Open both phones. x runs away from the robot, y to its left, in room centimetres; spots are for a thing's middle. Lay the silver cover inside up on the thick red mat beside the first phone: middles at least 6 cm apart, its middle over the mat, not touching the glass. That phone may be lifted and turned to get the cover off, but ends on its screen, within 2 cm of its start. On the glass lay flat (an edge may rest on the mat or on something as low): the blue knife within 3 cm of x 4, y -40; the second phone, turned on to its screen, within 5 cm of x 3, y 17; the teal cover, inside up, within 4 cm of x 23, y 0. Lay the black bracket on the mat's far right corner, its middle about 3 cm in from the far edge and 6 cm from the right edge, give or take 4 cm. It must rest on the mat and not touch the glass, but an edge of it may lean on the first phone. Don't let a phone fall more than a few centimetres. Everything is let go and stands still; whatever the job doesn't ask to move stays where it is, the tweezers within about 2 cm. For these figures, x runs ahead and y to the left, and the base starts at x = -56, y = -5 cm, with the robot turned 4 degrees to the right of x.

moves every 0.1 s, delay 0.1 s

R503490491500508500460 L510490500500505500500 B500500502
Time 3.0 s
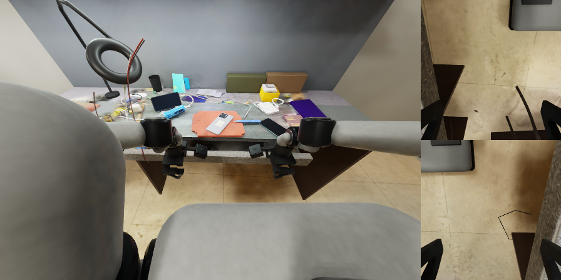C546 R558616322499600500500500600089e613528268 L468614320498600501500501400089e413527267

R508479484501517500460 L520481500500510500500
R511472482501520499469 L528474501500514499500
R515473484501521498489e501478485 L528474502501514499500e511481509
R513476481501521499500e498473484 L526475501501513500500e512479509
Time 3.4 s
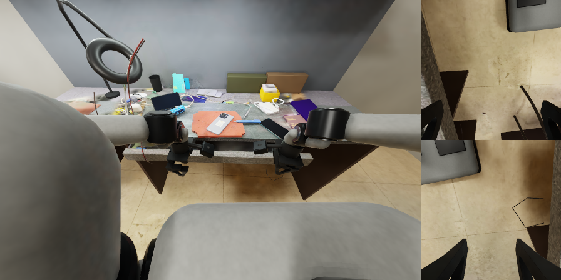C546 R560608315498600498521502598044e614524264 L475608319499600499487499401089e415525269

R514473484502520498500 L526474503501513500500
R516472485502520497500 L526473504501513500500
R515473483502520498500 L526475501500513500500
R510482491502512498500 L516483503501509500500e509486505
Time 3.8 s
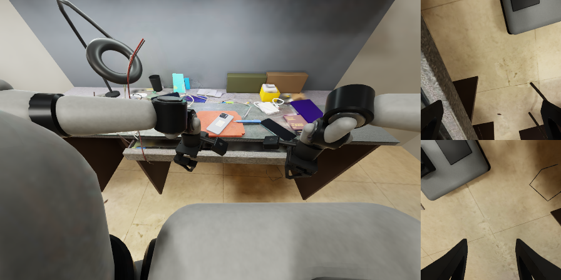C546 R563599306497600497548504588044e614516259 L485599319500600498470498405089e418519272

R508491502502504498500 L507492502502504500500e506489501
R504498504 L500498503
R503499503 L500499503
R503499502 L500500502
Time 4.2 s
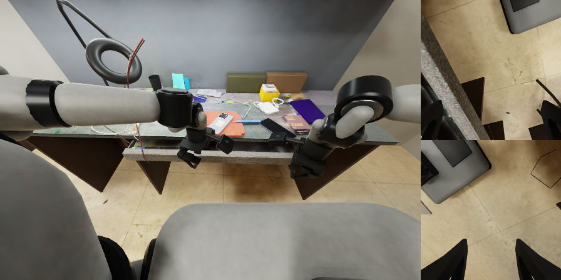C546 R565596304498600499554502584044e614513255 L488595319499600499464499407089e420516273

R503499502e498496498 L500500502
R503499502
R501499502
hold
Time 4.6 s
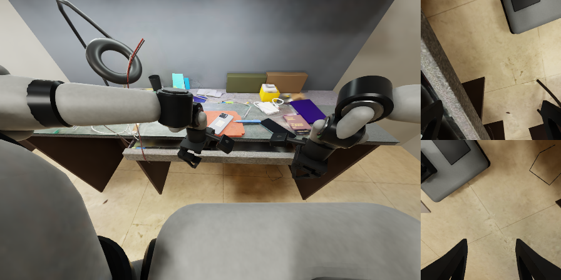C546 R566596304499600499554502584044e613512255 L488595319499600500465500407089e420516273

hold
B503497506
B507493512
B511490517
B513488519
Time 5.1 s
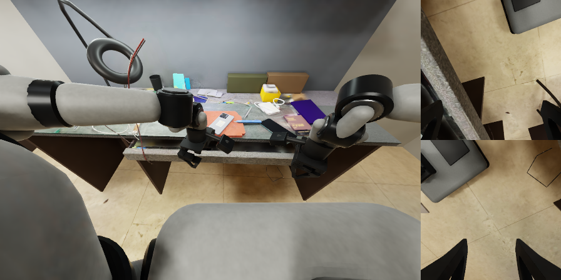C546 R566595306499600499553501585044e614512257 L488595319499600500465500406089e421516273

B514487519
B514487519
B514486519
B514486519
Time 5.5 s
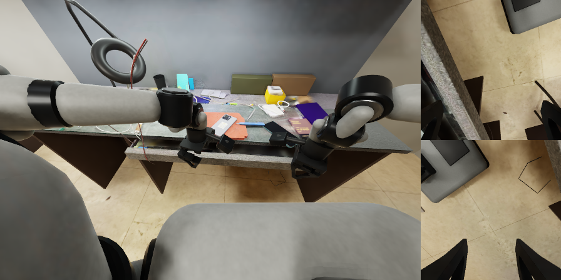C546 R571599309499600499553501584044e619515259 L494599322499600500465500406089e426519276

B514486519
B514486519
B514486519
B514487519
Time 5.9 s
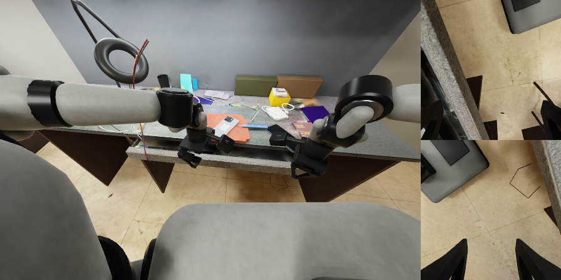C546 R568595306499600499554501584044e616512256 L490595320499600500465500406089e423516273

B514487519
B514487520
B514486520
B514486519
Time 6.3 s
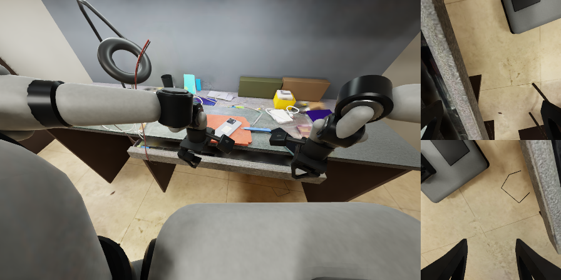C546 R567594308499600499553501585044e615511259 L489594322499600500465500406089e422515275

B514486519
B514486519
B513486519
B513486519
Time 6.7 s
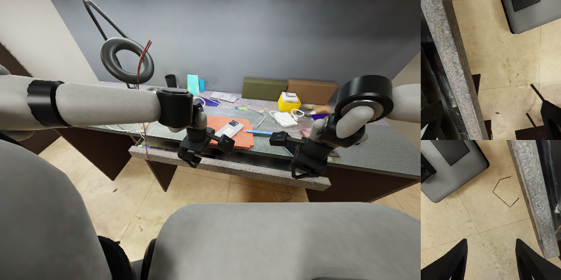C547 R566596305499600499553501585044e615512256 L489596319499600500466500406089e422516272

B513487519
B514487519
B514487519
B514486519
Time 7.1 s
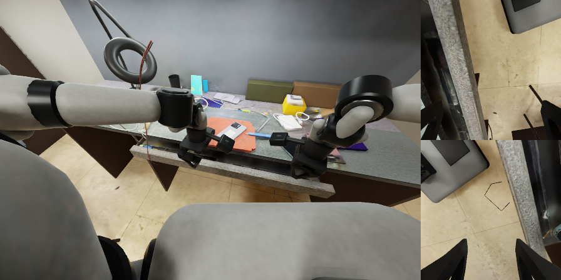C546 R570594302499600499554501584044e618511252 L493594316499600500465500406089e425515269

B514486519
B514486519
B514486519
B514486519
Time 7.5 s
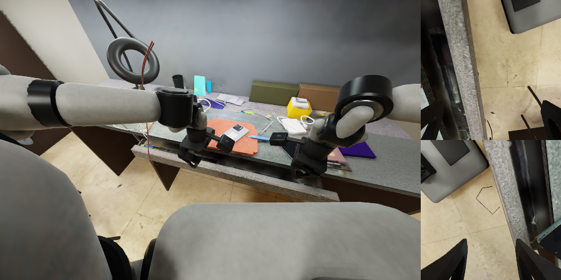C546 R567593304499600499554501584044e615509254 L490593318499600500465500406089e422513272

B514486520
B514486519
B513486519
B513486519
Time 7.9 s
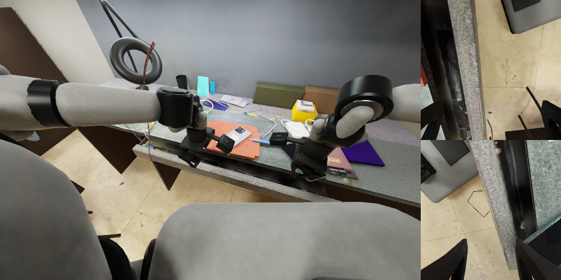C546 R567595305499600499554501584044e615512256 L490595320499600500465500406089e422516274

B513487520
B514487520
B514487520
B514486519
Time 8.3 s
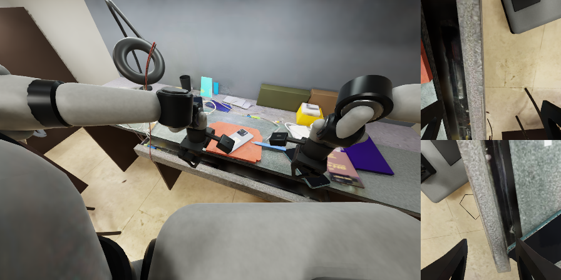C546 R570595305499600499554501584044e617511255 L492595319499600500465500406089e424515273

B514486519
B514486519
B514486519
B513486519
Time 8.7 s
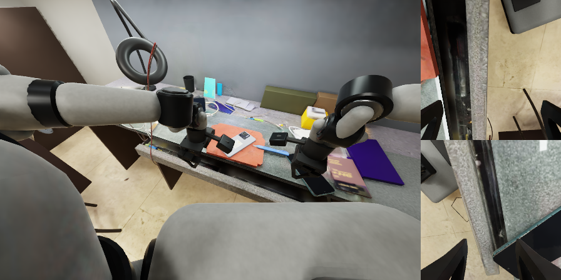C546 R568589309499600499553501585044e617505260 L491589322499600500466500406089e423509275

B513486519
B513486519
B514486519
B514486519
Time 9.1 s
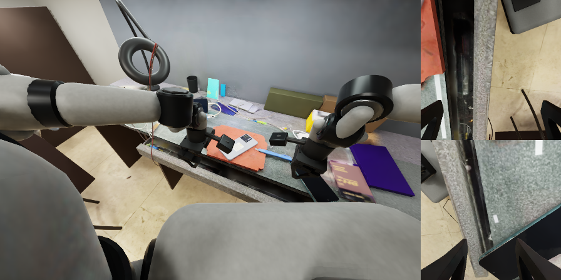C546 R572591307499600499553501585044e620508258 L494592321499600500466500406089e427512274

B514486519
B514486519
B513486520
B513486520
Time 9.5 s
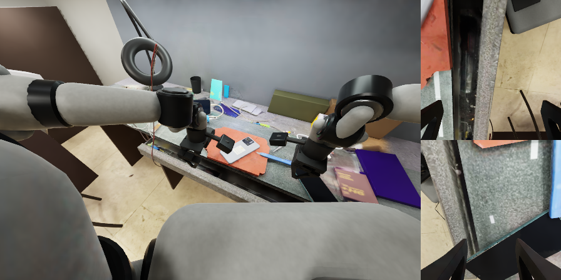C546 R570599305499600499554501584044e618516255 L493599319499600500465500406089e425520273

B513486519
B514486519
B514487519
B514487519
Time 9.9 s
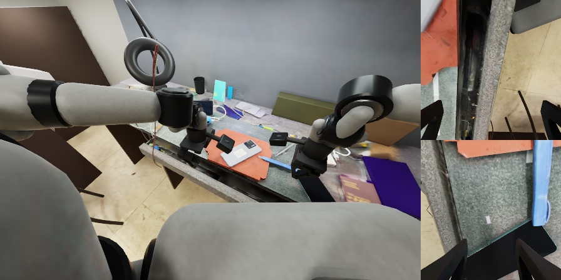C546 R568594308499600499553501585044e616510259 L490594322499600500465500406089e423514275

B513486519
B513486519
B513486519
B513486519
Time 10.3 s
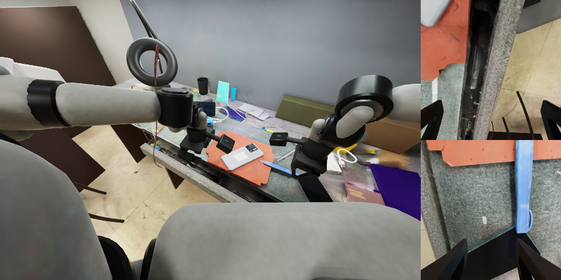C546 R567591310499600499552501585044e616508262 L490591323499600500466500406089e423512276

B514486520
B514486520
B514486519
B513486519
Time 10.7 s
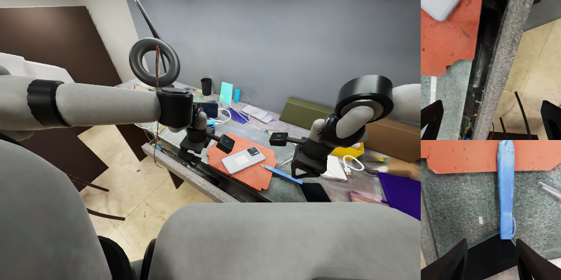C547 R567594306499600499554501584044e615511256 L490595320499600500465500406089e422515274

B513486519
B513486519
B510490514
B506493508
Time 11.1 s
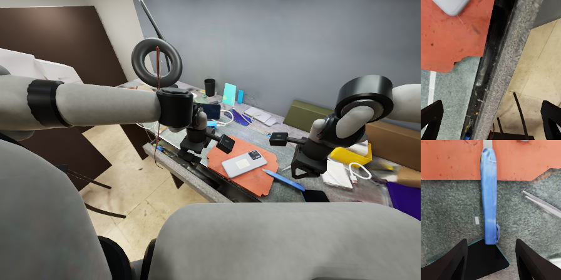C546 R567594306499600499554501584044e615510256 L490594320499600500465500406089e422514274

hold
hold
hold
hold
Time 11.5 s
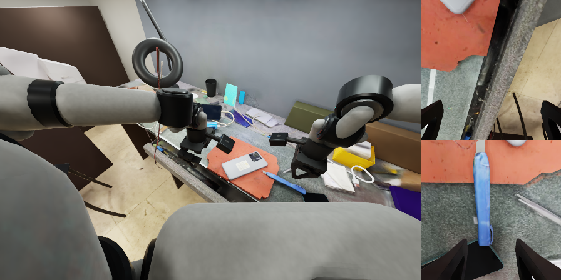C546 R567594305499600499554501584044e615511256 L490594320499600500464500407089e422514274

R496507499
R493514498501499500500
R491518497
R491519496499499500500
R495512498e494497507
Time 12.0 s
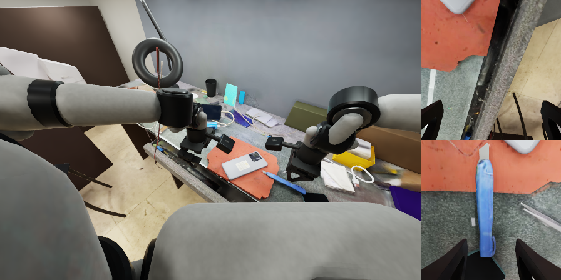C546 R565598305500600501553500585044e615512258 L490594320499600500464500407089e422514274

R497511498e493493504
R500506506
R499507507
R499510499
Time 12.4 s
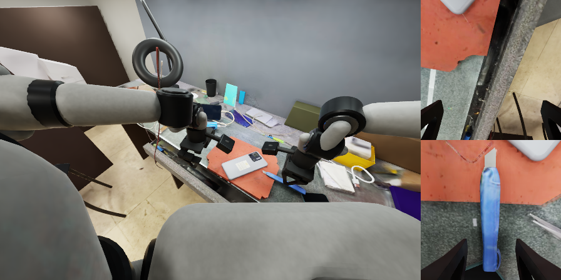C546 R564603304499600499553501585044e613512261 L490594320499600500464500407089e422514274

R500509499
R500507501e495494503
R501507501e494492502
R501502504
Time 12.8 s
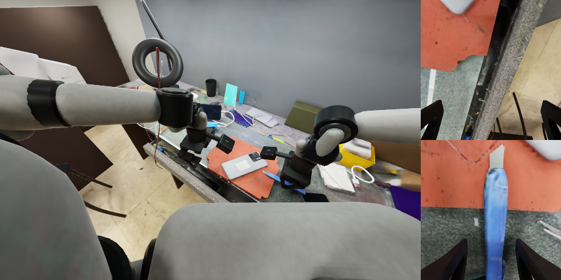C546 R564608303499600498553502585044e613513262 L490594320499600500464500407089e422514274

R498502505
R500504500
R500503500
hold
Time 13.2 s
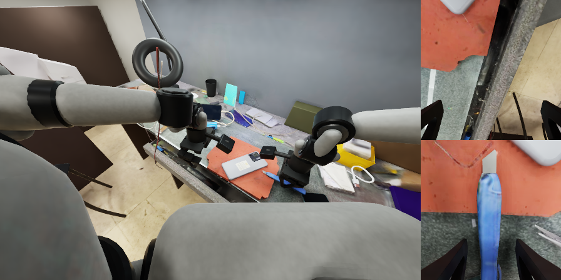C546 R564608304499600500553501585044e612512263 L490594320499600500464500407089e422514274

hold
hold
R500501500501500500460
R500500500501500500460
R500500499500500500471
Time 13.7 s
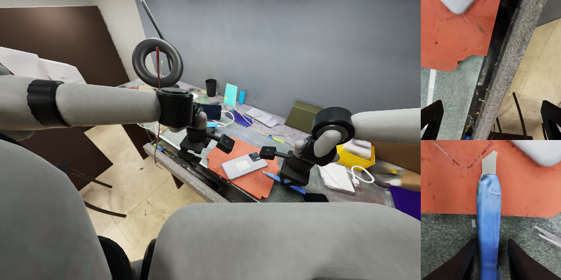C546 R564608305499600500553500585022e612512263 L490594320499600500464500407089e422514274

R501500499500500500487
R500500499500500500487
R500500499500500500487
R501480499
R502460499
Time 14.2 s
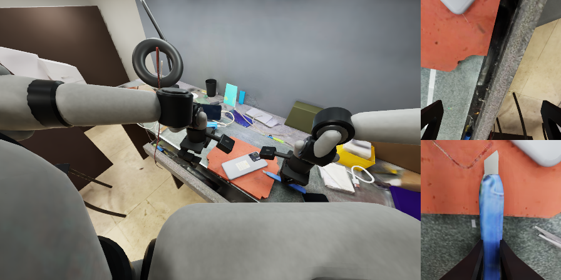C546 R563607304499600499553501585014e612511261 L490594320499600500464500407089e422514274

R507462499501492499490
R512477499502485499490
R516493492500483499490e495483462
R514497490499483501490e492484459
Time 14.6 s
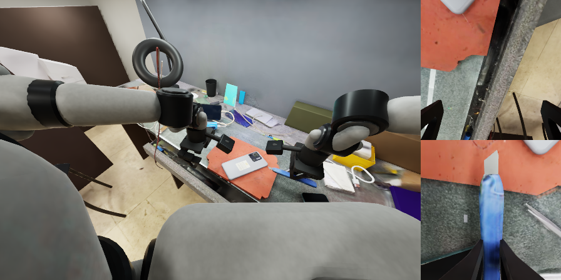C546 R566598302499600499539501592014e611506251 L490594320499600500464500407089e422514274

R516493497502481500490
R518492502504481499490
R517497494501483499490
R517497493501483499490
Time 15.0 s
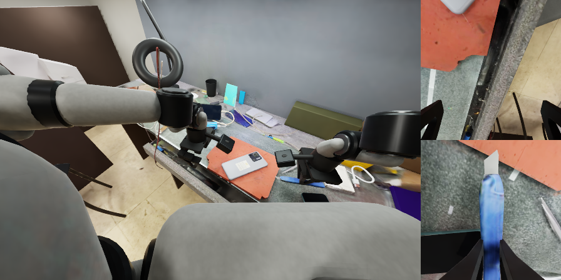C546 R572598298499600498509502600014e609503234 L490594320499600500464500407089e422514274

R517496494502482500490
R517497493501482500490
R518497493501483499490
R518498493501483499490
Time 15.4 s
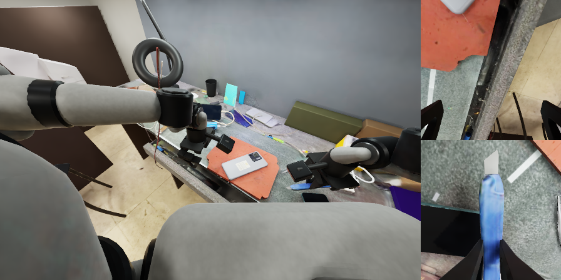C546 R576598295498600499485501599014e608505222 L490594320499600500464500407089e422514274

R517499493501482500490
R518499492500482500490
R518499491500482499490
R517499492500482499490
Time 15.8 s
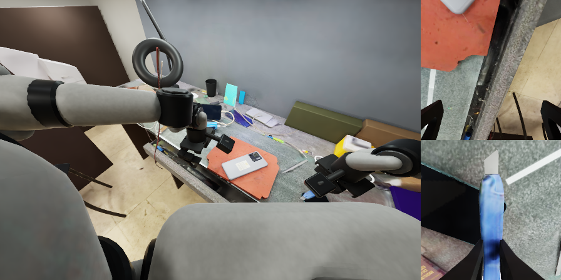C546 R582598292498600499458500591014e606507214 L490594320499600500464500407089e422514274

R516499492500482499490
R517498493501482499490
R518497494502482499490
R518497496502482500490
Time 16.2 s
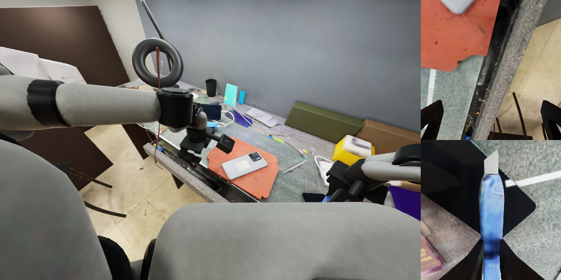C546 R587599287498600497435501576014e605508211 L490594320499600500464500407089e422514274

R517497496502482500490e500494503
R517497496501481499490e500493504
R516500491500482499490
R515501490500482500490
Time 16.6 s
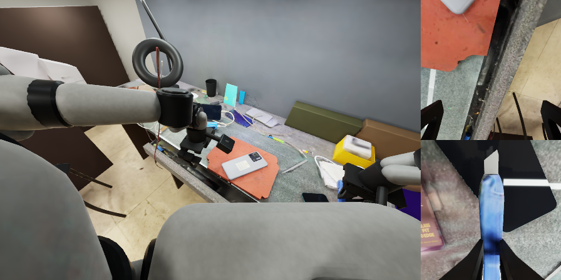C546 R594598285499600499417499556014e605507211 L490594320499600500464500407089e422514274

R515500494501481500490
R514502495500480499490
R509511497500488499490
R504516500501495499490
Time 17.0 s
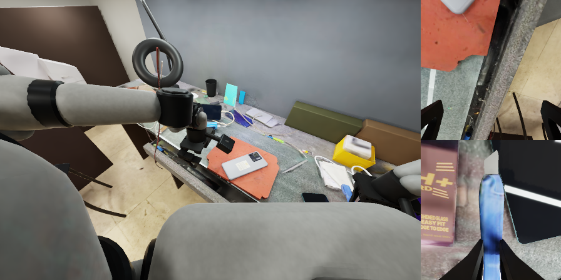C546 R599600281499600499406499534014e606507213 L490594320499600500464500407089e422514274

R502517501
R503513503
R503511503500499500490
R502509502
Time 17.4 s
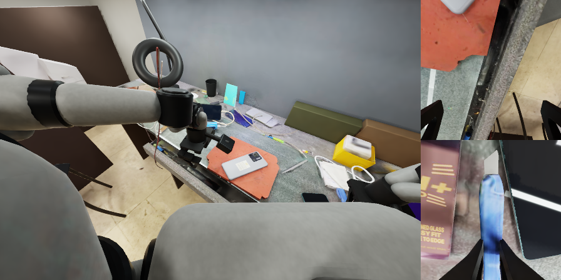C546 R600606281499600499405499531014e606507216 L490594320499600500464500407089e422514274

R502507502
R501506502
R502506502
R502505502
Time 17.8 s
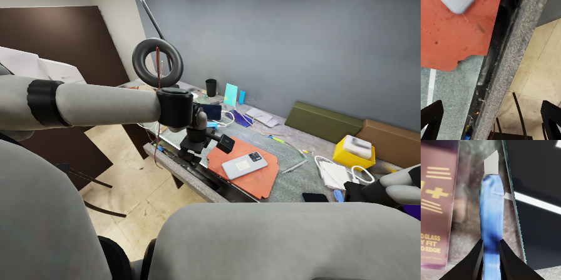C546 R600609281498600498405499530014e607506218 L490594320499600500464500407089e422514274

R502505502
R502505502
R502503502
R502501502
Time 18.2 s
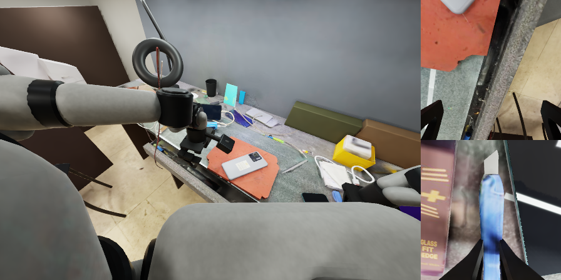C546 R600610281498600498405499530014e607506220 L490594320499600500464500407089e422514274

R502501501
R502500501
R501500500
hold
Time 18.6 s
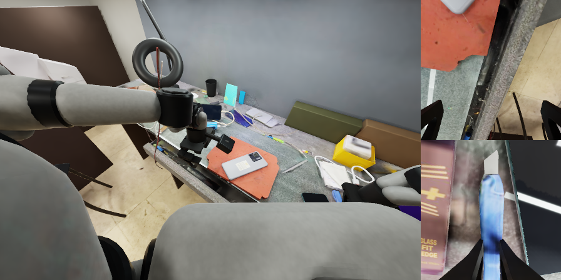C546 R600610281498600499405499530014e607506220 L490594320499600500464500407089e422514274

hold
R501500501501500499517
R501500500500500500517
R498478500500500500515
R497456501
R485458504503495500500
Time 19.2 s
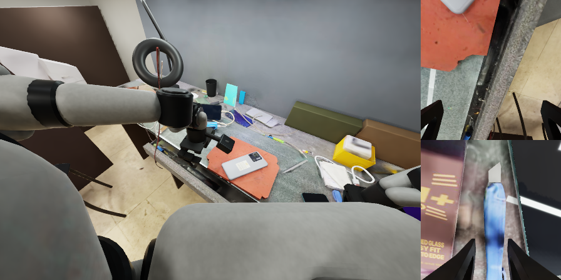C546 R600604280500600497405500530029e607506217 L490594320499600500464500407089e422514274

R475476499502490500500
R474490493500491501500
R480493497501493500500
R482496497501493500500e498497498
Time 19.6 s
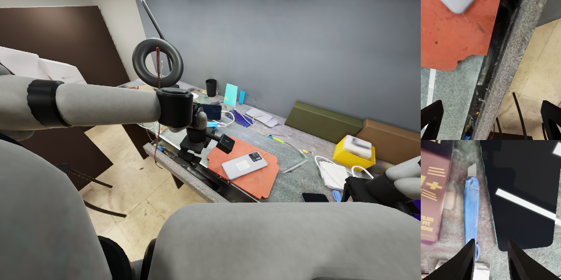C546 R592598280500600499402500520029e605508211 L490594320499600500464500407089e422514274

R482497497500493501500e499496500
R488499496499495500500
R490499497500496500500
R490498498501496500500
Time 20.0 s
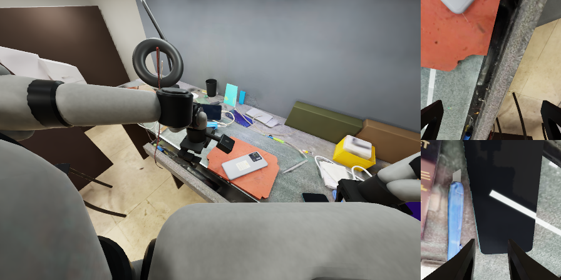C546 R587597278499600499401500513029e605507211 L490594320499600500464500407089e422514274

R491498498500497500500
R493499499500497500500
R494499499500497500500
R492499498
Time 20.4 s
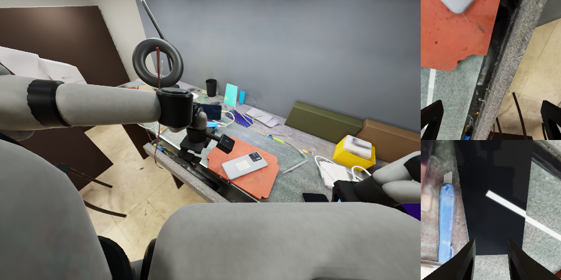C546 R584597278499600499400499510029e605508211 L490594320499600500464500407089e422514274

R493498499500497500500
R496499499
R498499500
R498499500
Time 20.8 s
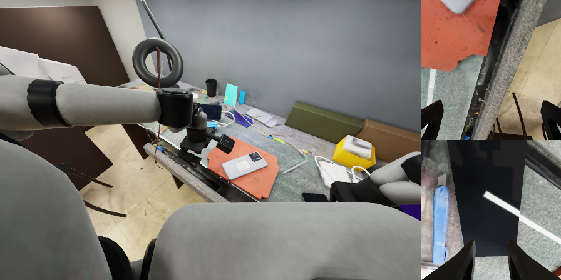C546 R582597277499600499400499508029e605508211 L490594320499600500464500407089e422514274

R499498501
R499498501
R499499500
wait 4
R501508505501500500540
R503518509501500500540
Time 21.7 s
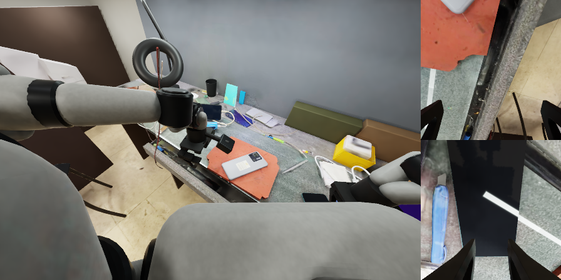C546 R582597277499600499400499506036e605507212 L490594320499600500464500407089e422514274

R501523507500501500540
R503520504499501500528
R500517502499500501516
R502510502500501500506
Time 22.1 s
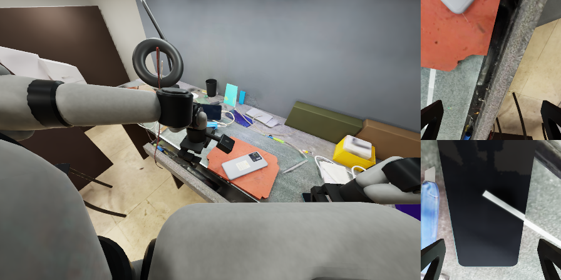C546 R582604280499600499400499505086e607506218 L490594320499600500464500407089e422514274

R501509500
R501509500
R500510499
R501508500
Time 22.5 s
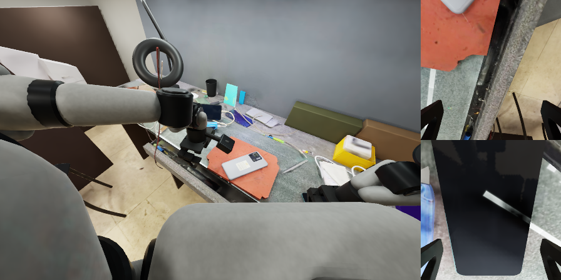C546 R582607280500600500400500506089e608505221 L490594320499600500464500407089e422514274

R501508500
R501508499
R501508499
R501506499
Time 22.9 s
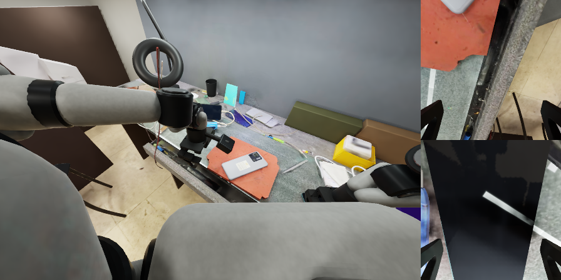C546 R582610280500600499400500506089e608505223 L490594320499600500464500407089e422514274

R501504500
R501502500
R501502500
R501502500
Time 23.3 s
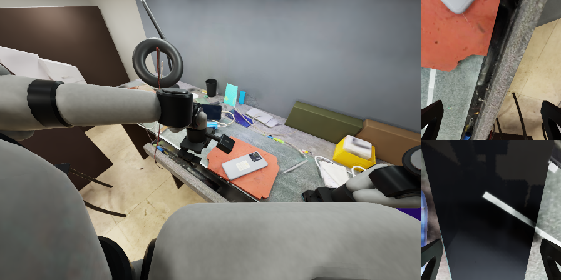C546 R582611280500600499400500505089e608505224 L490594320499600500464500407089e422514274

R501502500
hold
hold
hold
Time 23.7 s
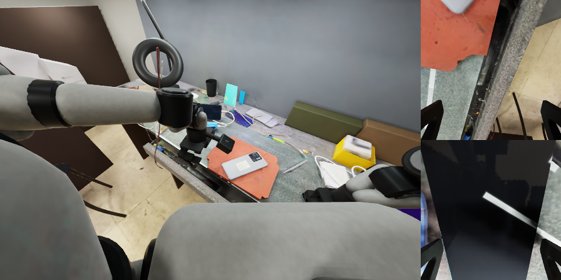C546 R582611280500600499400500506089e608505224 L490594320499600500464500407089e422514274

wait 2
R500500500500500500460
R500500500500500500460
R500500500500500500460
R500500500500500500460
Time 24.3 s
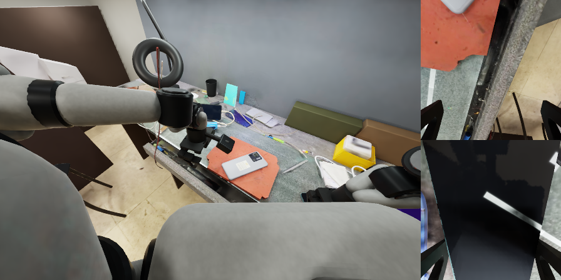C546 R582611280500600499400500506077e608505224 L490594320499600500464500407089e422514274

R500500500500500500460
R500479501
R500457501
R497460515502507500490
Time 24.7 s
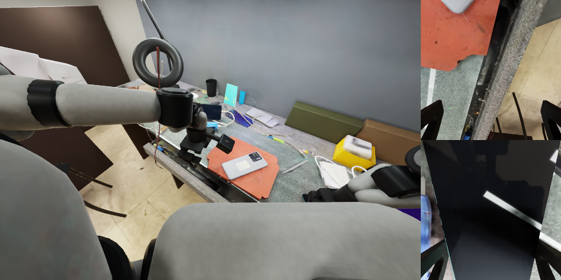C546 R582607279499600497400499506077e608505223 L490594320499600500464500407089e422514274

R493478524502515499490
R491494524500518500490
R490497527500518499490
R492498528500519499490
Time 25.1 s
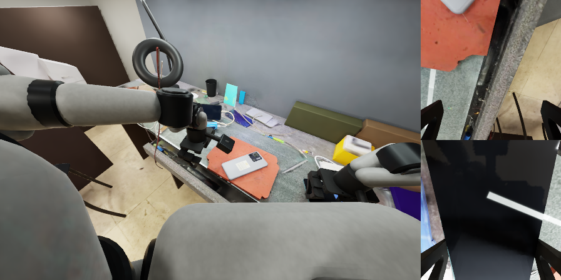C546 R579599288498600499404499527077e608504222 L490594320499600500464500407089e422514274

R490498527500519500490
R491498528500519499490
R490498528500518499490
R489498528500518500490
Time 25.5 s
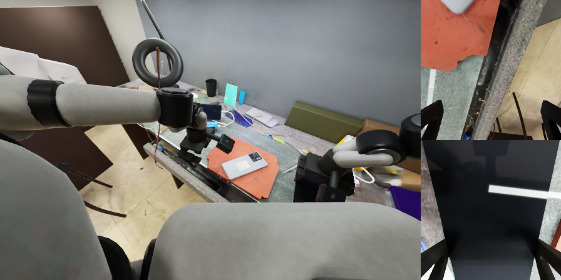C546 R575599298499600499415499553077e609503231 L490594320499600500464500407089e422514274

R489498527500518500490
R489497527500518499490
R488497528500518499490
R487497528500518500490
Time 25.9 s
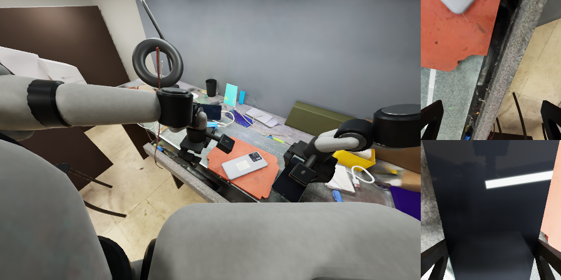C546 R572600309499600500433500575077e610502241 L490594320499600500464500407089e422514274

R488498527500518500490
R488498527500519500490
R487498528500518500490
R486497528500518501490
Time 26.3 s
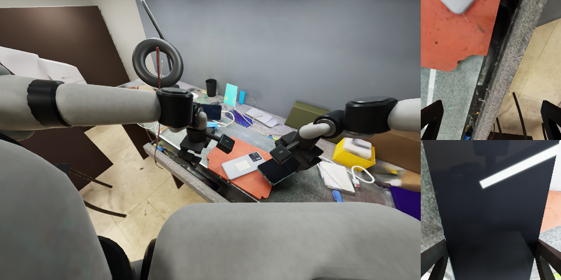C546 R567600321500600499460501592077e609504255 L490594320499600500464500407089e422514274

R486498528500518501490
R486498529501518500490
R485498529501518500490
R484497528500518501490
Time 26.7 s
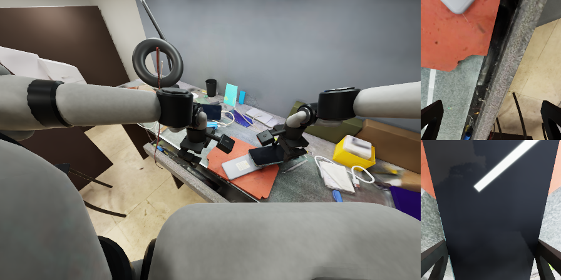C546 R564600330500600499483501599077e607506266 L490594320499600500464500407089e422514274

R485497528500519501490
R485497528501519501490
R484498528501518501490
R484498528501518501490
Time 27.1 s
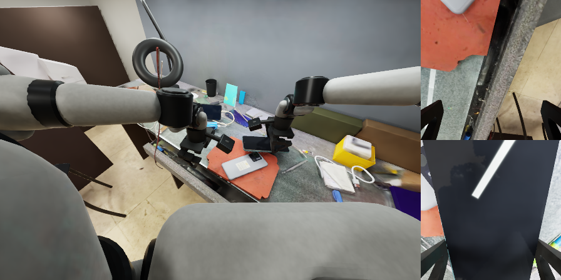C546 R560600341500600499512501599077e603511278 L490594320499600500464500407089e422514274

R484498528501518501490
R484498528500518502490
R484498528500519502490
R484499528501519501490
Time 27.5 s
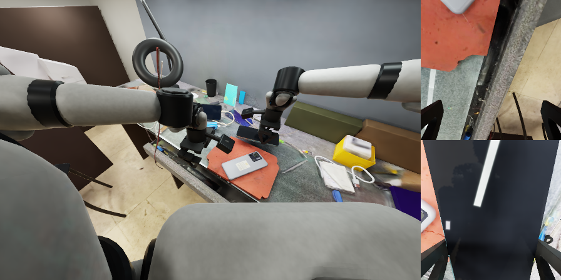C546 R556600352500600500539500592077e597517289 L490594320499600500464500407089e422514274

R482500527500518501490
R481509520500511502490
R482514513500503502490
R486516506
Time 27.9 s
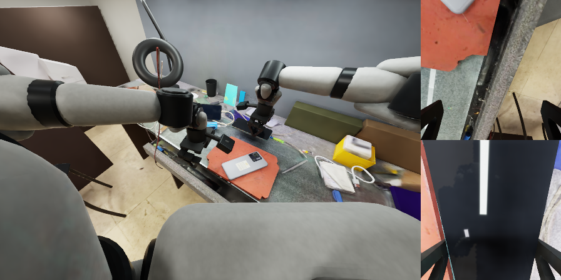C546 R551602361500600500557500582077e589526298 L490594320499600500464500407089e422514274

R489511507500501501490
R492507508
R492504508e490496504
R494500507e491491503
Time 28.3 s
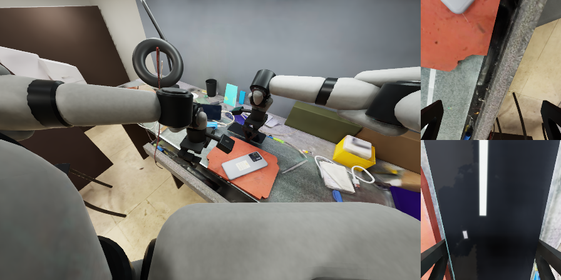C546 R548609362500600498558501581077e586530301 L490594320499600500464500407089e422514274

R496498505
R496498506
R497501505
R497502503
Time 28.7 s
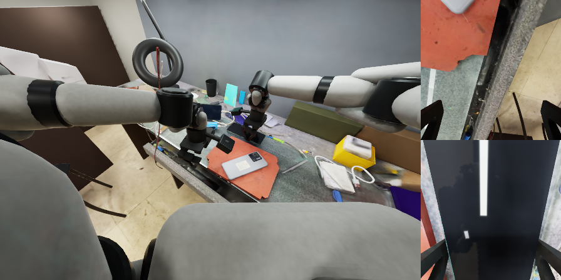C546 R547610363500600499558501581077e584529302 L490594320499600500464500407089e422514274

R496502502
R496503503e496493501
R496502502e496493500
R497499501
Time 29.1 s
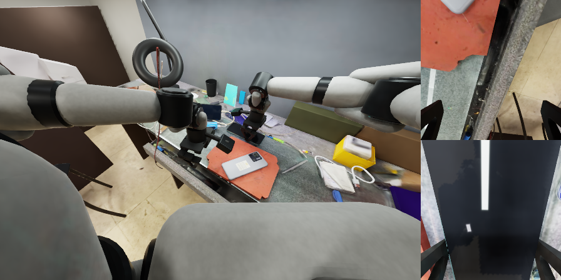C546 R547611364500600500558500581077e583529302 L490594320499600500464500407089e422514274

R497499501
R497499501
R497499501
R497499501
R498499501
R499499501
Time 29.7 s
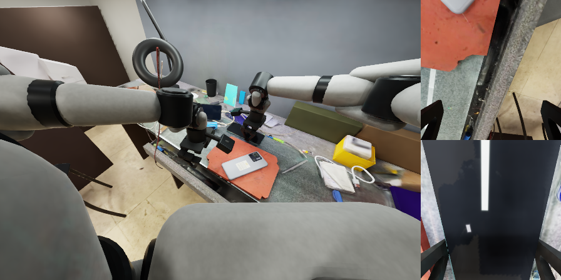C546 R547611364500600500558500581077e583528302 L490594320499600500464500407089e422514274

hold
R499499500500500500514
R500500500500500500512
R500500500500500500511
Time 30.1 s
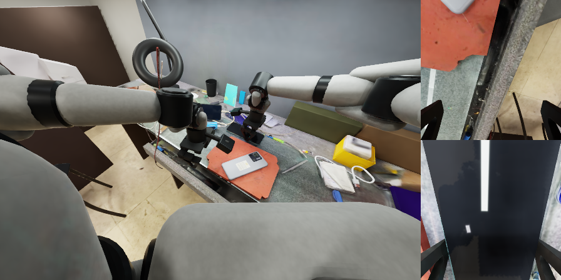C546 R547611364500600500558500581081e583528302 L490594320499600500464500407089e422514274

hold
hold
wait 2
R493494505
R486489510
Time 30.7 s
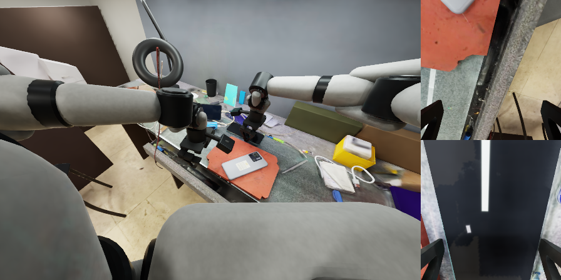C546 R547611364500600500558500581087e582528302 L490594320499600500464500407089e422514274

R479490514
R478494516
R477496515
R478497513
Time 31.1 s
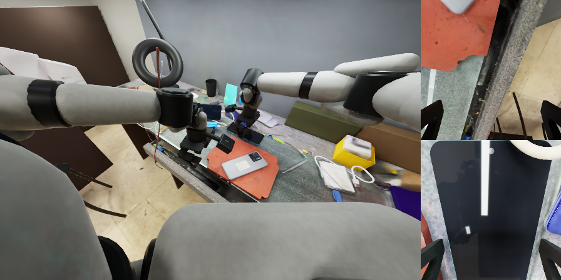C546 R539610370500600500558500582087e573527306 L490594320499600500464500407089e422514274

R482495511e477494505
R486496509e479493503
R489496508
R488498506
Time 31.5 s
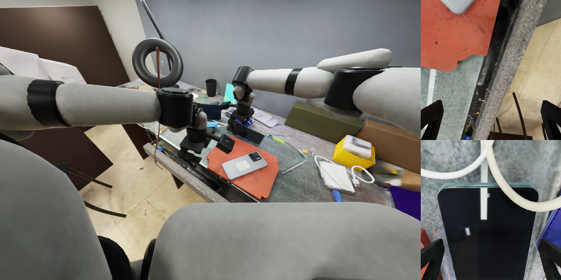C546 R534608374500600501558500581087e566526307 L490594320499600500464500407089e422514274

R490499504
R493499504
R494498504
R496498503
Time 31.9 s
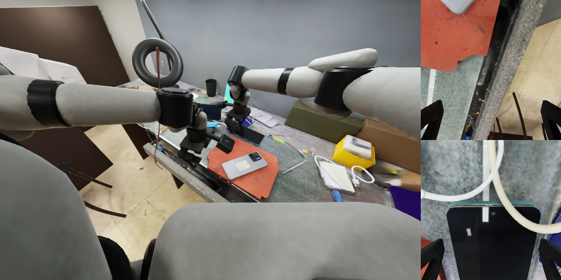C546 R531609375500600500558500581087e562526308 L490594320499600500464500407089e422514274

R497501502
R499503502
R499503501
R499502501
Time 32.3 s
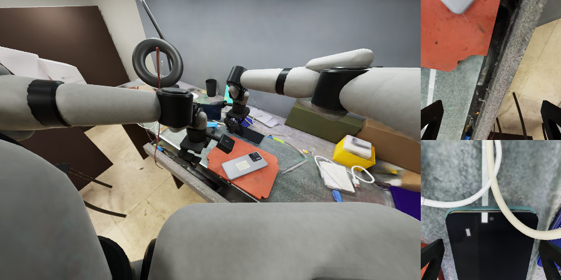C546 R531609376500600500558500582087e560527308 L490594320499600500464500407089e422514274

Re496497500
hold
hold
R498497501
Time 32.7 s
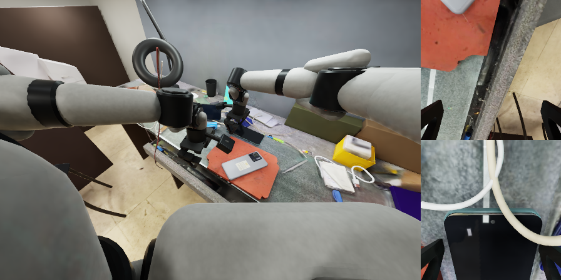C546 R531610376500600499558501582087e560527308 L490594320499600500464500407089e422514274

R499498500
hold
hold
hold
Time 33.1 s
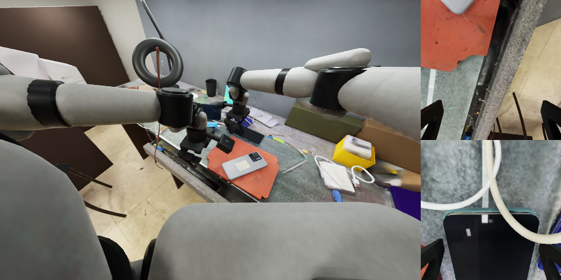C546 R531610376500600500558500582087e560526308 L490594320499600500464500407089e422514274

hold
hold
hold
R500500500500500500486
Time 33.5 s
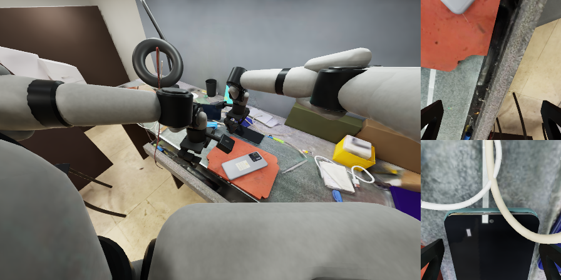C546 R531610376500600500558500582087e560526308 L490594320499600500464500407089e422514274

R500500500500500500486
R500500500500500500492
hold
hold
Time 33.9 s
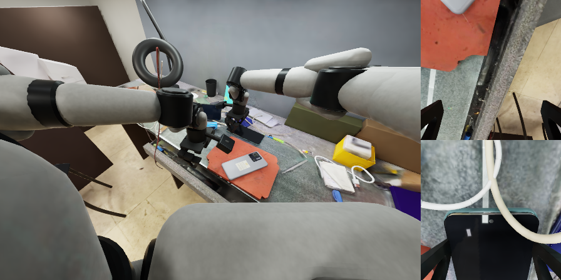C546 R531610376500600500558500582073e560526308 L490594320499600500464500407089e422514274

hold
R500502500
R500504500
R500504500
R500503500
R500503500
R500503500
R499503499
R499503499
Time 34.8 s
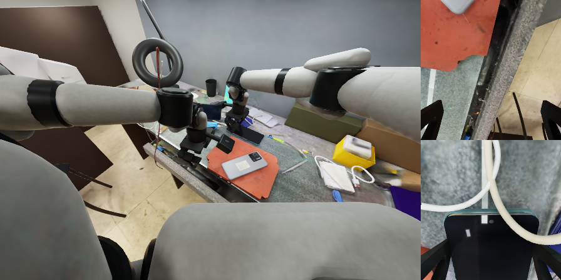C546 R530610376500600501558500582073e559526308 L490594320499600500464500407089e422514274

hold
hold
R499501499500500500485
R499501499500500500485
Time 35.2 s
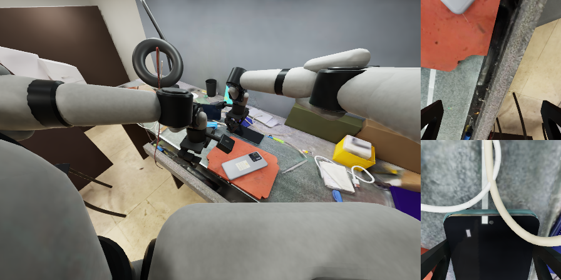C546 R530610376500600501558500582073e559527308 L490594320499600500464500407089e422514274

R500501499500500500486
R501501499500500500487
R502501500500500500487
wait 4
R500494499
R500486499
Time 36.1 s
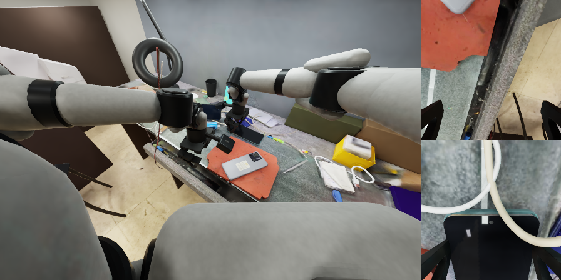C546 R530610376500600501558499582072e560526308 L490594320499600500464500407089e422514274

R503484497
R509484497 Le504490499
R519478492501502500490 L505497500498500495500e502490496
R523470487 L511493501497500490500
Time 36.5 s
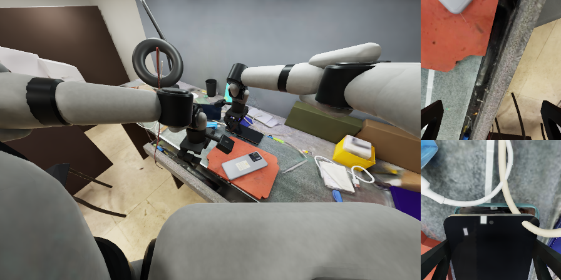C546 R529606374497600500556502583072e563524307 L490594319500600499464499407089e422513273

R524466489502501500490 L511493501497499489500
R519468487506500507490 L511496498495498487500
R513472479509499513490 L515495497493499483500
R512473477509499516490e557485465 L516493499493499482500e497497493
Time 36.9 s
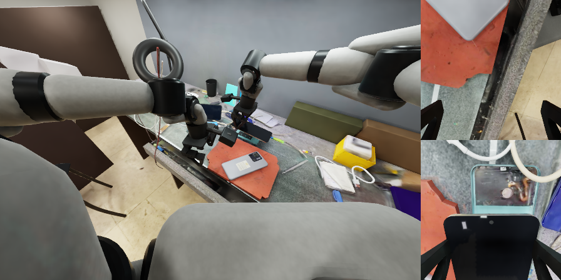C546 R534596367490599504555502584072e577517301 L497590319518598494463501407089e421513272

R514474479509500516490e550483462 L515494498493498483500e499496494
R512473479510499516490 L516491499494498484500
R511472477510499516490 L518488501494499483500
R512475476510499516490 L516493499493498482500
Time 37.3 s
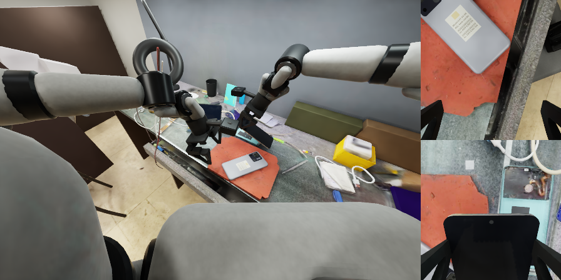C546 R535586357464592515550506586072e597513287 L504586318540590485463501407089e419513270

R511477475509499516490 L516494499492498482500
R510479475509499516490 L516492499493498482500
R510481475508499516490 L517491500493498483500e499507502
R509482474508499516490 L517492499493498483500e500508504
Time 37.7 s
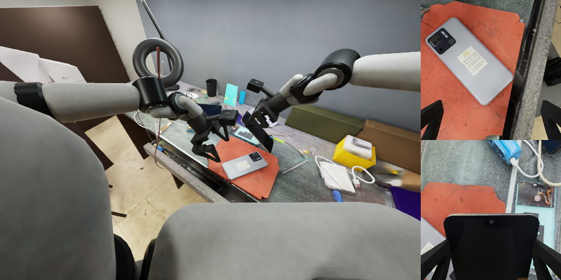C546 R536577347440576526546506589072e609509267 L512582318564574477464501407089e418518270

R509481474509499516490 L518492500493498482500
R508481473509498516490 L520491498493499481500
R508481474508498516490 L519491499493499482500
R508484474508498516490 L519490500493498482500
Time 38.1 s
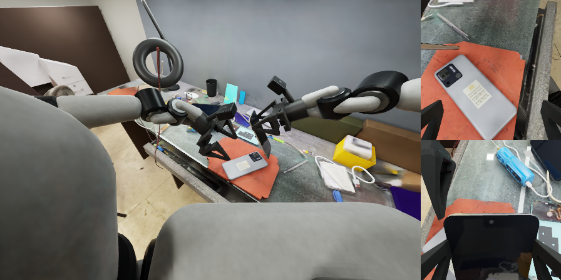C546 R538569337423555531541506591072e613506250 L519578317579554471465501406089e417523272

R506486474509498516490 L520490500492498482500
R506490473509498516490 L519490500492499482500
R505490473509497517490 L519490500493499482500
R504494484505499510490 L512494500495499489500
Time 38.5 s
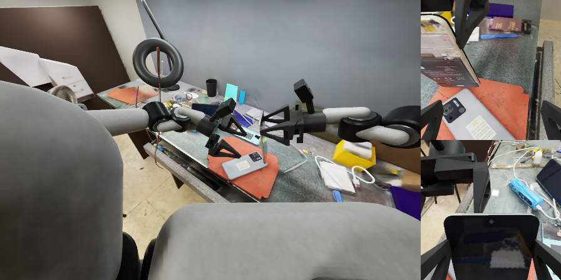C546 R539564326411530534537504593072e613505239 L526574316590530468466501406089e418531275

R504495486504499508490 L510495501495498491500
R503492485506498509490 L511493503496498489500
R503494483505498509490 L512493502495498488500
R503498490502499505490 L507497501496499493500
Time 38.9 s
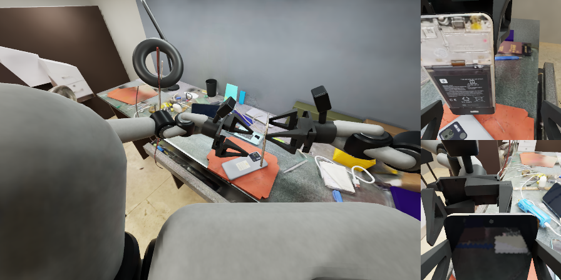C546 R540562321407518533534503594072e613505237 L530572316592519467466501406089e418536277

R503497493503500504490 L505497502497499494500
R502495492504499505490 L506495503498498494500
R502497491503499505490 L507496501497499494500
R502498493502499503490 L505496502497499495500
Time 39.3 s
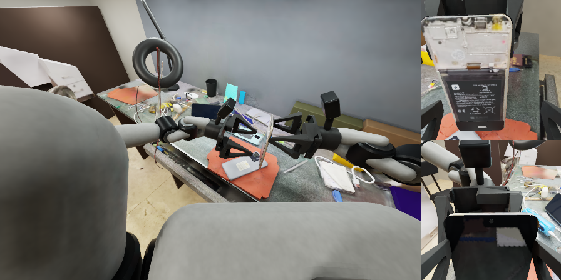C546 R540561318406509533533502594072e613506236 L532571316594510467466501406089e419540278

R502497493502499503490 L504497502498499495500
R502497493502499503490 L504497502498499495500
R502498494502500503490 L504498501497499496500
R501497494502500503490 L504497502497499496500
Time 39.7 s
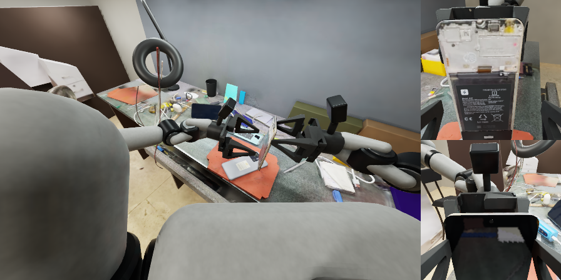C546 R541561316405504532532501595072e613506237 L534570316594504466466501406089e420542279

R501498496 L503498502498499497500
R501499498 L501499502
L500499502
R501498499 L500499503
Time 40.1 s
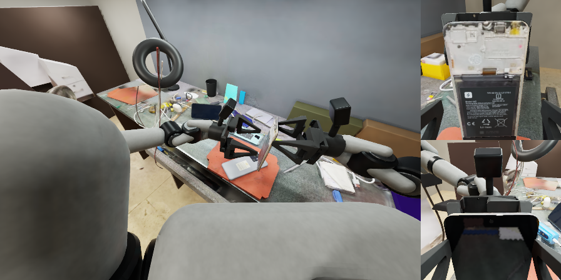C546 R541560315405501533533501595072e613507237 L535569315594502466466500406089e420544280

R501498499 L500499503
L500499503
hold
hold
hold
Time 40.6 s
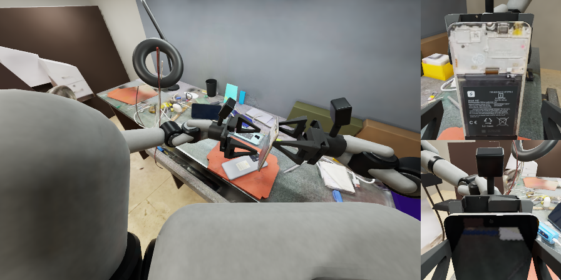C546 R541560315405501533533501595072e613507236 L535569316594501467467500406089e420544280

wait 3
L506499498
L511498497
L513498494
L509500494
L507500494
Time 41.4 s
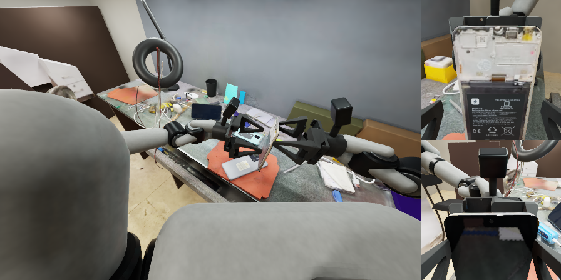C546 R541560315405501532533501595072e613506236 L538569316595499468468499405089e421545281

L507500495
L507500495
L507500495
L506500495
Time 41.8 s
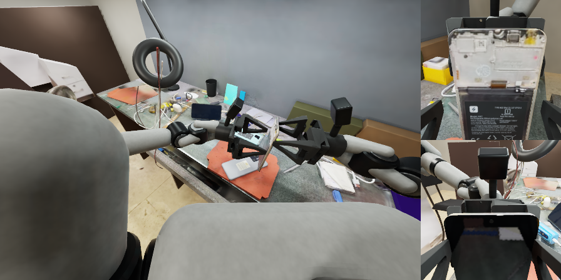C546 R541560315405501532533501595072e613506236 L540569315595499468468499405089e422546282

L506500495
L505500495
L504500496
L502500496
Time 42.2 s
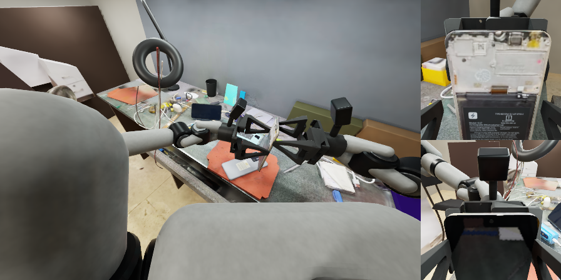C546 R541560315405501533533501595072e613506236 L542568315595499468468499405089e423547283

L501500497
L501501497
L501501497
L501501497
L500500498
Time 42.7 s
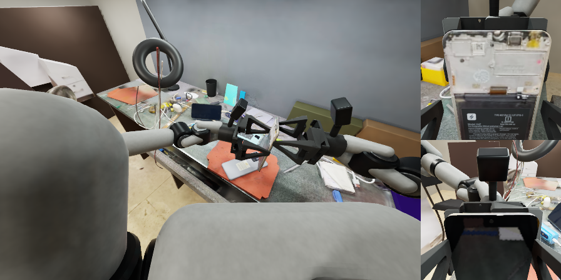C546 R541560315405501533533501595072e613506236 L542569314595500468468499405089e423547283

hold
hold
L500500499501500500460
L500500499500500500460
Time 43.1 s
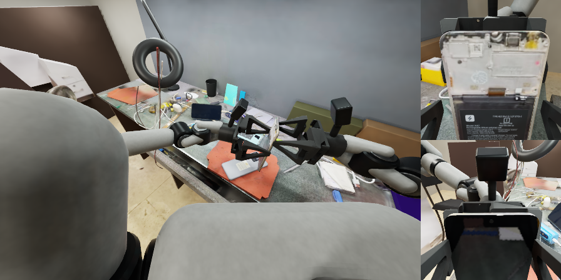C546 R541560315405501533533501595072e613506236 L542569314595500468468500405082e423547283

L500500500500500500460
L500499501500500500460
L500500501500500500460
L499500501500500500460
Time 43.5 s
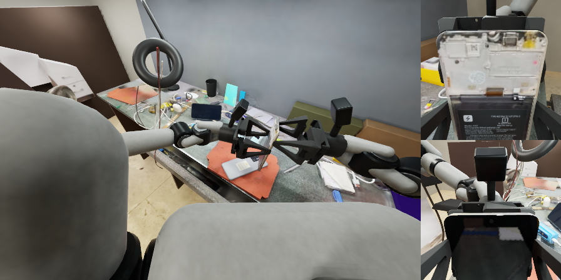C546 R541560315405501533533501595072e613506236 L542569314595500467467500405072e423547283

hold
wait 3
R500500500500500500514
R500500500500500500513
R500500500500500500510
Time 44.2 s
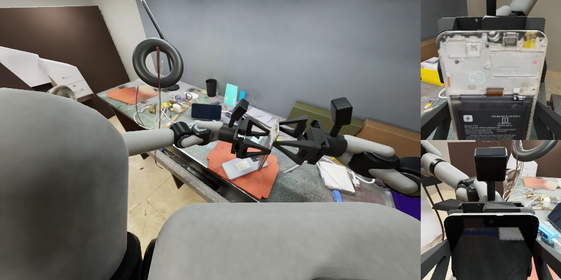C546 R541560315405501533533501595082e613506236 L542569314595500467467500405072e423547283

hold
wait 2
R509502500501498497500 L487502506501500503490
R517505499502497495500 L473504512503500506490
R519504502502499494500 L472504514503500506490
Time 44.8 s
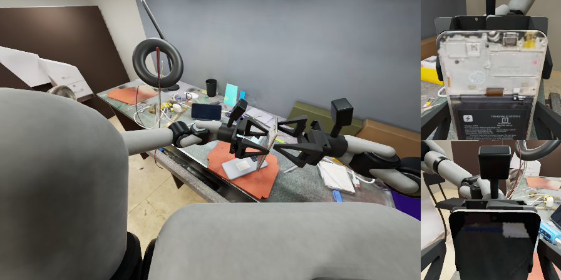C546 R542561314405503530530500595083e613506236 L540569315594503467467500406072e422545282

R508506510504496490500 L473506515505501509490
R498509517505493485500 L473508515507502513490
R497507514503495489500 L481504512506501510490
R495507513503495490500 L479506514506501510490
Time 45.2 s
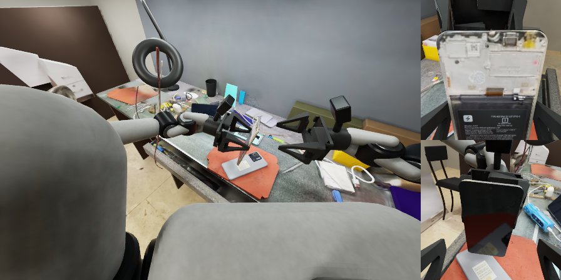C546 R545564317404515524523490597083e613506238 L529572321593517467466501406072e419538279

R496512518504494486500 L474510513506503513490
R496507516504496489500 L479506513505501510490
R495507514504495489500 L478505514506501510490
R496512517504493485500 L474509514507503513490
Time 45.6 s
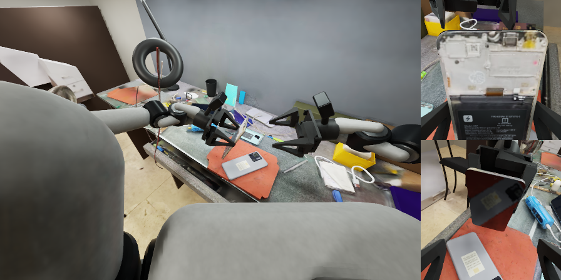C546 R544568322406531517512482598083e614507243 L520575325588533466463503407072e419532278

R496506516504495490500 L479506513506501510490
R494505515504495490500 L479504514506501510490
R495512518504494485500 L474509514506503514490
R496506515504495489500 L480506513505501510490
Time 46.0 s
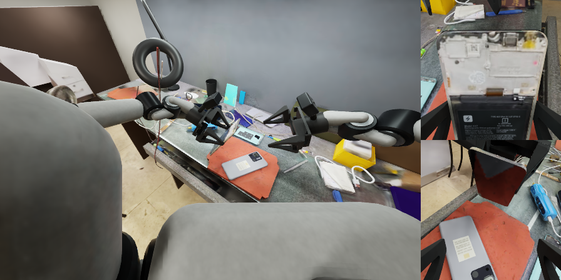C546 R542572328412547512500476597083e614509248 L510580331580551467460503408072e419529277

R495504514504495490500 L481503513506501509490
R496511517504494486500 L475508514506503513490
R496506515504495490500 L479505513505502510490
R493505515504494490500 L480504514506501510490
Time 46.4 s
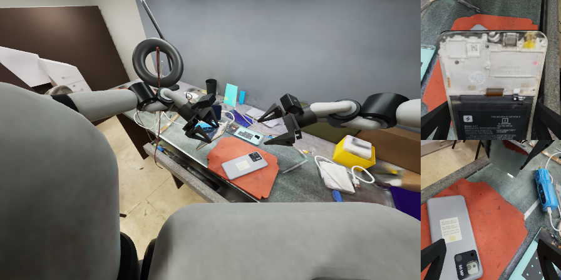C546 R540575333419558508489471595083e614510255 L501582337571564471459504409072e419526277

R496511518504493485500 L476508513507503513490
R495505515504495489500 L480505512505502510490
R493504514504494490500 L480504513505501510490
R496510518505493486500 L476507515506502513490
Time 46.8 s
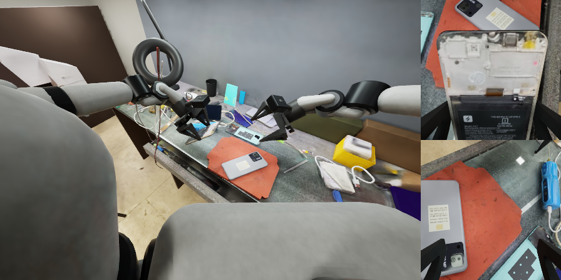C546 R539579338429570505476469592083e612511262 L493585341560575474456505411072e419524277

R495506515504495490500 L481505513505501510490
R492504514504495490500 L481504513505502510490
R496509519504494485500 L475507516507503513490
R495505516504495489500 L481504513505502510490
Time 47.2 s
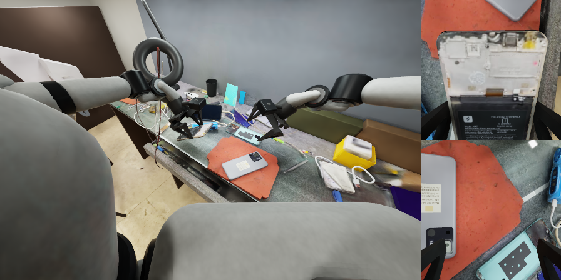C546 R538583343440580504465470588083e610511267 L485588346548585478453504412072e420523278

R492503514504495490500 L482503512505502509490
R495509518505494486500 L477506516507503513490
R495506515504495490500 L481504513505502510490
R492504514504494490500 L481504512505502510490
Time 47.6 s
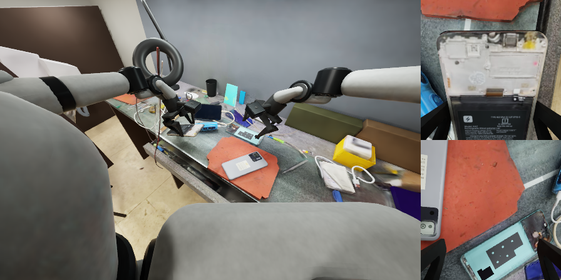C546 R536586348454589504452472583083e607512275 L476591351534593485451503413072e421522279

R495507519505494486500 L476508515506503513490
R496504516504496490500 L481505512505502510490
R491505514503494490500 L481506511504502510490
R495509519505493486500 L475508515506503513490
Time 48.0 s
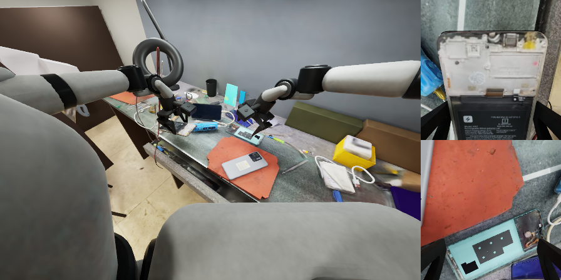C546 R535589353468595506441476577083e602513281 L468593356520597491449502414072e422522280

R495506515504496490500 L481505511505502510490
R492505512503495490500 L486505508504502509490
R495510517504494485500 L484508511506502512490
R493512520505493484500e480509522 L503510502505501509490
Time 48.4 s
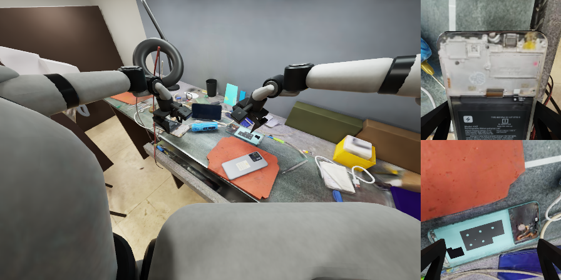C546 R535592361487599511430484570083e596515288 L458597361502600498446499416072e423522281

R490511516505492486500e481509520 L523510491502500503490
R493508513503495490500 L528506488
R495507513503496490500 L528505489
R495510514503495488500 L529506488
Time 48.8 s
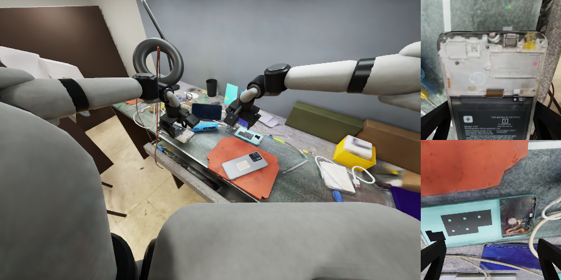C546 R532595366501599516423491563083e590517294 L466600357499600498446498416072e424522282

R494511512503495489500 L530507486
R492513513502497494500 L526510491
R494517514501499497500 L519511496
R495518513 L515511497
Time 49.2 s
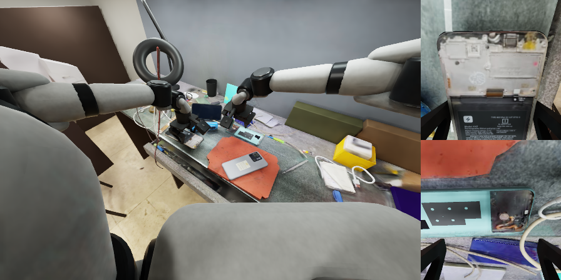C546 R531600373514597520419499559083e583520299 L476604352499600499447498415072e425523283

R493515509 L514510496
R492509508500499500500 L512509496
R494506508 L510508497
R494504506 L507506498
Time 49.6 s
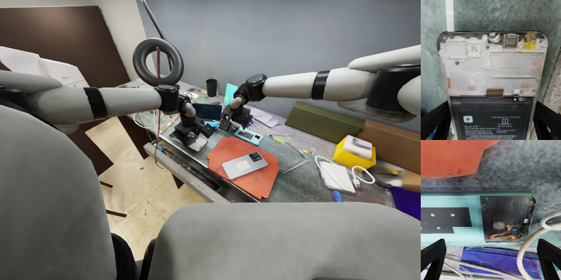C546 R530605376515597520419501558083e580523302 L479607351499600499447499415072e426524285

R495502503 L505506500
R496500501 L503506501
R497499502 L502507500
R497499502 L501507500
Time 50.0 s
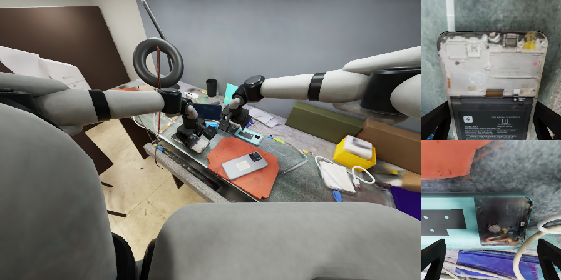C546 R530606376516597520419501558083e579524303 L481609351499600499446499416072e426525286

R497499501 L500507501
R498499500 L500507501
L500505501
L501503501
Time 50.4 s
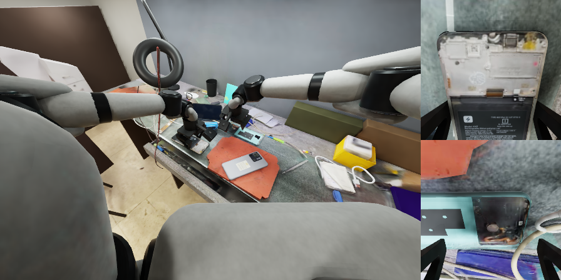C546 R530606377515597520419501558083e579524303 L480611351499600499446499416072e427526286

L501502501
L501502501
hold
hold
hold
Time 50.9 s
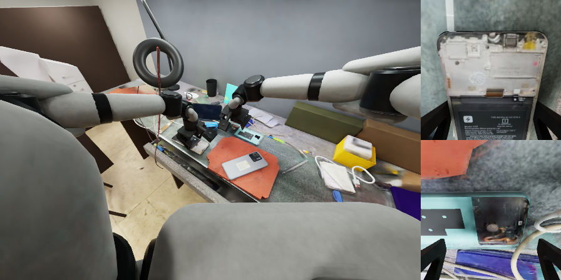C546 R530606377515597520419501558083e579524303 L481611351499600499446499416072e427527286

hold
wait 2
R500500501500499500460
R500500501500499500460
R496502500501499501460
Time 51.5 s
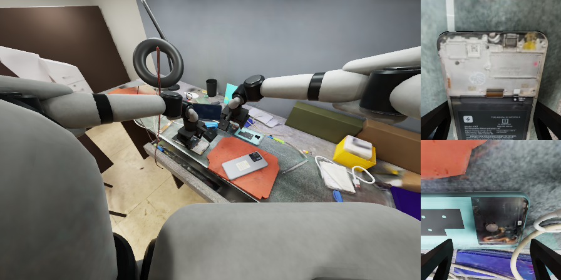C546 R529606377515597520419501558060e579524303 L481611351499600500446499416072e427527286

R494504500501500501471
R493506499501500501487
R492506500
R494507500
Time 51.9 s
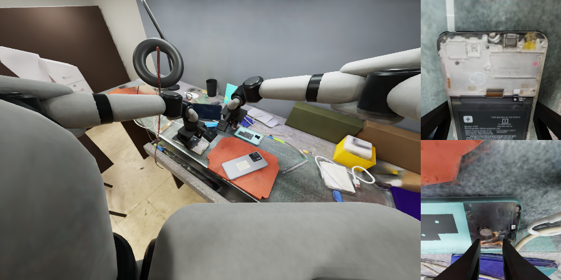C546 R527607377513597521418498558020e578525303 L481611351499600500446499416072e427527286

R497507499
R500507500
R503507501
R502508500
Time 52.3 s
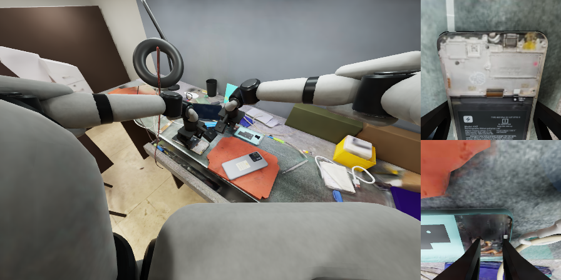C546 R525609377512597521418498557020e577527304 L481611351499600500446499416072e427527286

R501509499
R502507499
R502505499
R502503500
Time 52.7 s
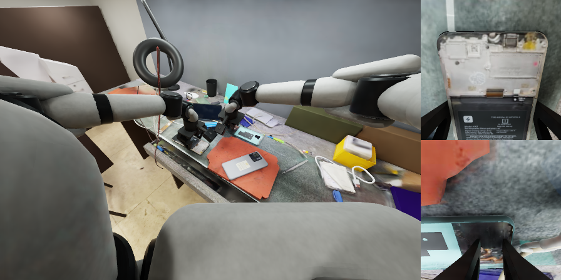C546 R525610377512597521418498557020e577528304 L481611351499600500446499416072e427527286

R503502500
R502502500
R502502500
R502502500
R502502499
R502502499
R501502499
hold
R501501499
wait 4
R501501499500500500540
R501501499500500500540
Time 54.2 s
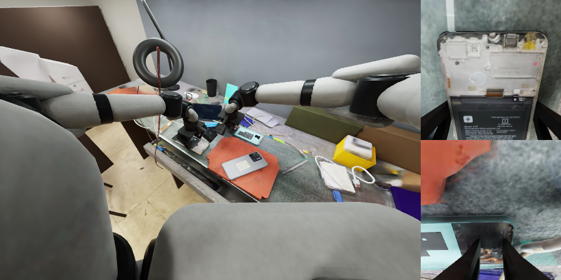C546 R525610377513597522418498557026e577527304 L481611351499600500446499416072e427527286

R500501499500500501528
R498501498500500501509
R498501499
hold
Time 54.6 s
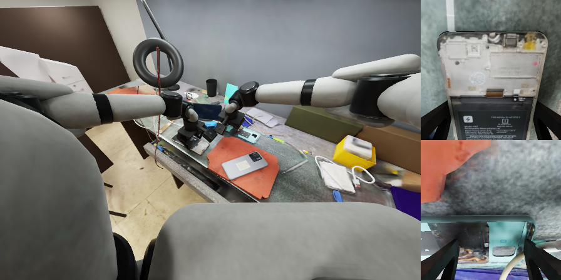C546 R526610377513597522418498558059e577527304 L481611351499600500446499416072e427527286

R499501499
R498501499
R499496498
R499490498
R503490497
R506491497499500500500
R506492498
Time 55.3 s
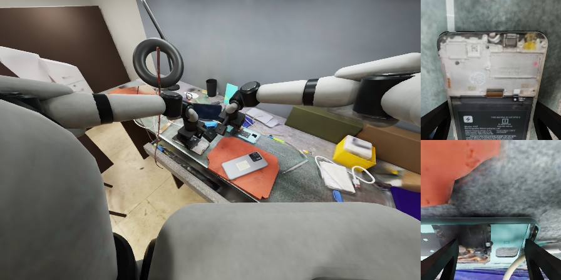C546 R526610376513597521418498558060e578527303 L481611351499600500446499416072e427527286

R505493499
R503494498
R504494498500499499500
R504493498
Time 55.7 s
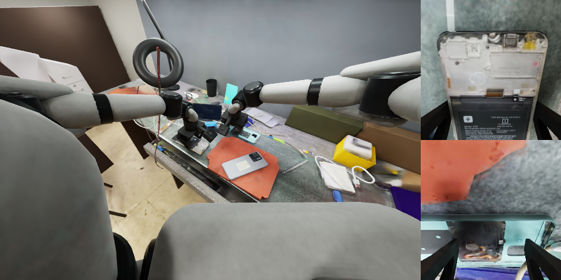C546 R529610375514597520419499558060e580526302 L481611351499600500446499416072e427527286

R503493498
R502493499
R500493501
R498493502
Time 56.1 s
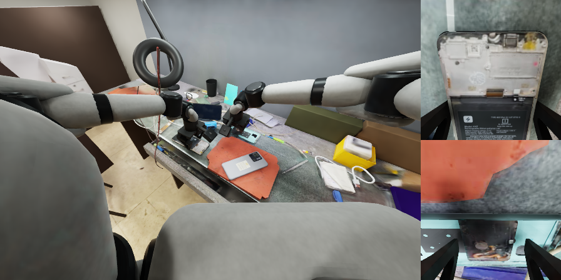C546 R531610374515597520418500558060e581525302 L481611351499600500446499416072e427527286

R497493502
R497493502
R497493502
R497494501
R499496501
R499497501
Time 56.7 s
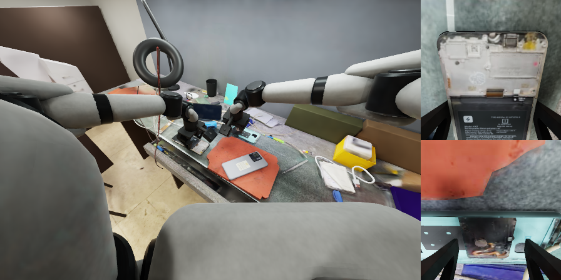C546 R531609374515597521418500557060e581525302 L481611351499600500446499416072e427527286

R500498501
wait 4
R500502501
R502504501
R502505501
R501505501
R501506500
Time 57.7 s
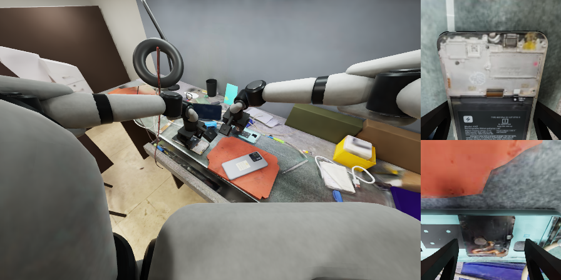C546 R531609374514597521418500557060e581525302 L481611351499600500446499416072e427527286

R500506500
R500506500
R501506501
R502506501
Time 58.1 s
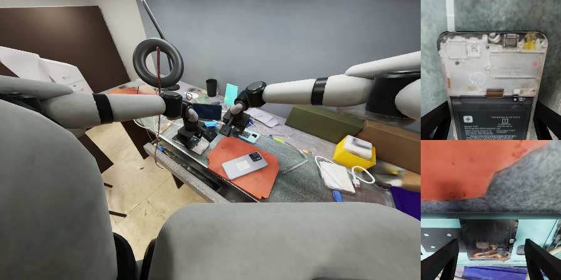C546 R531610374514597520418500558060e581525302 L481611351499600500446499416072e427527286

R501506501
R500507500
R500507500
R499507500
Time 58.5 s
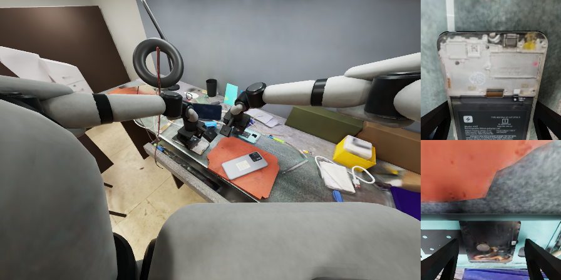C546 R531611374514597520418500558060e581526302 L481611351499600500446499416072e427527286

R499507501
R500507500
R500500500
hold
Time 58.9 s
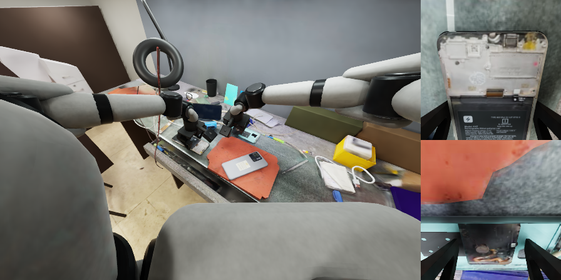C546 R531611374514597521418500558060e581526302 L481611351499600500446499416072e427527286

hold
R500502500
R500502500500500500460 L500499500500500500514
R500502500500500500460 L500499500500500500511
R501501500500500500460 L500500500500500500510
R501501500500500500460
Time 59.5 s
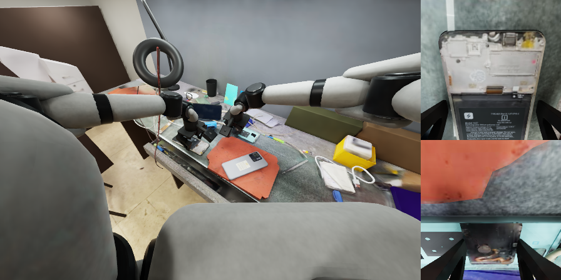C546 R531611374514597521418500558045e581526302 L481611351499600500446499416081e427527286

R500501500500500500460
R500501500500500500460
hold
R500498500 L500496500
R500496500 L500492500
R500493500 L499488499
R500490500 L500483500
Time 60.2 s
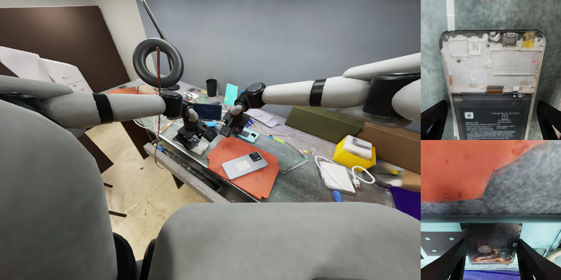C546 R531611375514597521418500558045e581525301 L481610351499600500446500416081e426526285

R503478495500496500490 L501478496500501496500
R507468489500493500490 L504476492500503491500
R516475482501487499490 L505480488499504487500
R523490475501483499490 L505486489499503485500
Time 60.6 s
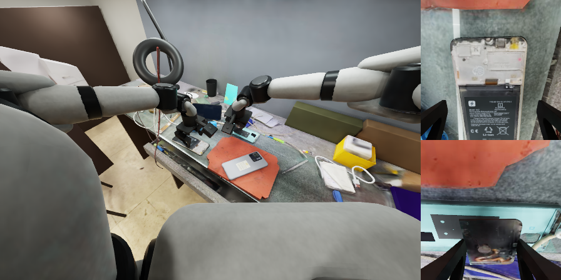C546 R532603371511597522414499551045e585521299 L483603349508600499443504418081e424523282

R526501469500481499490 L506489487499503484500
R527502468500481499490 L506492484498504484500
R524496471501481500490 L506491484498504484500
R522494473501481500490 L507489486499504484500
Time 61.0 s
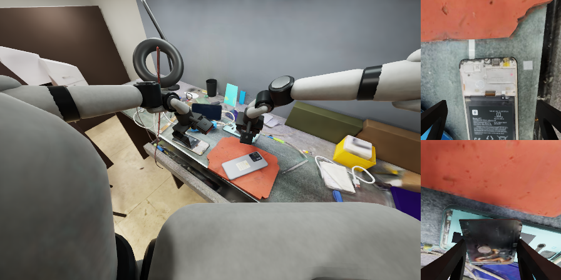C546 R541603358504597524402499522045e595514289 L486597343532595497441517421081e419522276

R523497472501481499490 L508489486499504484500
R523499470500481499490 L508490485499504484500
R523498469500481500490 L508490485498503484500
R523497470501481500490 L507490485498503484500
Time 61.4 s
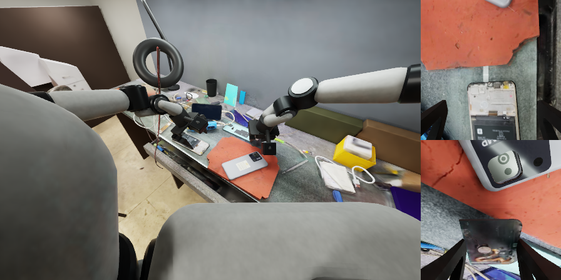C546 R549603346497597524400499494045e601509279 L490593338552585493441529425081e417522271

R522498471501482500490 L507489487499504484500
R519498474500484499490 L505491489499503486500
R514498481500489499490 L503494493499501490500
R510502486500491500490 L502494493499501491500
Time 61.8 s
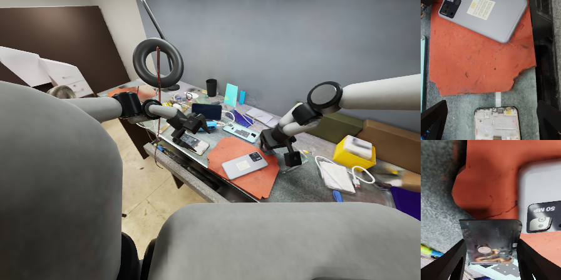C546 R556603337493597524404499473045e605507271 L493590333565575489443539427081e415523269

R508507488500492500490 L503493494499502491500
R507509488500494500490 L502495495499501492500
R505508489499495500490 L501496496499501494500
R503506491499496500490 L501496496500501495500
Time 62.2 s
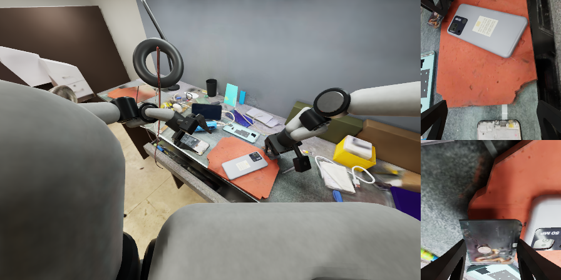C546 R559605332490597523407499463045e606507268 L495587330573567486446544428081e415525269

R502505495 L499497499
R500507496
R500507497
R500507498
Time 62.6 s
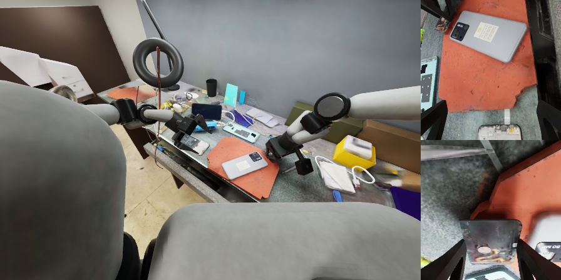C546 R560607331490597522408499461045e607508268 L495587330574566486446545429081e414525269

R499505500
R498505500
R499504500
R499502500
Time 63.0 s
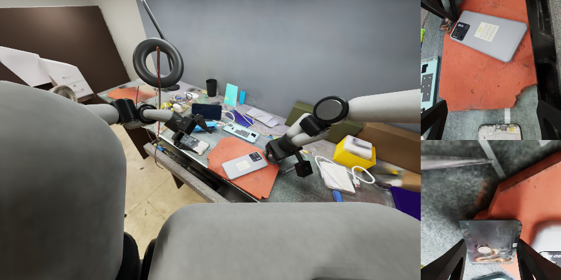C546 R560608331490597522408499461045e607508268 L494587330575565486447546429081e414525268

hold
hold
R499501501501500500514
R499501501501500500507
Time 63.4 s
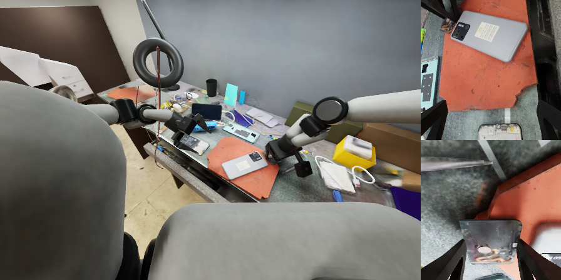C546 R560608331490597522408499461046e607508268 L494587330575565486447546429081e414525268

R500501500501500500506
hold
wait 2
R499485500500503500500
R498470499499506500500
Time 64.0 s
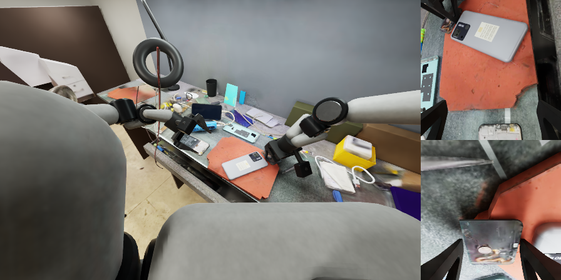C546 R560608331490597522408499462051e607508268 L494587330575565486447546429081e414525268

R492474499498512501500
R492485502499517501500
R489496498498519501500
R488497496497518501500
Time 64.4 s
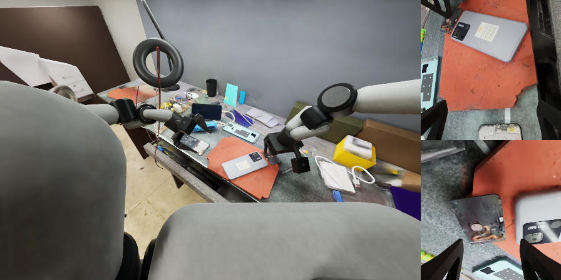C546 R557601330493597521402497480051e606505266 L494587330575565486447546429081e414525268

R488498495496519501500
R488497496497519501500
R487497496497518501500
R487498495497518502500
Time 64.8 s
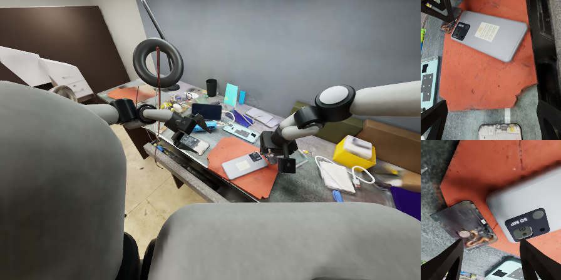C546 R553601329497598518401495511051e606505266 L494587330575565486447546429081e414525268

R487498495497519502500
R487498494496519501500
R487498495496518501500
R487498495496518501500
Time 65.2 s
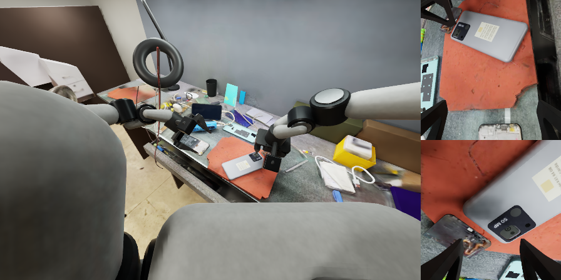C546 R549600328499599515406494535051e606505267 L494587330575565486447546429081e414525268

R487497495496518501500
R486498495496518502500
R485497495496518502500
R485496496497519502500
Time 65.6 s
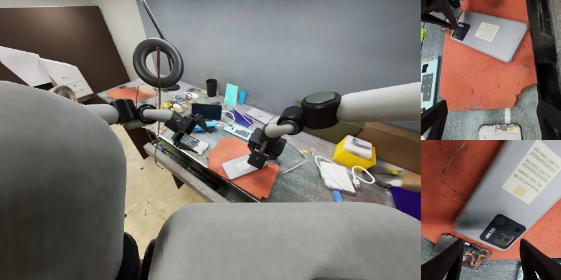C546 R545600326501600509419496559051e605506270 L494587330575565486447546429081e414525268

R485496496497518502500
R485497495496518502500
R490498497497510501500
R490498497498508501500
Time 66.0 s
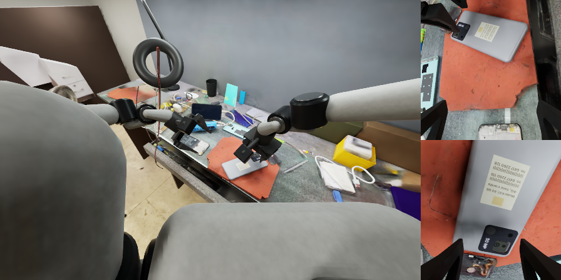C546 R540600325501600505437497578051e603507274 L494587330575565486447546429081e414525268

R491497497498511501500
R488496497498511501500
R491497498498506501500
R493498498499505501500
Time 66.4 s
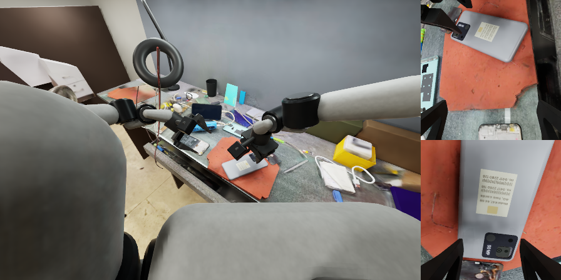C546 R538599324502600502448499585051e602508277 L494587330575565486447546429081e414525268

R493498498499508501500
R490497498498509502500
R489497499498509502500
R493498499499505501500e494496504
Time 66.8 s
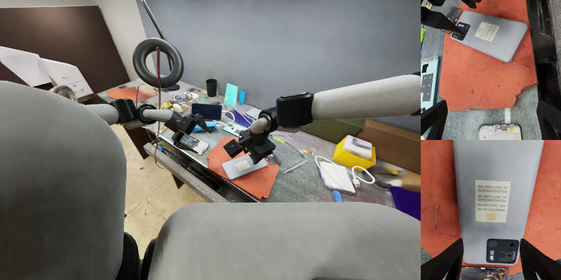C546 R536599323501600499460501592051e600509280 L494587330575565486447546429081e414525268

R495498499e496494501
R499497501
R499498502
R499498501
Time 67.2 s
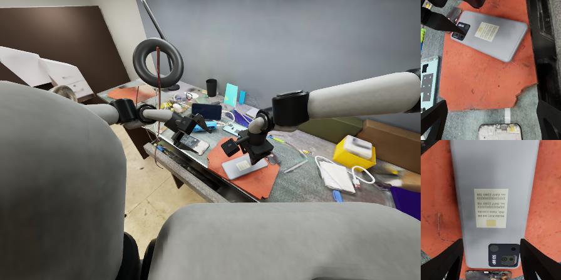C546 R535599322501600498461502592051e599509281 L494587330575565486447546429081e414525268

R499498501
R499498501
hold
hold
R501506501500501501539
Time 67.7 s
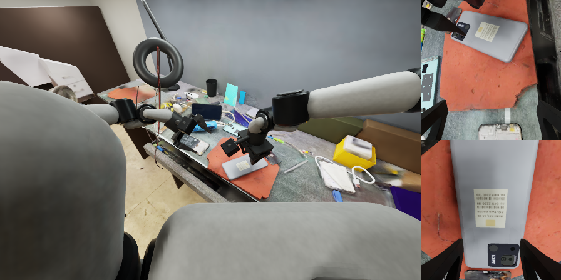C546 R534599322501600498461502592051e599509281 L494587330575565486447546429081e414525268

R501513501500501501539
R502517501500501500526
R501517498499500499507
R500513498
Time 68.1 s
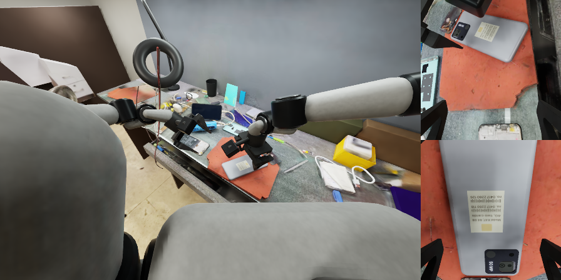C546 R535604323499600498462501592089e599511282 L494587330575565486447546429081e414525268

R500508500
R501508500
R502508499
R502509498
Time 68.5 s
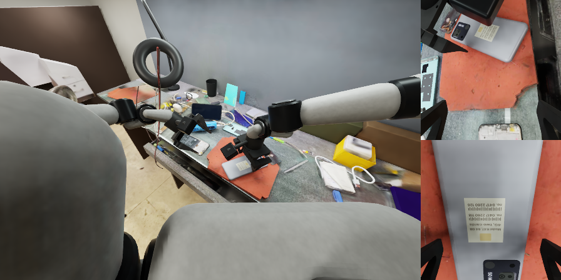C546 R534606323499600499461501592089e599513283 L494587330575565486447546429081e414525268

R502508499
R501508500
R501507500
R501505499
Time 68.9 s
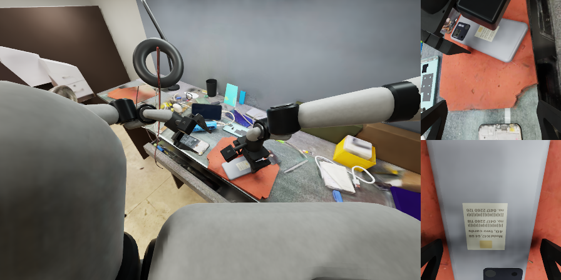C546 R534608323499600498461501592089e599514284 L494587330575565486447546429081e414525268

R502503499
R502502499
R502502499
R502502500
hold
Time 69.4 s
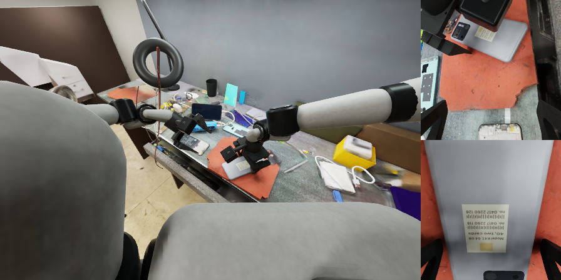C546 R535609323500600498461501592089e599514285 L494587330575565486447546429081e414525268

hold
hold
R500500499500500500460 L501500500500500500509
R500500499500500500460 L500500500500500500509
R500500499500500500460 L500500500500500500505
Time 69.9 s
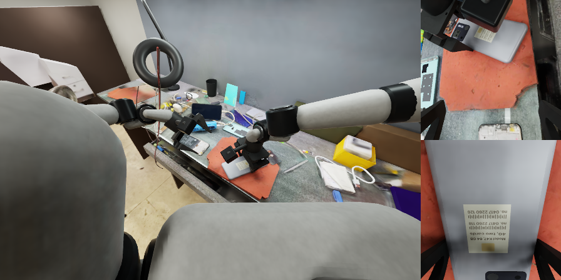C546 R535609323500600499461501592075e599514285 L494587330575565486447546429087e414525268

R500500499500500500460
R500500499500500500460
R501500499500500500460
R501485500 L505498498499500497500
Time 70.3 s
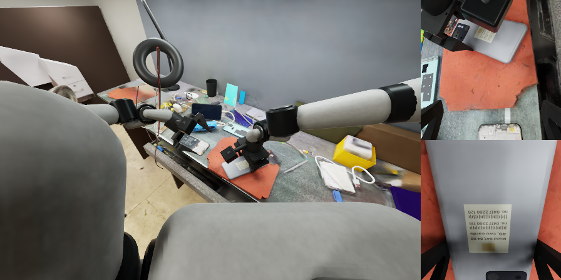C546 R535609323500600499461501592074e599514284 L494587330575565486447546429089e414525268

R501470500500500502490 L509496496499501495500
R500465501 L510496495499502494500
R499472505506500509490 L513495494500502493500
R498481501507499516490 L516493493500502492500
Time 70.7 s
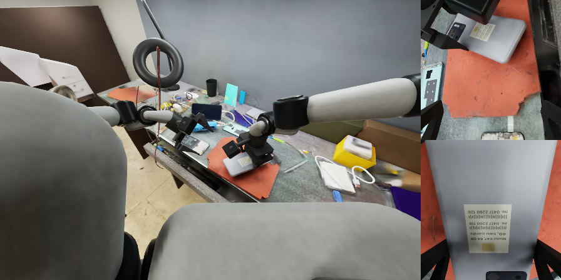C546 R535601323498600500461499592074e601510279 L497586329578561485449548429089e414526269

R500486499507500519490 L516493492499503491500
R503487502508500519490 L518492491499503491500
R501486501508500520490 L517493492499503491500
R501486500508500520490e509492465 L517492492499503491500
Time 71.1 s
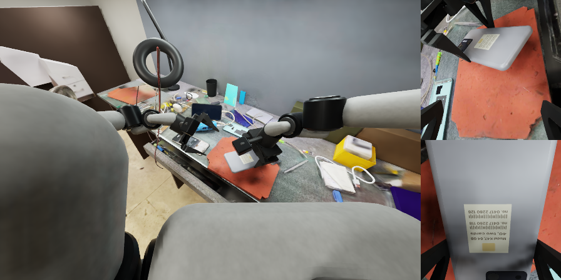C546 R535596322469595510463479590074e609509265 L503583326585550482453554430089e415529270

R502486501508500519490e505492469 L517492492499503491500
R502486501508500518490 L517492492500503491500
R504485505509501518490 L517492491500503491500
R503488501508500519490 L517492491499503491500
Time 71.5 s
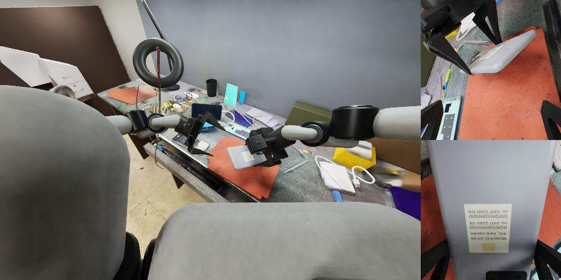C546 R534591321445581519471460587074e612508254 L509580324590540480458559431089e415533272

R503490498507499519490 L517492491499503491500
R504489499507500518490 L518491492500503490500
R503488499507500518490 L518491492500503490500
R503489499508499518490 L517492491500503491500
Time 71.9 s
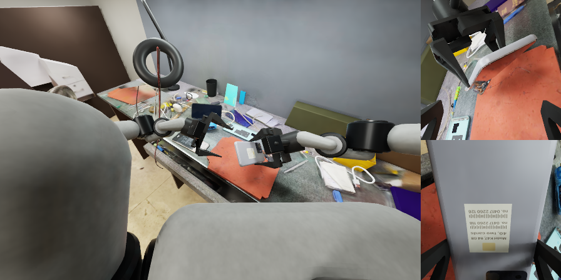C546 R535588321428565524481448583074e613509250 L514578322593529477463563431089e416536274

R503489498508499519490 L516493490499503492500
R503489498507500519490 L516492491500504491500
R502488498507499519490 L516492491500504491500
R501487498507499519490 L517492492500503491500
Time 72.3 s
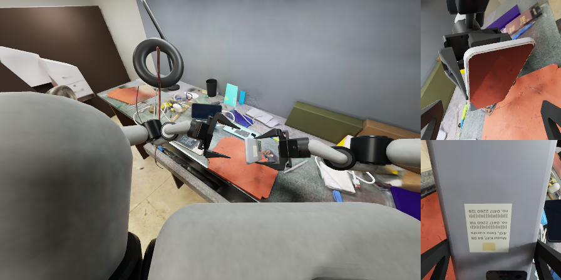C546 R536584320414541530497437577074e615512251 L520574318595518473468566432089e417541276

R499488498507499518490 L514494493499502492500
R498487500507498515490 L512495494500502493500
R498489500506498512490 L510496495500502495500
R499491502504499507490 L506497497500501497500
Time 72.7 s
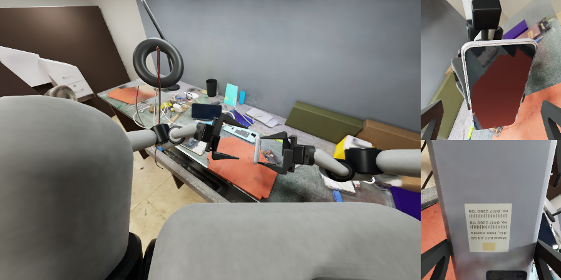C546 R537582319407519532511432572074e615517255 L525572316595508471473569433089e419546278

R499491501503499506490 L505498497500501497500
R499490501504499507490 L505498497500501497500
R500490502504499508490 L506497497500502497500
R499492501503498508490 L506497497501501497500
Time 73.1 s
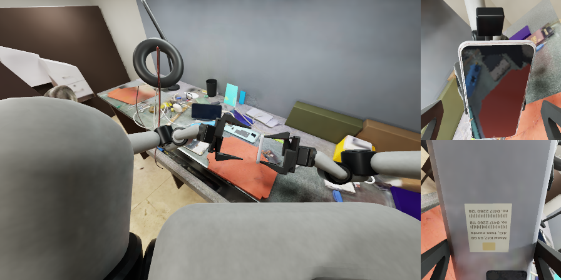C546 R537580319406510533517430570074e616519257 L527571315595504470475570433089e420548279

R499491501504498507490e505512502 L506498497501501497500
R499491501504499507490e505511500 L505498497500501497500
R500495498501500505490 L504498497
R501497497 L502499499
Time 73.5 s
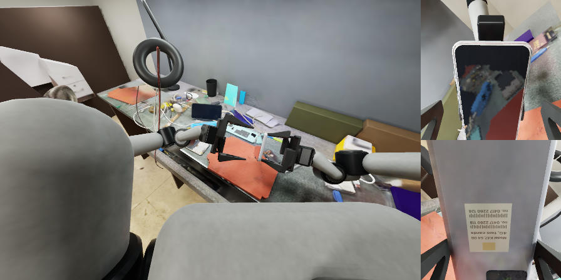C546 R537579319405501532522430568074e617523259 L528571314595501469477571433089e421550279

R500494500
R500494500
R500494500
R500494500
R500495500
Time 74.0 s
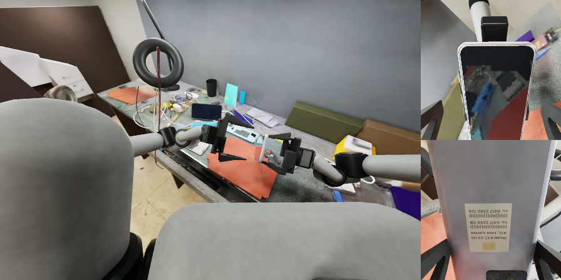C546 R537579319405501532522430568074e617523259 L528570314595500469478571433089e421550279

R499496500
R499497500
R500499501
hold
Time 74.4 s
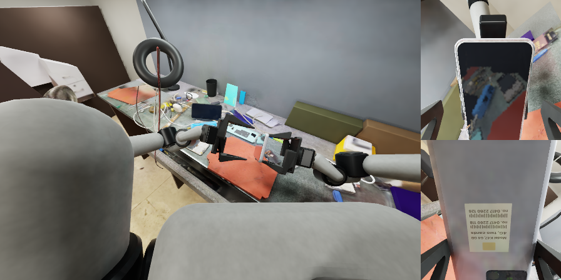C546 R537578319405500532523430567074e617523258 L529570314595500469478571433089e421551280

hold
L506501498
L510502496
L512503495
L508501495
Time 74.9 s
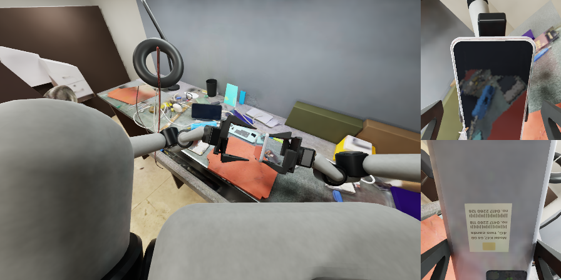C546 R537578319405500532523430567074e617523258 L531571314595501469478571434089e421552280

L507501496
L507501497
L507501496
L507500496
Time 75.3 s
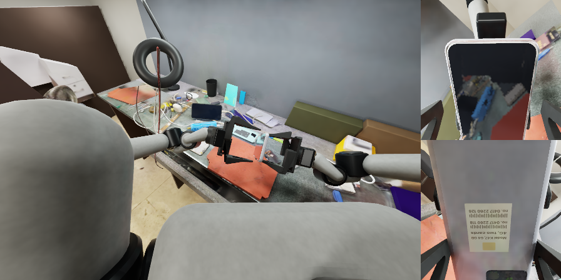C546 R537578319405500532523430567074e617523258 L533571313595501469478571434089e422553281

L507501496
L507500496
L505500496
L503500498
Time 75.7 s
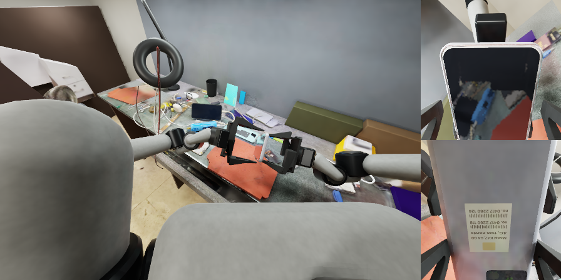C546 R537578319405500532523430567074e617523258 L535571312595500469478571434089e423554281

L501501498
L501501498
L501501499
L501501499
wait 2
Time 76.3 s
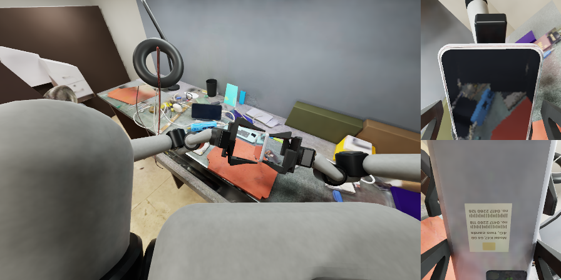C546 R537578319405500532523430567074e617523258 L536571312595500469478571433089e423554281

L500500499500500500460
L500500500500500500460
L500501500500500500460
L500501500500500500460
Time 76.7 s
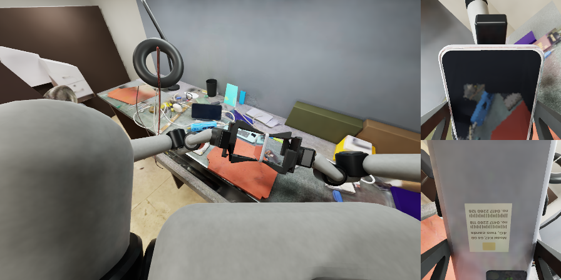C546 R537578319405500532522429567074e617523259 L536571312595500469478571433074e423554281

L500501500500500501460
L500501500500500501460
hold
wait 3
R500499500500500500514
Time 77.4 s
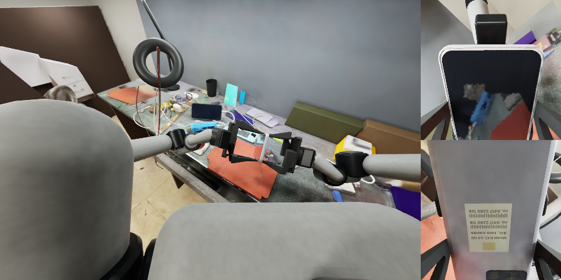C546 R537578319405500532522430567074e617523259 L536571312595500469478571433074e423554281

R500499500500500500511
R500500500500500500510
L499497500
L499497500
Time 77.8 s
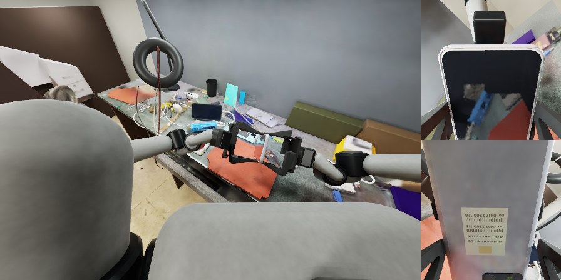C546 R537578319405500532522429567083e617523259 L536572312595501469477570432074e423554281

L499498499
hold
R514501495 L490501505503501502490
R528500490 L481504509506502505490
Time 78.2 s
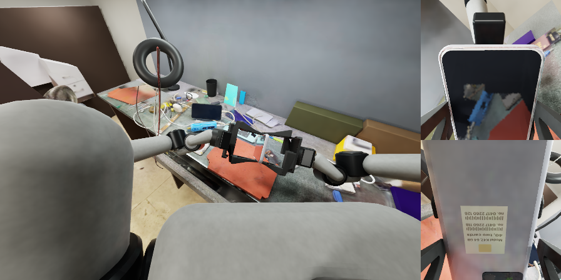C546 R537577318405498530523430567083e617523257 L535572311595501468477571434074e422553281

R530502491 L480506512505501506490
R522507491500500493500 L485508512508501508490
R514510488501498489500 L490510511513503511490
R508509488503496486500 L490512512516504514490
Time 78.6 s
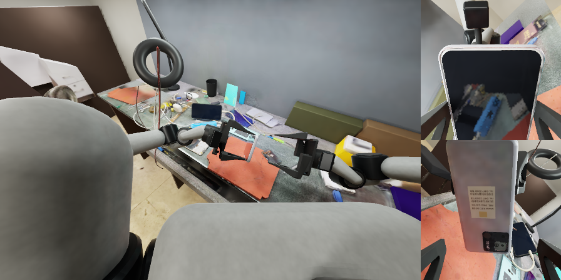C546 R547578315405505531518427566083e618519253 L529576315593516466466575444074e421549281

R504509491503496484500 L490513513515503514490
R502510491503497483500 L490513512514503514490
R503510490503497484500 L489513513514503514490
R504511490503497484500 L489513515515503514490
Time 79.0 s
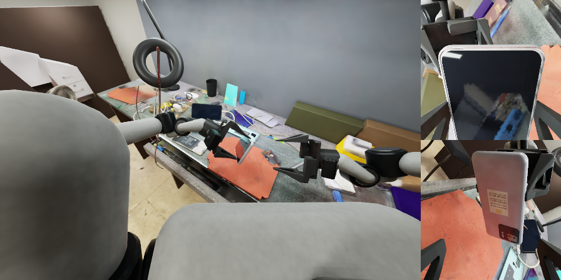C546 R548581312406521527501422563083e617514249 L525581318586537466451577459074e422545282

R503511491503497483500 L490512515515503514490
R503510491503497483500 L491512514515503514490
R504510491503497483500 L491511514515503514490
R504511491503497483500 L494510512514504514490
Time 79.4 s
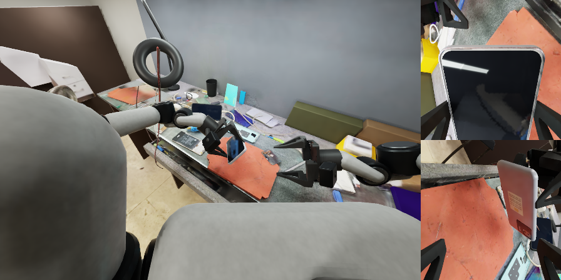C546 R549584309411540524480421558083e615509244 L520587323575560472434572478074e422541284

R504510491503496484500 L497509508513506514490
R504510491503496484500 L503508503512508514490
R504510492504497483500 L506509500511509515490
R503510491504498484500 L509509498510510515490
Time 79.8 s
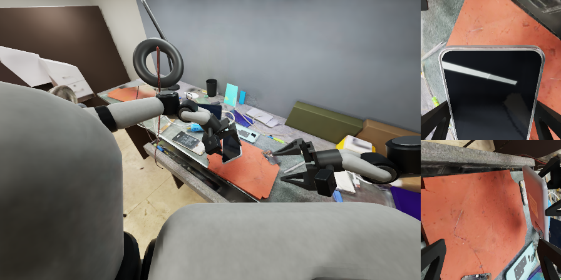C546 R550588306421557521459425552083e614506239 L519592325558578478419559496074e424538286

R504509491503498484500 L509508498510510515490
R505510491503497484500 L508508499510509515490
R505509492503497484500 L507508499510509515490
R504510492503497484500 L508508499510509515490
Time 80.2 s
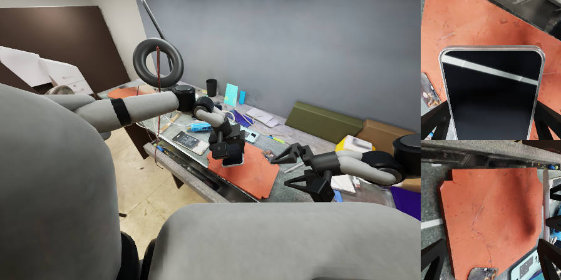C546 R551591303434572522441433545083e611503233 L521596324537591483409539514074e430537291

R504509492503497484500 L508508499510510515490
R504509492504498484500e495502483 L508508500510510515490
R505508492504498484500e495504482 L508508500510509515490
R504505497505497485500 L506511502509507513490
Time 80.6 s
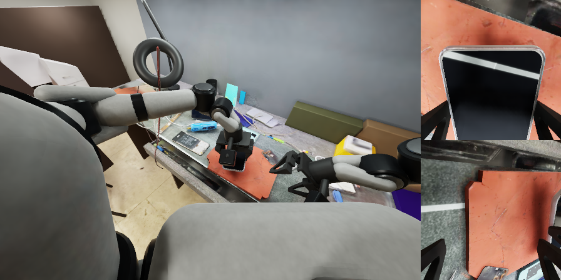C546 R552596297452585522425447540083e609502227 L523601323512599493406513533074e437536297

R504503501504497488500 L505511501506505509490
R499504494501498492500 L503511503505503507490
R502505496501499493500 L501508503504502505490
R501502498501500496500 L501506502502501503490e508491503
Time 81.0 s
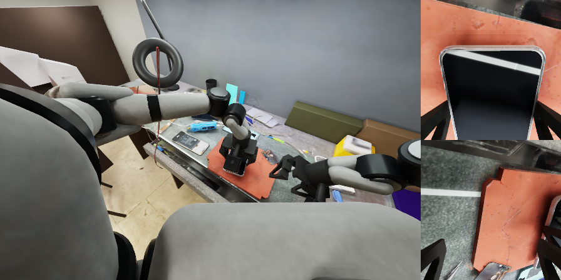C546 R553597297463590524417456534083e609503225 L524605322502600499408502540074e442535300

R501501499e500506494 L500506502e506490502
R501501500e500506494 L501504504
R502500503 L503503504
R501499503 L502505502
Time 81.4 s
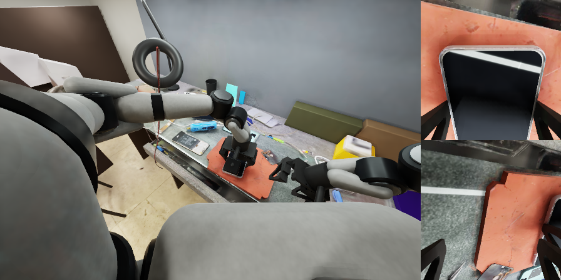C546 R554596298465590526416457534083e608504223 L524607323499600500408500540074e444534301

R500503497 L502506502
R502502499 L502504501
L502502500
R501502498 L502502500
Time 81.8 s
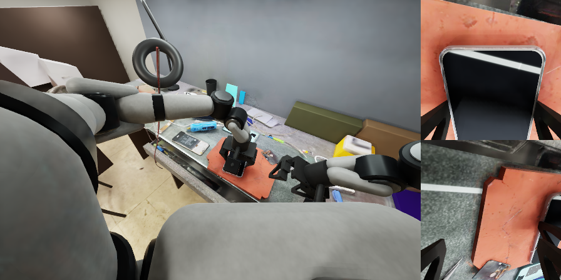C546 R553597298465590526416457534083e608504223 L524608324499600501408499540074e444534301

L502502500
L502501500
hold
hold
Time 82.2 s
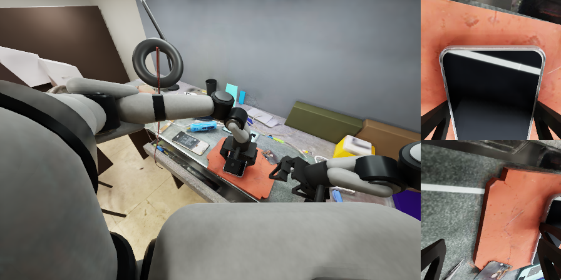C546 R554597297465590526416458534083e608504223 L524608324500600501408499540074e444534301

hold
R500500500500500500460 L500501500500500500514
R500500500500500500460 L500500500500500500511
R487504506500500500460 L494487499500499497510
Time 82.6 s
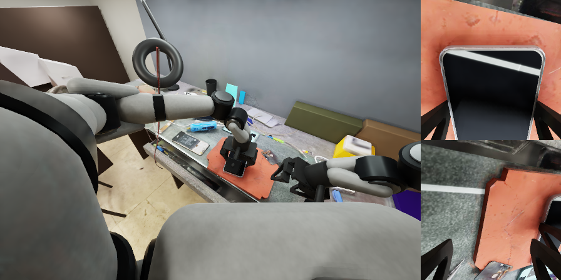C546 R554597297465590526416458534060e609504224 L524608324500600501408500539078e444534301

R474508512500500500460 L489474498499499494500
R477506507499499501466 L489479500499499495500
R473503505499498501482 L480488500500499491500
R471503512 L473493493498500485500
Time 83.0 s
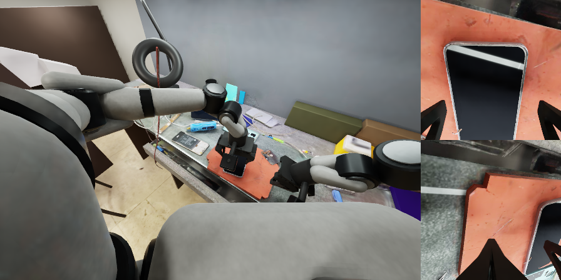C546 R547600300466590525416458535000e611505233 L522602323508600499408508538083e439531297

R475501508 L474497497498499491500
R476500507e497498529 L475499499498498493500
R479500511e495496531 L481496495498500490500
R476498513 L476496495498499490500
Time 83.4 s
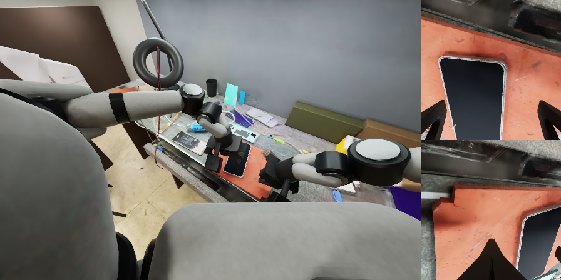C546 R537602303466591523416460536000e612506245 L514599320527596496411526538083e428531289

R485497511 L482499498499498495500
R487499506 L487498497499499496500
R488500506 L489497497500500495500
R487499506 L488498497500500495500
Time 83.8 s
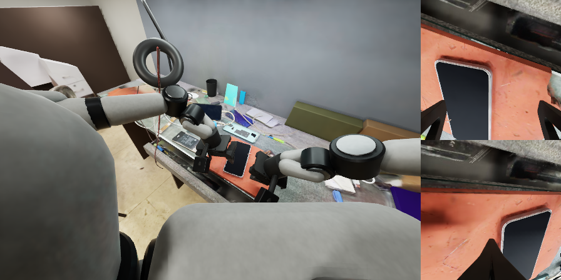C546 R532602306466591525416459535000e610506253 L509599319535594495413534536083e422531283

R489499505e493495515 L488499497499500496500
R491499505e492494513 L491498498499500497500
R493498506 L492498498500500498500
R493498505 L493498498500501498500
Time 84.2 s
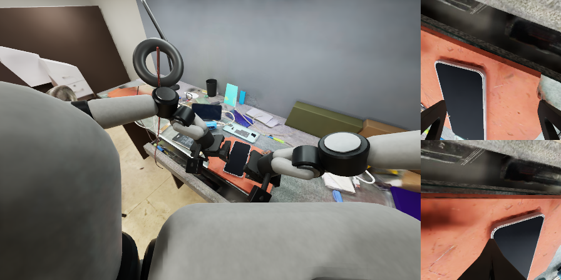C546 R529602307466591524415460535000e609506258 L506599319540592495415539535083e420531279

R494498505 L493498498500501498500
R493499505 L493498499500500498500
R494498506 L494499498
R496498504e495496505 L495499498
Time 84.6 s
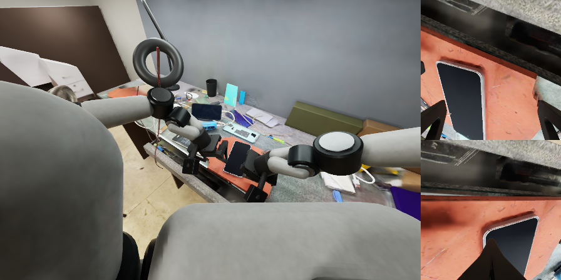C546 R527602307466591524415459534000e608506260 L504598319543590494416542535083e418531278

R499498504e496495502 L497499499
R499497503 L498499500
R499498502 L498499500
R499499501 L498499500
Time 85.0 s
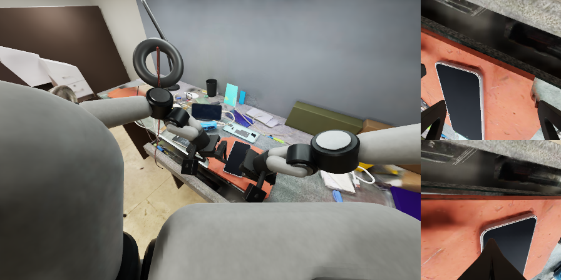C546 R527602308466591524415459534000e607505262 L504598318543590494416542535083e418530277

R499498501
hold
hold
hold
L500500500500500500460
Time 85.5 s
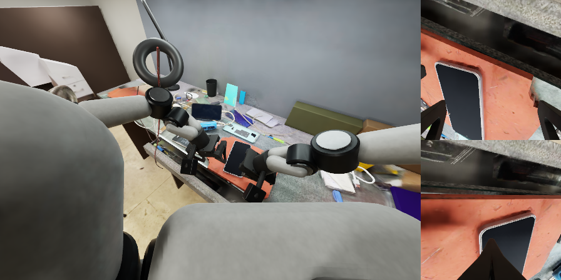C546 R526602308466591524416459534000e607505262 L503598318543590494416542535083e418530277

L500500500500500499460
L500500500500500500460
L500500499500500500460
L500500499500500500468
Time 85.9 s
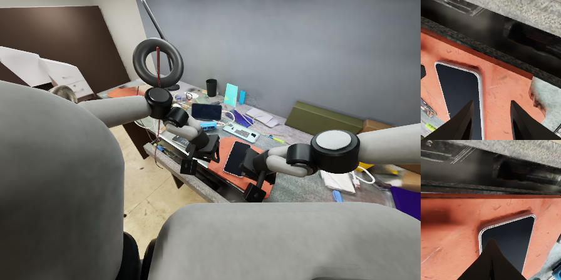C546 R526602308466591525416459534000e607505262 L503598318543590494416542535017e418530277

L500499500500500500484
hold
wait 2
R496503502 L510505496
R492505504 L520509491
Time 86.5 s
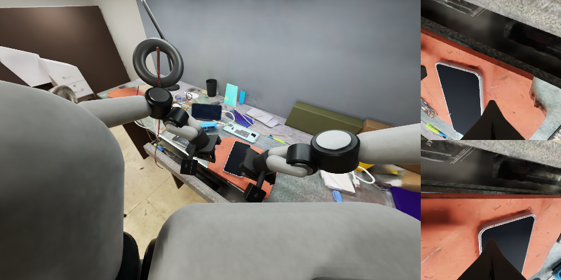C546 R526602309466591525416459534000e607505262 L504598318543590495416542535000e418531277

R492504503 L518506492
R495503503 L517505492
R497504504 L515507495
R497505504500501500500 L518507491
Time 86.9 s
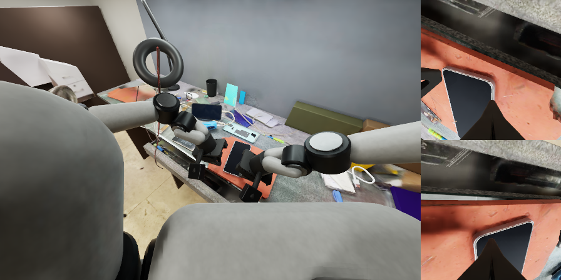C546 R524604309466591524416459534000e606506266 L510601315543590495416542535000e419533279

R497503503e494498508 L512504494
R497502503e494497507 L507505498
R499503502 L505508499
R500504501 L505510497
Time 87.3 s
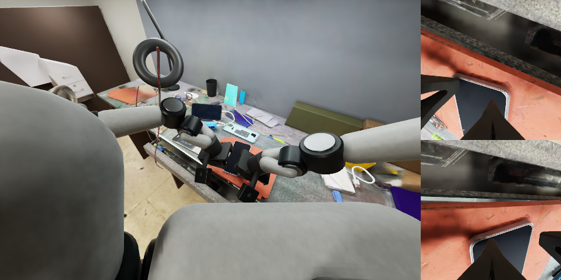C546 R523605310465590525416458534000e604506268 L514603314543590494417542535000e420536281

R501505500 L504508498
R500504500 L504506499
R500504499 L504506499
R500504500 L503507499
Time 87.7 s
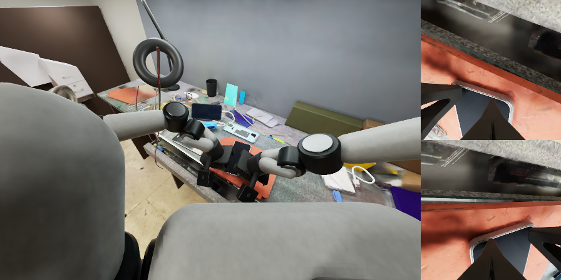C546 R523606310466591525416459535000e604506269 L515605313543590494417542536000e421538281

R500505500 L502507499
R500504500 L502505500
R500502500 L501503501
R501502500 L501502501
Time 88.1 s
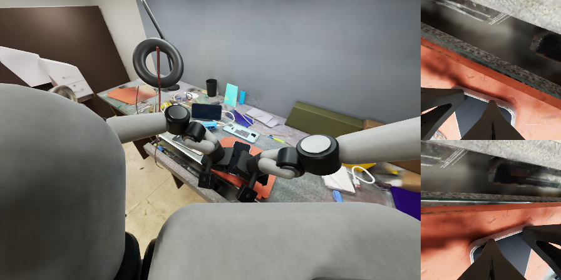C546 R523606310466591525416458535000e604507270 L516606313543590494417543536000e421539281

R501502500 L500502501
R501502500
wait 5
R503504498 L498502498
R504508497 L496506496
R505512496 L496511495
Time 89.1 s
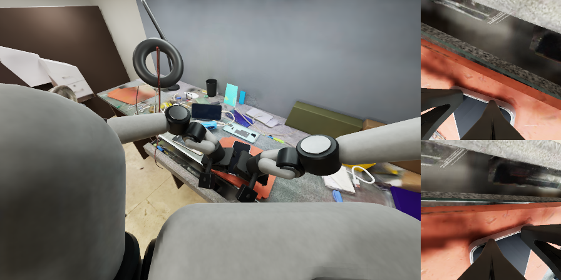C546 R523607310465590525416458534000e604507270 L516607313543590495417542536000e421539281

R506515495 L494516493
R508516493 L494518491
R510516492497501498500 L492519490
R511515491497501498500 L491519490496500502500
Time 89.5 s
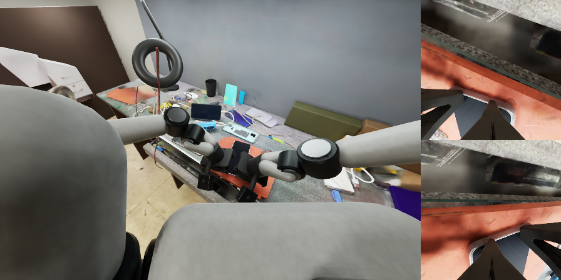C546 R522607310463588528417455532000e604508270 L515607313545589497418543538000e420540280

R512515489496502498500 L490520489496500502500
R514516488495502497500 L489521488496500502500
R514517488495502497500 L487522487496500503500
R514518488495502497500 L486522486496499504500
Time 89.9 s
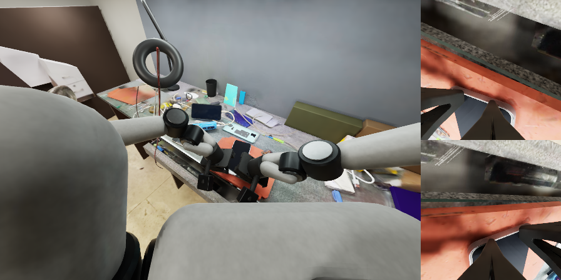C546 R523607310461588529417453531000e604508270 L516607313547588497419544538000e420540280

R514519488495503496500 L486522487496499504500
R513520488494503496500 L486522487495500505500e499500497
R513520488494502496500 L486522487495500505500e499500497
R513519488493502496500 L486522487495500505500
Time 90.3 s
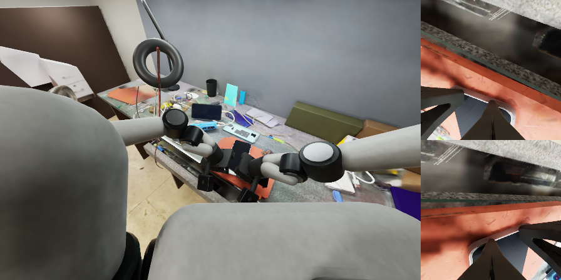C546 R523607310461587530417452530000e605508269 L516607313548588498419545538000e419540279

R513519488493502496500 L486522487495500505500
R514519489494503496500 L486522487495500505500
R514519489494502496500 L486523487495500505500
R513519488493502496500 L486523487495500505500
R500500500500500500500 L500500500500500500500
hold
R501501499 L499501499
R502500498 L497501498
R502500497 L497500498
R502500497 L498500498
R501501497 L498500498
R501501497 L498501498
R501501498 L498501498
R501501498 L498501498
R501501498 L498501499
R501501498
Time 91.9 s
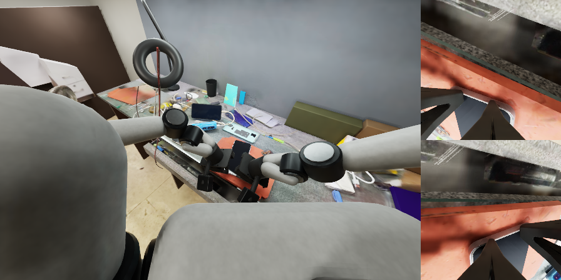C546 R523607310461587530417452530000e605507268 L515607313547588498419545538000e420538280

R501501499
R501501499
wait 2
R511490507494501497500 L498491506498500503500
R522479515487501494500 L496480512496500507500
R524478534491500494500 L502482514502500509500
R521486542495499496500 L511489509507501507500
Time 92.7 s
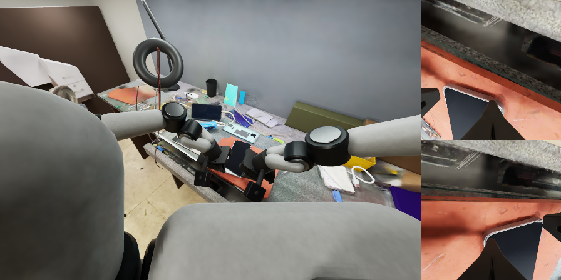C546 R528603312466592517415462536000e605505265 L512604314540591494415540535000e421536281

R517497534492498497500 L513497502507501507500
R506499520495498498500 L510498500504501504500
R505497523496498498500 L511495502504500503500
R508497526492496498500 L510496502505499505500
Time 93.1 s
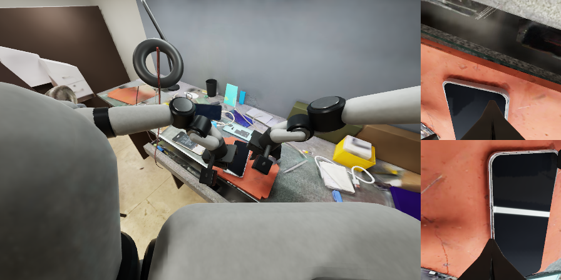C546 R536601323471595508413470538000e604504269 L514604315531595499412529537000e424534284

R515495540493498497500 L513496500506500507500
R507496525496498499500 L511495500504501504500
R496500519494498497500 L512496501505501504500
R491500522493498495500 L511497502506500507500
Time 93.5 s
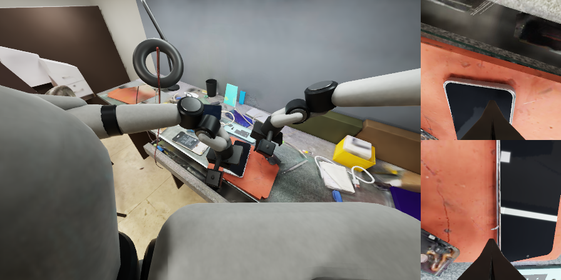C546 R542601333476597497410479539000e601507276 L516604315523597505410519538000e426533287

R490497529495498494500 L514496500506501506500
R486499518495498495500 L513495501505501504500
R484501512497499496500 L510497501504501504500e510494508
R484501509498499497500 L508497501504500503500e509493507
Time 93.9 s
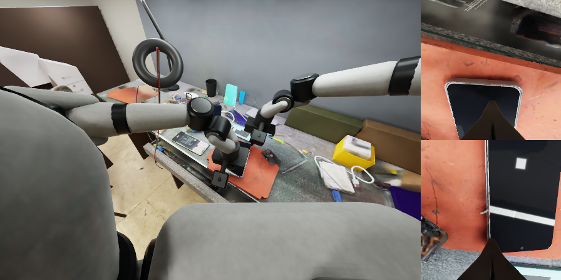C546 R540601340485598488408491539000e595510285 L518604315514598510409509539000e429533290

R486499510499499497500 L507496503504500502500
R488498511500500498500 L506496503503500502500
R489499509500500499500 L507497501
R490499509500501499500 L507497502502500501500
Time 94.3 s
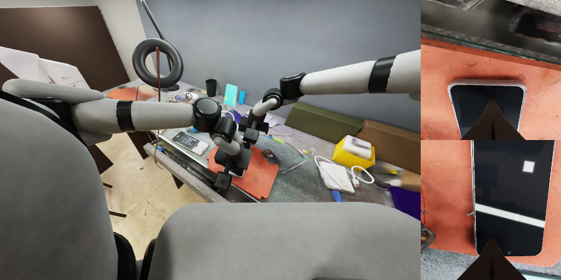C546 R536602342490598484407497537000e592511289 L520604315510599513408504540000e432531291

R491498509500501498500 L506498502502500501500
R490498508500500499500 L506498501502500501500
R490498508500500499500 L505497501502500501500
R492498507 L505497502
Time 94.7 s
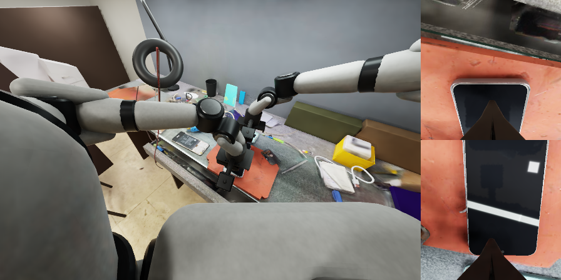C546 R535602343494598482407502537000e589512292 L520604315507599515408501540000e433531292

R493498505 L505497502
R494497505 L505498501
R495497505 L503498502
R495498505 L502498501
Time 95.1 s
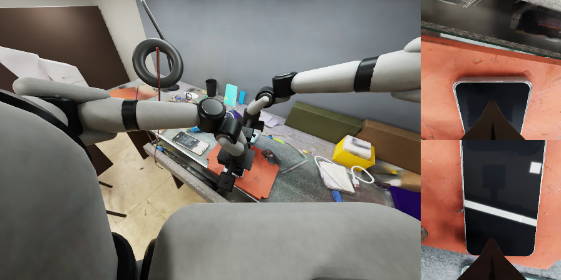C546 R534602343495598482407502537000e589512292 L521604315508599515408501540000e433531293

R495498505
R496498504
R498499502
R499500502
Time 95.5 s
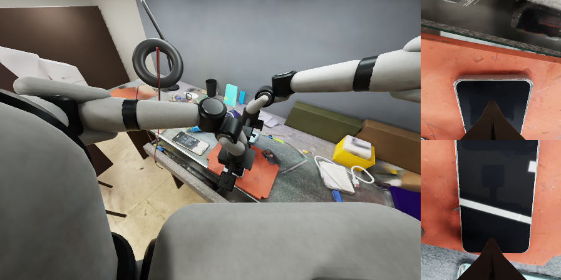C546 R534601344494598482407501538000e588512293 L521604315508598516408501540000e433531293

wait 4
R500501500500500500540 L500501500500499500540
R500501500500500500540 L500501500500500500540
R500501500500500500540 L500501499500500500540
R500500500500500500540 L500501499500500500540
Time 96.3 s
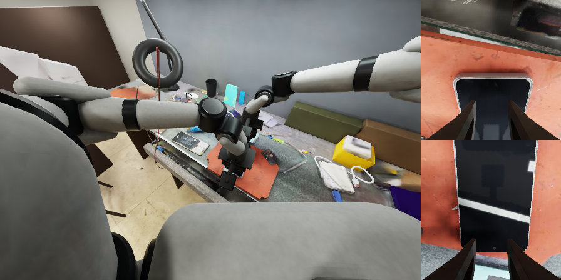C546 R533601344494598483407501538041e588513293 L521604316507598516408501539043e433531293

R500500500500500500540 L500501499500500500540
R500500500500500500531 L500501499500500500532
R500501500500500500514 L500501499500500500514
hold
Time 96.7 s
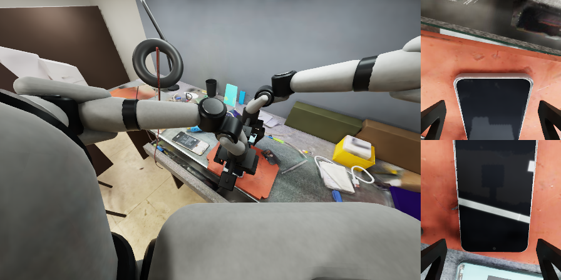C546 R533601344494598483407501538083e588513293 L521603316508598516408501539085e433531293

hold
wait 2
R500505500 L499505500
R500508500 L499508501
R499510500 L499510501
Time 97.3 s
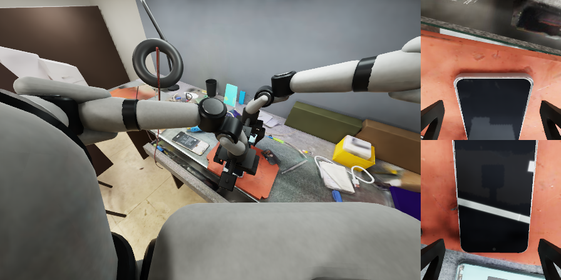C546 R533602344494598482407501538085e588513293 L521604316507598517408500540087e433531293

R499507499 L500508500
R500506499 L501506500
R500506499 L501506501
R500508499 L501507501
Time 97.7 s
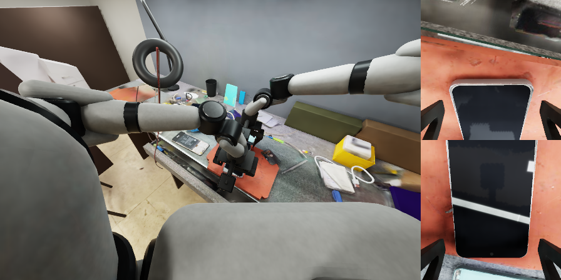C546 R533604345493598483408501538085e588514294 L521606316507598517408499540087e434532293

R500508499 L501508500
R501509499 L501507500
R501507499 L501505500
R501505499 L501504500
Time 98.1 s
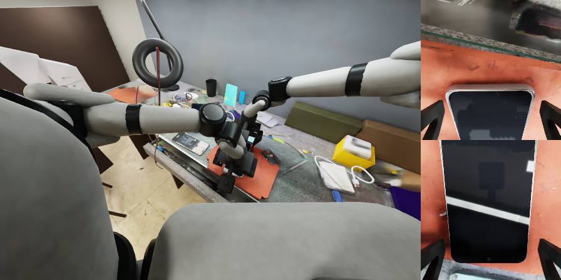C546 R532606345493598483408500538085e588515294 L521607316506598517408499539087e434533293

R501503499 L501503500
R502503498 L501503500
R502503498 L501503500
R502503498 L501502500
R502502499
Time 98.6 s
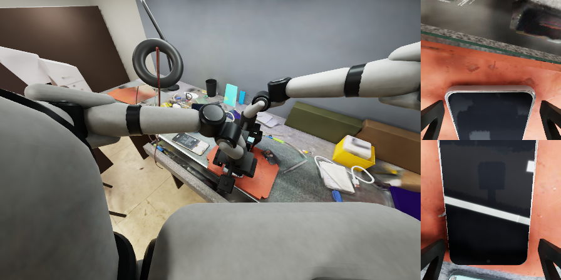C546 R532606345493598483408500538085e588515295 L521608316507598517408500539087e434534293

hold
hold
hold
R500501499500501500460 L500501500500500500460
R500501500500501500460 L500501500500500500460
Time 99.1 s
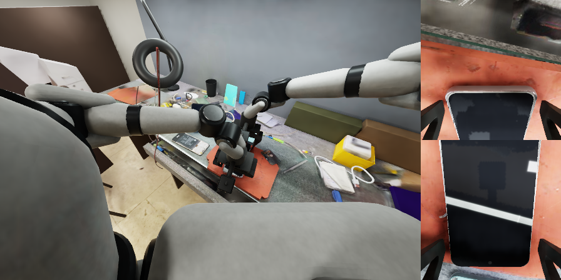C546 R532607345494598483408501538078e588515295 L521608316507598516408500539081e434534293

R500500500500500500460 L500501500500500500460
R500500500500500501460 L500501500500500500460
R500500500500500501460 L500501500500500500460
R499500500500500500460
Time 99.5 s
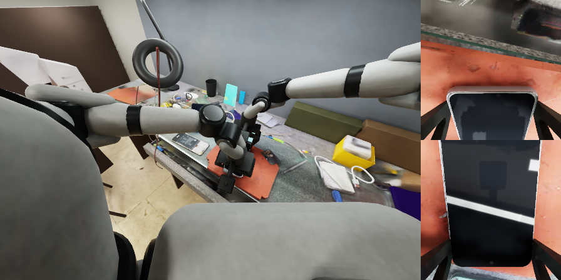C546 R532607345494598483408501539070e588515294 L521608316507598516408500539074e434534293

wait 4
R500498500
R500495500
R500493500
R500490500
R500488500
R500487500
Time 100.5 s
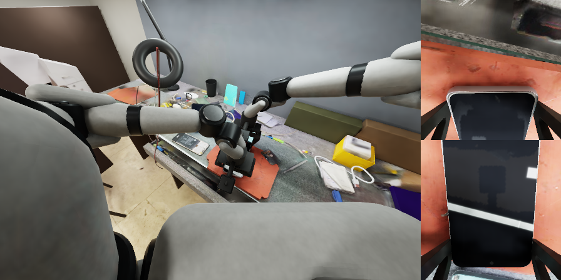C546 R533605345494598483408501539070e588515294 L521608316507598517408500539074e434534293

R500487502
R501487504
R503489511
R506491515
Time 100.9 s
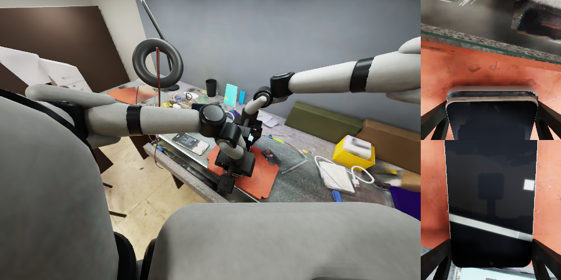C546 R533602345494598482408501538070e588513294 L521608316507598517408500539074e434534293

R508494521
R507497521
R505497510 L494494503500503500490
R504496500 L489488507500507500490
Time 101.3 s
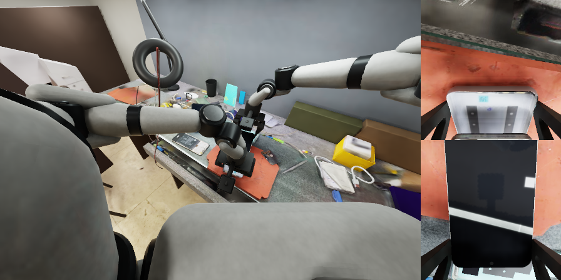C546 R537599353493598483408500540070e587515295 L521608316508598516408500540074e434533293

R505495494 L485489512500511501490
R508493494 L486492518501512500490
R509493494 L487496517501513500490
R508494494 L487497517501513500490
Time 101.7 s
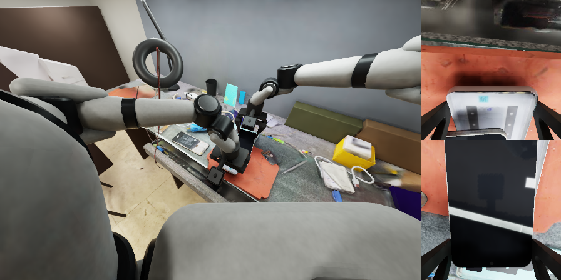C546 R539597352493598483408500539070e588514294 L516606320511599513417501556074e433531293

R507494494 L488497517501513500490
R507494494 L489498516501513500490
R506494493 L489499516501513500490
R505495492 L489498518501513500490
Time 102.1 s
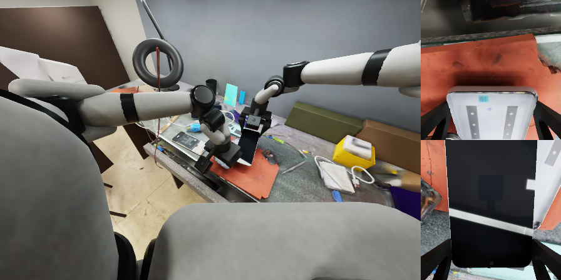C546 R542595350493598484408500539070e590512291 L511606326513598512430501571074e433533293

R506495492 L490498517500514500490
R507494494 L491499513500514500490
R505495496 L496499506500508500490e501505502
R504496496 L496500504499507500490e501503501
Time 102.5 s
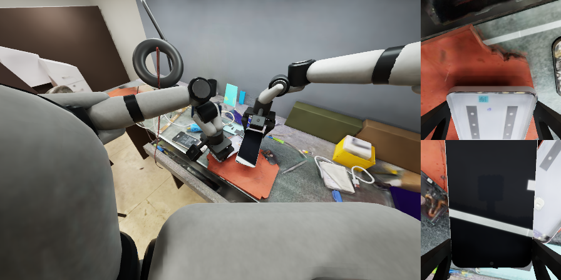C546 R544594348494598483408501539070e592510289 L507606332514599510442500581074e433540295

R503496496 L495496507500509499490
R504496496 L494494513502508499490
R503497497 L498501501499506500490e500507500
R502498497 L502505497499503500490e500492500
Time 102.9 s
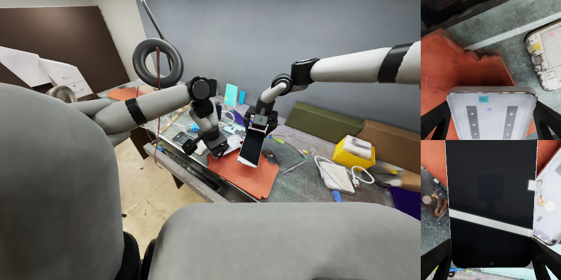C546 R545593347493598483408500539070e592509288 L505605335515598508450500586074e433544295

R500499498 L501500502
R500498498 L498499507
R500499498 L498502503
L498502502e499482499
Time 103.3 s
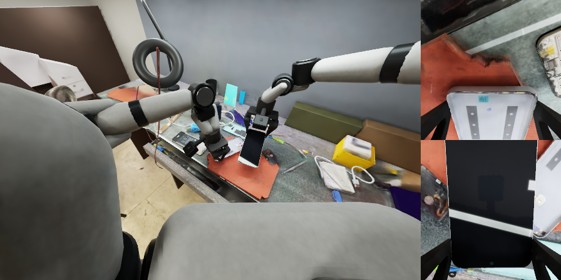C546 R545593347493598483408500539070e593509288 L505607335515598508452500588074e434542295

L499503501e500477499
L497500502
L497499503
L497500503
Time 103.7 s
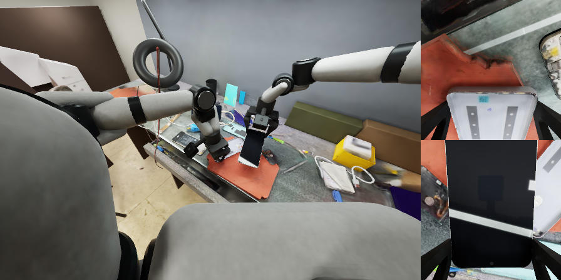C546 R545593347493598483408500539070e593509288 L506608334516598508452501588074e434538295

L497500502
L497500503
L497500503
L497500502
L497500502
L498501501
L498501501500499500517
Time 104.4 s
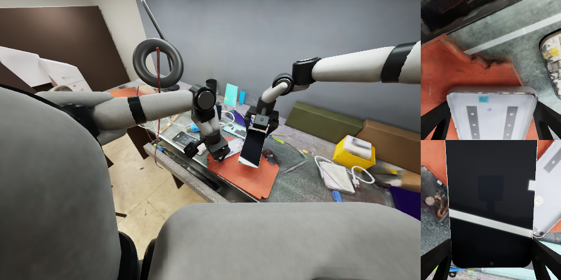C546 R545593347493598483408500539070e593509288 L506608334516598508452501588074e434538295

L498501501500499500517
L498501501500500500516
L502499499
L503498498
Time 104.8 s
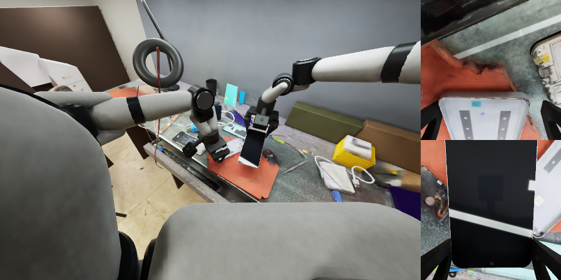C546 R545593347493598483408500539070e593509288 L504609336515598509451500587089e434537295

L503498498
L502499499
R498498497500502507490 L503487497497498497500
R497496494499504513490 L503475495494495495500
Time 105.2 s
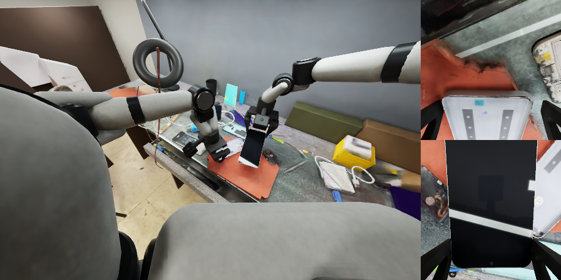C546 R545592346491598483408499539070e594509287 L506607334518598505450504587089e434536295

R499496494499505516490 L501478496492491493500e497475495
R499497495499505516490 L500487498491489492500e496479494
R496494495499505517490 L500494495488488491500
R495493495500505518490 L502494493487488490500
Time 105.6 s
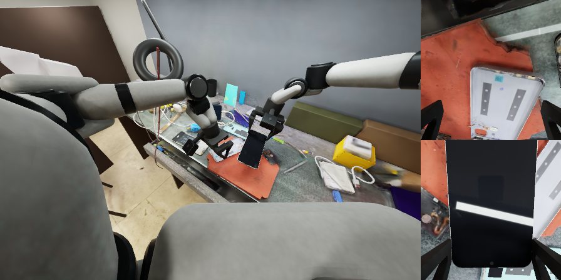C546 R545591343472594481412483544070e598510283 L507600332527596497442519580089e432530293

R497494495500505517490 L502495493487488489500
R497494495499505517490 L502495493487487489500
R496494495499505517490 L502495493487487489500
R496493496499505517490 L502495493487488490500
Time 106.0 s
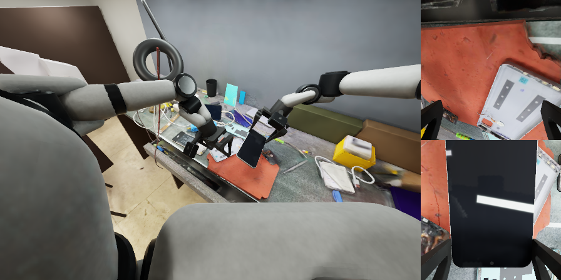C546 R543588340450585482421464549070e603512280 L509597328543589486435542564089e430529291

R497493496499505517490 L502497492486488490500
R497493496500506517490 L502497492486488489500
R497494495500506516490 L502497492486488489500
R497494495499505516490 L502497492486487490500
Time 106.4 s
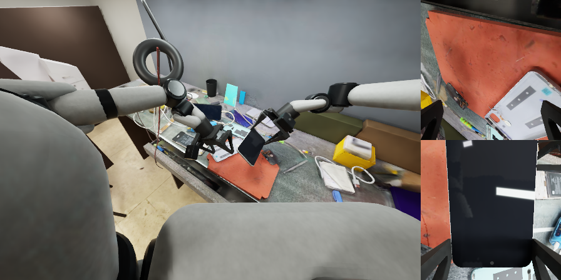C546 R542586337432571485434448555070e606515277 L511594325559578478435562544089e427530288

R497494495499505517490 L504494493486488491500
R497493496499505518490 L504491494485490491500
R498493495499505517490 L507487496483492491500
R498494496499505516490 L508485496482493492500
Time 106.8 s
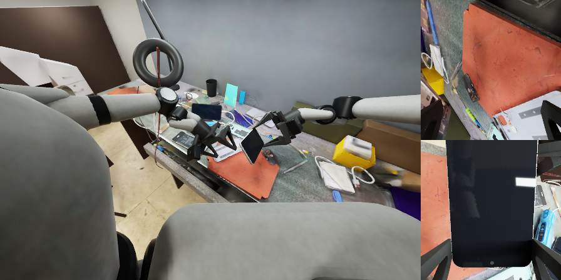C546 R541583334415551489453435560070e609519274 L514589322574561473441579516089e426530286

R498494495499505516490 L510484496482495493500
R498494495500505516490 L512482496483496494500
R498494494499505516490 L511482497483495494500
R498494494499505516490 L511482495483495494500
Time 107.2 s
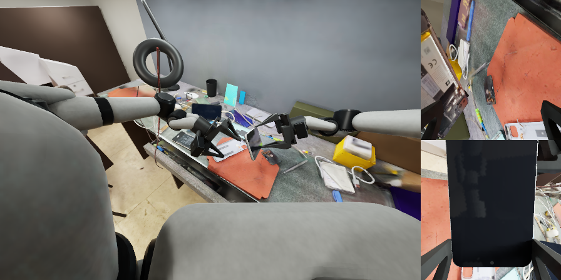C546 R540581332406533493470429563070e611523273 L518583320582545466449586492089e427529287

R498494494499504517490 L510483496483495494500
R498495494499504516490 L511482496483496494500
R499496494499505516490 L511482497483496494500
R499495493499505517490e507520495 L511482496483495493500
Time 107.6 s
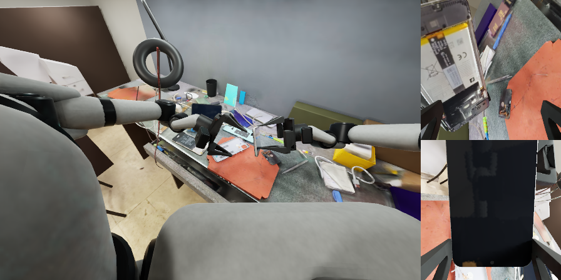C546 R539578329401511499491425566070e613528272 L522575318589527463460585466089e429528288

R499497496499503510490 L506490498491497496500
R500499496499502509490 L505493497492498497500
R500497497500503510490 L507490496490498497500
R499496497500503510490 L508490495489498497500
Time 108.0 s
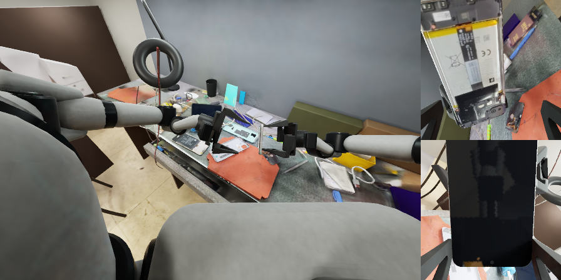C546 R539576327400495503506426567070e614533271 L525569318593514465469580449089e430527288

R499501496499502506490 L505495497495500498500
R501498499500502505490e504511495 L504496498496500499500
R501496500500502505490e505513494 L504496498495499499500
R500500499499502505490 L504496497495499498500
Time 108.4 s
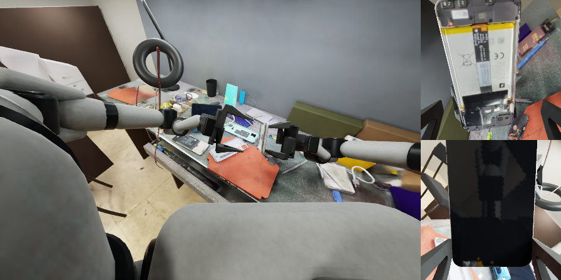C546 R539574326401485506515427566070e616537270 L527566317594506467474576440089e431526288

R500504497498501504490 L504496497495499498500
R500500499500501504490 L504497498495499499500
R500497500501502505490 L503498498495499499500
R499497500501502505490 L503497498496499499500
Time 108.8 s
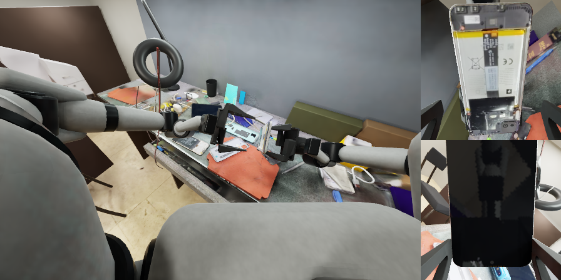C546 R539575325402481508519429567070e616540269 L528564317595501468477572435089e431526288

R500500499500501503490e504513494 L503499497
Re503510494 L501500498
R501503501
R500505500
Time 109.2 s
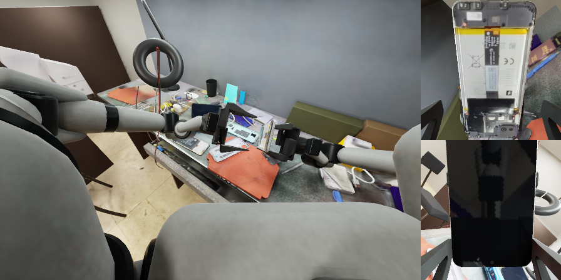C546 R539573325403477507522428566070e617542267 L529563316595499469479571433089e431526288

R500503501 L500502499
L500502499
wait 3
L505501497
L509501494
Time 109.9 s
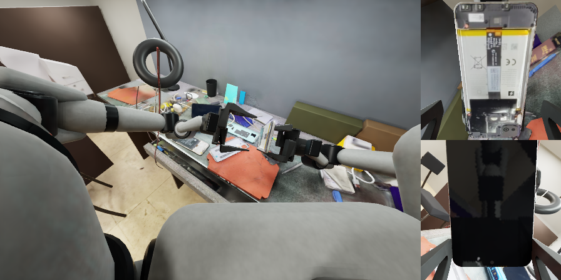C546 R539574324403477508522429567070e617543267 L529563316595500469478571433089e431526288

L511500493
L507500497
L506499498
L506500499
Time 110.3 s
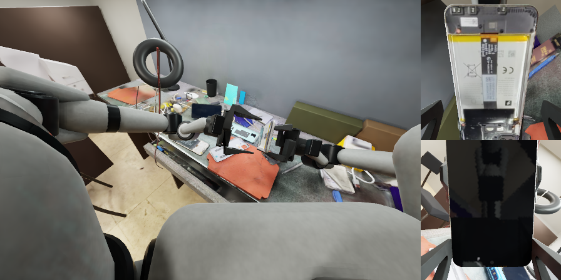C546 R539574324403477508522429567070e617543267 L532563314595501469478570433089e431526288

L507500498
L507499498
L507499498
L507499498
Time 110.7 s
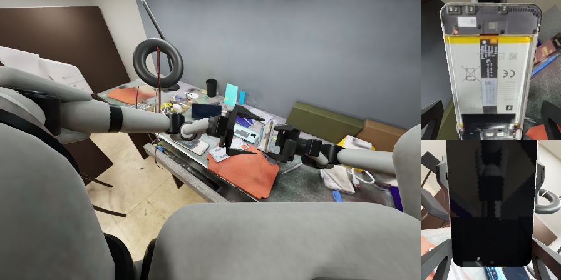C546 R539574324403477508522429567070e617543267 L534563314595501469477570433089e431526289

L506499498
L504499499
L502499500
hold
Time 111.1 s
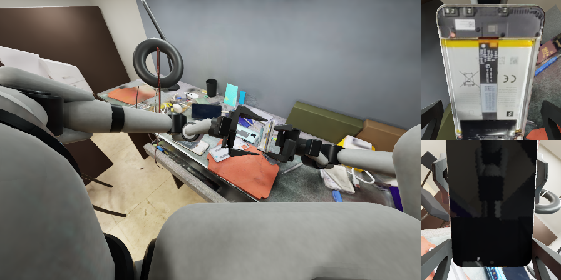C546 R539574324403477508522429567070e617543267 L535563313595501469477570433089e432526289

hold
hold
L501500500500500500460
L501501500500500500460
L500501500500500500460
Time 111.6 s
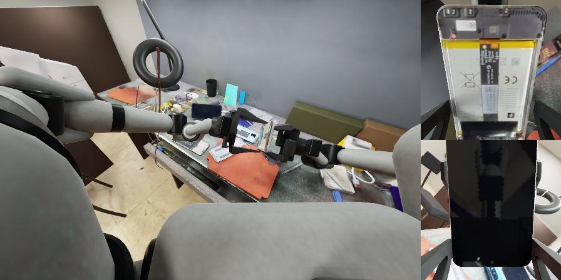C546 R539574324403477508522429567070e617543267 L536563313595500469478570433073e432526289

L500501500500500500460
L500501500500500500460
L500501500500500500460
hold
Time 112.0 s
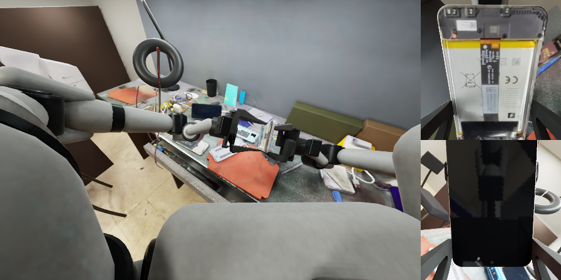C546 R539574324403477508522429567070e617543267 L536563313595500469478571433070e432526290

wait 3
R500501500500500500515
R500501500500500500515
R500501500500500500514
hold
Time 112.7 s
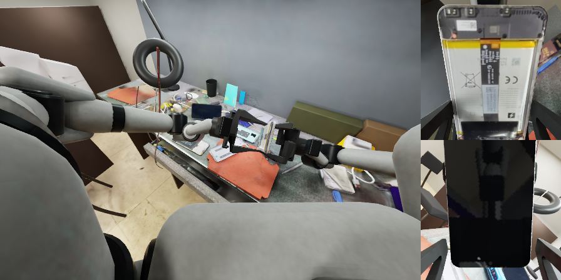C546 R539574325403477508522429567082e617543267 L536563313595501469477571433070e432526290

hold
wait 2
R508500497 L490504505504501502490
R516500494 L481508511508503504490
R521501492 L484513513514505507490
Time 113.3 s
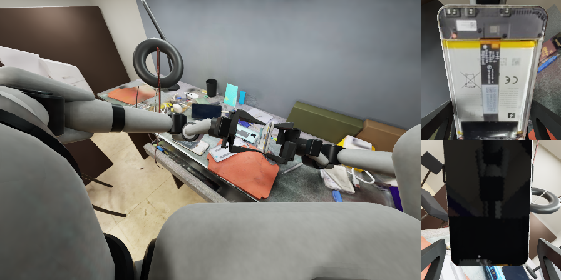C546 R541573324403476508523429567083e618542266 L533565314594504467475573436070e432526290

R522503492 L493515511517505508490
R519502491 L499516507518506509490
R518501490499500498500e506495488 L501516507518506509490
R515500489498501495500e507488485 L499516510518506509490
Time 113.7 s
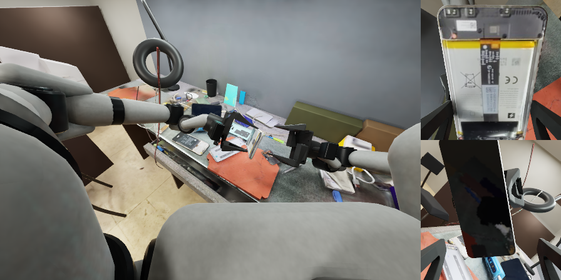C546 R549574322403478509523428566083e619539263 L531572318590524463461582458070e433526291

R512501486497501494500 L499516510518506508490
R511502485497501493500 L500515510518506508490
R511501487497502492500 L500515510517505508490
R511500487497502492500 L500515510517505508490
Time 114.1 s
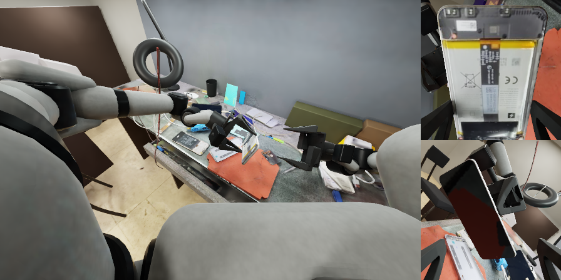C546 R554573317402486512518429568083e621532258 L530579321582544464448583483070e435525293

R510501487497502492500 L500515510518505508490
R510500488498502492500 L502513509518506508490
R510499487498502492500 L503512508517506507490
R511500487498502492500 L502512508517506508490e501503502
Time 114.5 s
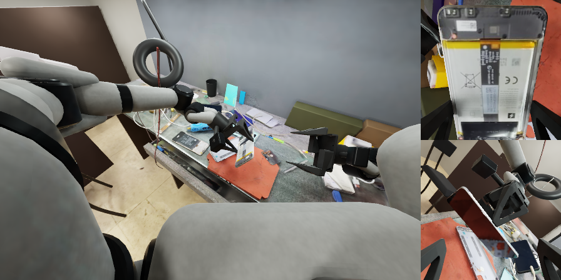C546 R557572313401495514514430570083e620523255 L529586325574560470438578504070e436525294

R511500487498502492500 L501512507517507508490
R510500488497503493500 L502511503515510509490
R509499488497503493500 L502513498511513510490
R510499488498502493500 L504508495510515510490
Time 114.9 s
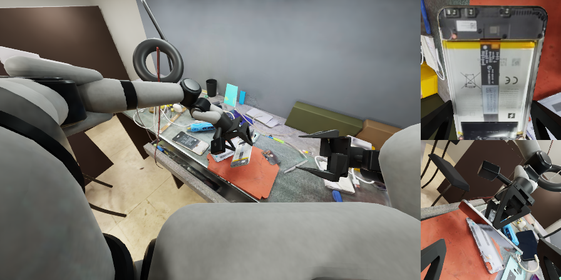C546 R561572308402506518509431572083e618514250 L529591326561575475431566531070e438525296

R510499488498502493500 L503506499511515511490
R510499487498502493500 L502506499511515511490
R510499487498502492500 L503507499511515511490
R511499488498502492500 L503507498511515510490
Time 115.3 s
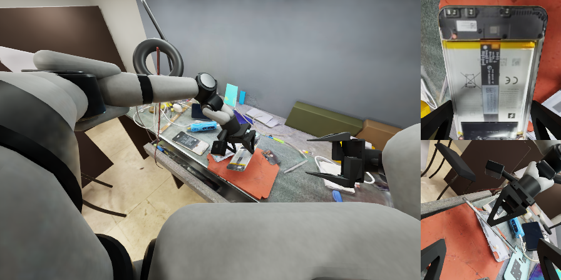C546 R565571303403516520504432573083e615507246 L530595324544586475432550553070e445524300

R510499487497502492500e492487481 L502507499512515510490
R510500486497502493500e492489480 L502507498511515511490
R511497490499502493500 L503506497511515511490
R510497490499502493500 L504507497511515511490
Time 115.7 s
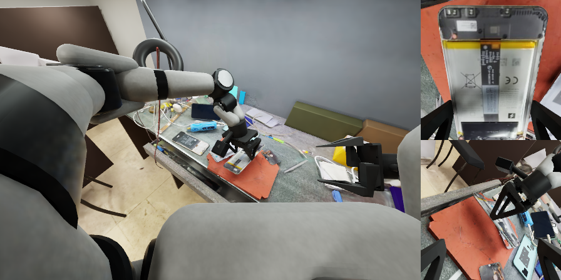C546 R569571299406525522501434575083e612501240 L531597324529594481438534571070e451523302

R512499487498502492500 L501509499511515511490
R510499486498502492500 L501508497511515511490
R510499486498502492500 L502508498511515511490
R509501486497502493500 L501510499509513509490
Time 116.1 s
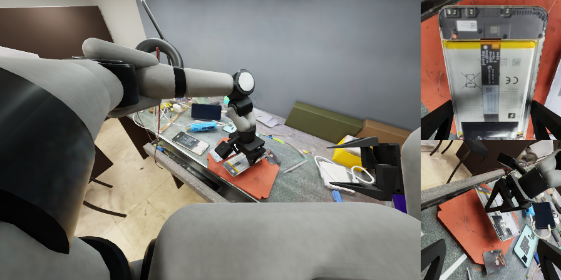C546 R573569295409533525497435576083e609496236 L531601322511599490450514586070e458522304

R507501489497501495500 L503511499507509506490e516495501
R505501491498501496500 L500511500506506505490e513493500
R503501493499501497500e496498490 L501506500504505503490
R501501495e498501492 L503503503503502501490
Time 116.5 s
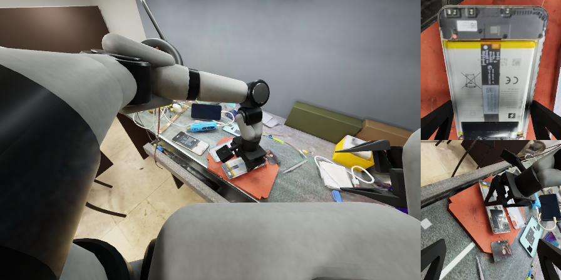C546 R576569292412540526494438578083e606493233 L531605321501600498461502592070e464521305

L501505501
L500506501
L500506502
L500507502e504497499
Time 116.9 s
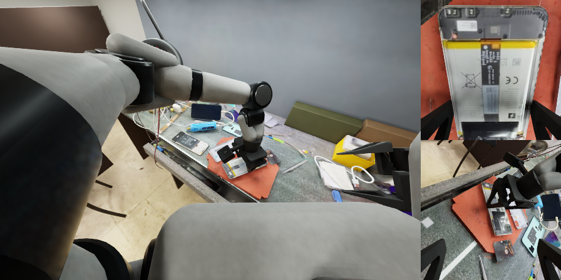C546 R576569291412541526494438578083e605492232 L532606321501600499462501592070e465521305

L500507501e505496499
L500503501
L500502502
L500501502
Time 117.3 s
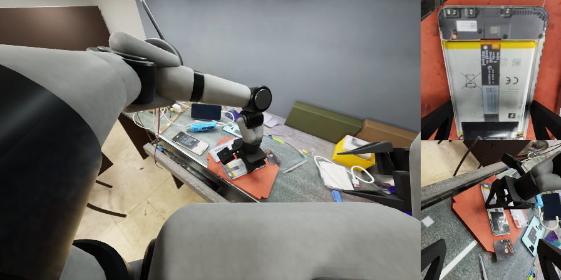C546 R576569291413542526493438578083e605492231 L532608321501600499462501592070e466520305

L500501502
L500502502
L500502502
L500501502
L500501502
L500501502500500500515
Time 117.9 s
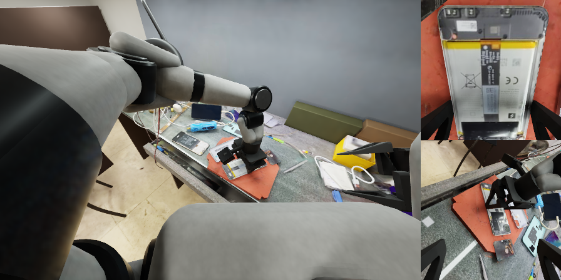C546 R576569291413542526493438578083e605492231 L532608321501600499462501592070e466520305

L500501502500500500515
L496485500501499500514
L492468496
L481468492501493500500
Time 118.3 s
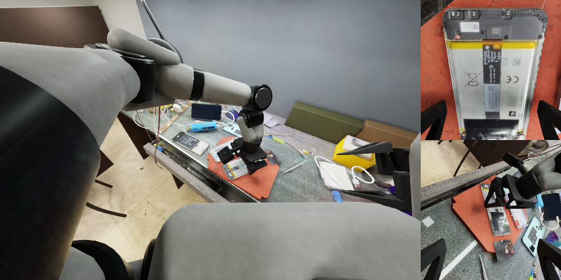C546 R576569291413542526493438578083e605493231 L531605320501600498462502592083e465518304

L471479489501487501500e478463478
L472491491501488502500
L474491492502489501500
L476490490502489500500
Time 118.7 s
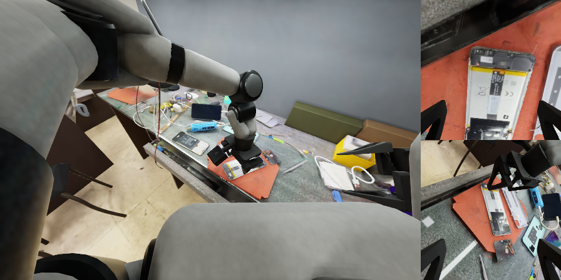C546 R576569291413542526493438578083e605493231 L523597316501600500448501585083e458505297

L472493487500489501500
L484495497501493500500
L487496496501495500500
L487497493500495500500
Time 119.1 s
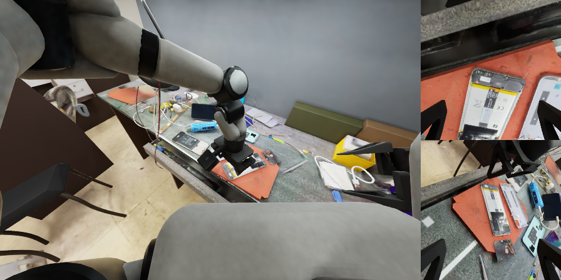C546 R576569291413542526493438578083e605493231 L515595312501600500439501579083e452500291

L485496493500494501500
L488496496501495501500
L491497496501496500500
L492498496500497500500
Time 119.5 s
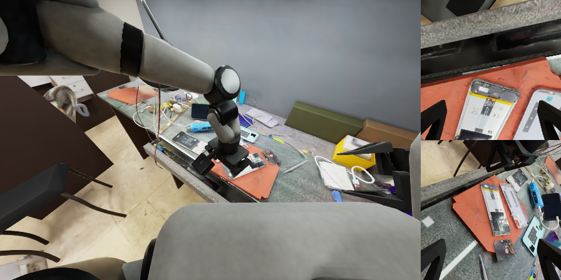C546 R576569291413542526493438578083e605493231 L512594310501600499435501576083e449498288

L492499497500497500500
L493498497500497501500
L493498497
L494498498501498500500
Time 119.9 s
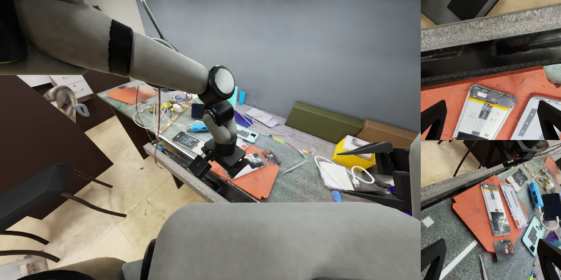C546 R576569291413542526493438578083e605493231 L509594308501600499432501573083e447497286

L495499498
L496500499
L498500500
hold
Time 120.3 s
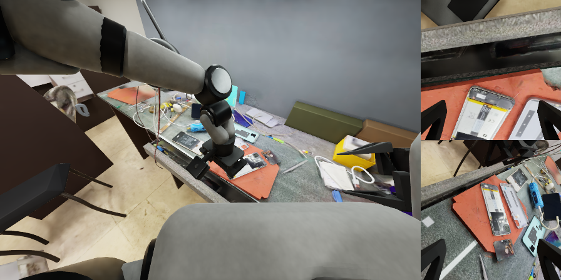C546 R576569291413542526493438578083e605493231 L508593308502600499431502572083e446497284

hold
hold
hold
hold
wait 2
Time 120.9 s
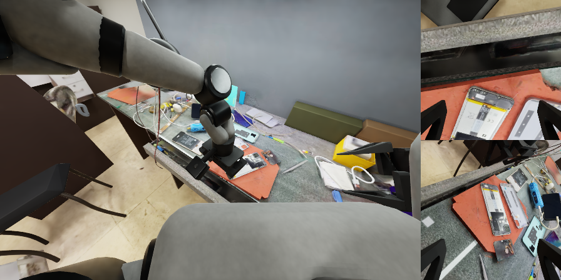C546 R576569291413542526493438578083e605493231 L508593308501600500431501572083e445497284

hold
hold
hold
hold
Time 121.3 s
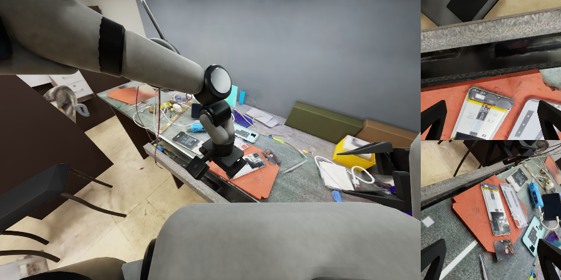C546 R576569291413542526493438578083e605493231 L508593308501600500431501572083e445497284

hold
hold
hold
hold
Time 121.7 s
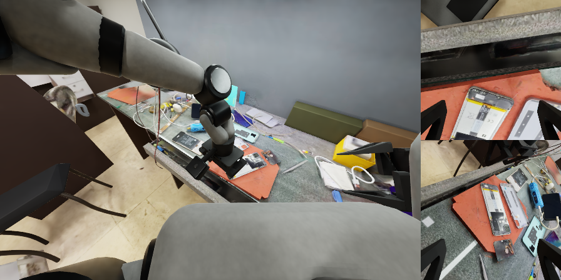C546 R576569291413542526493438578083e605493231 L508593308501600500431501572083e445497284

done
